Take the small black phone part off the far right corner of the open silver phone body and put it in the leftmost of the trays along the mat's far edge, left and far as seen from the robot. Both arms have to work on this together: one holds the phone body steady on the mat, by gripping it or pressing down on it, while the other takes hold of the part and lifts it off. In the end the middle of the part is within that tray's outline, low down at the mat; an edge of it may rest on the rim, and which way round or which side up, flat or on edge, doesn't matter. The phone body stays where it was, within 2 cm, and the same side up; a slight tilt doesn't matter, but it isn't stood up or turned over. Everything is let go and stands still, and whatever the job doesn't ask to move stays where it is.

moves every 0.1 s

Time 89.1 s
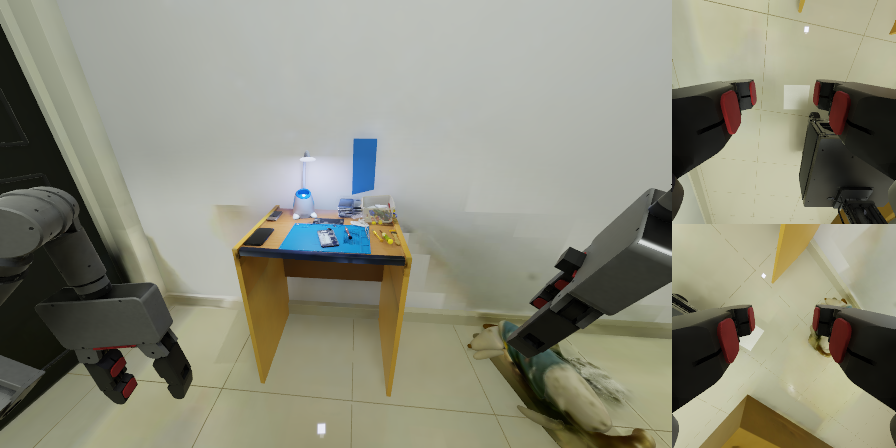C524 R602594337500595532577480560106e656526282 L396641334503600501600497502106e357578301 E500524

R485493515502502505500 L509494502501502499460
R471486530504504509500 L519488505503505498460
R463484542507505512500 L529481508505508498460e500478505
R461485548508505513500 L535477509507510497460e501472506
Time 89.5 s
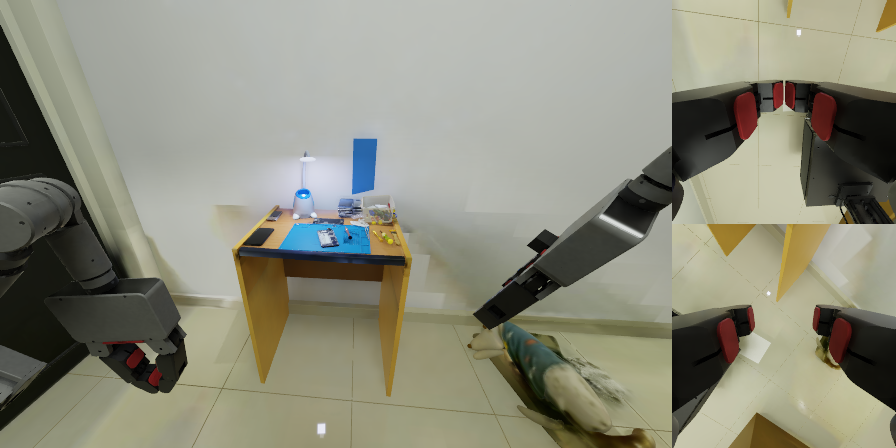C524 R589588350488591539583488555106e654527285 L405636335507600505600494494020e358573303 E500524

R462485556510505513500 L538475509507510497487
R463485561511505513500 L538475509507510497473
R466482564512504514500 L538475509507510497500
R469481567513503514500 L539475510507510497500e515482509
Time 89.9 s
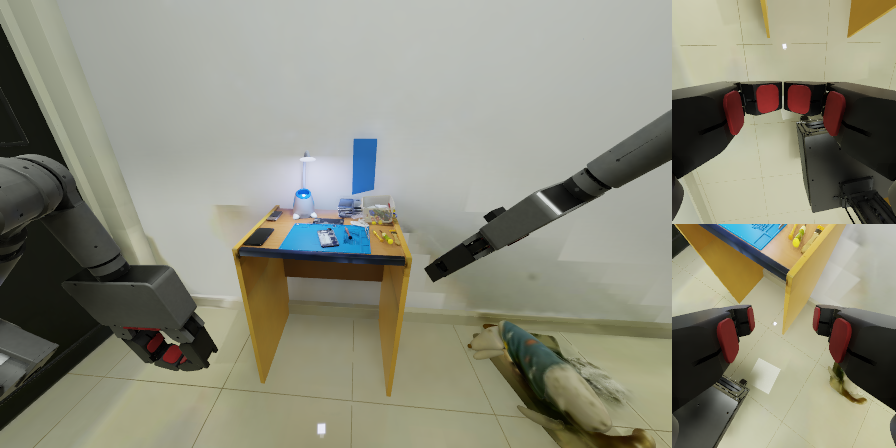C524 R573581376473580554588497548106e653532289 L420626339512598513598491480001e364566308 E500524

R473480566515501513500 L540475510507511496500e516482508
R477478564516501512500 L539474509507511496500
R479477555517498511500 L538475508506510497500
R480478550517496510500 L539474509507510497500
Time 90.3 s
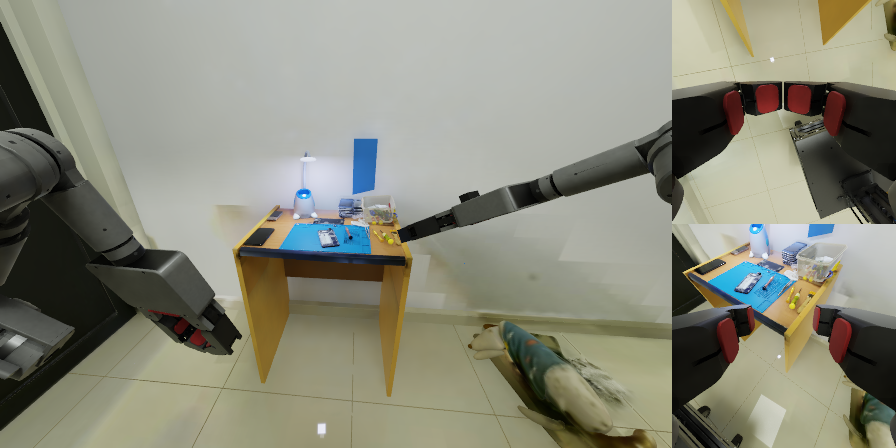C524 R562570402459558570587502549106e657542290 L436616342520596519593488465001e372561311 E500524

R481481537516494509500 L539474509507510497500
R480482527516492508500 L539474509507510497500
R479488511515490507500 L539475509507511497500
R477492499513488506500 L540475509507511497500
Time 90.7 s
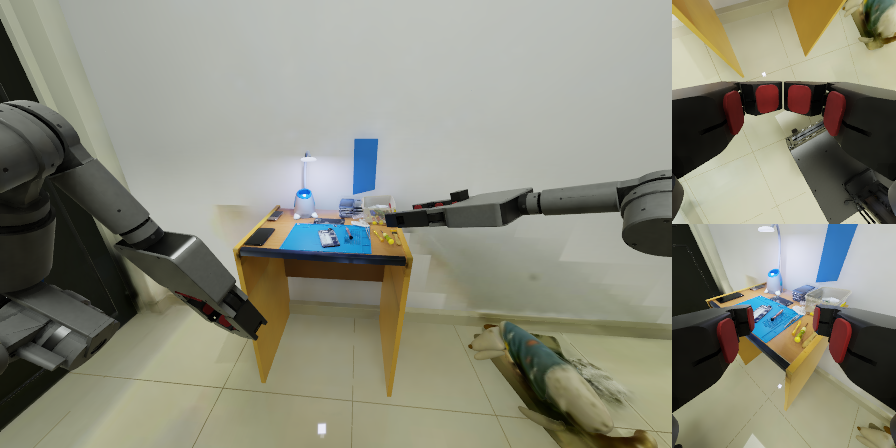C524 R552563410443535575580499561106e662551287 L452605346528593525586488450001e388561315 E500524

R475499483511485505500 L539475509506510497500
R474504471510487504500e519475467 L539474508506510496500
R486506481505493502500e510440471 L523484505504506498500
R500507494501495500500e501428482 L508495501e469482500
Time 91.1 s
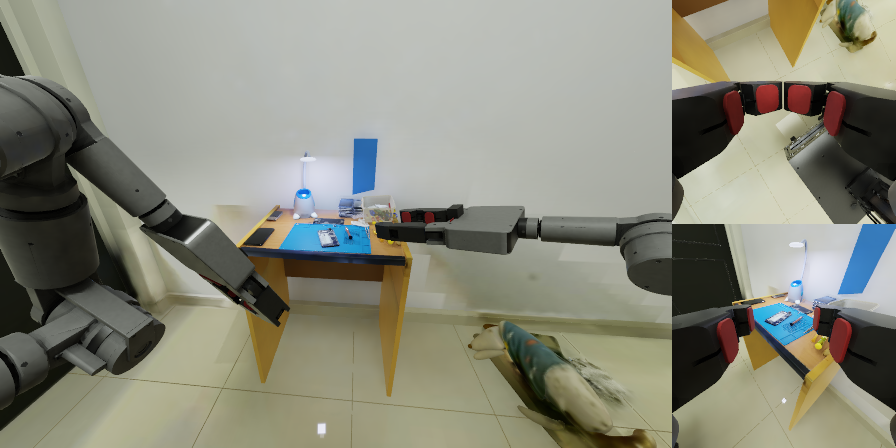C524 R544566402432525569570497571106e666542278 L464598348534590527579488440001e404561316 E500524

R494507477504492501500e489403487 L517489504504504499500e460474501
R493501477502489501500e473403499 L518487503503505498500e480480500
R486503463503484502500e481443507 L522482505504506498500
R482519439503479499500e495475506 L533477508506508497500
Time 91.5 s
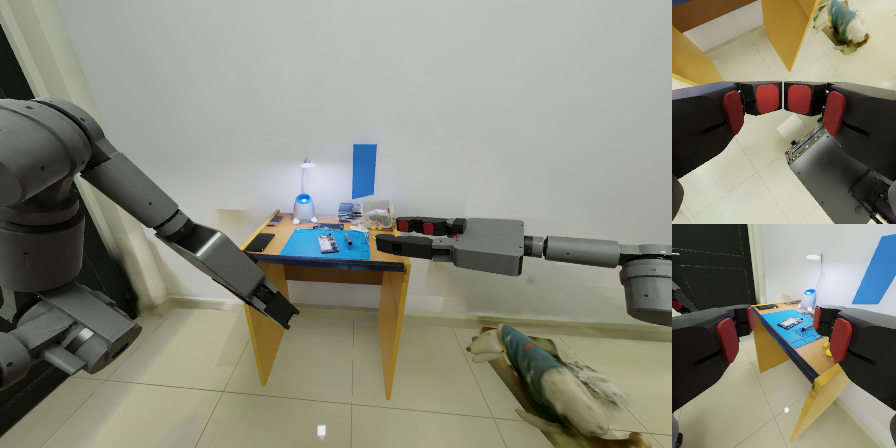C523 R537569390420519557557495582106e657519275 L469597349538588529575490435001e395559315 E500524

R483521433501480501500 L540472509507510496500
R489520435499483502500 L537475508507510497500
R492517435498484502500 L535477507506509497500e513488500
R497514441498486501500 L527481506505507498500e505487500
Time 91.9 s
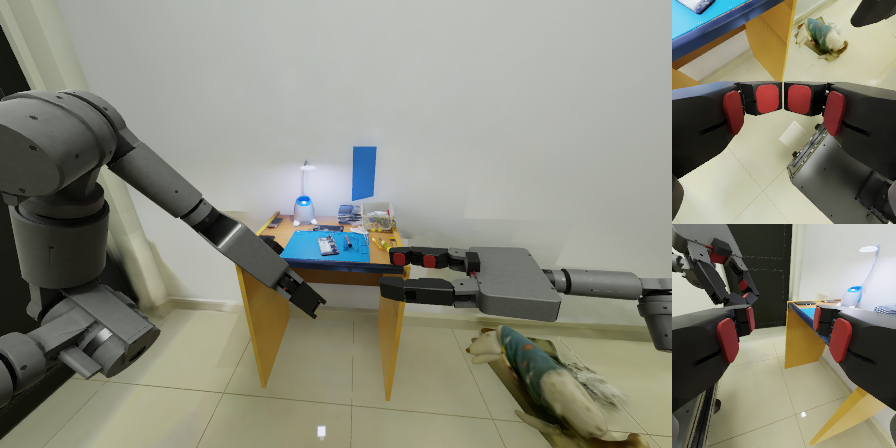C524 R531582361408518534535498594106e656523274 L483592350546583530565492424001e401561314 E500524

R501511445497487501500 L520484505504505499500
R501507469498493501500 L511492503502503499500
R501503492 L504496502
R501501501 L501497501
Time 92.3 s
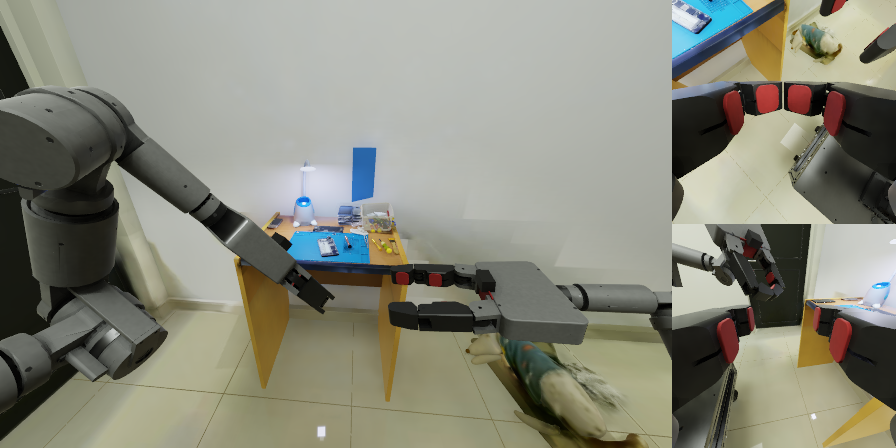C524 R531585349405517525526500597106e657523274 L487590351548582530562493422001e404561313 E500524

L501497501
R501501501 L501498501
R502501501 L501498500
L501498500
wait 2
B505501500
B510502500
B514503500
B518504500
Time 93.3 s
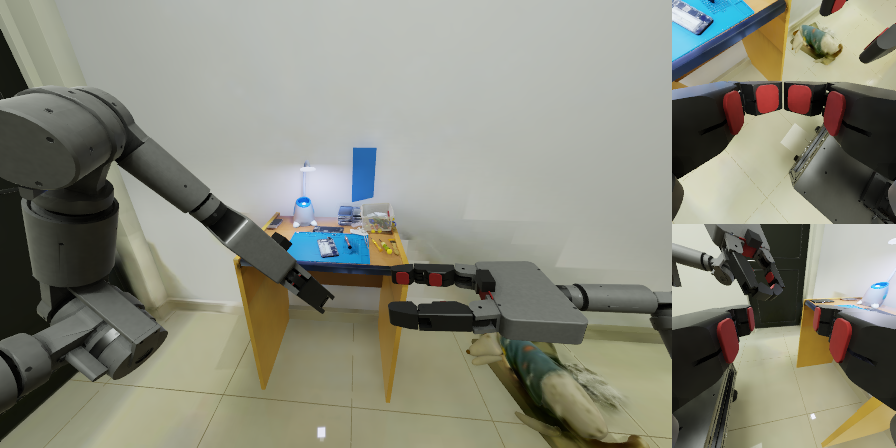C524 R530584350405517526527500596106e655522273 L485588352549582530561493421001e402559315 E500524

B519505500
B520506500
B520506500
B520506500
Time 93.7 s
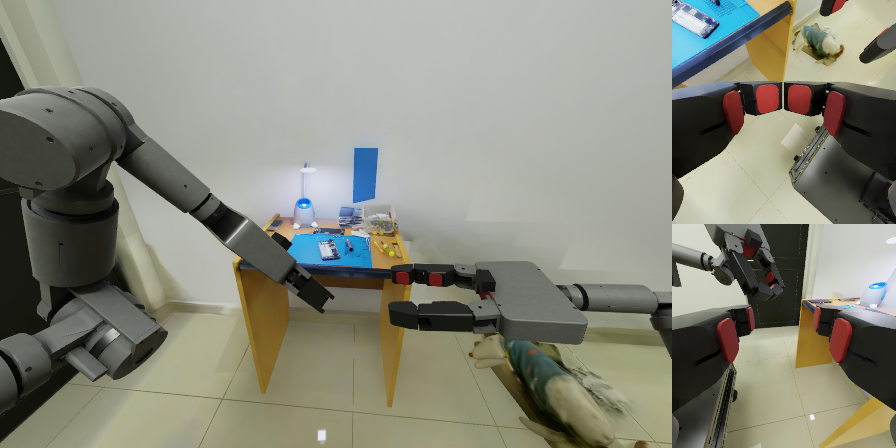C523 R534585352405517526526500596106e659523276 L489589354548582530561493421001e406560317 E500524

B520506500
B520506500
B520506500
B520506500
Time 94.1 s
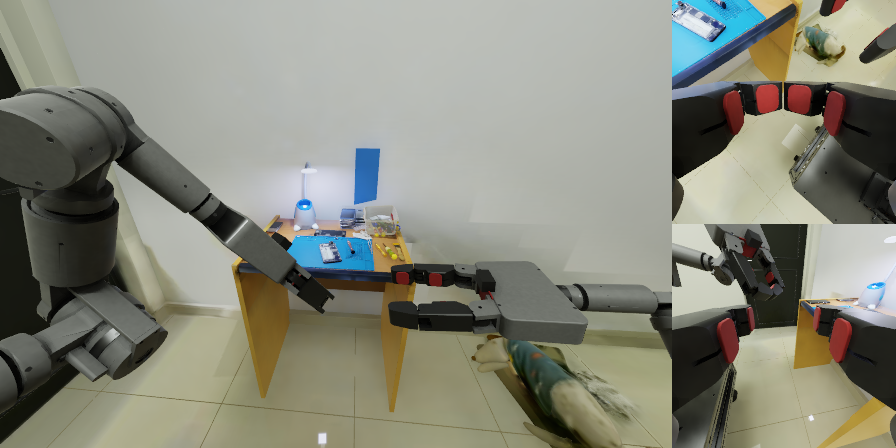C524 R533587352405517525526500597106e659525276 L489592353548582531562493422001e407563315 E500524

B520505500
B520505500
B520505500
B520506500
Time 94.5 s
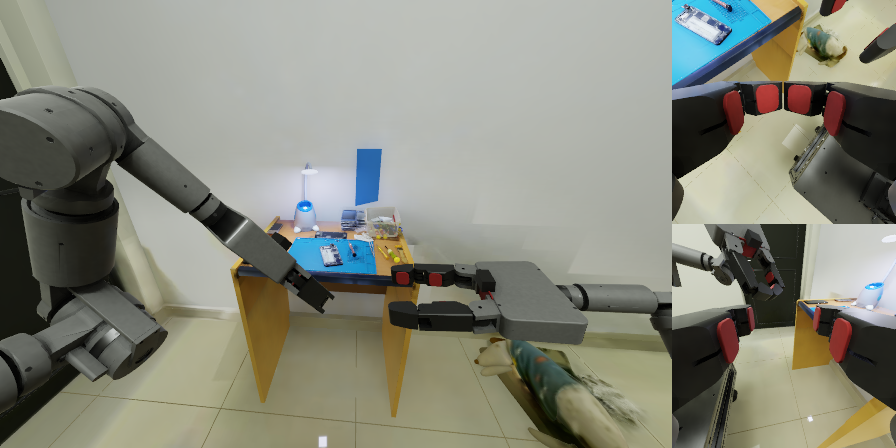C524 R534591348405517526527500596106e659529271 L489595350548582530561493421001e407566313 E500524

B520506500
B520506500
B520506500
B520506500
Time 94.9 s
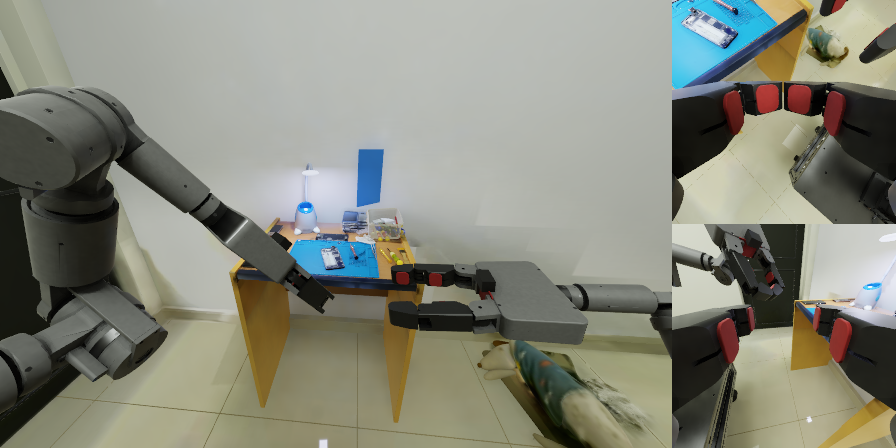C523 R532586354405517525525500597106e658524279 L487590355548582531563493422001e405561317 E500524

B520506500
B520506500
B520506500
B520506500
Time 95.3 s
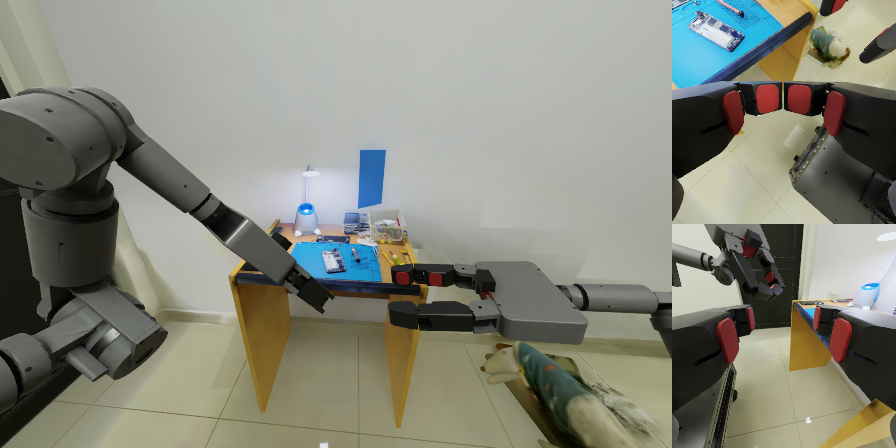C523 R531584354405517527528500596106e655522276 L486589357549582530560493421001e403559320 E500524

B519506500
B519506500
B519505500
B520505500
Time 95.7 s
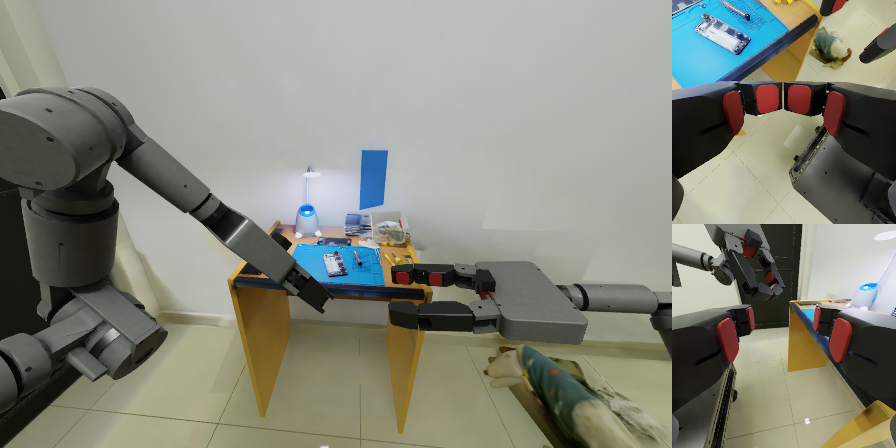C524 R539590353405517525525500597106e665528277 L494594354548582531562493422001e412565316 E500524

B520505500
B520506500
B520506500
B520506500
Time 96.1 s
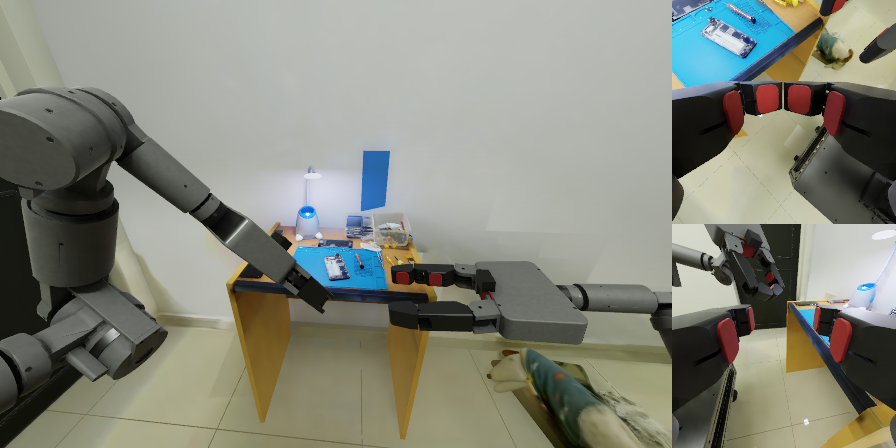C524 R536588353405517525525500597106e662526278 L491592354548582531562493422001e409563316 E500524

B520506500
B520506500
B520506500
B520506500
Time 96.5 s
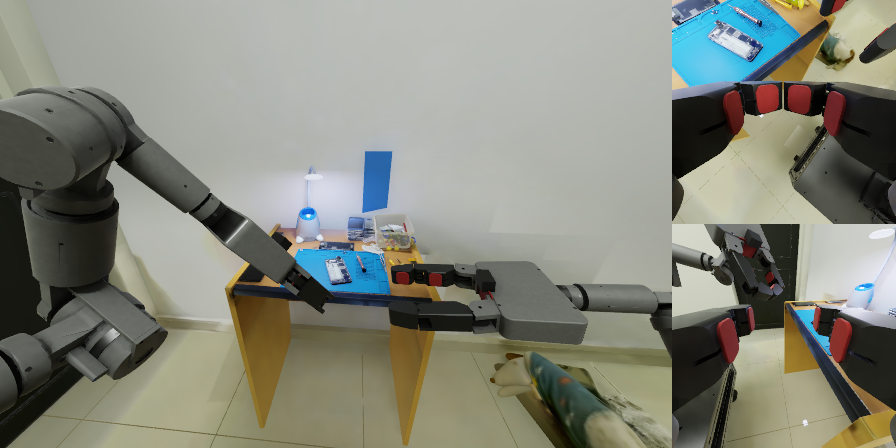C524 R534589353405517526527500596106e659527276 L489593355549582530561493421001e407564318 E500524

B520506500
B520506500
B520506500
B520506500
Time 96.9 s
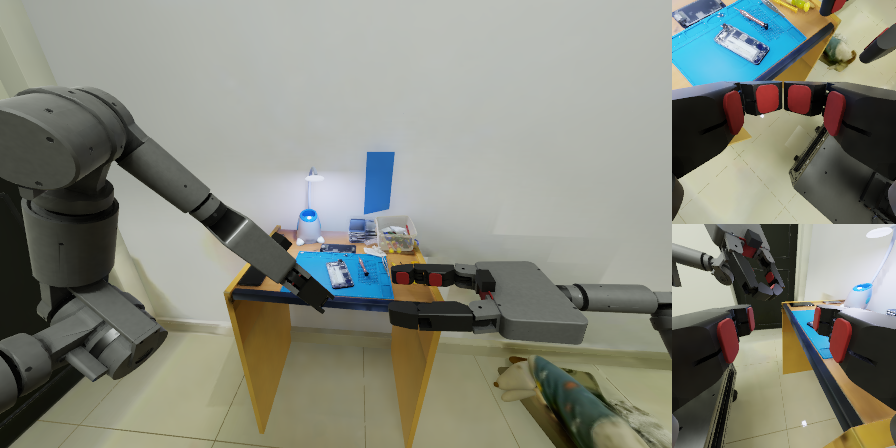C525 R534589352405517525525500597106e660527277 L489593354548582531562493422001e407564315 E500524

B520505500
B520505500
B520505500
B520506500
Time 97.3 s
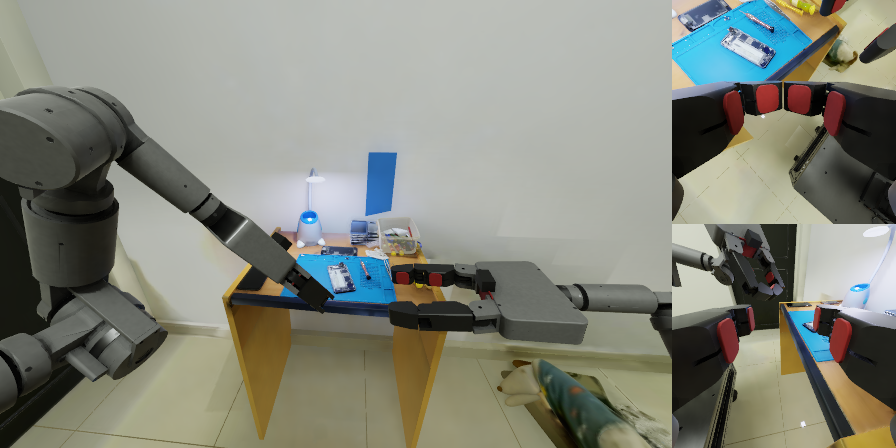C524 R532590356405517526526500596106e658528279 L487595358548582530561493421001e405566320 E500524

B520506500
B520506500
B520506500
B520506500
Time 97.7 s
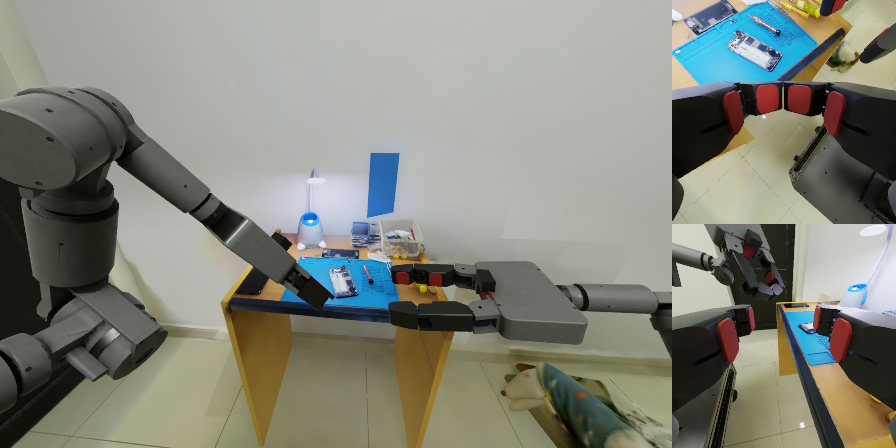C524 R535586352405517525526500597106e661524277 L490591354548582531562493422001e408561315 E500524

B519506500
B519506500
B519506500
B520506500
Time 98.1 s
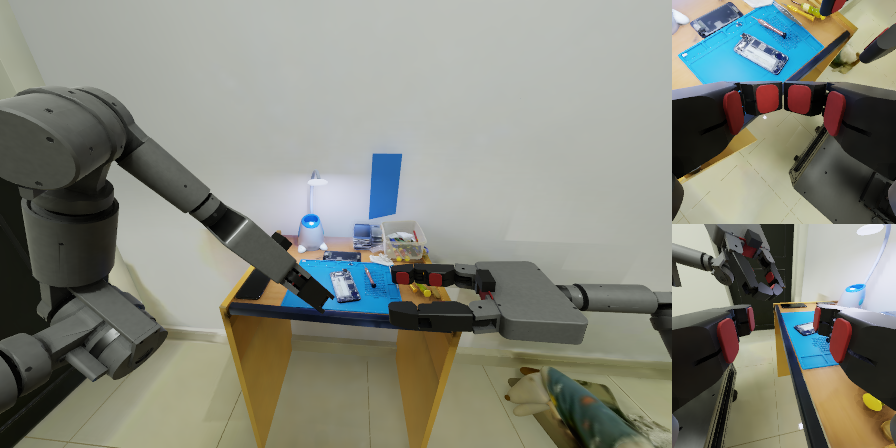C524 R534587353405517526526500597106e659525277 L489591354548582531562493422001e407562317 E500524

B520506500
B520505500
B520505500
B520505500
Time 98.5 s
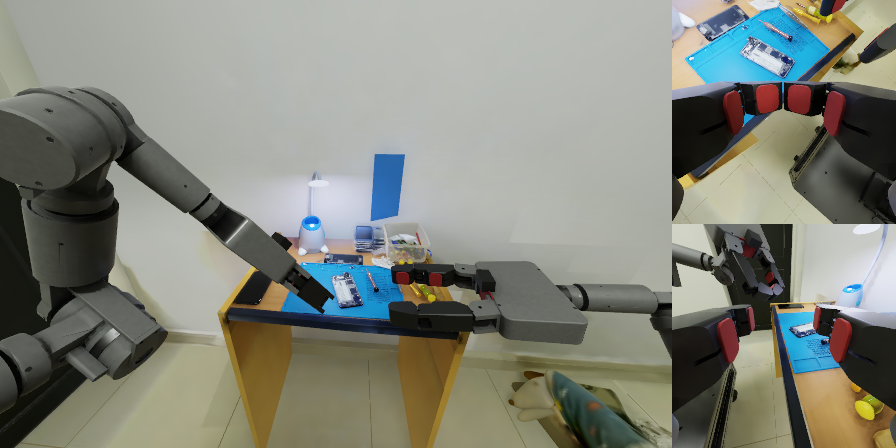C523 R535584353405517525526500597106e661522278 L490588355548582531562493422001e408559317 E500524

B520506500
B520506500
B520506500
B520506500
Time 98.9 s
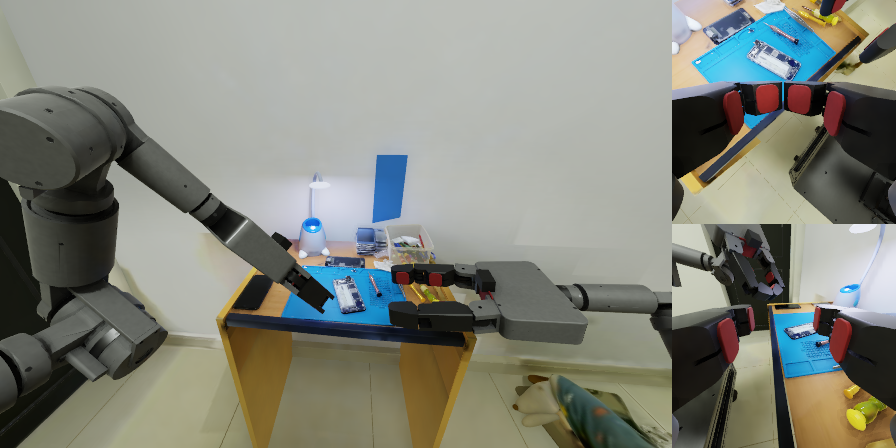C524 R533586351405517525526500597106e659525275 L488591353548582531562493422001e406562314 E500524

B520506500
B520506500
B520506500
B520506500
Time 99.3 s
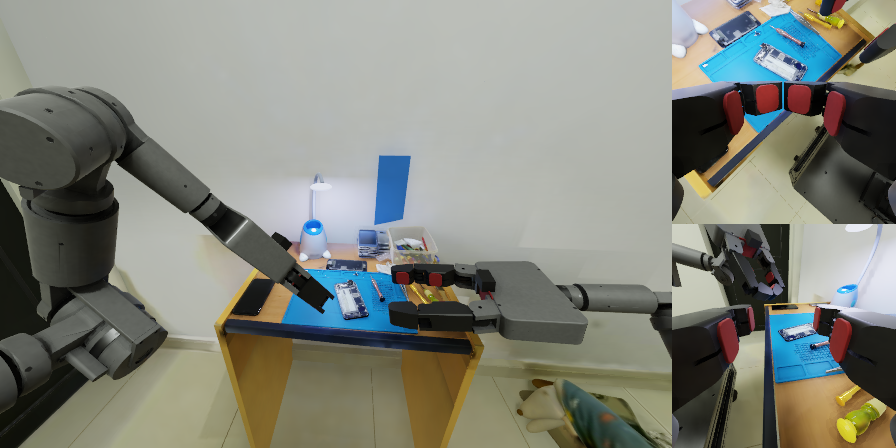C524 R535585351405517526526500597106e661524274 L490590352548582531562493422001e408561314 E500524

B520506500
B520506500
B520506500
B520505500
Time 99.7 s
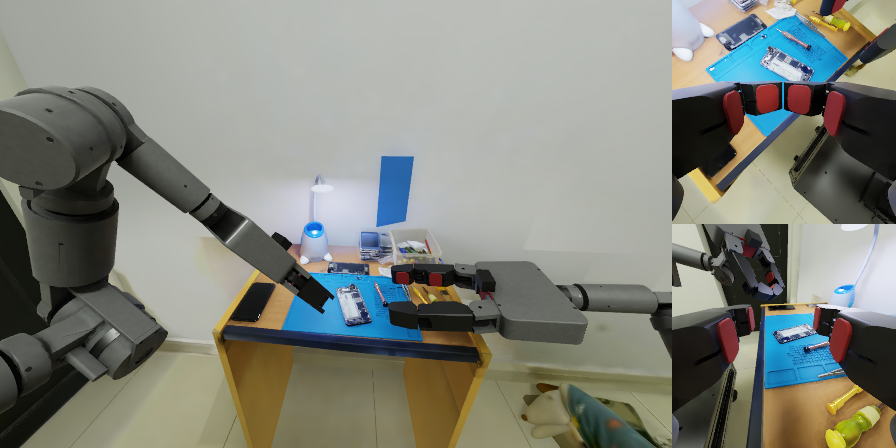C524 R535591349405517526526500596106e660529273 L490596351548582530562493421001e408567314 E500524

B520505500
B520505500
B520506500
B520506500
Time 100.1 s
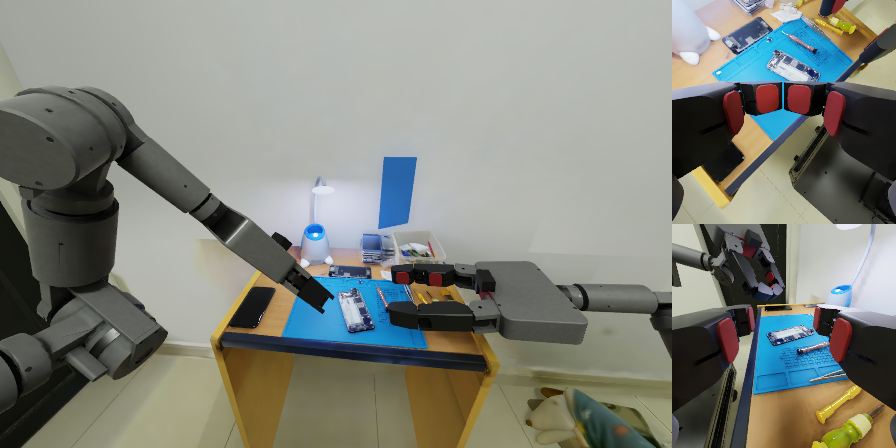C524 R532584356405517524525500597106e658522281 L487588357548582531563493423001e405559318 E500524

B519506500
B519506500
B519506500
B520506500
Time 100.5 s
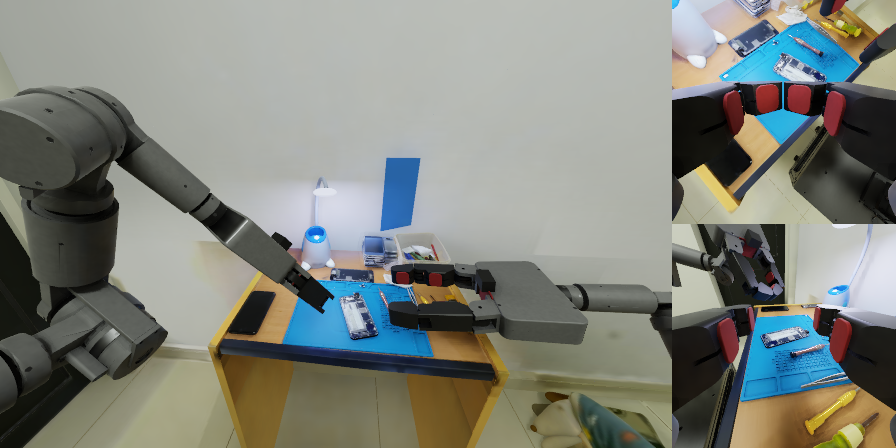C523 R535585352405517526526500596106e660523275 L490589354548582530561493421001e407560316 E500524

B520506500
B520506500
B520506500
B520506500
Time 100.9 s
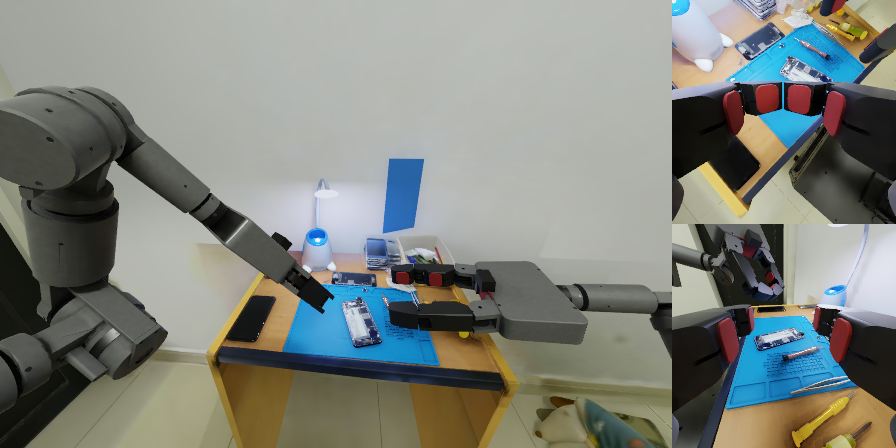C524 R539587354405517526526500597106e664525278 L494591356548582531562493422001e412562318 E500524

B520505500
B520505500
B520505500
B515505500
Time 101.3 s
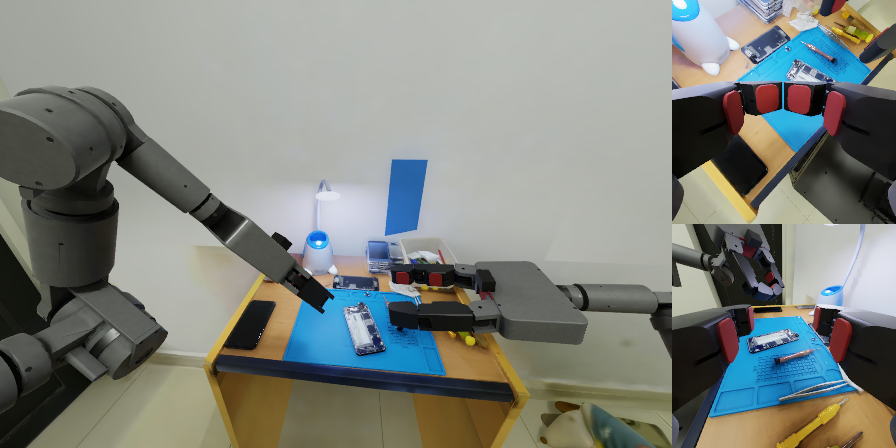C523 R534584354405517526527500596106e659522277 L489589356548582530561493421001e407559318 E500524

B510504500
B506503500
hold
hold
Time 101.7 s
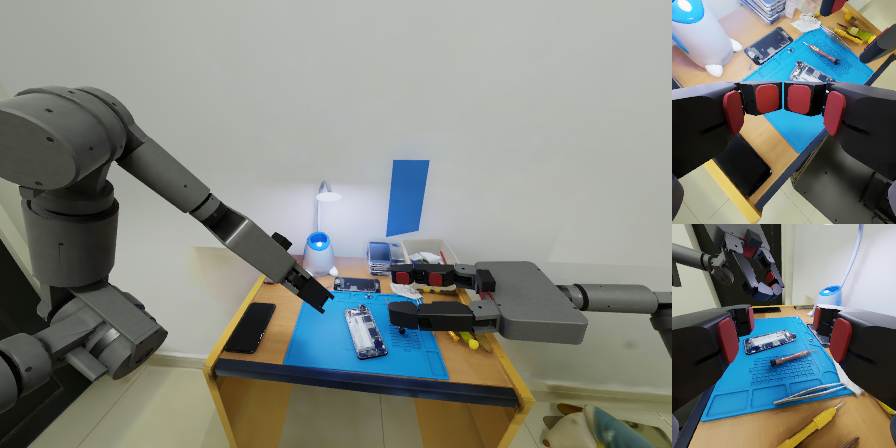C524 R535588355405517525526500597106e660526280 L490592357548582531562493422001e408563318 E500524

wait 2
R498502503 L506500495496498499500
R498504505500499500500 L512501491492496497500
R498506506500498500500 L518501486489495495500e509500499
R496506506 L522501483486494493500
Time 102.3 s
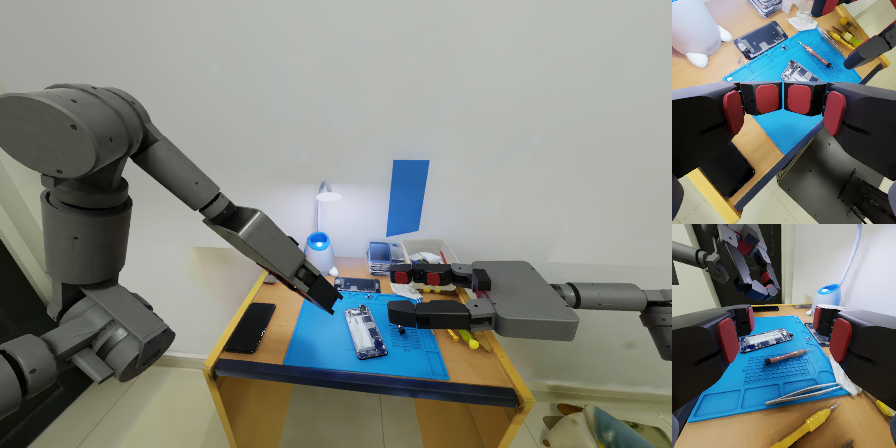C524 R534590358405517524525500597106e659527283 L495593353551583524566480428001e412563318 E500524

R496507507500498500500 L523502482485494493500
R496508508500497500500 L524501481485494493500
R495509509500497499500 L524501481485494493500e495500501
R494510509499497500500 L524501481485494493500e491501502
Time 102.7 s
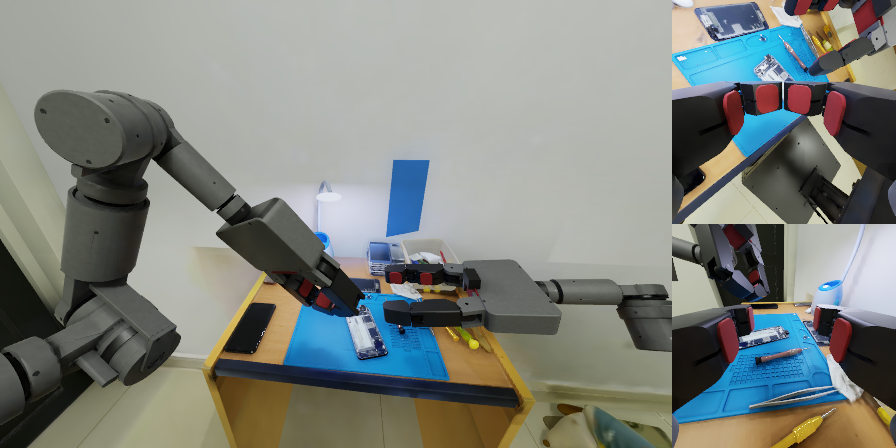C524 R532593362404518521521500598106e655530290 L506593345559580511569458441001e414565317 E500524

R493510508500497500500 L523502482484494493500
R493510507 L523502482484494493500
R493508506500498500500 L524502481485493493500
R494508505 L524502481485493493500e493511501
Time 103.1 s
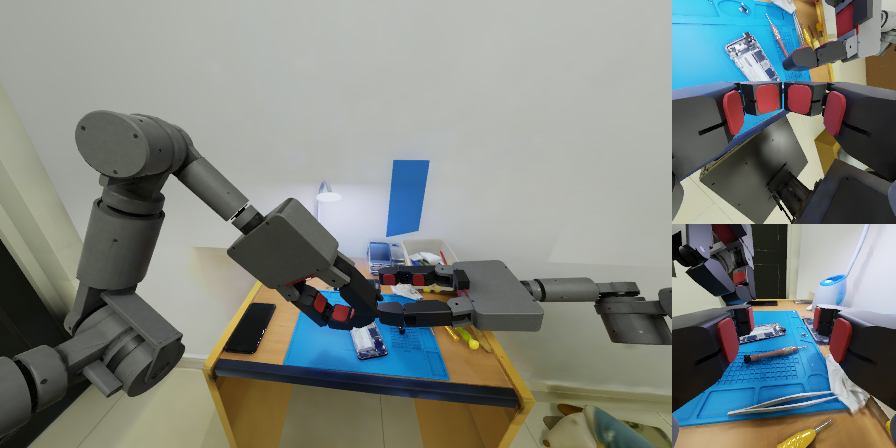C524 R530597365403518518518499598106e652533296 L516594338566575499568439459001e415570317 E500524

R494508503 L524502481485494493500e488511502
R494506503 L523502482484494493500
R494505502 L524502482484494493500
R495505501 L523502482485494494500
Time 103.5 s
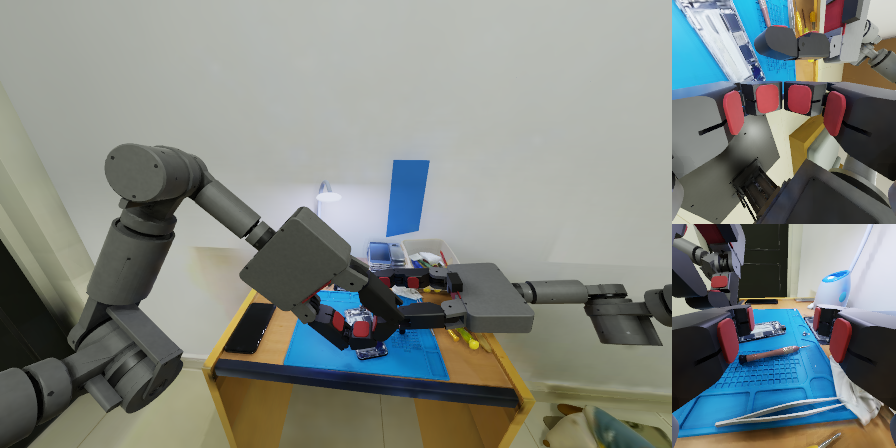C524 R527600365403518517518500598106e650536298 L526595330574566489564425481001e413577316 E500524

R495505501 L518509492489495495500e488516499
R495505501 L515516500492497496500e482515500
R495504501 L509516506496498498500
R496503501 L504517509
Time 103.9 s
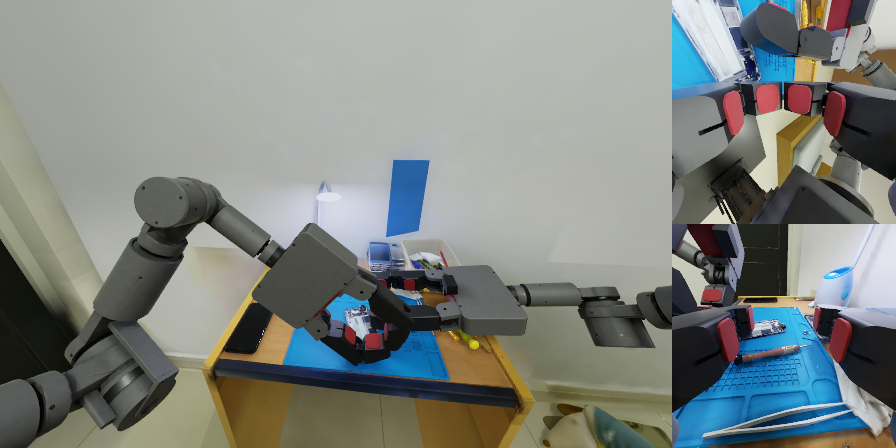C524 R525602366403518517518500598106e649537299 L531601331578561487561421491001e410583316 E500524

R498501500 L501509506
L500502502e493497502
Le493496502
hold
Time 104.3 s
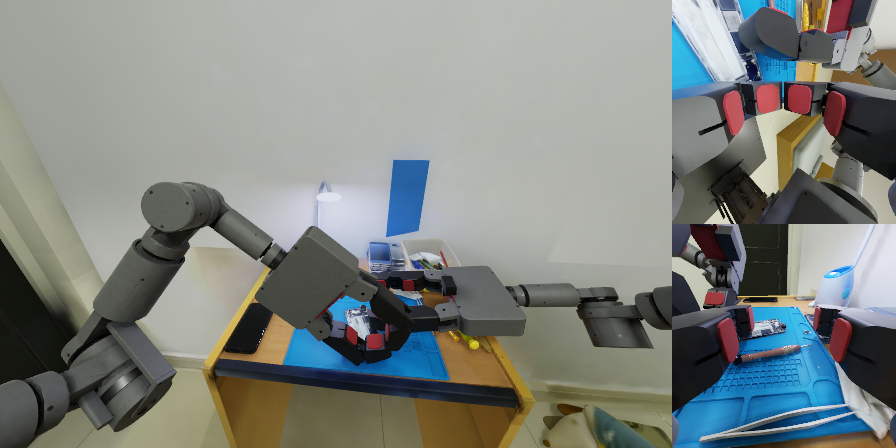C524 R525602366403518517518500598106e649537300 L532602331578561487560421491001e408583316 E500524

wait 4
L500501500
L500502500
L500502501
L500502500e491496502
L500502500e489495502
L500500500
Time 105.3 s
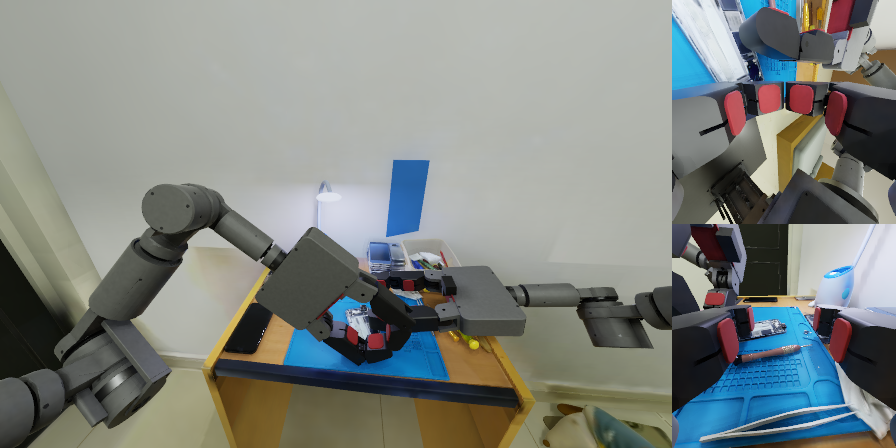C524 R525602366403518517518500598106e649537300 L532603332578561487560421491001e406582316 E500524

L500500500
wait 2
L499501500
L498503500
L499503500
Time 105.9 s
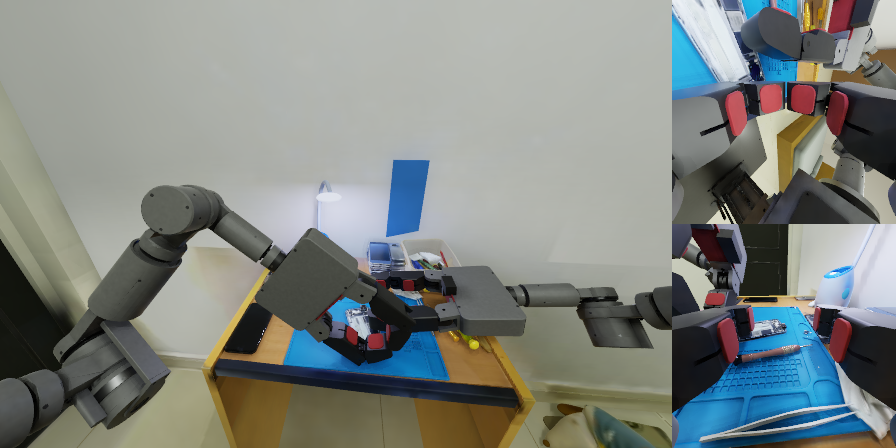C524 R525602366403518517518500598106e649537300 L531603332578561487560421491001e405582316 E500524

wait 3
R499500501
R498501501
R498501500
R498501500
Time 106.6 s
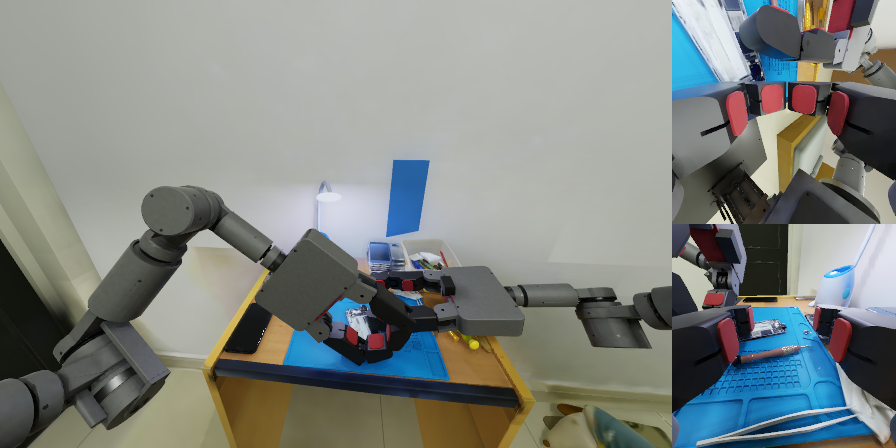C524 R524602366403518518518500598106e649537300 L531603332578561487560421491001e405583316 E500524

hold
R499500500
R498501500
R497501500
R498501501
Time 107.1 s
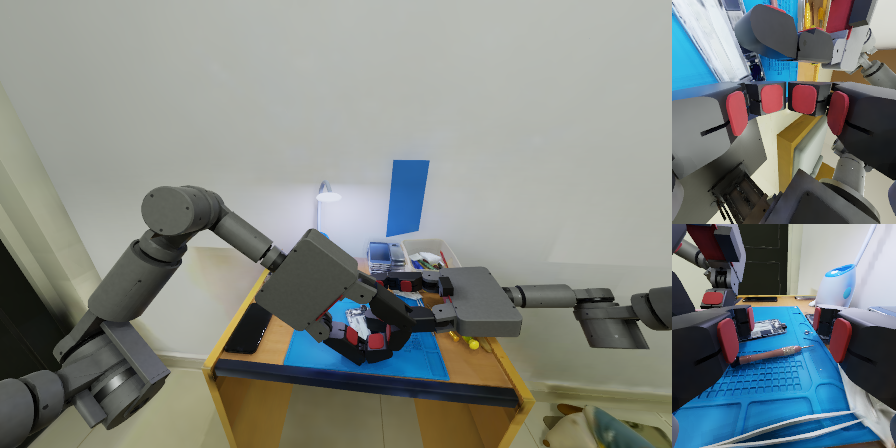C524 R523603366403518518518500598106e649538300 L531603332578561487560421491001e405583316 E500524

R498501501
R498501500
R498501500
R497501500
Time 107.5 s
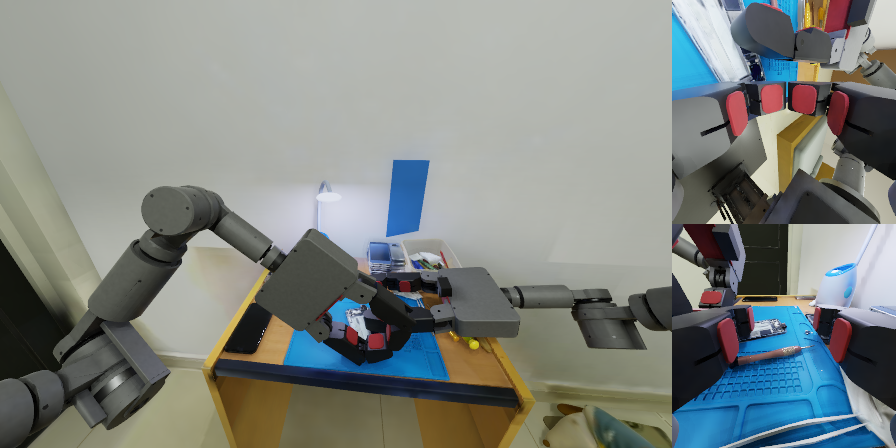C524 R523603366403518518518500598106e648538301 L531603332578561487560421491001e405583316 E500524

hold
hold
R498501501
R498501501
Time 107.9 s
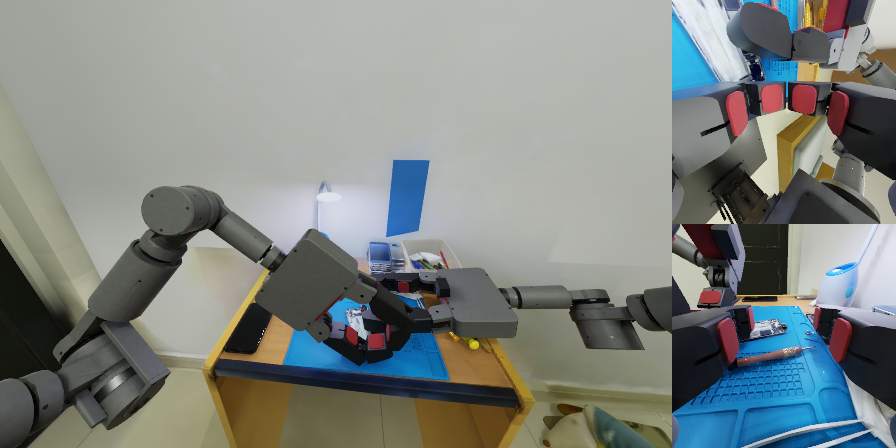C524 R522604366403518517518500598106e648538301 L531603332578561487560421491001e405583316 E500524

R498501500
R498501500
R498501500
R498501501
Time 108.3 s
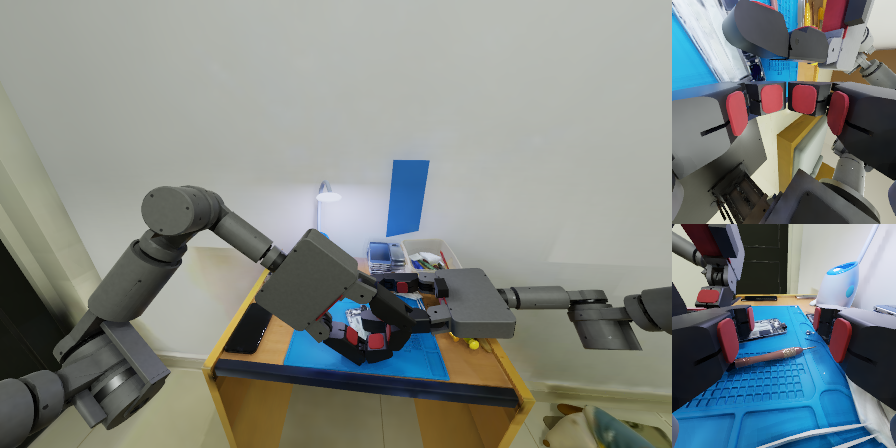C524 R521604366403518518518500598106e648539302 L531603332578561487560421491001e405583316 E500524

R498501501
hold
R498500500
R498501500
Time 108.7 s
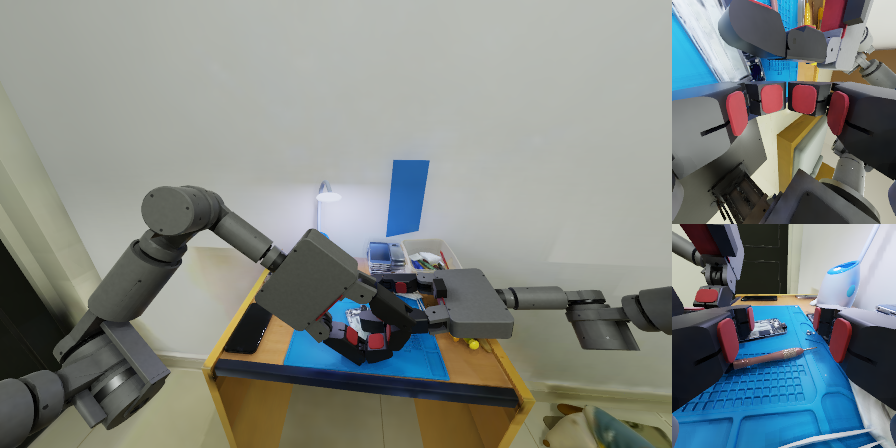C524 R520604367403518518518500598106e647539302 L531603332578561487560421491001e405583316 E500524

R498501500
R498501501
hold
R499500500
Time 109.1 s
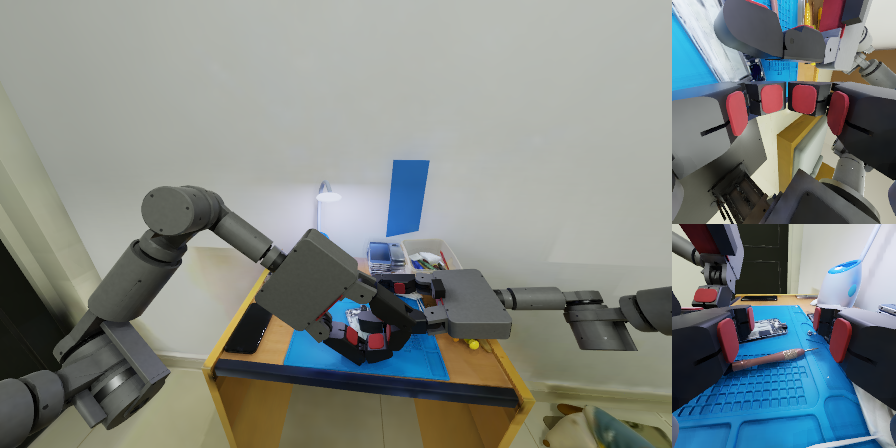C524 R520605366403518517518500598106e647539302 L531603332578561487560421491001e405583316 E500524

R498501500
R498501500
R500500500
R500500500
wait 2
R499500500500500500460
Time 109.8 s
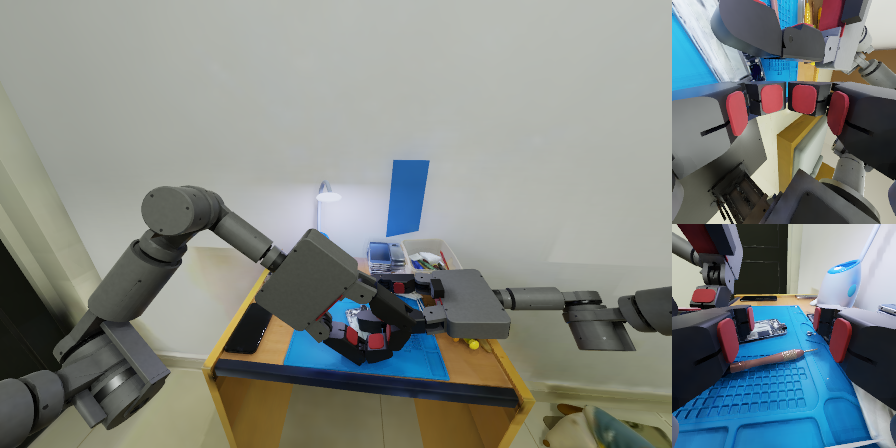C524 R519605367403517518518500598077e647540302 L531603332578561487560421491001e405583316 E500524

R499501500500500500460
R499502500500500500460
R498501500500500500460
R499501500500500500492
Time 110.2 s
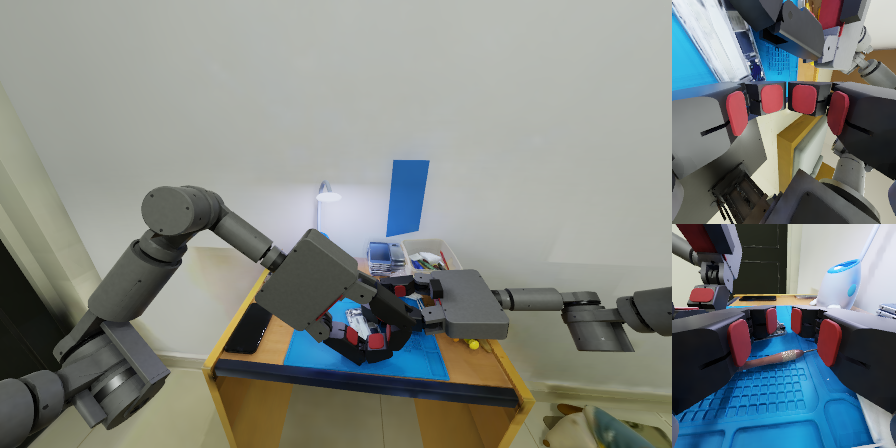C524 R519605367403517518518500598015e647540303 L531603332578561487560421491001e405583316 E500524

R500502500500500500478
hold
hold
hold
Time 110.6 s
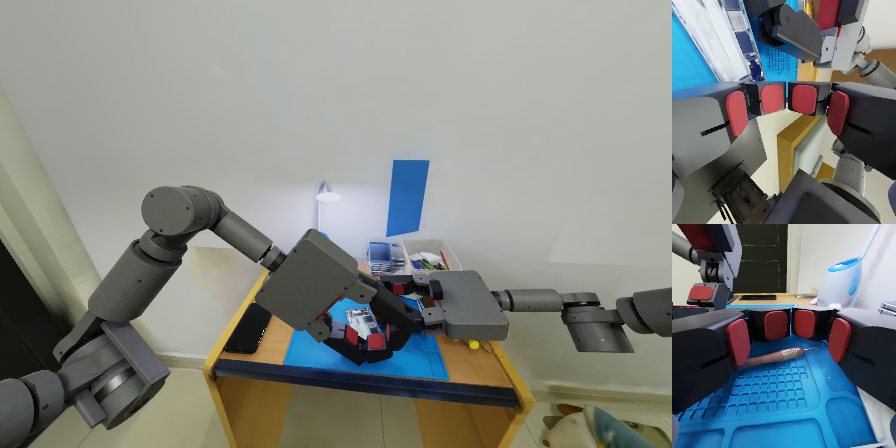C524 R519606367403517518518500598001e647540303 L531603332578561487560421491001e405583316 E500524

hold
hold
hold
hold
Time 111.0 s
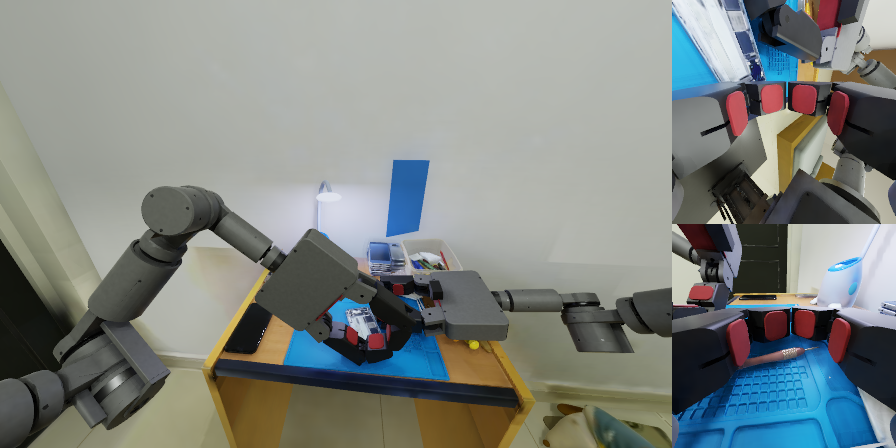C524 R519606367403518518518500598001e647540303 L531603332578561487560421491001e405583316 E500524

hold
R500497500
R500494500
R500493500
R500492500
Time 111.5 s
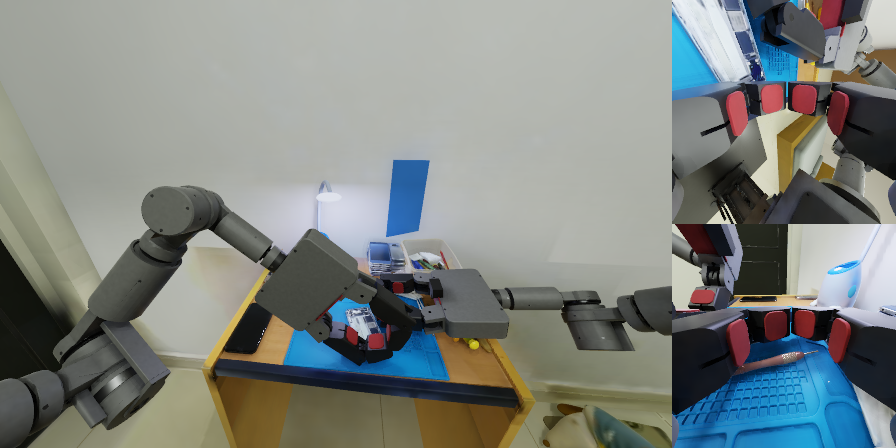C524 R519604367403517518518500598001e647539302 L531603332578561487560421491001e405583316 E500524

R500493500
R500494500
R500496500
hold
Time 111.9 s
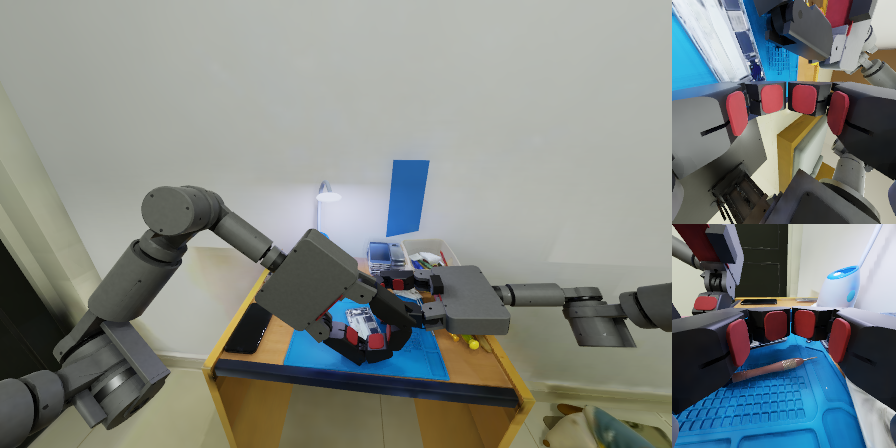C524 R518602367403517518518500598001e647538302 L531603332578561487560421491001e405583316 E500524

hold
hold
R507498498499500500540
R515497496499499500540
R514499496500499500540
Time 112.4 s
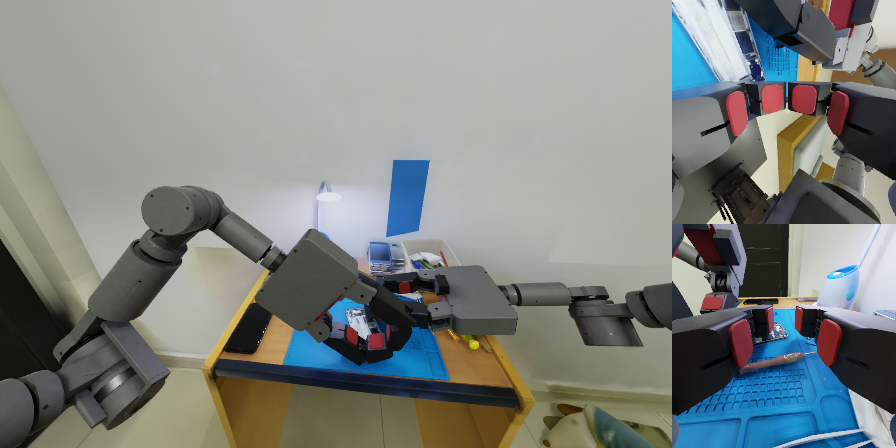C524 R522602366403517517517501599038e648537301 L531603332578561487560421491001e405583316 E500524

R511502497500500500540
R506501499500500500540
R502500500500500500535
R500500500500500500540
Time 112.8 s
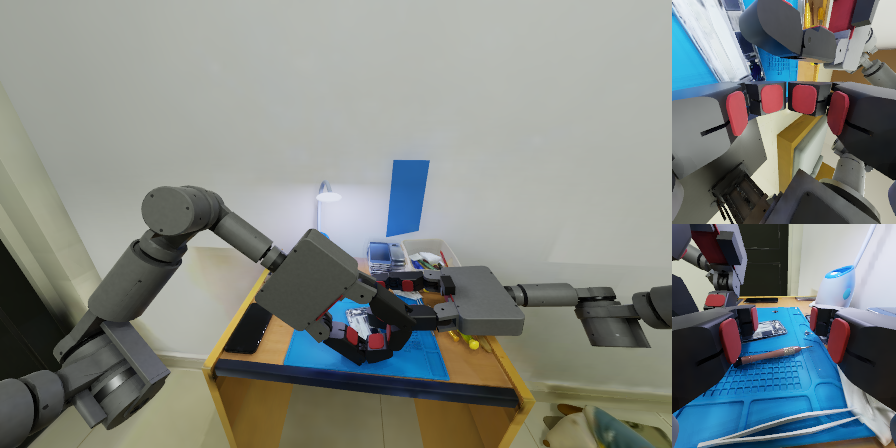C524 R524602366403518517517500598102e649537300 L531603332578561487560421491001e405583316 E500524

R500499500500500500512
hold
R500500500500500500507
hold
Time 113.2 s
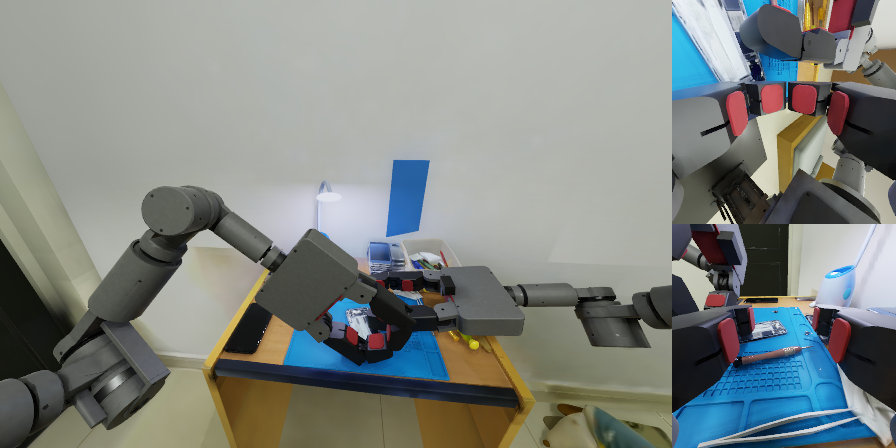C524 R524602366403518517517500598106e648537300 L531603332578561487560421491001e405583316 E500524

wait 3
R489499500
R477498499501498500500
R468498499502497500500
R462497498501497500500
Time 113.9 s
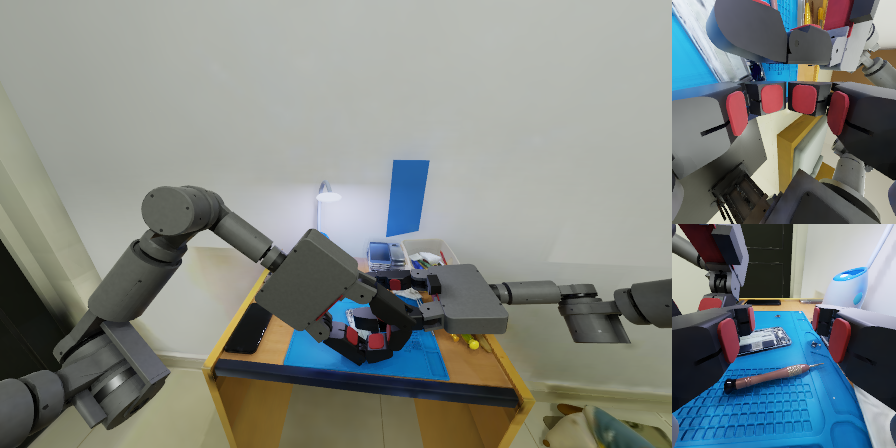C524 R514601365403518514514499599106e644538304 L531603332578561487560421491001e405583316 E500524

R462498498501497500500
R463499499501496500500
R468503500
R473505500
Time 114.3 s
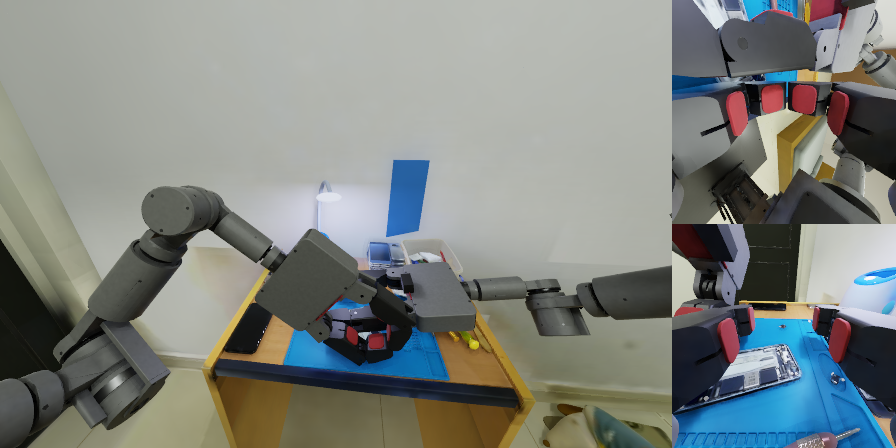C524 R500601364402517511510498599106e636539309 L531603332578561487560421491001e405583316 E500524

R480507501
R484508502
R491504501
R497502500
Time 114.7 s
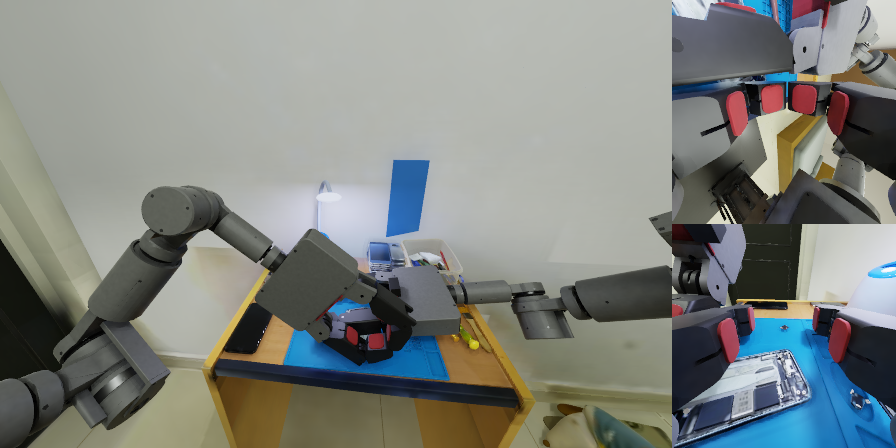C524 R494604364402518510510498599106e633541311 L531603332578561487560421491001e405583316 E500524

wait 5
R499500500
R498501500
R498501500
R498501500
R498501500
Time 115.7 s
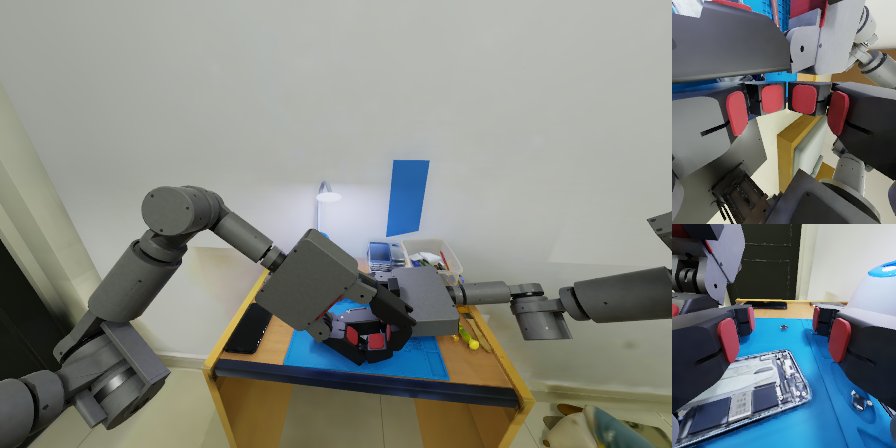C524 R494605364402517510510498599106e633542311 L531603332578561487560421491001e405583316 E500524

R497502500
R497502500
hold
hold
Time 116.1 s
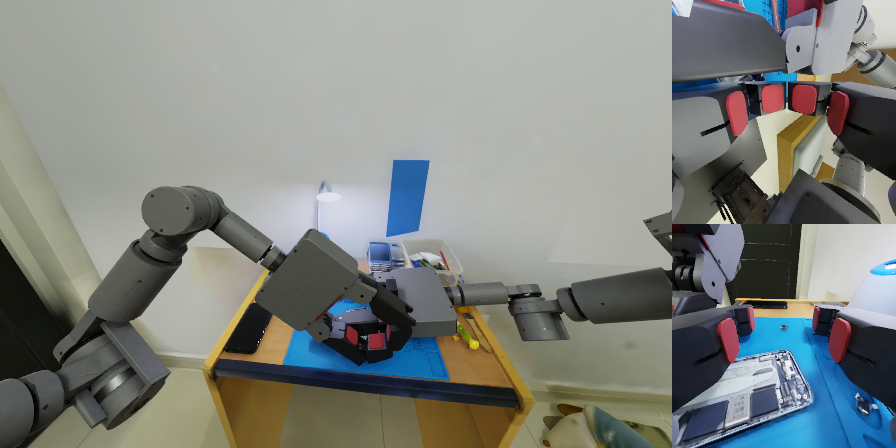C524 R493605364402517510510498599106e633543312 L531603332578561487560421491001e405583316 E500524

R499501500
R498501500
R498501500
R498501500
R497501500
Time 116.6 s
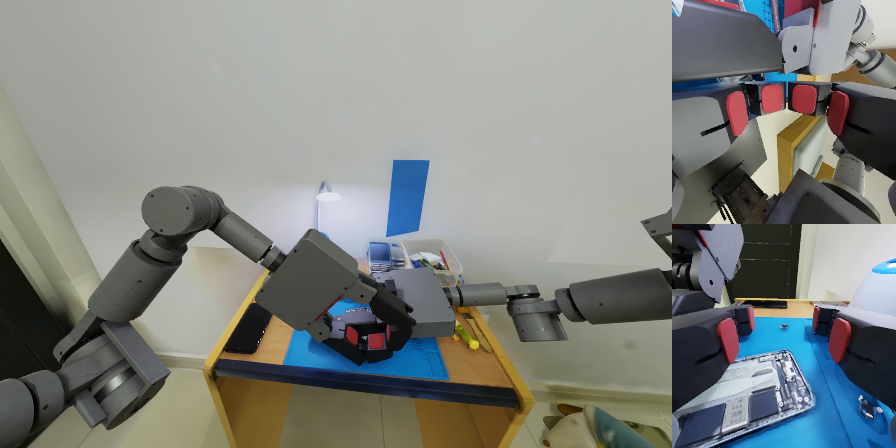C524 R492606364402517510510498599106e632543312 L531603332578561487560421491001e405583316 E500524

R497501501
R498502500
hold
R498500500
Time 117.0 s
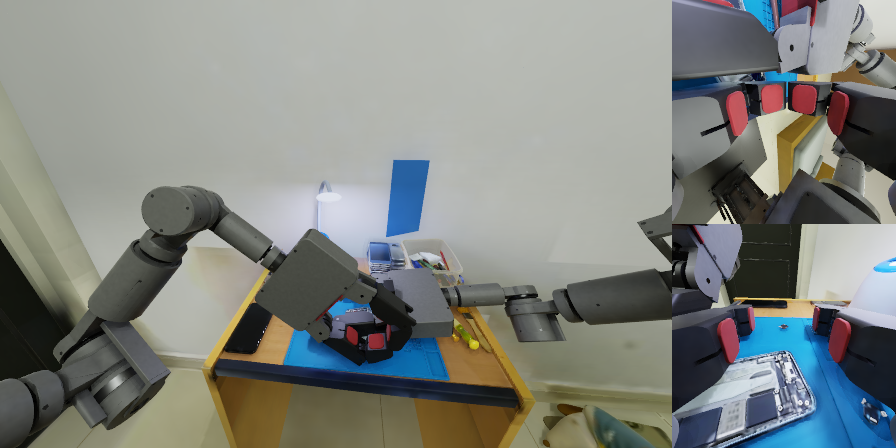C524 R491606365402517511510498599106e632543312 L531603332578561487560421491001e405583316 E500524

R498501501
R498501500
R498501500
R500500500
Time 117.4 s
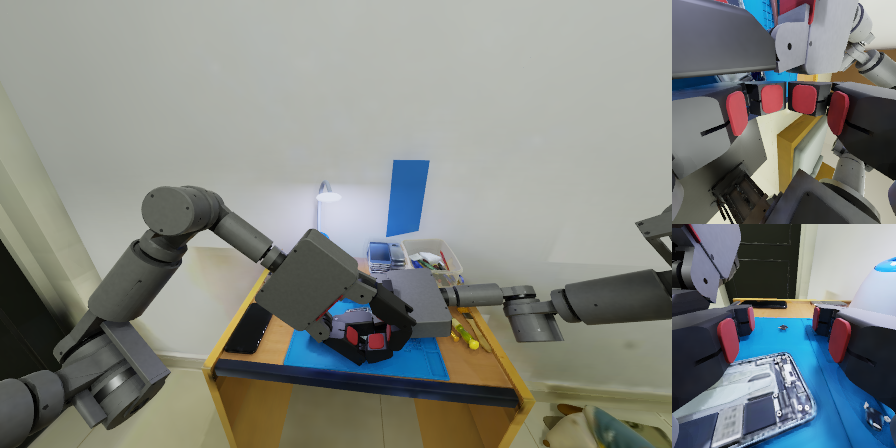C524 R491606365402517511511498599106e631544313 L531603332578561487560421491001e405583316 E500524

R500500500
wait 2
R499499500
R499498500
hold
R498499500
R497499501
hold
R500500500
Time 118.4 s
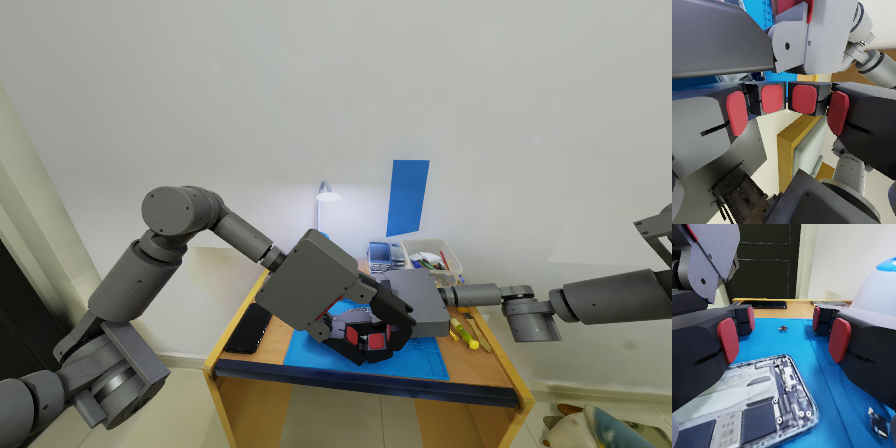C524 R490606365402517511511499599106e631544313 L531603332578561487560421491001e405583316 E500524

hold
hold
hold
R500501500
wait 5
R499501500
R500502500
hold
R500502500
hold
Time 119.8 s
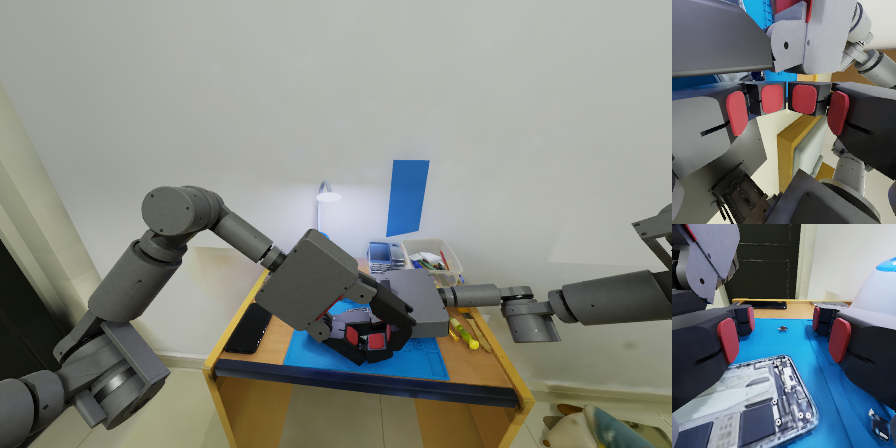C524 R490606365402517511511499599106e631544313 L531603332578561487560421491001e405583316 E500524

R500501500
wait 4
R501498500
R502495500
R504495499
R506497498
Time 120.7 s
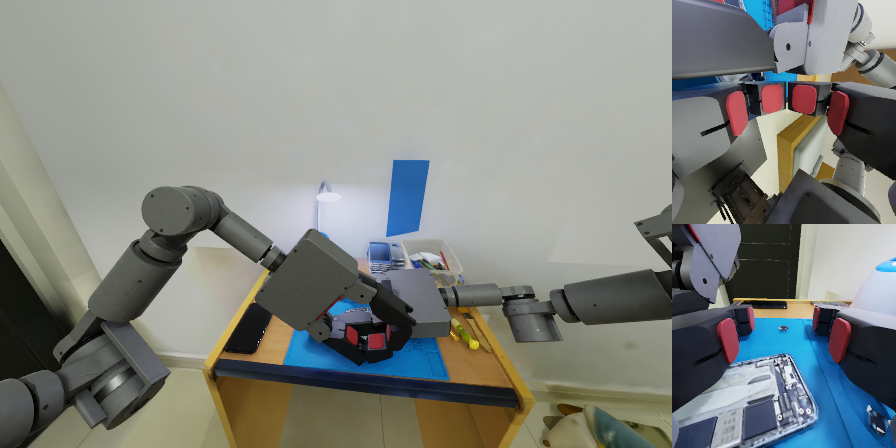C524 R491606365402517511511498599106e631544313 L531603332578561487560421491001e405583316 E500524

R504498500
R501500500
R498500499
R497500500
R497501500
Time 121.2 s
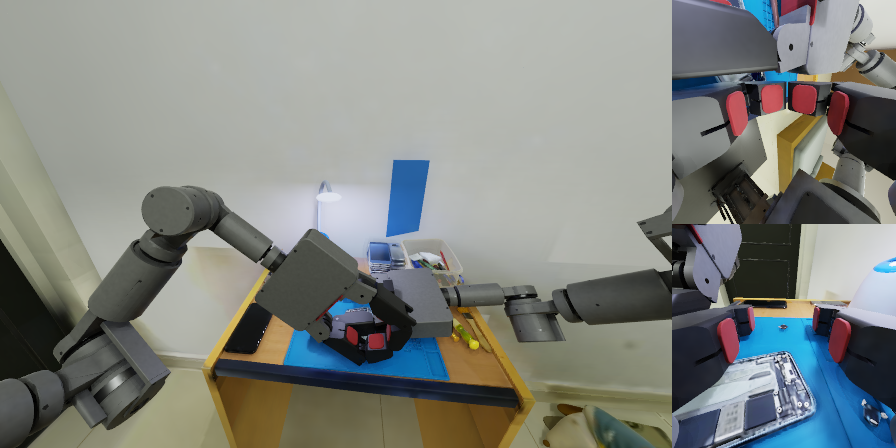C524 R491606365402517511511498599106e632544312 L531603332578561487560421491001e405583316 E500524

R498501500
R499501500
hold
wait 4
R500500500500500500460
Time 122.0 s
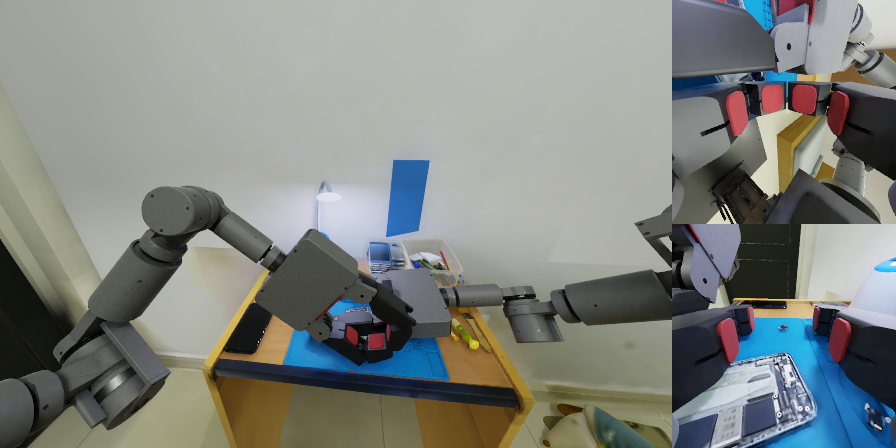C524 R491606365402517511511498599077e631544313 L531603332578561487560421491001e405583316 E500524

R500500500500500500460
R500501500500500500460
R500502500500500500460
R500502500500500500496
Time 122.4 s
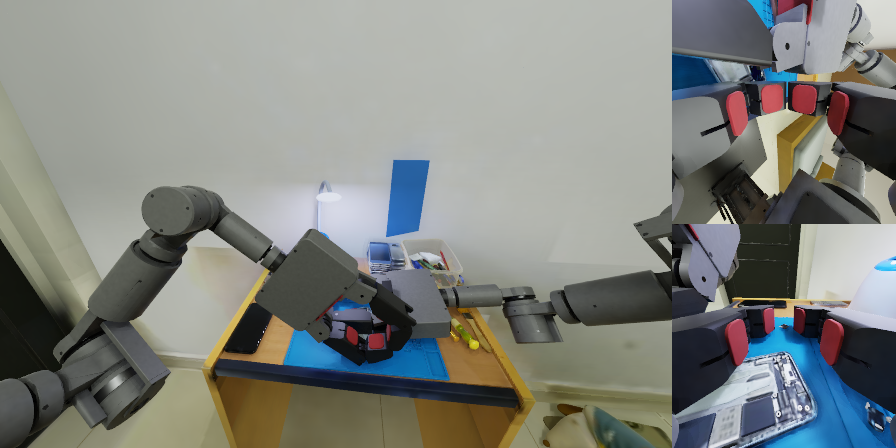C524 R491607365402517511511498599016e631544313 L531603332578561487560421491001e405583316 E500524

R500501500500500500475
R500501500
hold
hold
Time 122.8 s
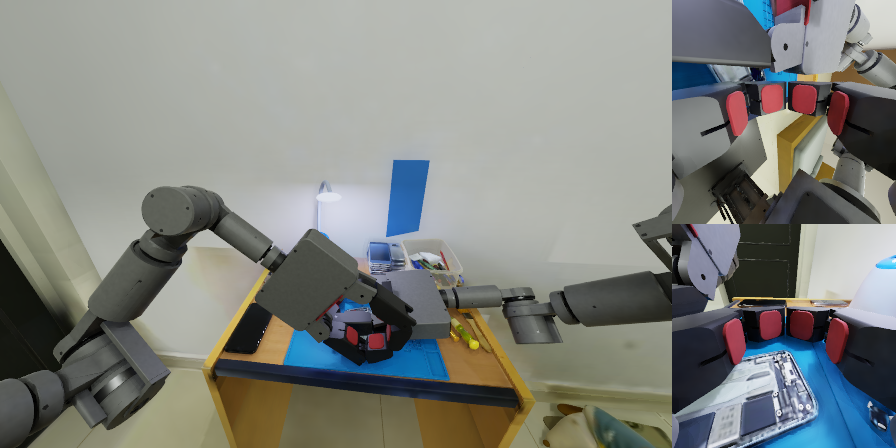C524 R490607365402517511511498599001e631544313 L531603332578561487560421491001e405583316 E500524

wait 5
R500497500
R500494500
R500493500
R500493500
R500493500
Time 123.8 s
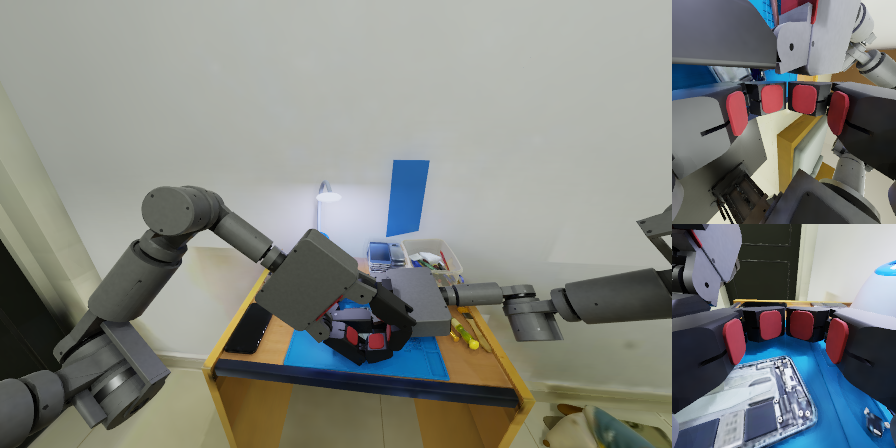C524 R490605365402517511510498599001e631543312 L531603332578561487560421491001e405583316 E500524

R500493500
R500496500
hold
hold
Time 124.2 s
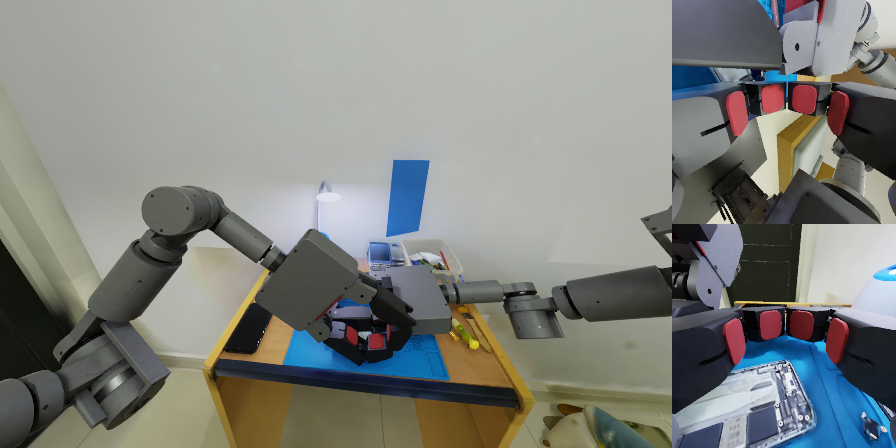C524 R490604365402517510510498599001e631542312 L531603332578561487560421491001e405583316 E500524

hold
R500500501500500500540
R500500500500500500540
R500500500500500500540
R500500500500500500540
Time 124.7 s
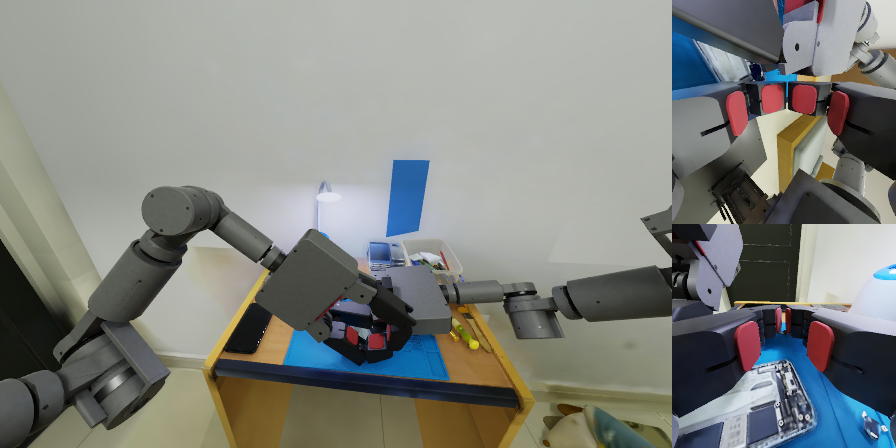C524 R490604365402517510510498599053e631542312 L531603332578561487560421491001e405583316 E500524

R499500500500500500540
R499501500500500500535
R500501500500500500540
R500501500500500500510
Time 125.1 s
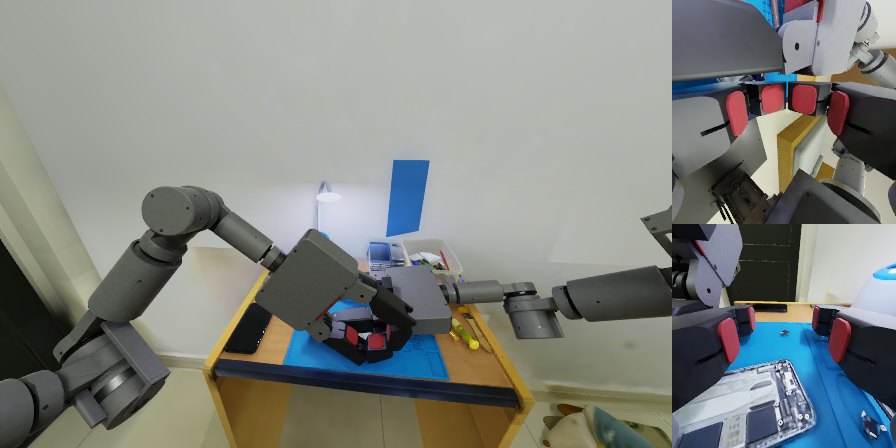C524 R490604365402517511510498599103e631542312 L531603332578561487560421491001e405583316 E500524

R499501500
R499501501500500500507
hold
hold
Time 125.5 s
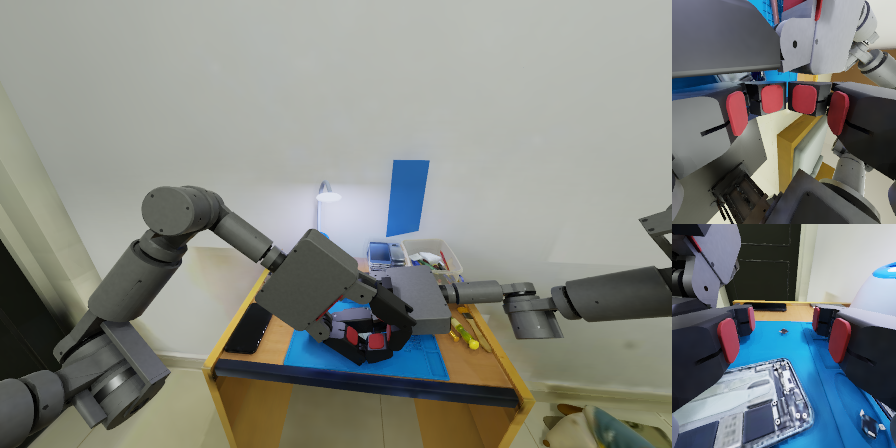C524 R490604365402517511511498599106e631543312 L531603332578561487560421491001e405583316 E500524

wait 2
R500500501
R500501502500502500500
R500503504
R499503504
R499503503
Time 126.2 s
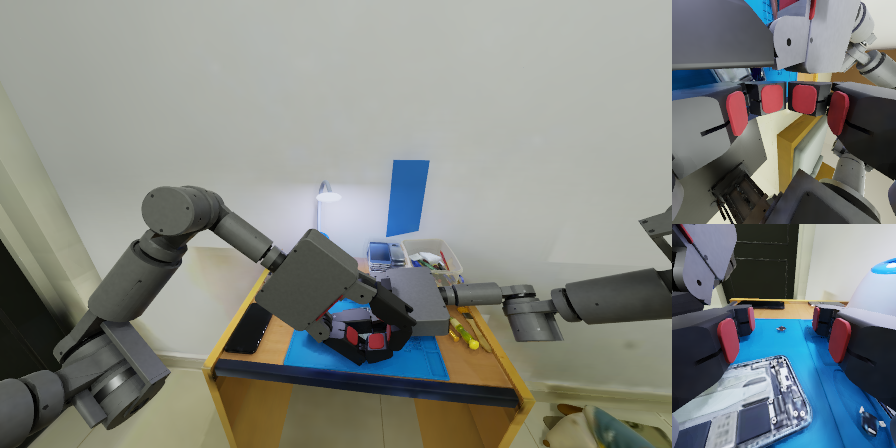C524 R490606366402518512512498599106e631543312 L531603332578561487560421491001e405583316 E500524

R499503501
R499503500
hold
hold
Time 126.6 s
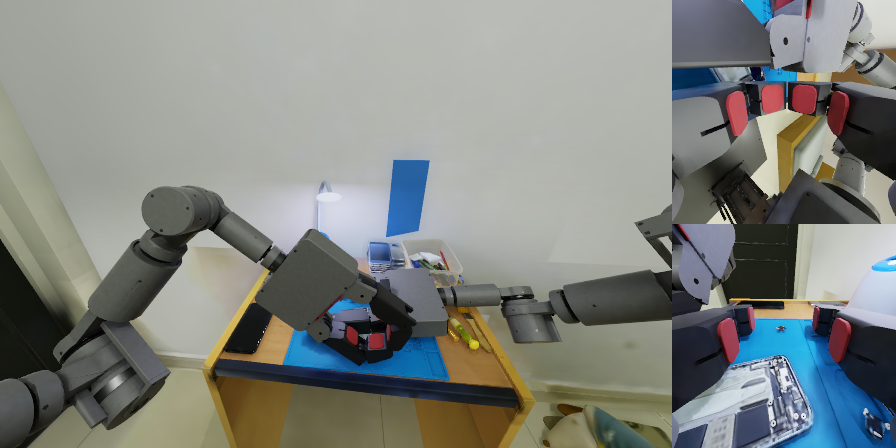C524 R490606367402517512512499599106e631544313 L531603332578561487560421491001e405583316 E500524

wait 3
R500500500500500500460
R500501500500500500460
R500501500500500500460
R500501500500500500460
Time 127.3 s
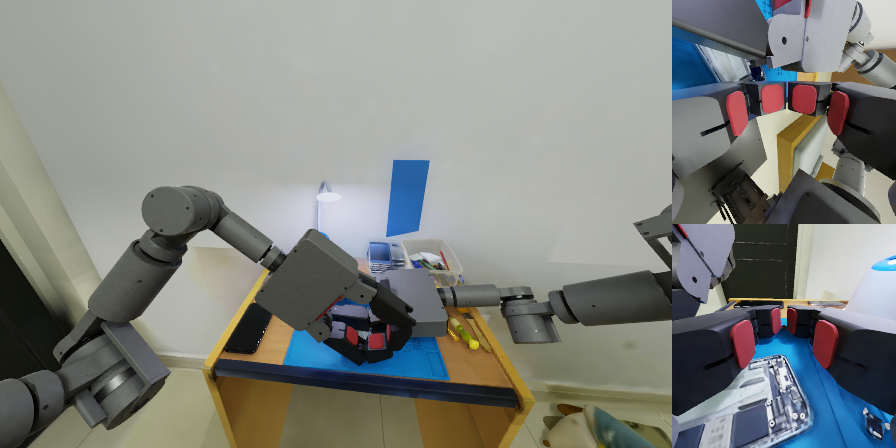C524 R490607367402517513512498599023e631544313 L531603332578561487560421491001e405583316 E500524

R500501500500500500482
R500502500500500500478
hold
R500501500
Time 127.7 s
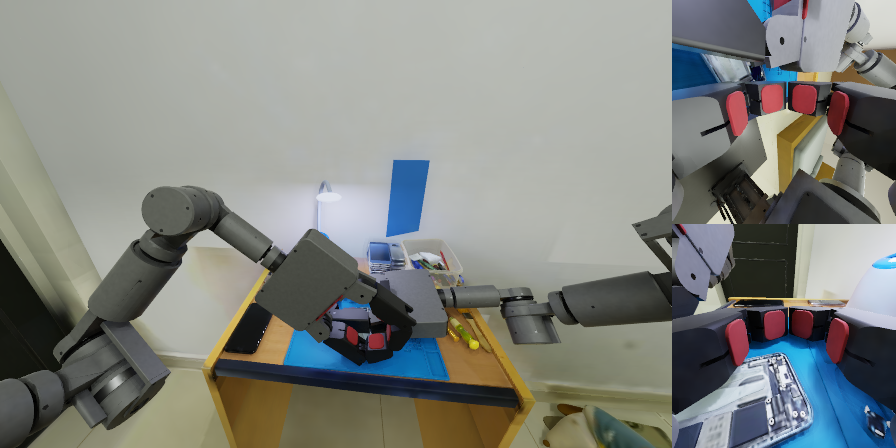C524 R490607367402517513512498599001e631545313 L531603332578561487560421491001e405583316 E500524

hold
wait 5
R500497500
R500494500
R500493500
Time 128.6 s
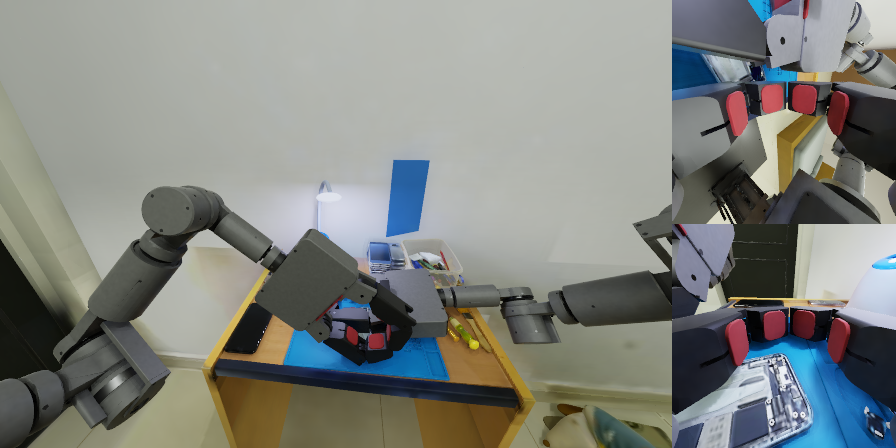C524 R490607367402517513512498599001e631544313 L531603332578561487560421491001e405583316 E500524

R500492500
R500493500
R500493500
R500496500
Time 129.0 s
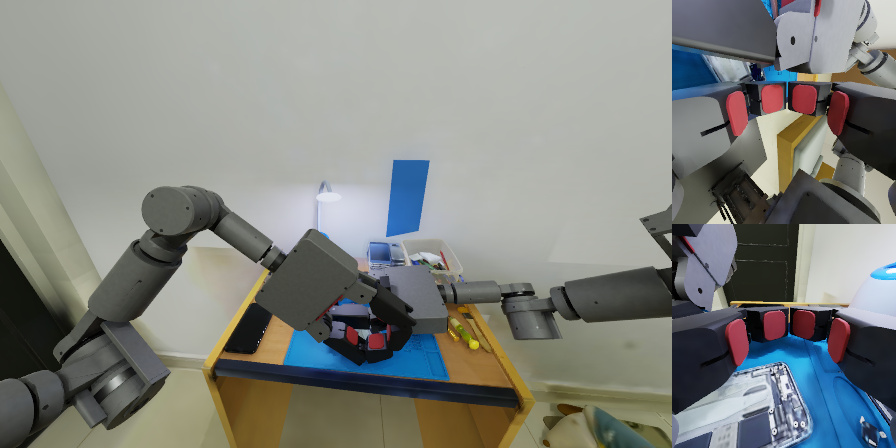C524 R489604366402517512512498599001e631543312 L531603332578561487560421491001e405583316 E500524

hold
hold
hold
R500500500500500500540
R500500500500500500540
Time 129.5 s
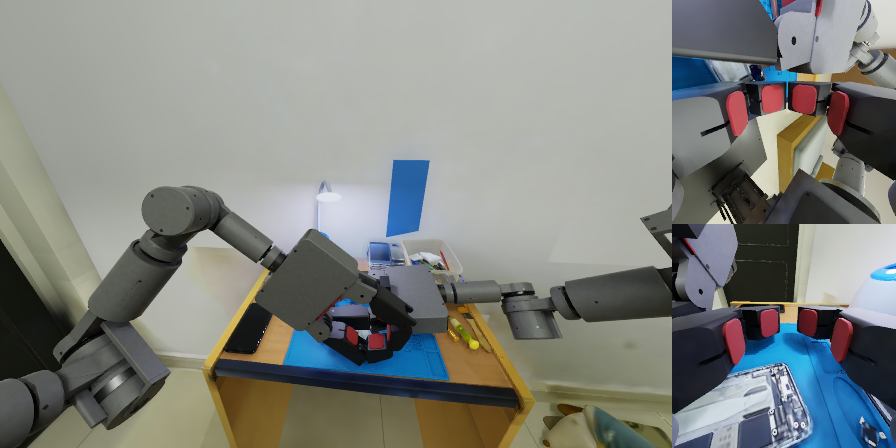C524 R489604366402517512512498599025e631542312 L531603332578561487560421491001e405583316 E500524

R499500500500500500540
R499500500500500500540
R500500500500500500540
R500500500500500500535
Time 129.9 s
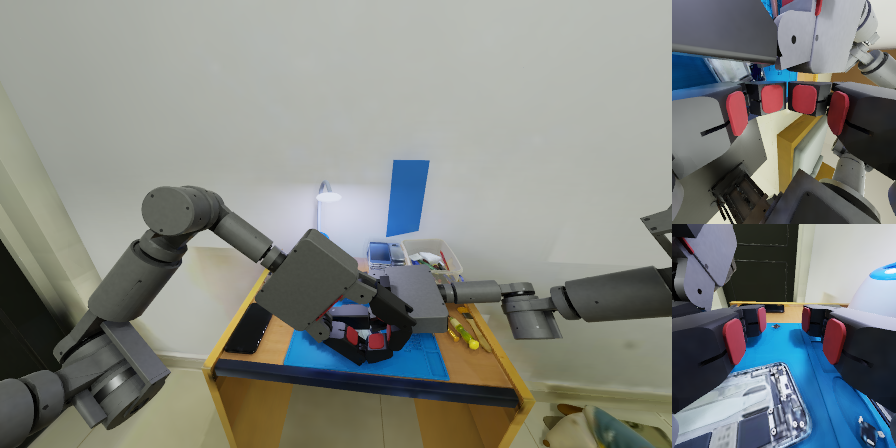C524 R489604367402517512512498599083e631542312 L531603332578561487560421491001e405583316 E500524

R499500500500500500540
R499500500500500500511
hold
R500500500500500500506
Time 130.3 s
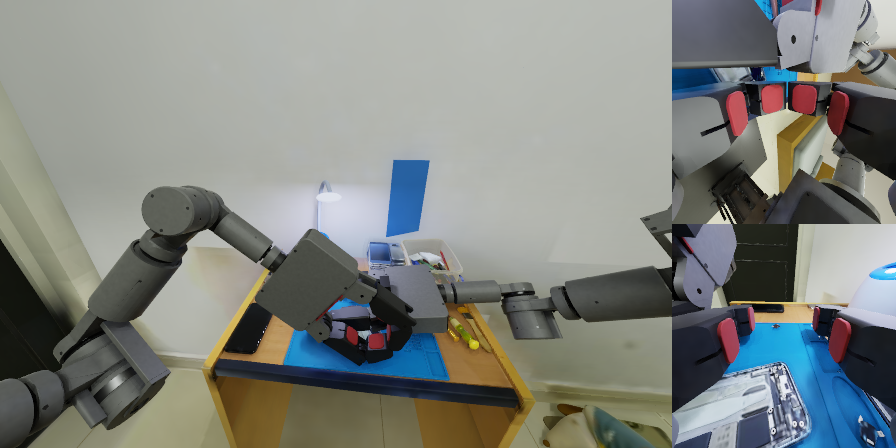C524 R489604367402517512512498599106e631542312 L531603332578561487560421491001e405583316 E500524

hold
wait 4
R499500500500499500460
R498500499500499500460
R496500498499499500473
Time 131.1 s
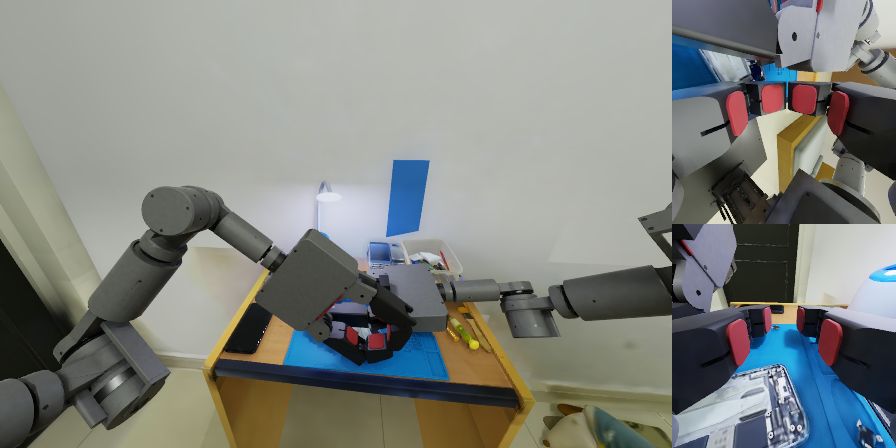C524 R489603367402517512512498599039e630542313 L531603332578561487560421491001e405583316 E500524

R495501498499498500480
R494501497500498500507
R494501497500498500500
R495500498499497500509
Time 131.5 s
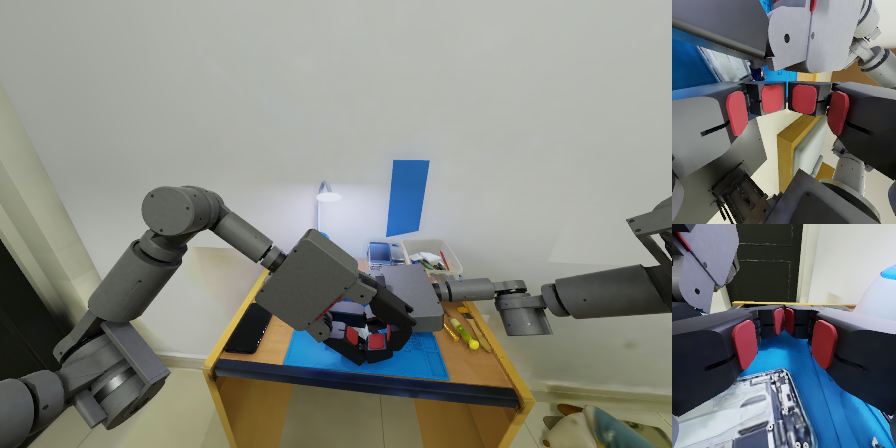C524 R486604366402517509509499600022e628543314 L531603332578561487560421491001e405583316 E500524

R494501497499497500519
R495501497
R496501497499498500500
R497500498499499500507
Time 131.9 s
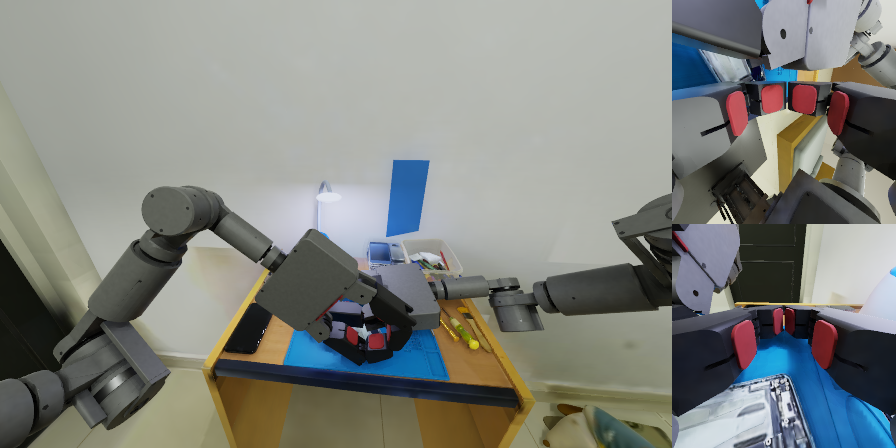C524 R485604365402517506506500600022e625544315 L531603332578561487560421491001e405583316 E500524

R498500499500499500519
hold
hold
R500500499500500500507
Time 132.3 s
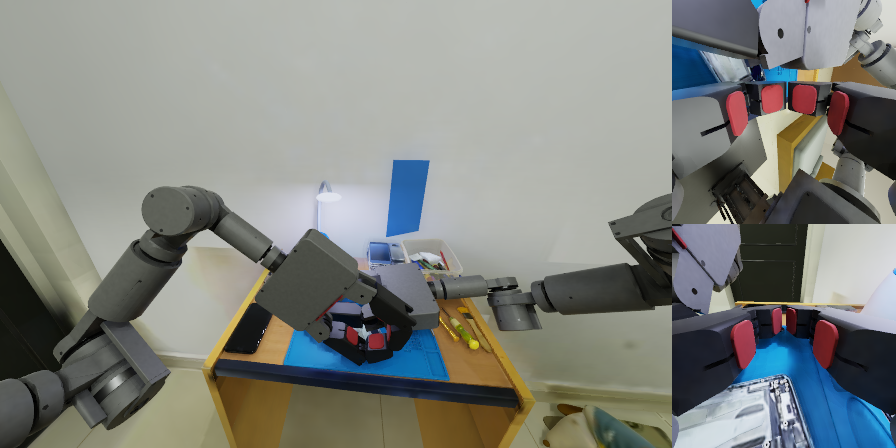C524 R484605365402517505505500600024e624544315 L531603332578561487560421491001e405583316 E500524

R500499499500500500518
hold
hold
R500500500500500500513
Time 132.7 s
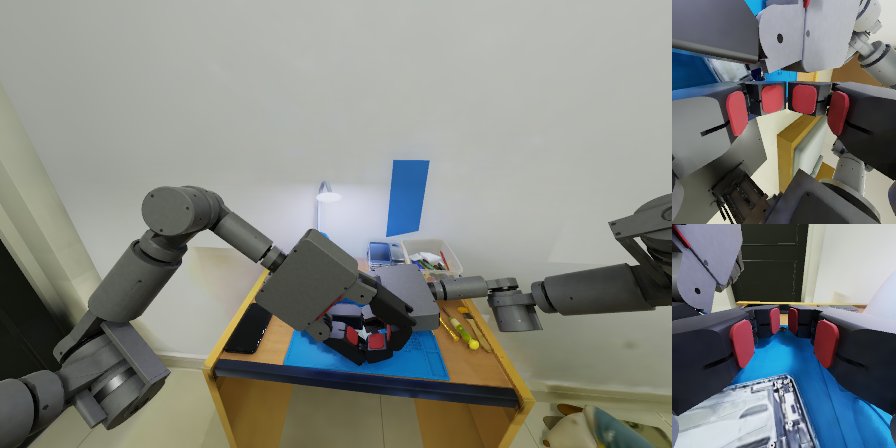C524 R484605364402517505505500600028e624544315 L531603332578561487560421491001e405583316 E500524

R500500500500500500511
hold
hold
R500500500500500500513
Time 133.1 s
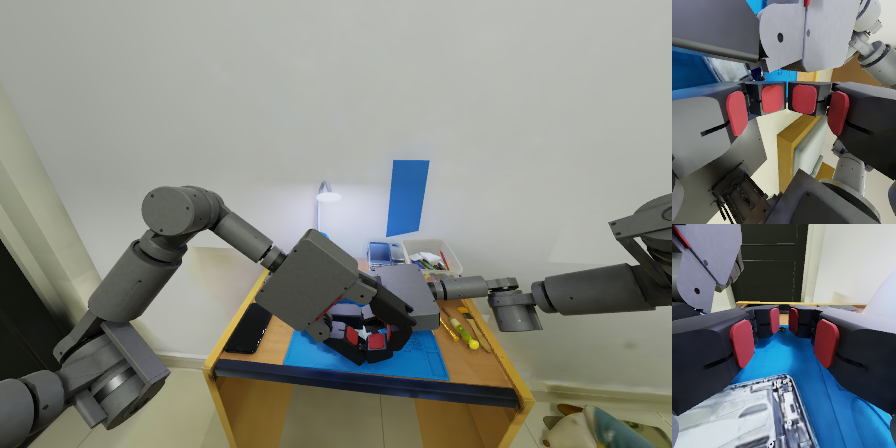C524 R484605364402517505505500600029e624544315 L531603332578561487560421491001e405583316 E500524

R500500500500500500510
hold
R500500500500500500507
R500499500500500500524
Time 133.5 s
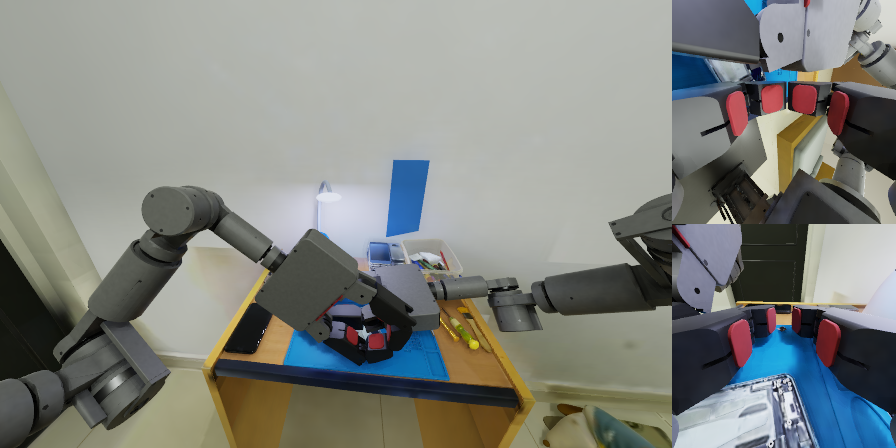C524 R484605364402517505505500600033e625544315 L531603332578561487560421491001e405583316 E500524

hold
hold
R500500500500500500509
R500500500500500500519
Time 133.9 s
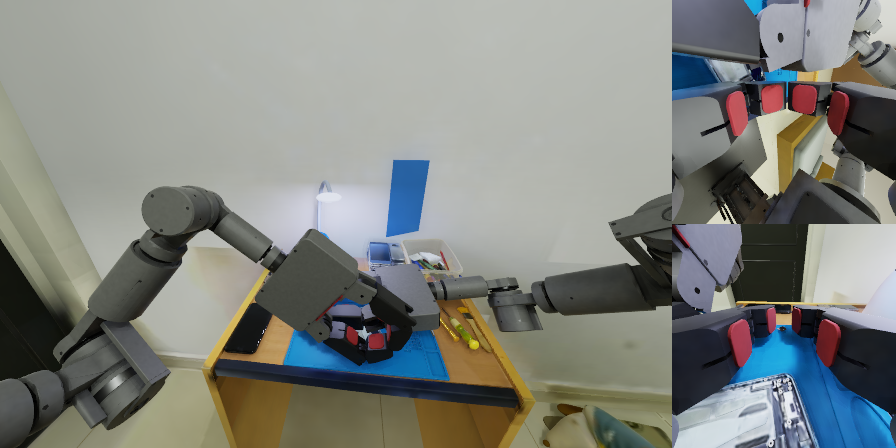C524 R484605364402517505505500600032e625544315 L531603332578561487560421491001e405583316 E500524

hold
hold
R500500500500500500513
R500499500500500500515
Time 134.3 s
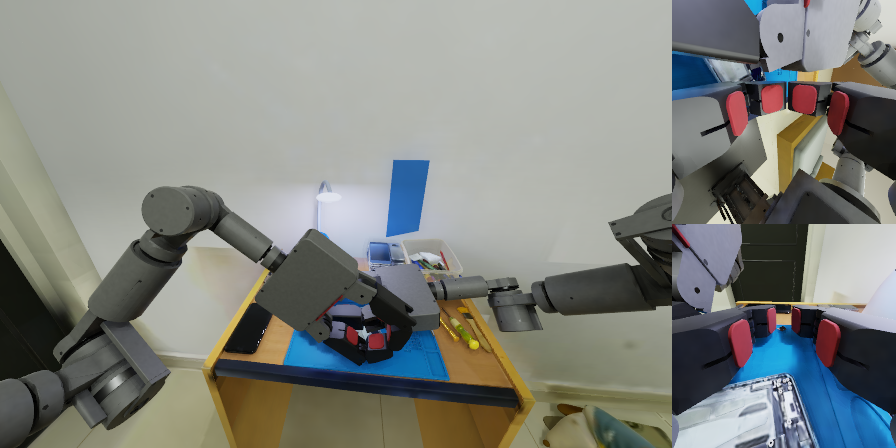C524 R484605364402517505505500600032e625544315 L531603332578561487560421491001e405583316 E500524

hold
hold
R500500500500500500514
hold
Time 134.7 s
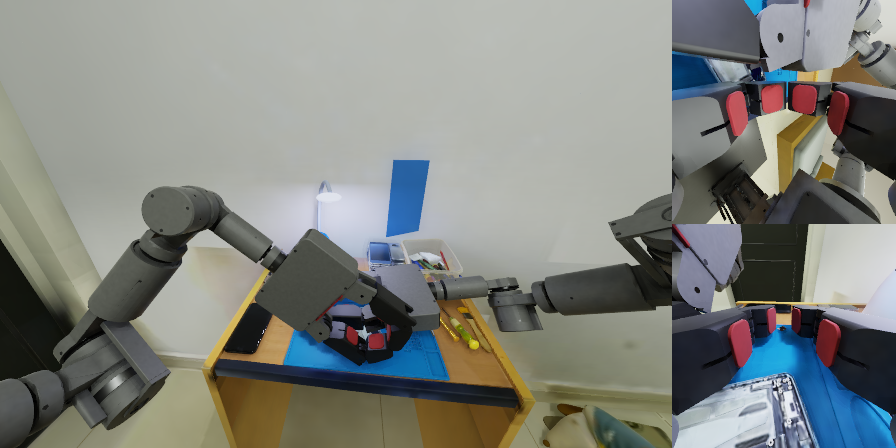C524 R485605364402518505505500600029e625544315 L531603332578561487560421491001e405583316 E500524

hold
R500500500500500500507
R500499501500500500524
hold
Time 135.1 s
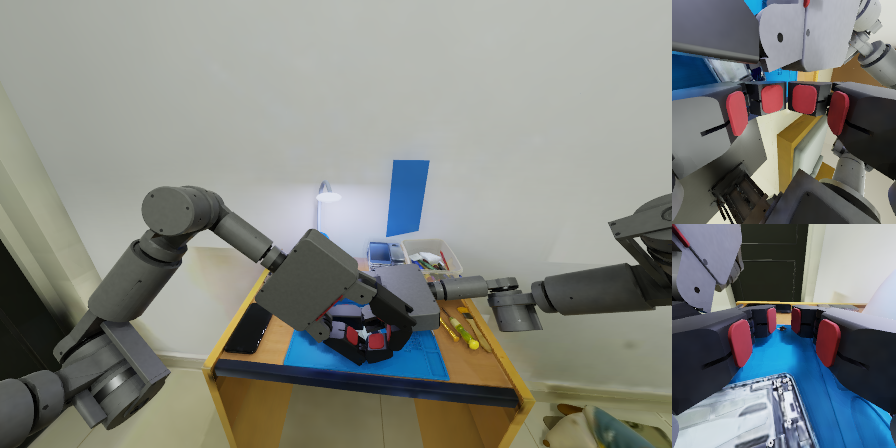C524 R484605364402518505505500600027e624544315 L531603332578561487560421491001e405583316 E500524

hold
R500500500500500500507
R500500500500500500523
hold
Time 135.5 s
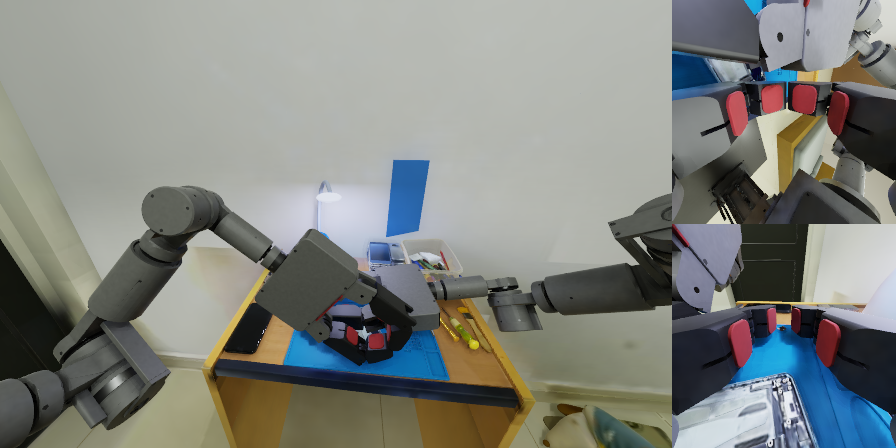C524 R484605364402518505505500600026e624544315 L531603332578561487560421491001e405583316 E500524

hold
R500500500500500500509
R500500500500500500519
hold
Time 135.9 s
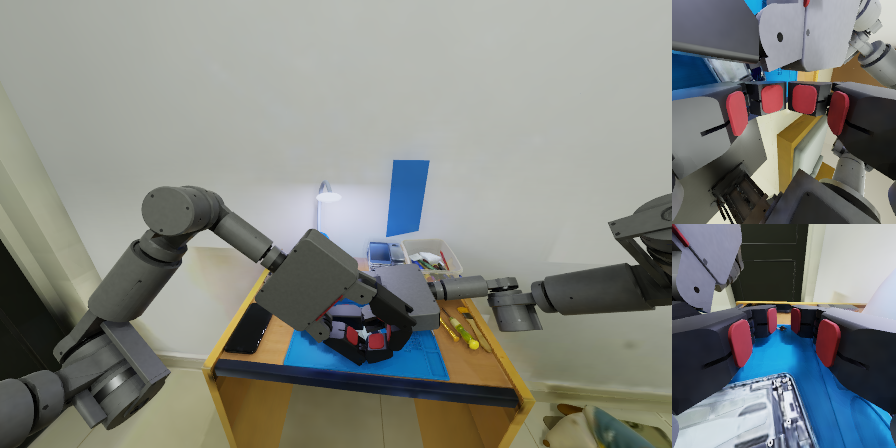C524 R484605364402518505505500600020e624544315 L531603332578561487560421491001e405583316 E500524

hold
R500500500500500500515
R500500500500500500509
hold
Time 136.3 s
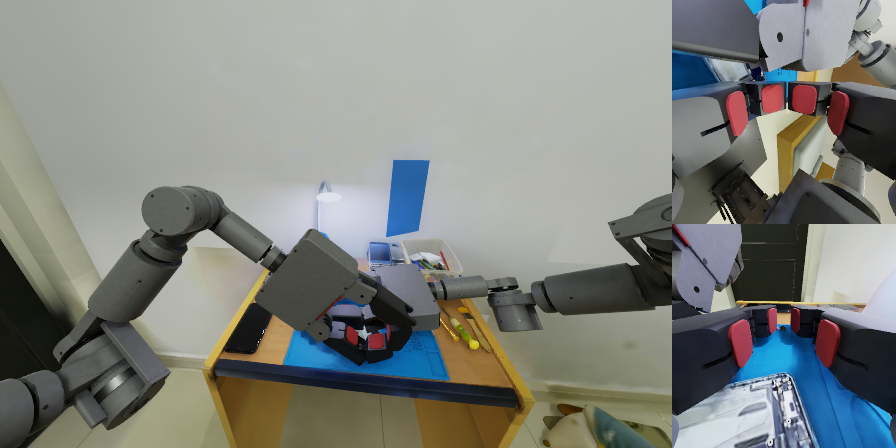C524 R485605364402518505505500600020e624544315 L531603332578561487560421491001e405583316 E500524

hold
R500499500500500500514
R500499500500500500509
hold
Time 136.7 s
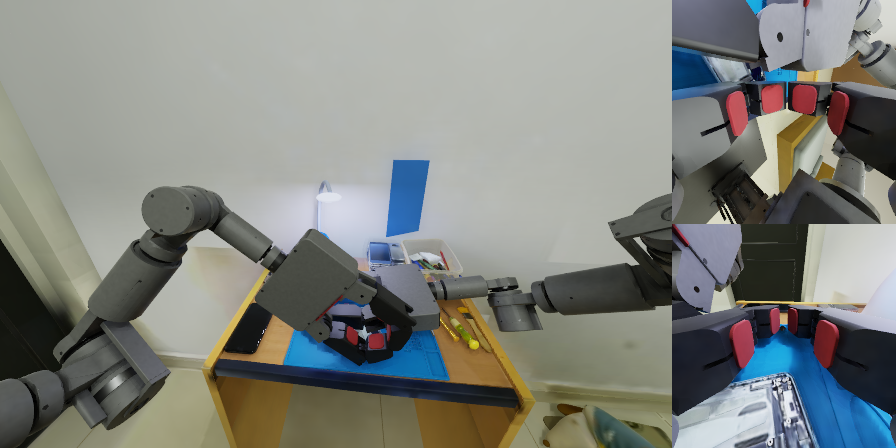C524 R485605364402518505505500600017e624544315 L531603332578561487560421491001e405583316 E500524

R500500500500500500508
R500500500500500500520
hold
hold
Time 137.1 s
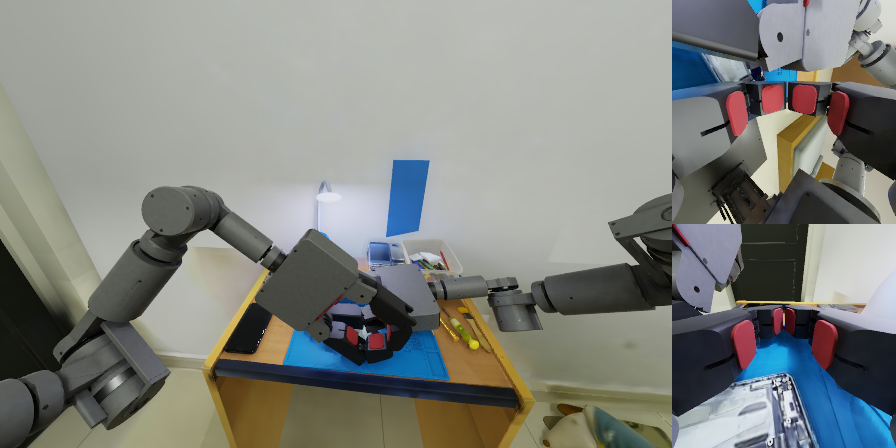C524 R485605364402518505505500600021e624544315 L531603332578561487560421491001e405583316 E500524

R500500500500500500514
hold
hold
R500499500500500500507
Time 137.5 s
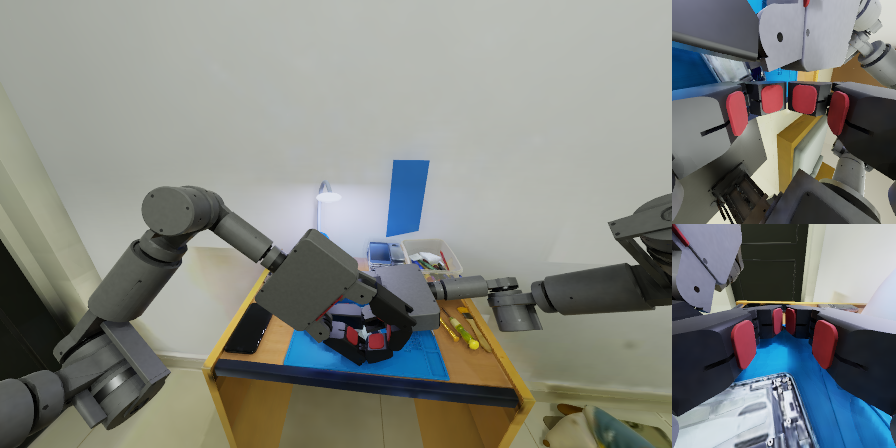C524 R485605364402518505505500600024e624544315 L531603332578561487560421491001e405583316 E500524

R500499500500500500519
hold
hold
R500500500500500500514
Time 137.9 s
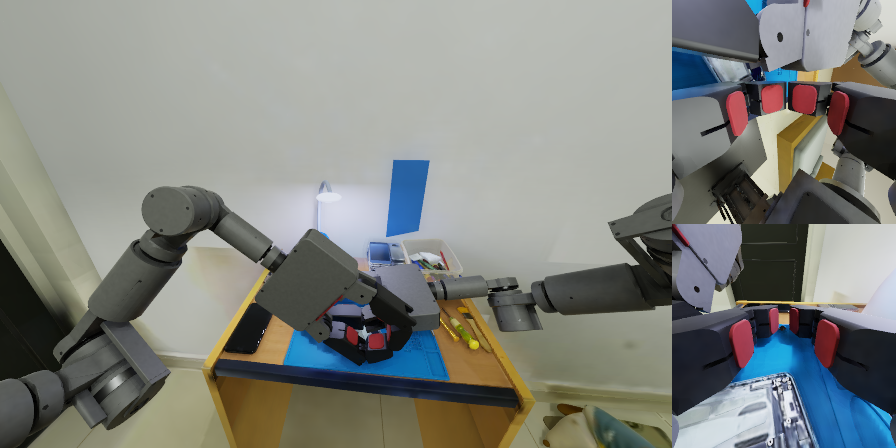C524 R485605364402518505505500600030e624544315 L531603332578561487560421491001e405583316 E500524

R500500500500500500510
hold
hold
R500500500500500500514
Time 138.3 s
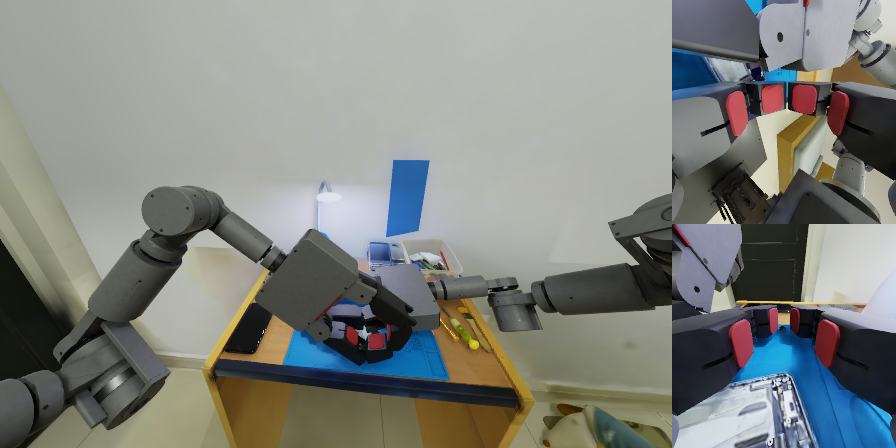C524 R485605364402518505505500600031e624544315 L531603332578561487560421491001e405583316 E500524

R500500500500500500511
hold
R500499500500500500506
R500499500500500500513
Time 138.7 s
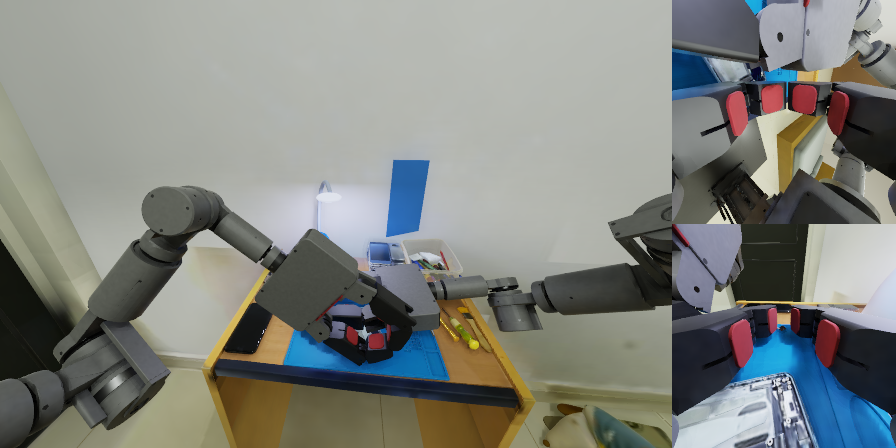C524 R485605364402518505505500600032e624544315 L531603332578561487560421491001e405583316 E500524

R500500500500500500510
hold
R500500500500500500507
R500500500500500500524
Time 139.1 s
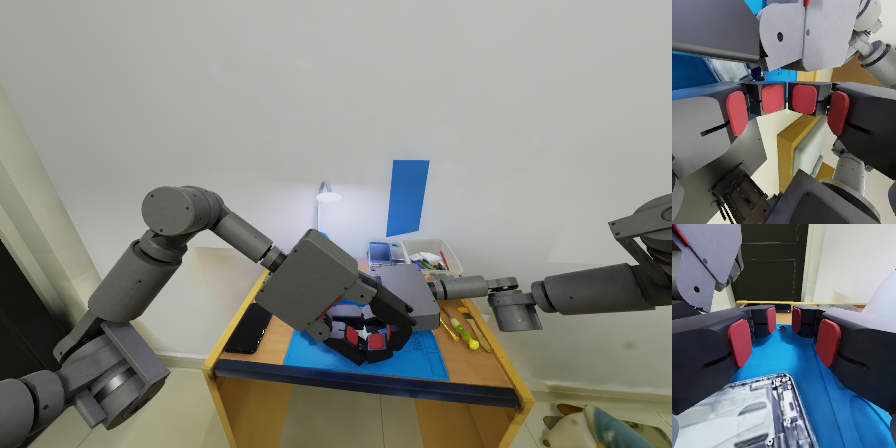C524 R485605364402518505505500600033e624544315 L531603332578561487560421491001e405583316 E500524

hold
hold
R500499500500500500508
R500499500500500500523
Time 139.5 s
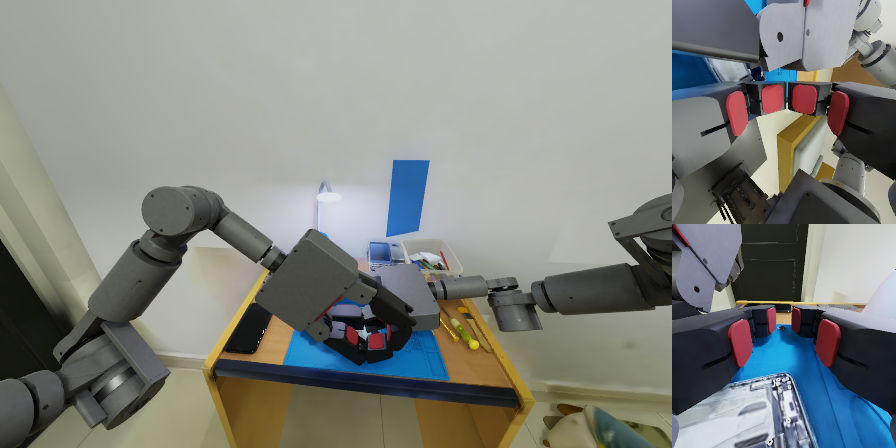C524 R485605364402518505505500600033e624544315 L531603332578561487560421491001e405583316 E500524

hold
hold
R500500500500500500509
R500500500500500500518
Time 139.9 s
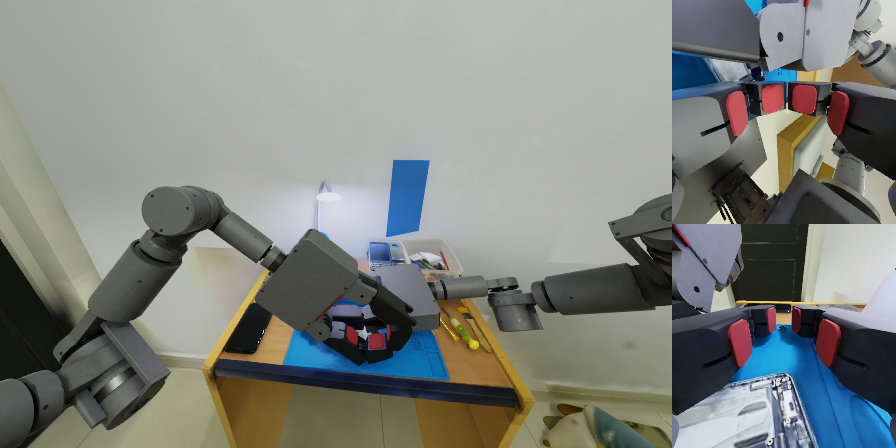C524 R485605364402518505505500600033e624544315 L531603332578561487560421491001e405583316 E500524

hold
R501499500500500500473
R501499500500500500482
R501499500
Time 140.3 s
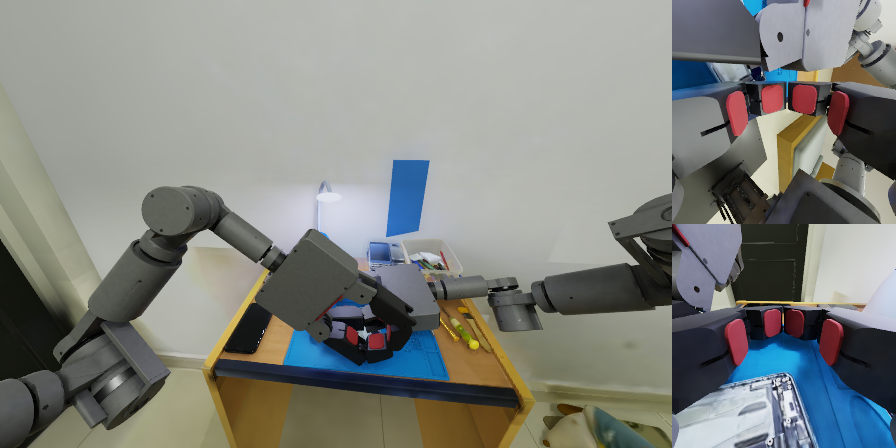C524 R485605364402518505505500600001e624544315 L531603332578561487560421491001e405583316 E500524

R501500500
R502500500
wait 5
R499502500
R497504499
R496505499
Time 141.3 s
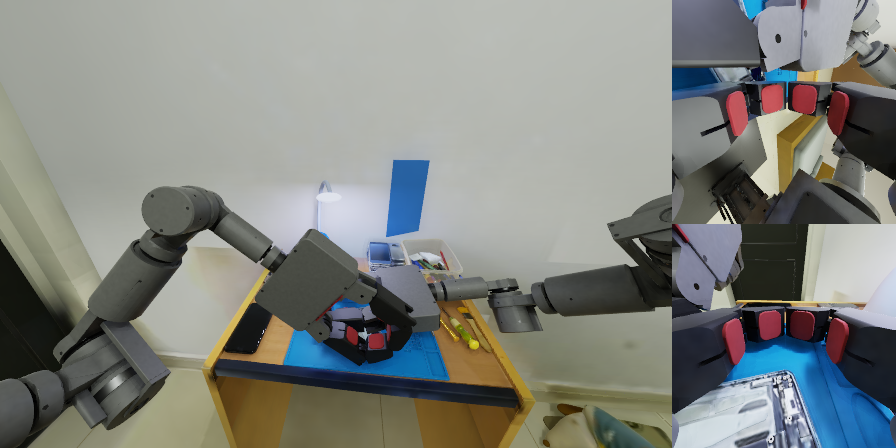C524 R485606364402518505505500600001e624545315 L531603332578561487560421491001e405583316 E500524

R497505500
R497503500
R496503501
R496501501
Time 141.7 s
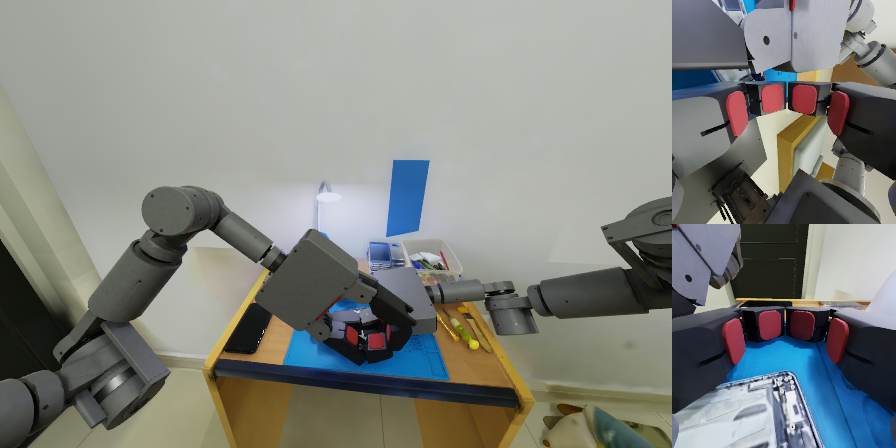C524 R483608364402518505505500600001e623546316 L531603332578561487560421491001e405583316 E500524

R496500500
R497500500
R498500500
R499500502
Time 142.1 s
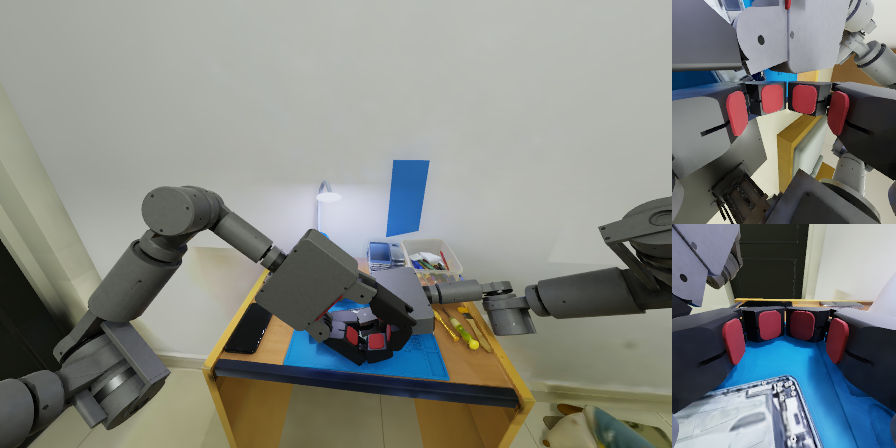C524 R482608364402518505505500600001e623546316 L531603332578561487560421491001e405583316 E500524

R499500503500501500500
R499500503
R499500503
R499499502500501500500
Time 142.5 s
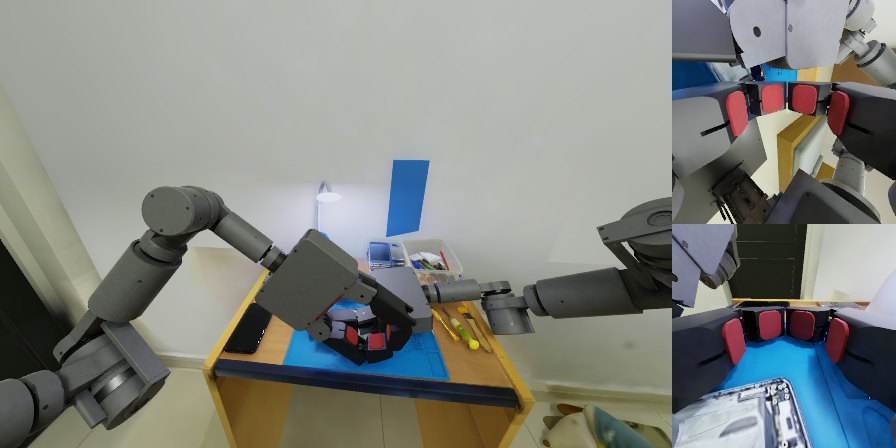C524 R481608365402517506506500600001e622547316 L531603332578561487560421491001e405583316 E500524

R499499502
R500500503
R500500503500501500500
R500500503
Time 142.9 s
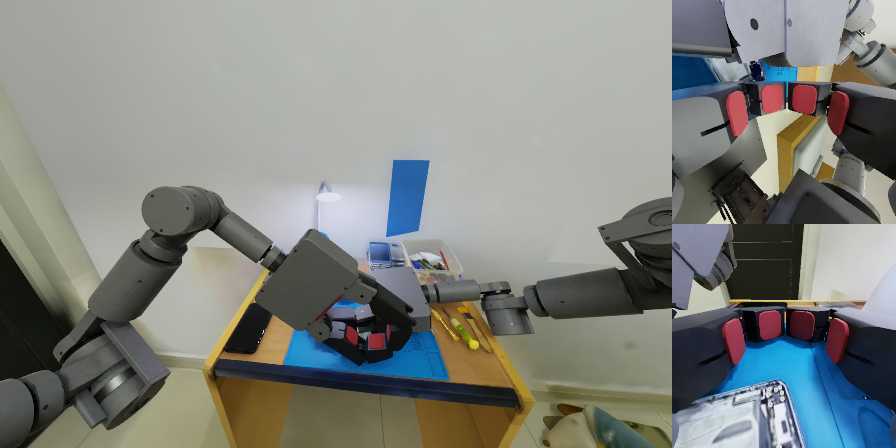C524 R481607366402517507508500600001e623547316 L531603332578561487560421491001e405583316 E500524

R499500503500501500500
R499499503
R500500504501501500500
R499500503500501500500
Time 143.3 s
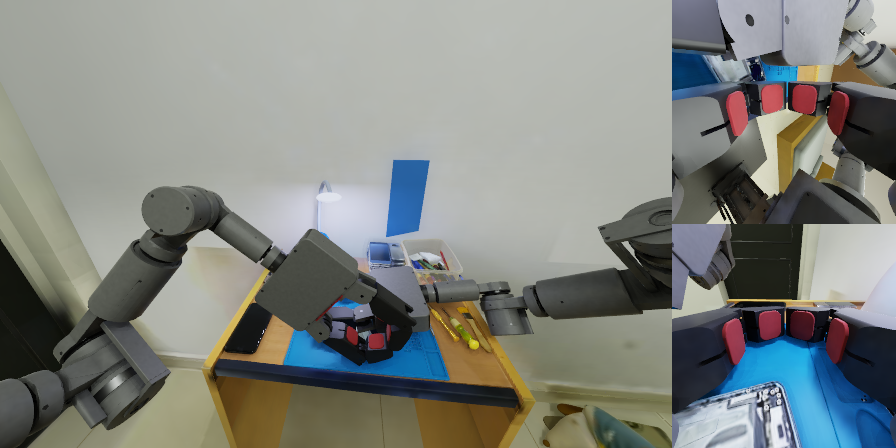C524 R481608368402517508509500600001e623547316 L531603332578561487560421491001e405583316 E500524

R500499503
R500499503500501500500
R499500503
R500498502
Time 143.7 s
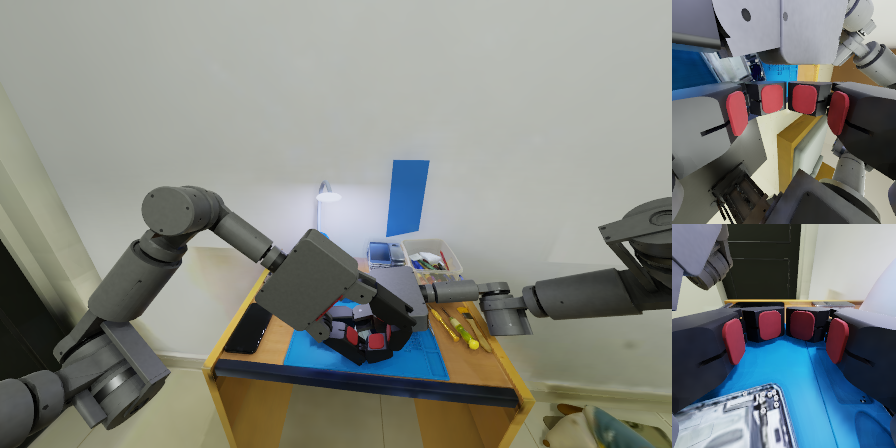C524 R481608368402518509510500600001e623547316 L531603332578561487560421491001e405583316 E500524

R502495500
R503493499
R503492498
R501494498500499500540
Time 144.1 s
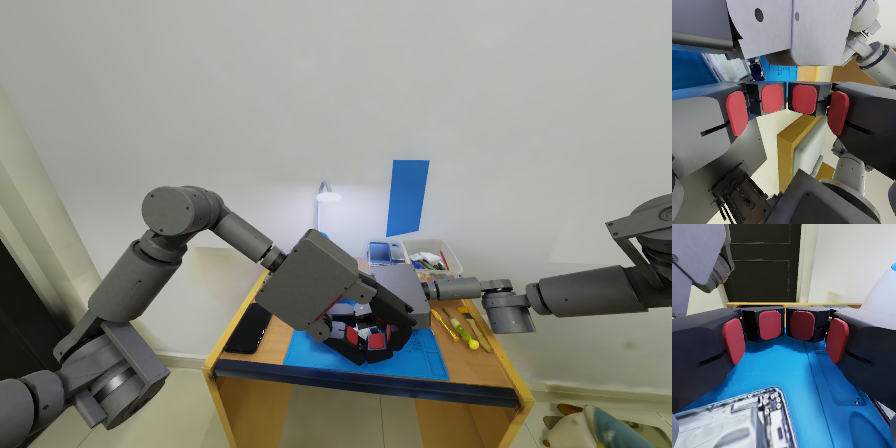C524 R481605368402517509509500600002e623545316 L531603332578561487560421491001e405583316 E500524

R500498497500498500540
R501500497500498500540
R500500495500498500540
R500500495500498500540
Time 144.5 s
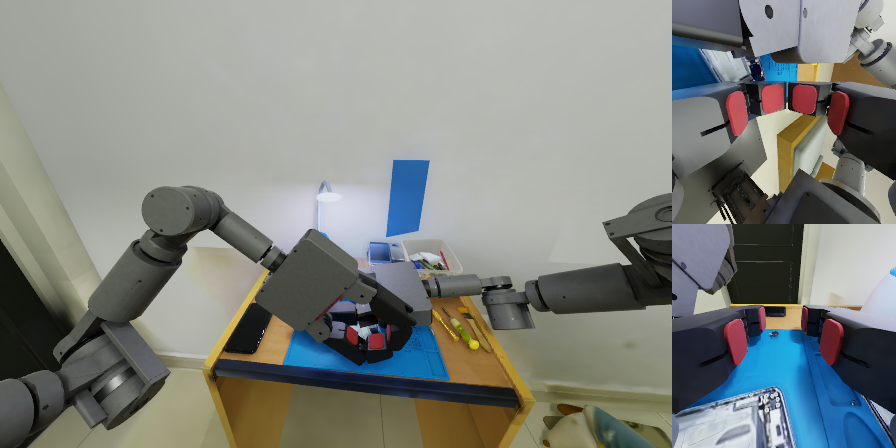C524 R482604367402517507507500600071e623545316 L531603332578561487560421491001e405583316 E500524

R500500495500498500535
R500500496500499500540
R500500497500499500511
hold
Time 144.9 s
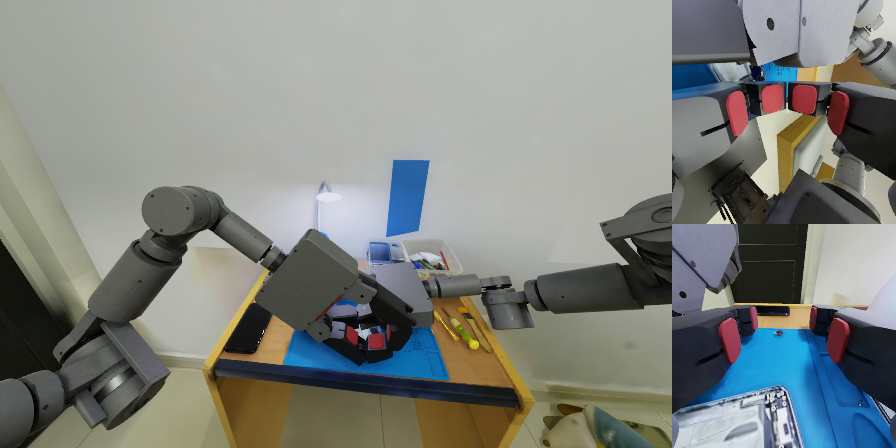C524 R482604366402517505505500600103e622545316 L531603332578561487560421491001e405583316 E500524

R500499499500499499507
hold
hold
hold
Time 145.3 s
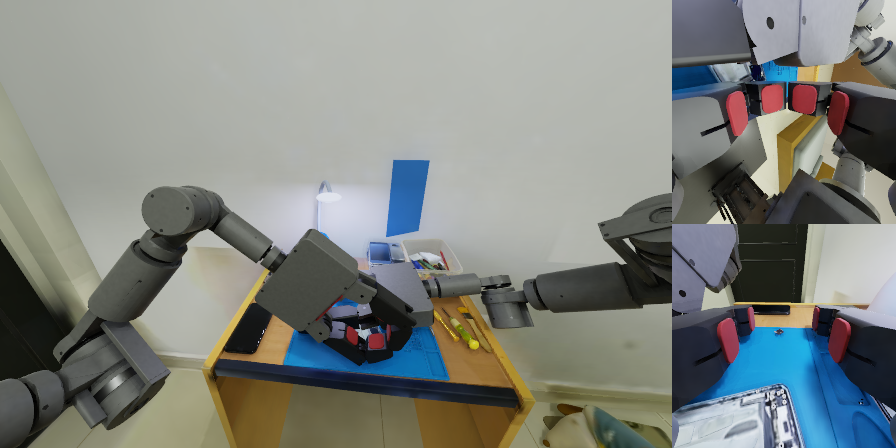C524 R482605365402518505505501600106e622545316 L531603332578561487560421491001e405583316 E500524

hold
R502500503500503501500
R503500507500506501500
R505500512501508501500
R506499514501509501500
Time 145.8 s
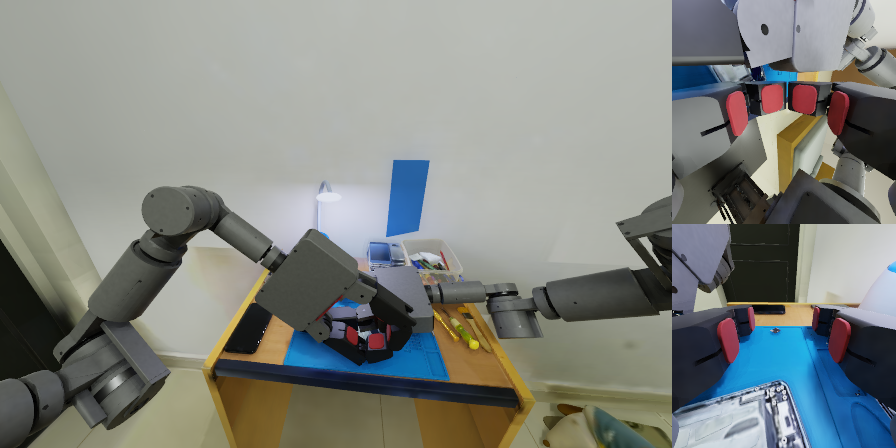C524 R483605368402516513513500599106e627545315 L531603332578561487560421491001e405583316 E500524

R506500515500510501500
R506501515500510502500
R505502512500508501500
R504503508499505501500
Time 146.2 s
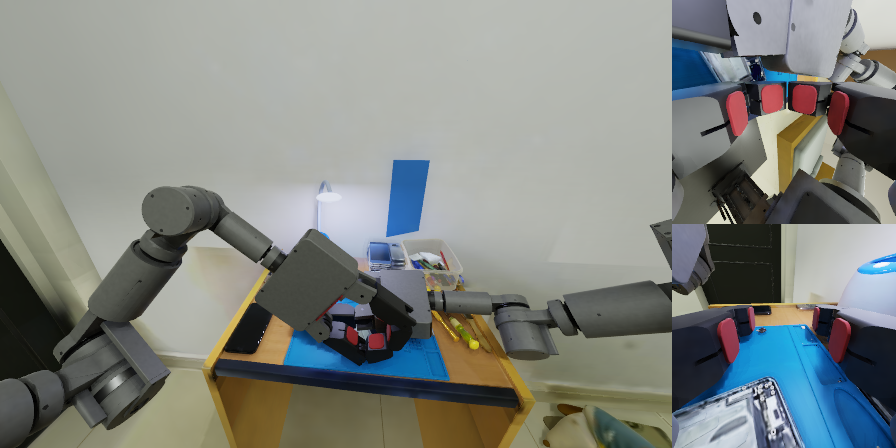C524 R485605373404515525525499597106e634549312 L531603332578561487560421491001e405583316 E500524

R503504506499503500500e515521495
R502503504500502500500e516523495
R502503503
R500502500
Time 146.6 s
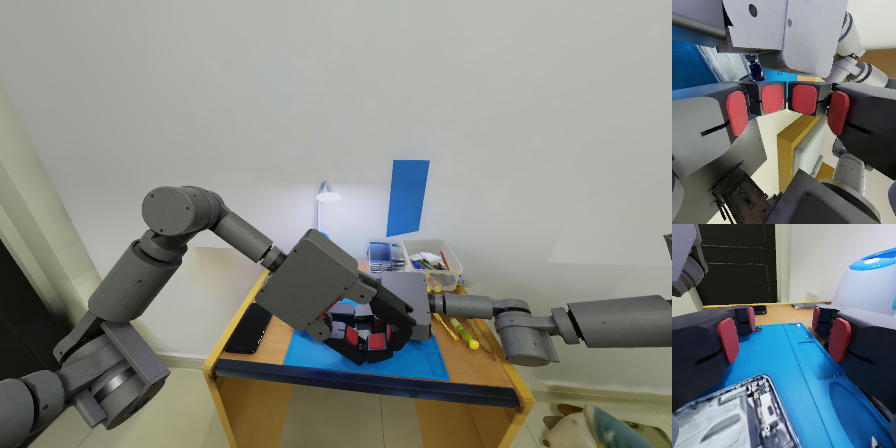C524 R485606375405514527528500596106e638555311 L531603332578561487560421491001e405583316 E500524

hold
Re503506499
Re503505499
hold
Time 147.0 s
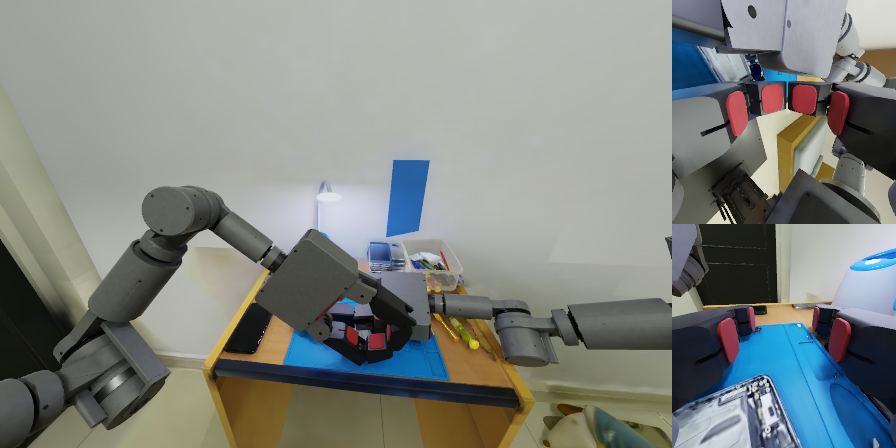C524 R485606375405514527528500596106e639557311 L531603332578561487560421491001e405583316 E500524

hold
hold
hold
hold
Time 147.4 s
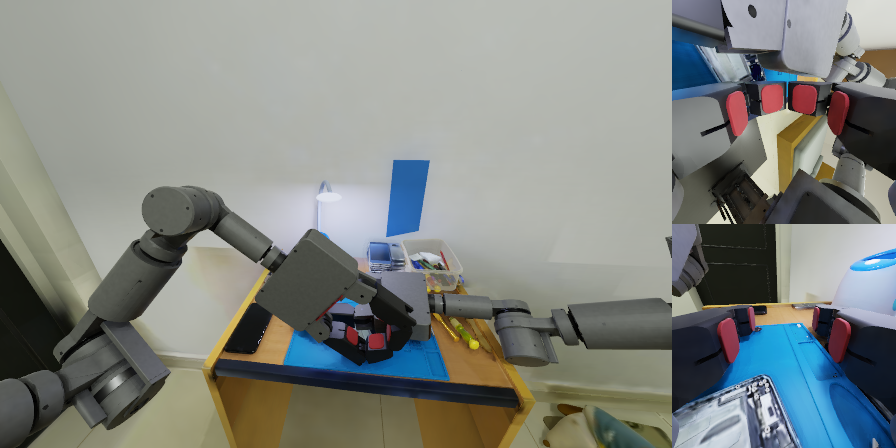C524 R485606375405514527528500596106e639557311 L531603332578561487560421491001e405583316 E500524

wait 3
R501498500
R502497499
R502498499
R502500499e507511496
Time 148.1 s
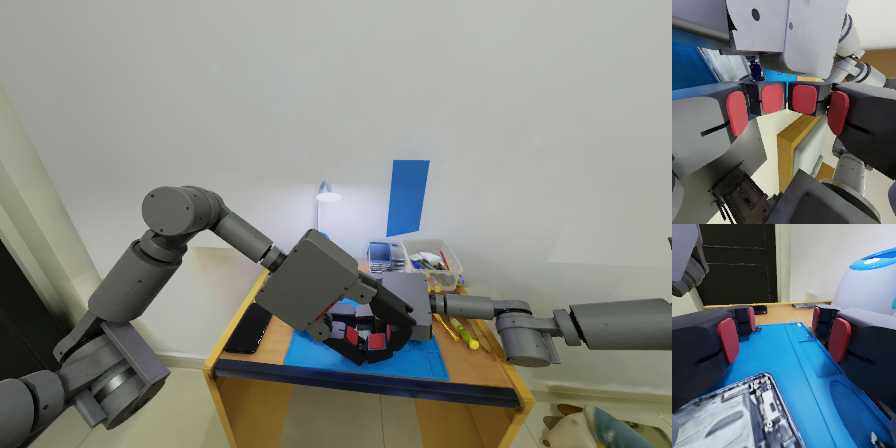C524 R486606374405514527528500596106e640557310 L531603332578561487560421491001e405583316 E500524

R501501500e507514496
R502503500
hold
hold
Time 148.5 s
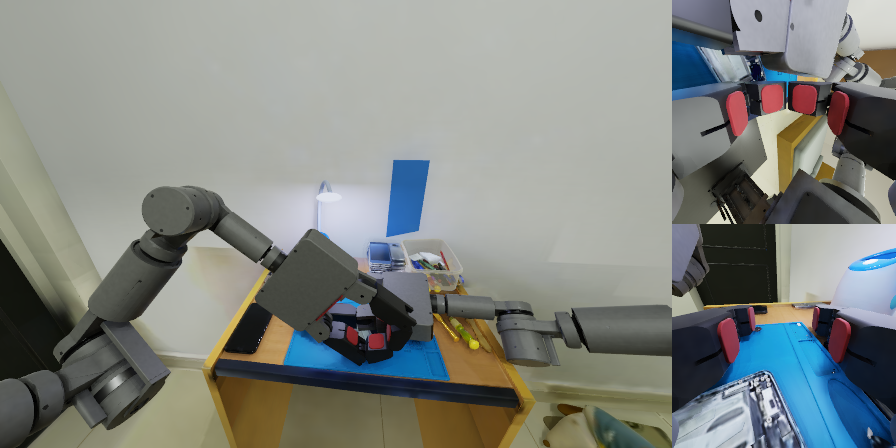C524 R486606374405514527528500596106e641560309 L531603332578561487560421491001e405583316 E500524

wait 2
R500500502
R500500503
R501499503
R501499503
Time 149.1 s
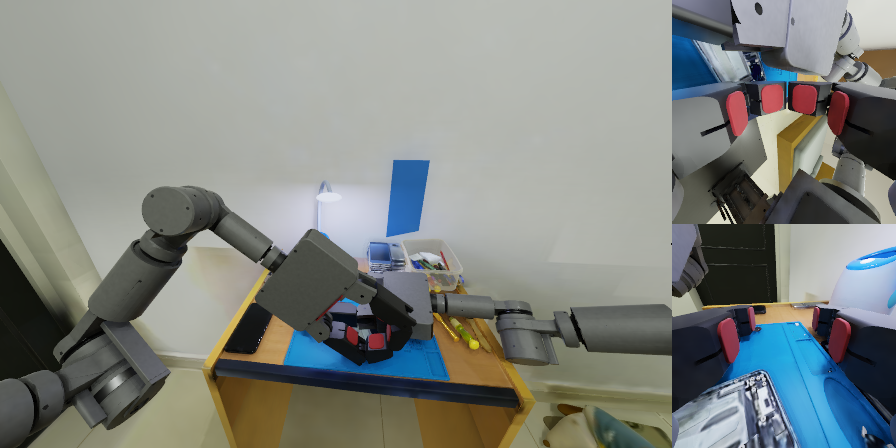C524 R487606375405514527528501596106e641560310 L531603332578561487560421491001e405583316 E500524

R501500503e502507499
R501500502e503508498
R500500500 B500500500
R500500500
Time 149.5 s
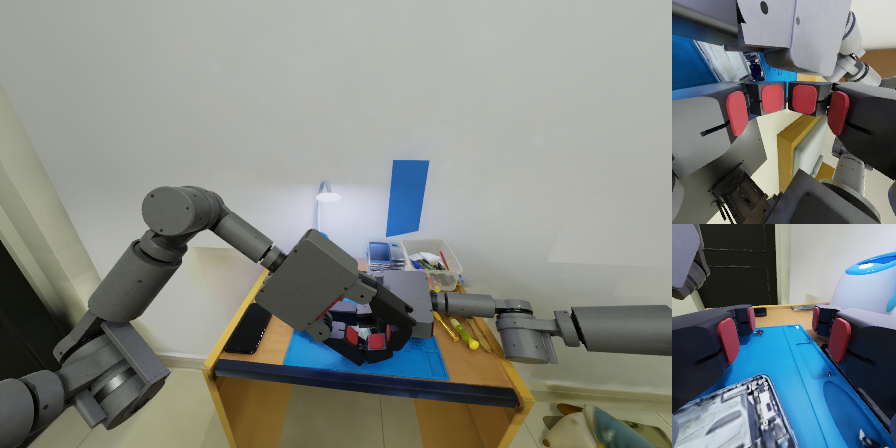C524 R486605375405513527527501596106e642561309 L531603332578561487560421491001e405583316 E500524

R501507500
R500503497
hold
hold
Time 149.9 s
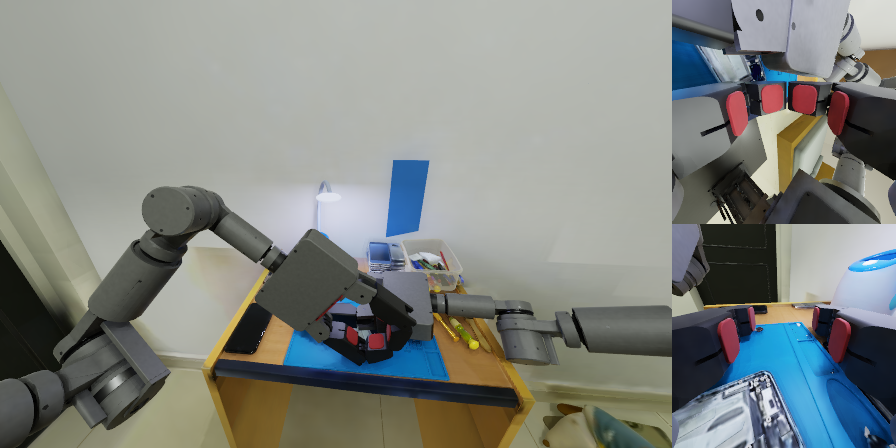C524 R486606374405514527527500596106e642560309 L531603332578561487560421491001e405583316 E500524

hold
R498498499
R497495498
R496496494500498499500
R494496491501496499500
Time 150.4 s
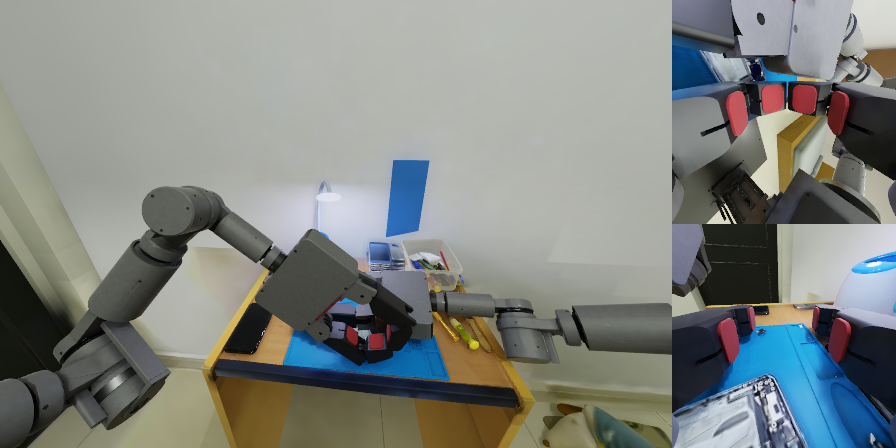C524 R485605373405515526526500597106e641559310 L531603332578561487560421491001e405583316 E500524

R494497489501493498500e489486506
R495499487500491497500
R497500486501490498500
R497500484501489500500
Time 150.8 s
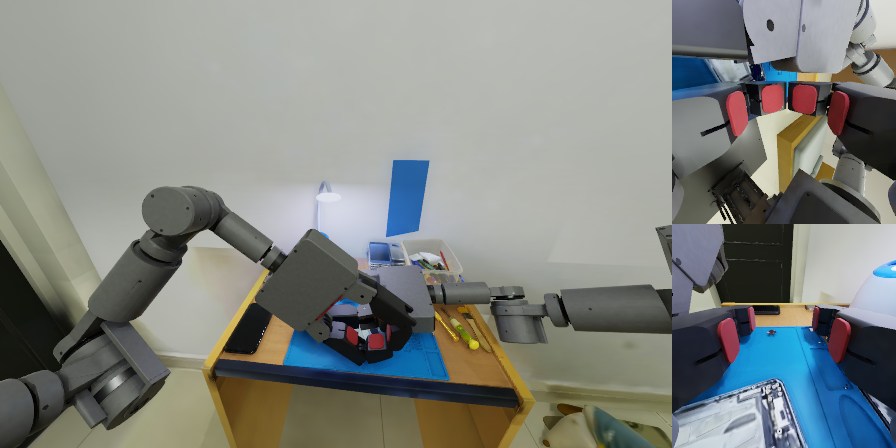C524 R484605368402517514514498599106e635553313 L531603332578561487560421491001e405583316 E500524

R498502486500488500500
R498501488500488500500
R498501491500489500500
R499503493500491500500
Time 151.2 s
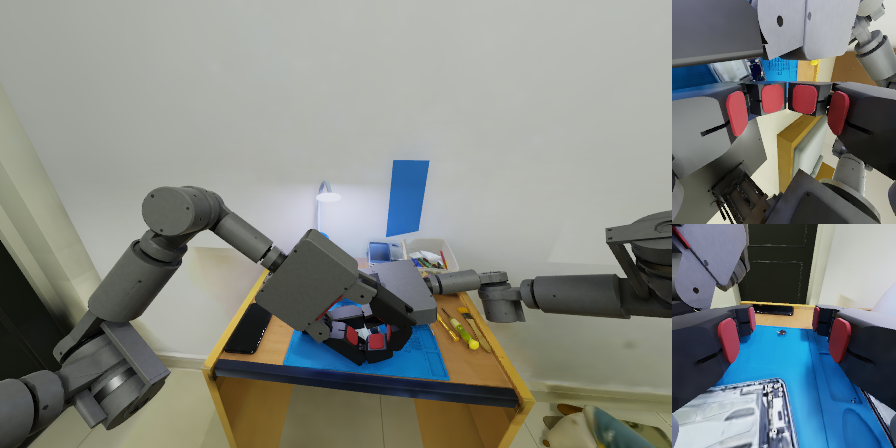C524 R483605364401517497497497600106e625554317 L531603332578561487560421491001e405583316 E500524

R498502494500494500500
R497503497500496500500
R498503499
R498503499
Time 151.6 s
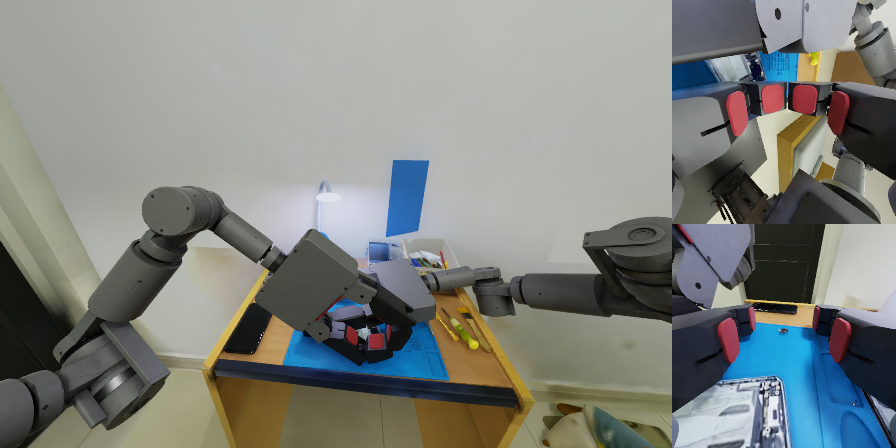C524 R483605364402517494493497600106e621556318 L531603332578561487560421491001e405583316 E500524

R500500500 B500500500
R500500500 B500500500
R500501500
R501497499
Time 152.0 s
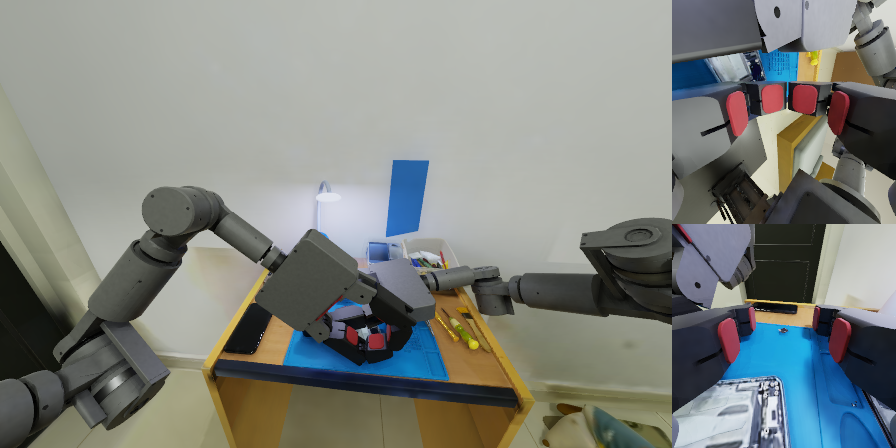C524 R483605363402517493492497600106e620557318 L531603332578561487560421491001e405583316 E500524

R500498500
hold
hold
hold
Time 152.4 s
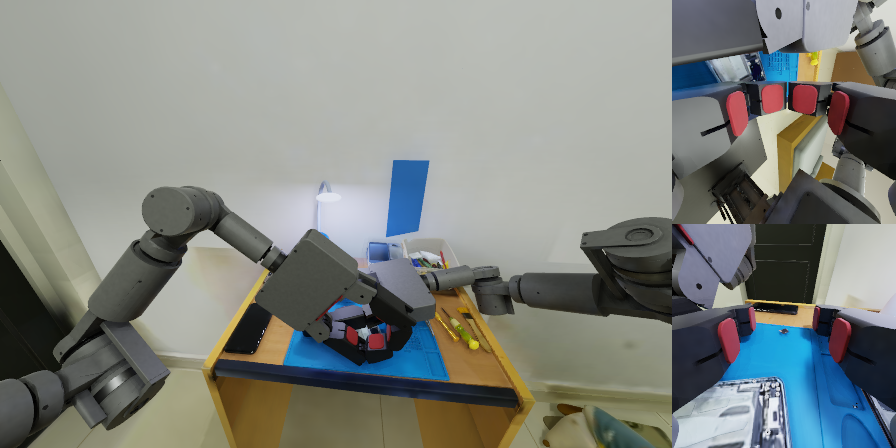C524 R483605363402517493492498600106e620557318 L531603332578561487560421491001e405583316 E500524

hold
R499500500
hold
R498500500
R497500500
R497501500
R498501500
R498501500
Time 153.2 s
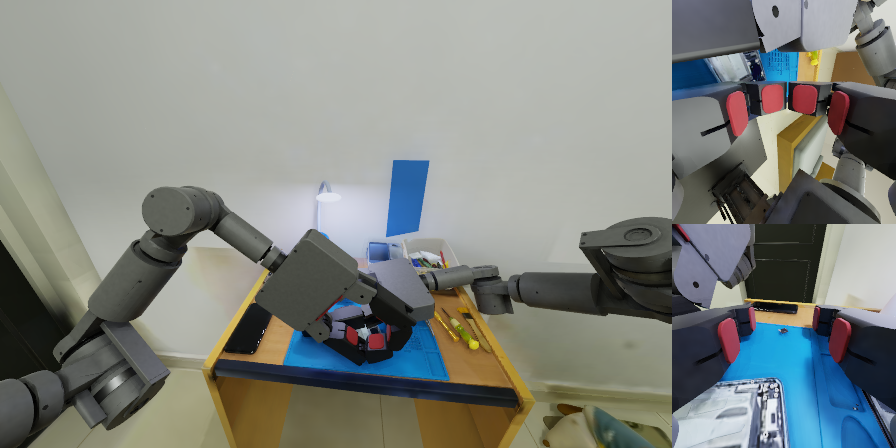C524 R483606364402518493492497600106e620557318 L531603332578561487560421491001e405583316 E500524

R498501500
R499501499
R499502499
hold
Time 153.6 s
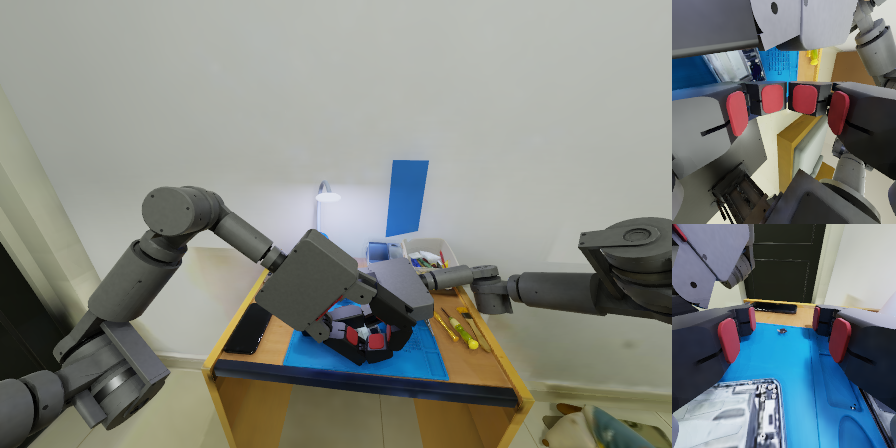C524 R482605364402518493493497600106e620557318 L531603332578561487560421491001e405583316 E500524

R499501500
R500502500
R500500500
hold
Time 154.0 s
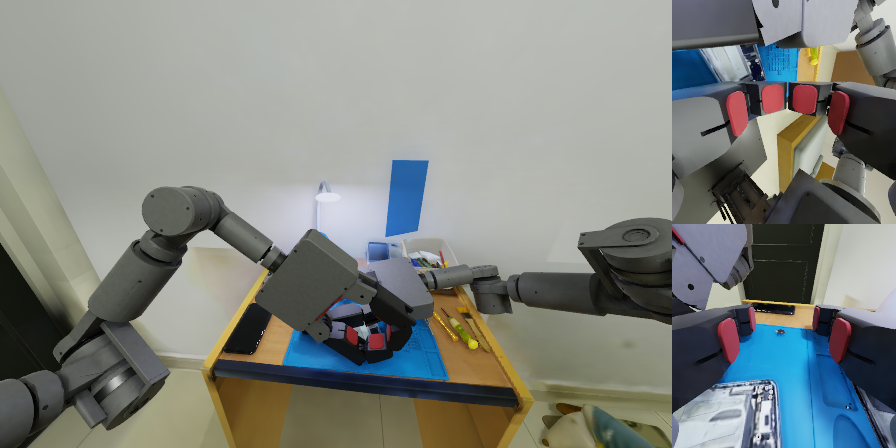C524 R482605365402517494493497600106e620557318 L531603332578561487560421491001e405583316 E500524

R500500499
R500500498
R500499499
R501498500
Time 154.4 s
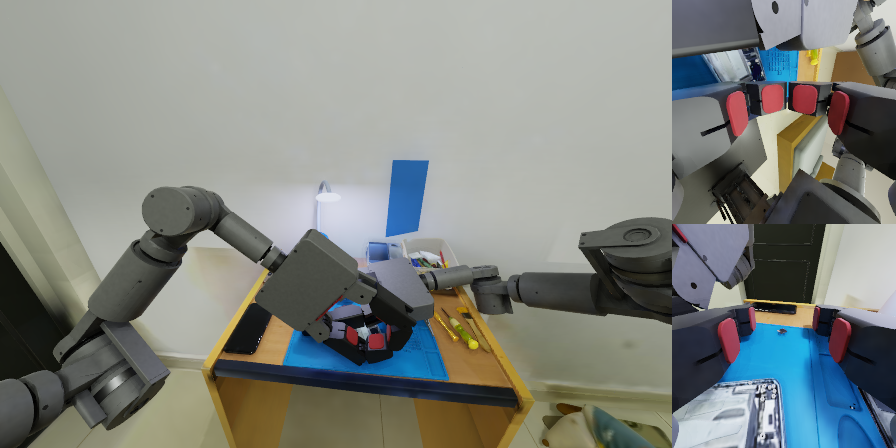C524 R482605364402517493493497600106e620557318 L531603332578561487560421491001e405583316 E500524

R501498499
hold
hold
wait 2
R499500500500500499500
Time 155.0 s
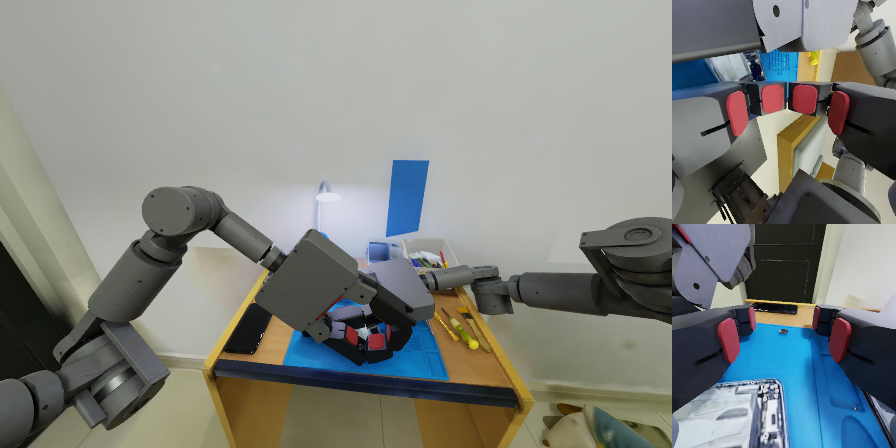C524 R483605364402518493492498600106e620556318 L531603332578561487560421491001e405583316 E500524

R498501500500500497500
R498501500
R498501500500500498500
R498501500
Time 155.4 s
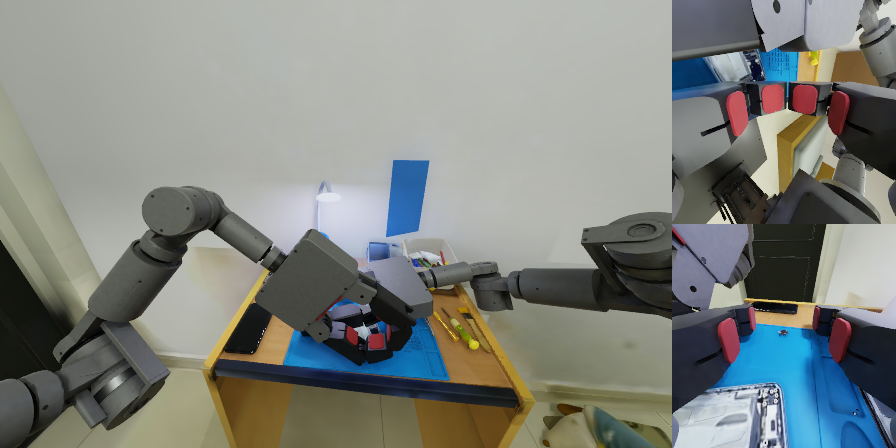C524 R482605364402520493493498600106e619554318 L531603332578561487560421491001e405583316 E500524

R498501500
R499502501
R499502500
R499502500
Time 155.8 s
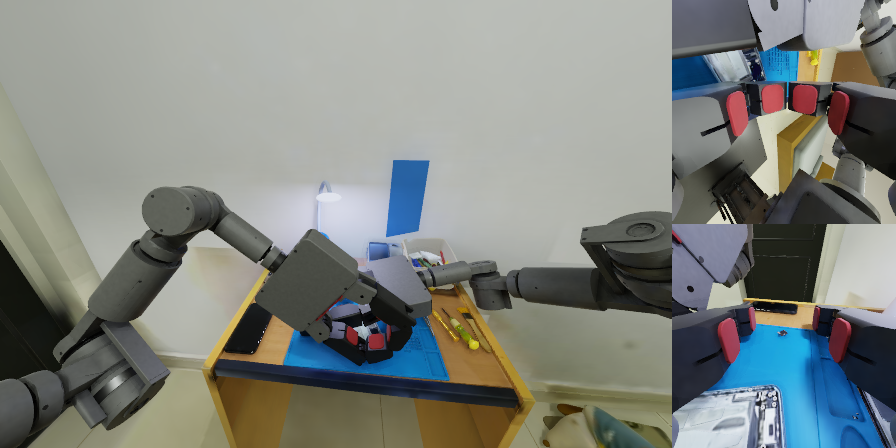C524 R481605364402520493492498600106e619554318 L531603332578561487560421491001e405583316 E500524

R500502500
R500502500
hold
R500502500
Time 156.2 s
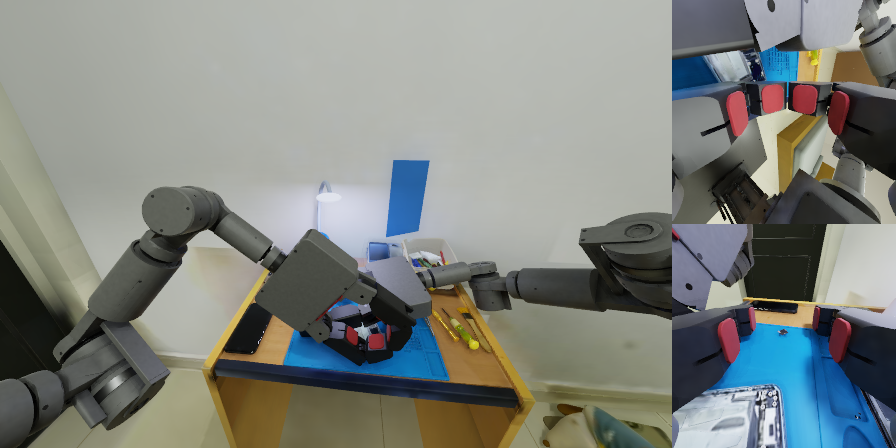C524 R481606364402520493493498600106e619555318 L531603332578561487560421491001e405583316 E500524

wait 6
R501500500
R502500500
R503499500
R503499500
hold
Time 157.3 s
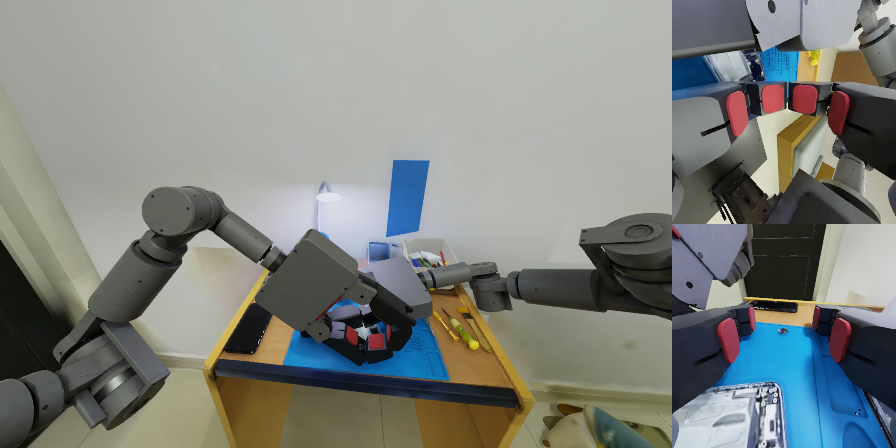C524 R482606364402520493493498600106e619555318 L531603332578561487560421491001e405583316 E500524

R502500500
R502500501
R502500500
R502500500
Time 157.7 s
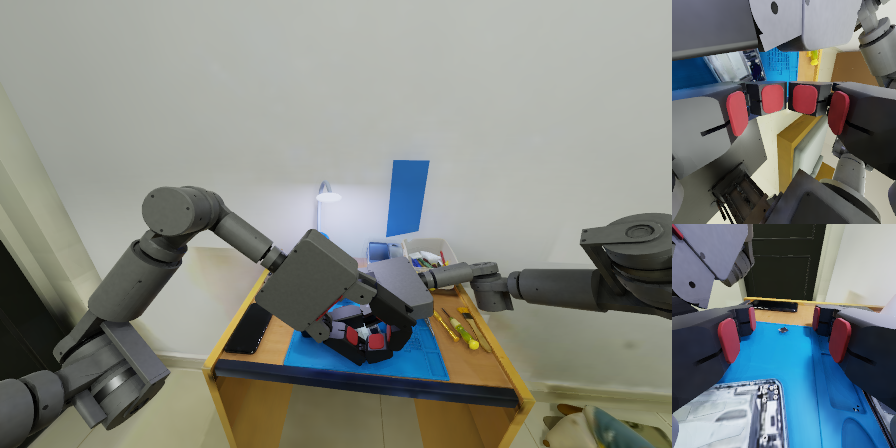C524 R482606364402520493493498600106e619555318 L531603332578561487560421491001e405583316 E500524

hold
R501501500
R500502500
R498501500
hold
R499501500
hold
R500501500
R500502500
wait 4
R500500501500500500460
R500501500500500500460
R500502500500500500460
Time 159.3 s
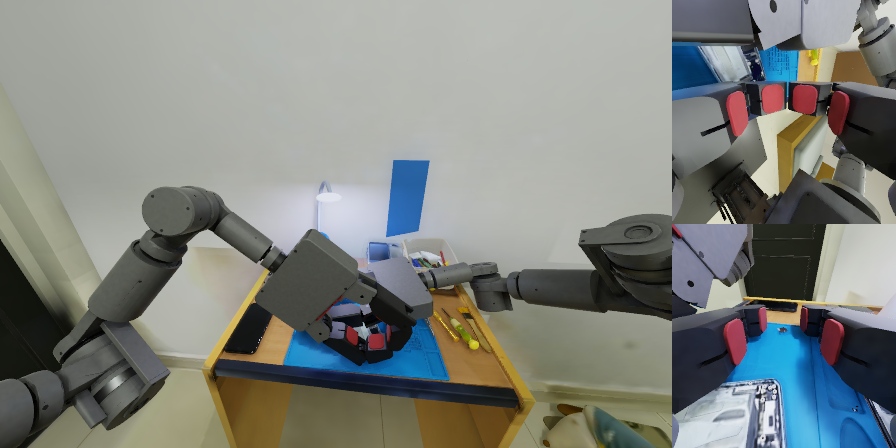C524 R482606364402520493493498600049e619555318 L531603332578561487560421491001e405583316 E500524

R500501500500500500460
R500501499500500500483
R500502500500500500491
R500502500
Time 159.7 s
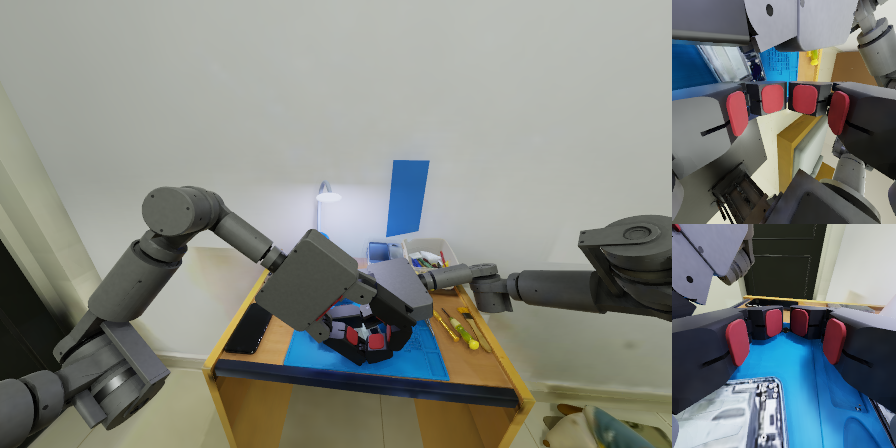C524 R482607364402520493493498600002e619556318 L531604332578561487560421491001e405583316 E500524

hold
hold
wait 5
R500498500
R500495500
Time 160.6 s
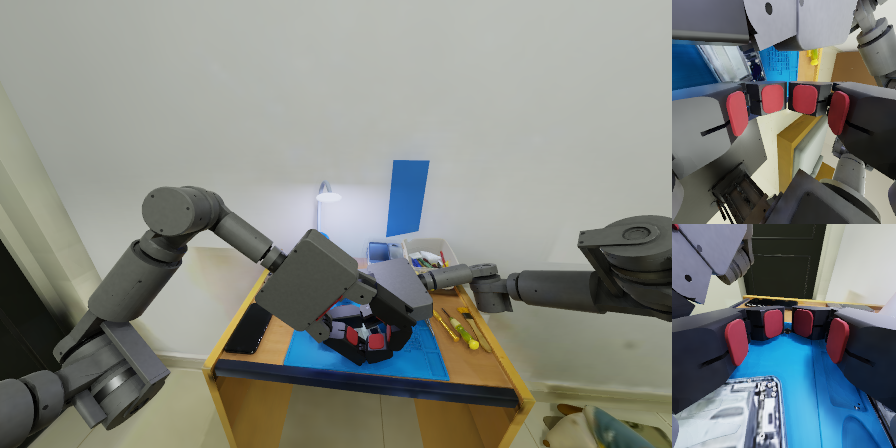C524 R482607364402520493492498600002e619555318 L531604332578561487560421491001e405583316 E500524

R500493500
R500492500
R500493500
R500494500
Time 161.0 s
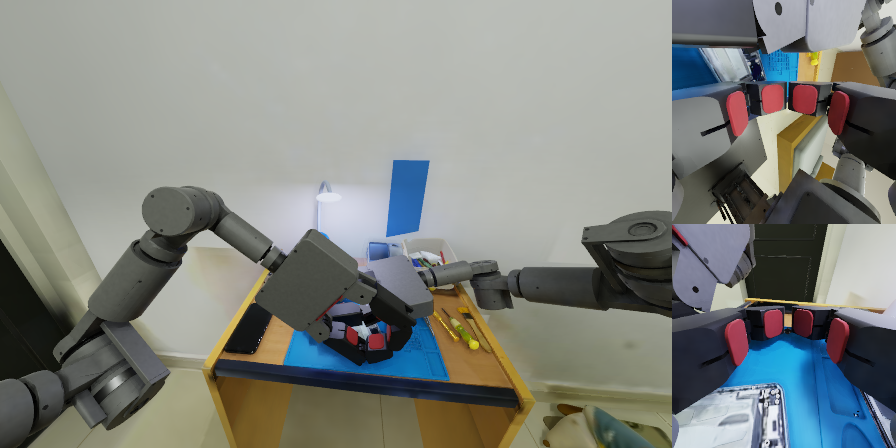C524 R482605363402520493492498600002e619554318 L531604332578561487560421491001e405583316 E500524

R500496500
R500499501
hold
hold
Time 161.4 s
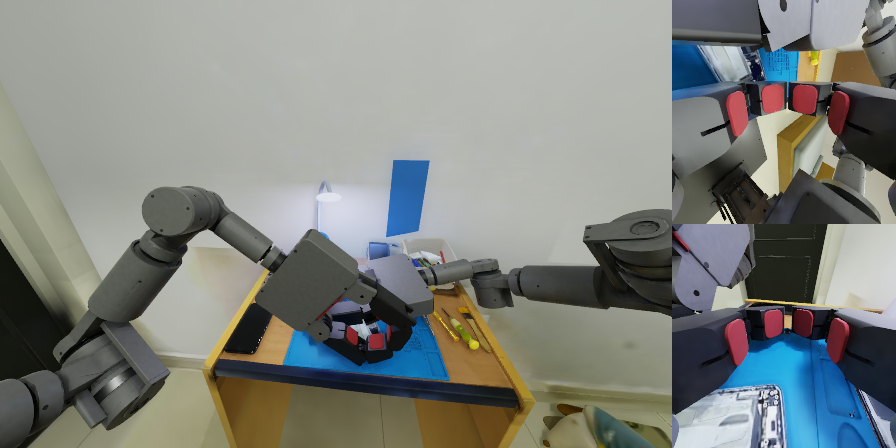C524 R482604364402521493492498600002e619553318 L531604332578561487560421491001e405582316 E500524

hold
hold
L496487498
L493473496
R498490501499502497498 L477475486
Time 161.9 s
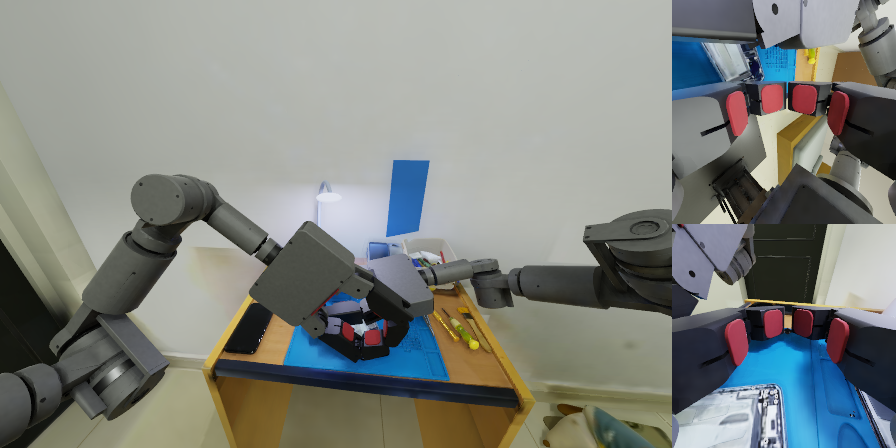C524 R482604363403522493493498600002e620552318 L528598330578561487561421491001e403580317 E500524

R496480502498505493498 L462480476
R499486510498511496498 L457484473
R503496519500516500498 L456485475
R506501522500518501498 L465488479
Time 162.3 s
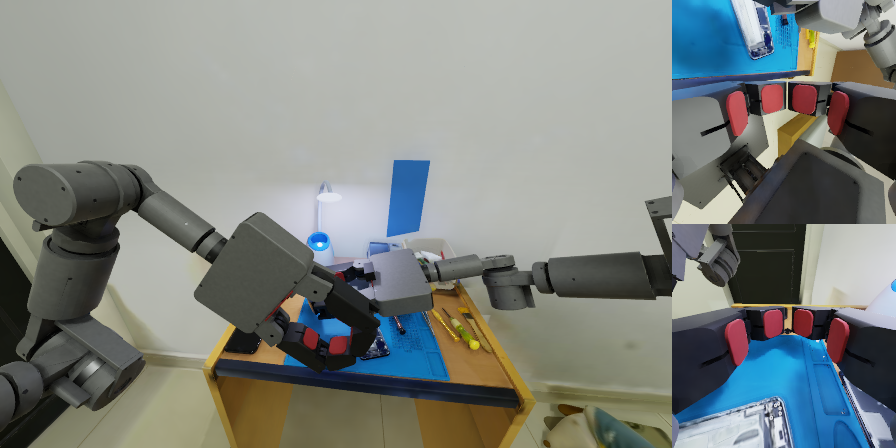C524 R481600368404526509510500600002e629543313 L511591319578561487561421491001e393580316 E500524

R506501522500519501498 L475491485
R506501523501518501498 L488495493e499503499
R507503521500517501498 L496498498e506504499
R506508520499513501498
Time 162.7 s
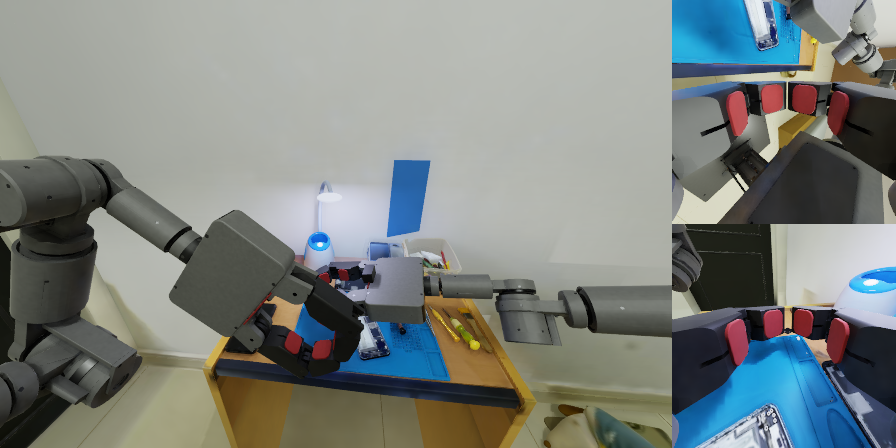C524 R483599376408523533533500594002e641554309 L506589316578562487561421491001e391580316 E500524

R505512517499509500498
R503514512500504500498
R501514509
R499509504 Le507504500
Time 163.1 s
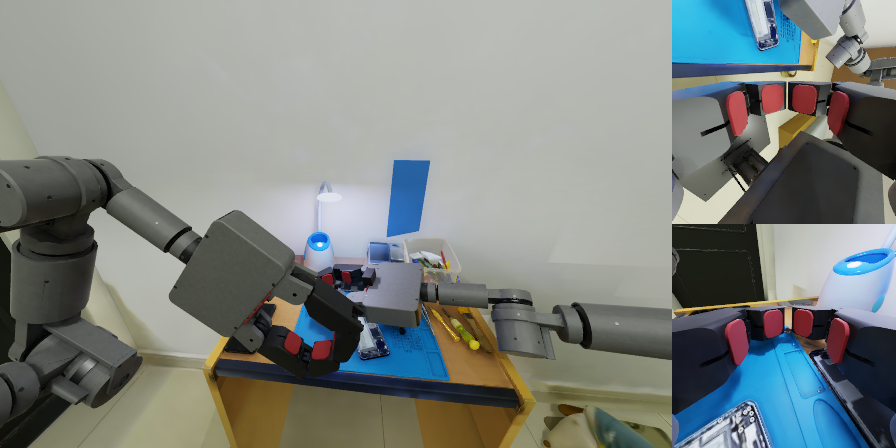C524 R484605382411523538539500592002e643565309 L506589316578562487561421491001e391580316 E500524

R499506500 Le508504500
R500503499
hold
hold
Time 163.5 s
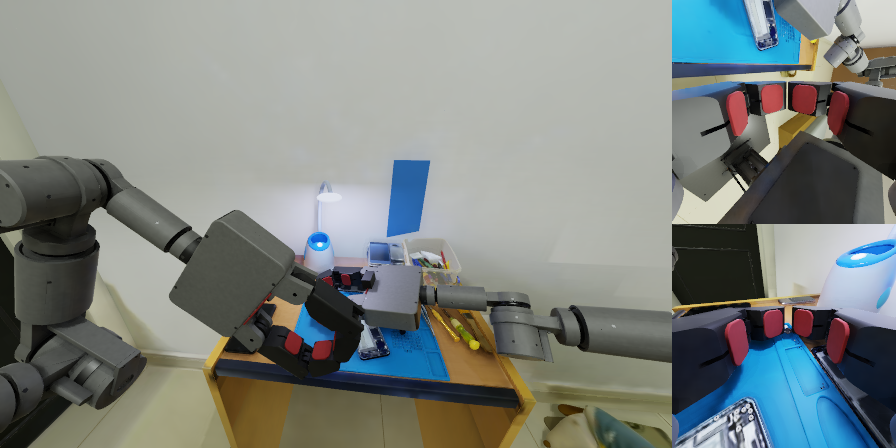C524 R484606382411524538539501592002e642566309 L506589316578561487561421491001e393581316 E500524

hold
R501500499
R502500498
R501500498500500500540
R501500499500500500540
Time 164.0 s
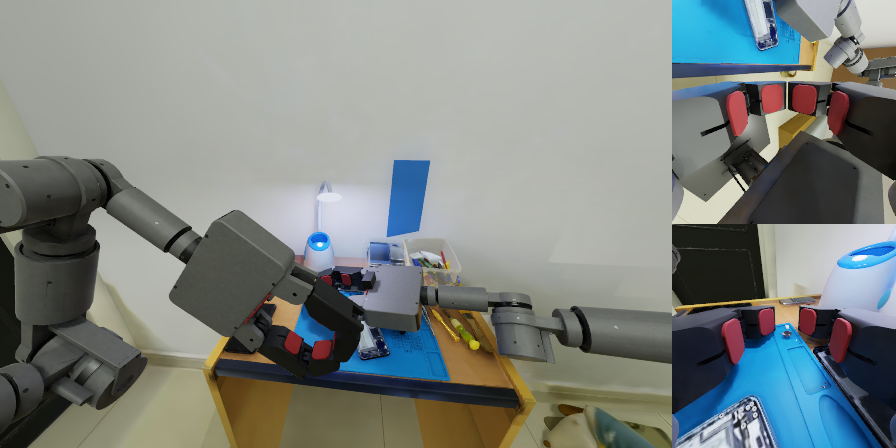C524 R484606381410523538539500592033e643566308 L506589316578561487561421491001e393581316 E500524

R500499500500500500540
R500499500500500500540
R501498500500500500540
R501498500500500500530
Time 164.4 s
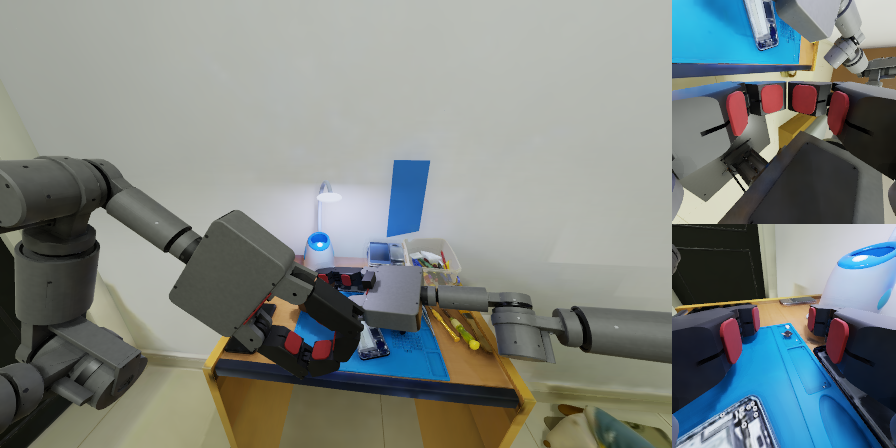C524 R484606381410523538539500592098e643566308 L506589316578561487561421491001e393581316 E500524

R502493500500500500518
R503489498500500500506
R508482496
R512479496
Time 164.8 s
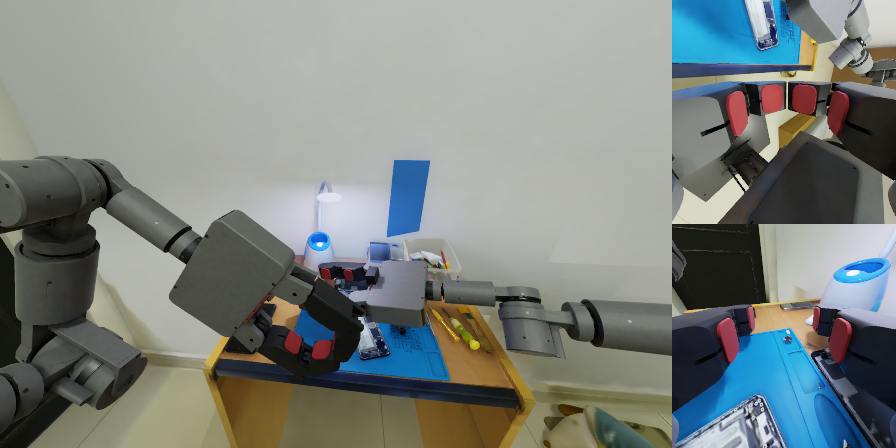C524 R487601380410524537539500592106e645560307 L506589316578561487561421491001e393581316 E500524

R515480494
R518480492
R519483493
R518485493
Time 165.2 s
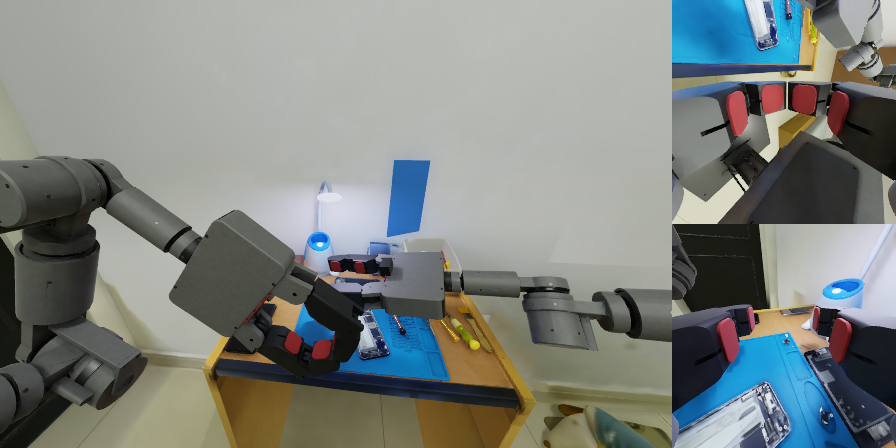C524 R494593377410524537539500592106e650551302 L506589316578561487561421491001e393581316 E500524

R513491495
R507496498
R503498499
hold
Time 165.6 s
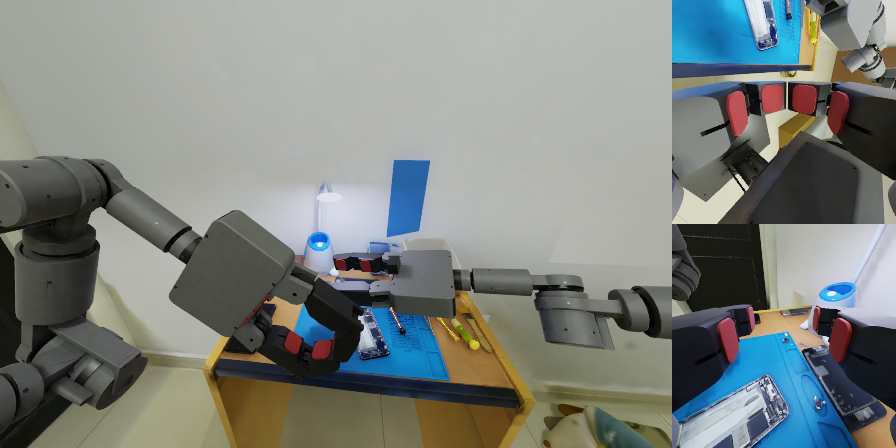C524 R496592376410524538539500592106e652548300 L506589316578561487561421491001e393581316 E500524

hold
hold
hold
hold
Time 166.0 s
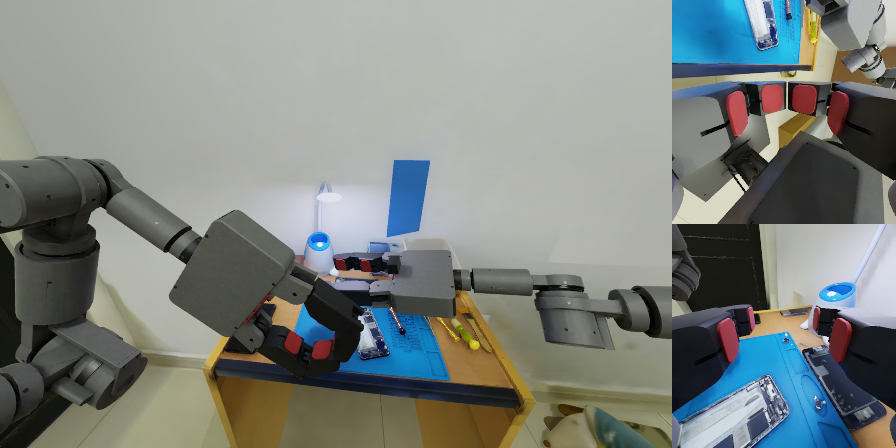C524 R497592376410524538539500592106e652548300 L506589316578561487561421491001e393581316 E500524

hold
hold
hold
hold
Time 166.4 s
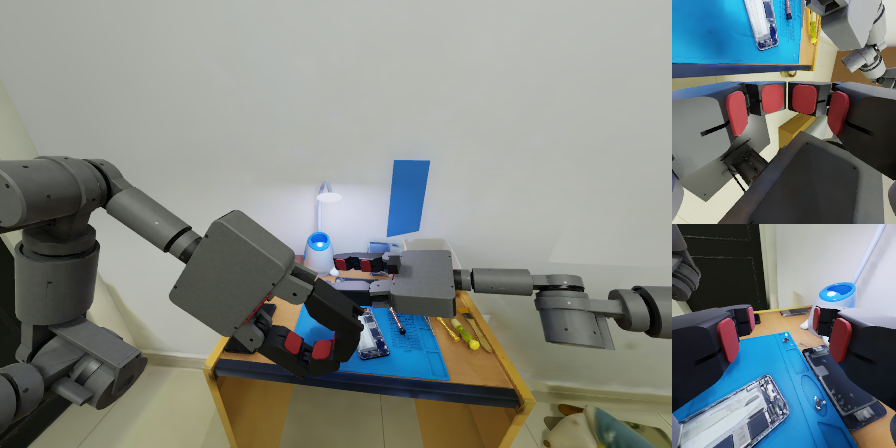C524 R497591376410524538539500592106e652548300 L506589316578561487561421491001e393581316 E500524

hold
hold
hold
hold
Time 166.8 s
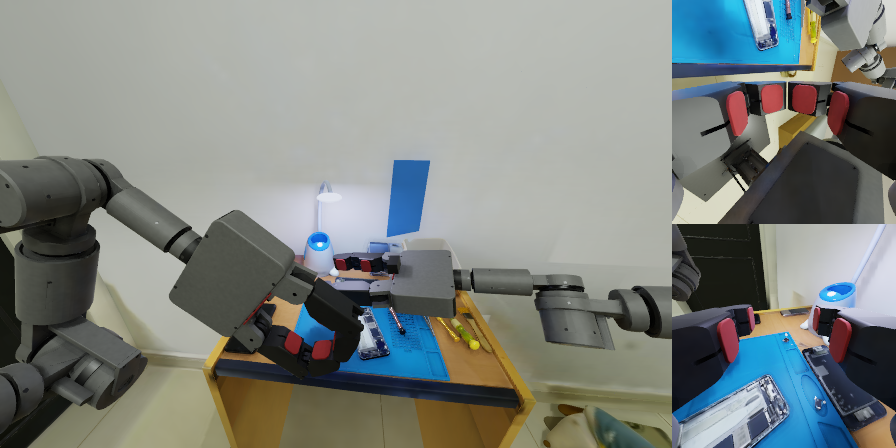C524 R497591376410524538539500592106e652548300 L506589316578561487561421491001e393581316 E500524

done
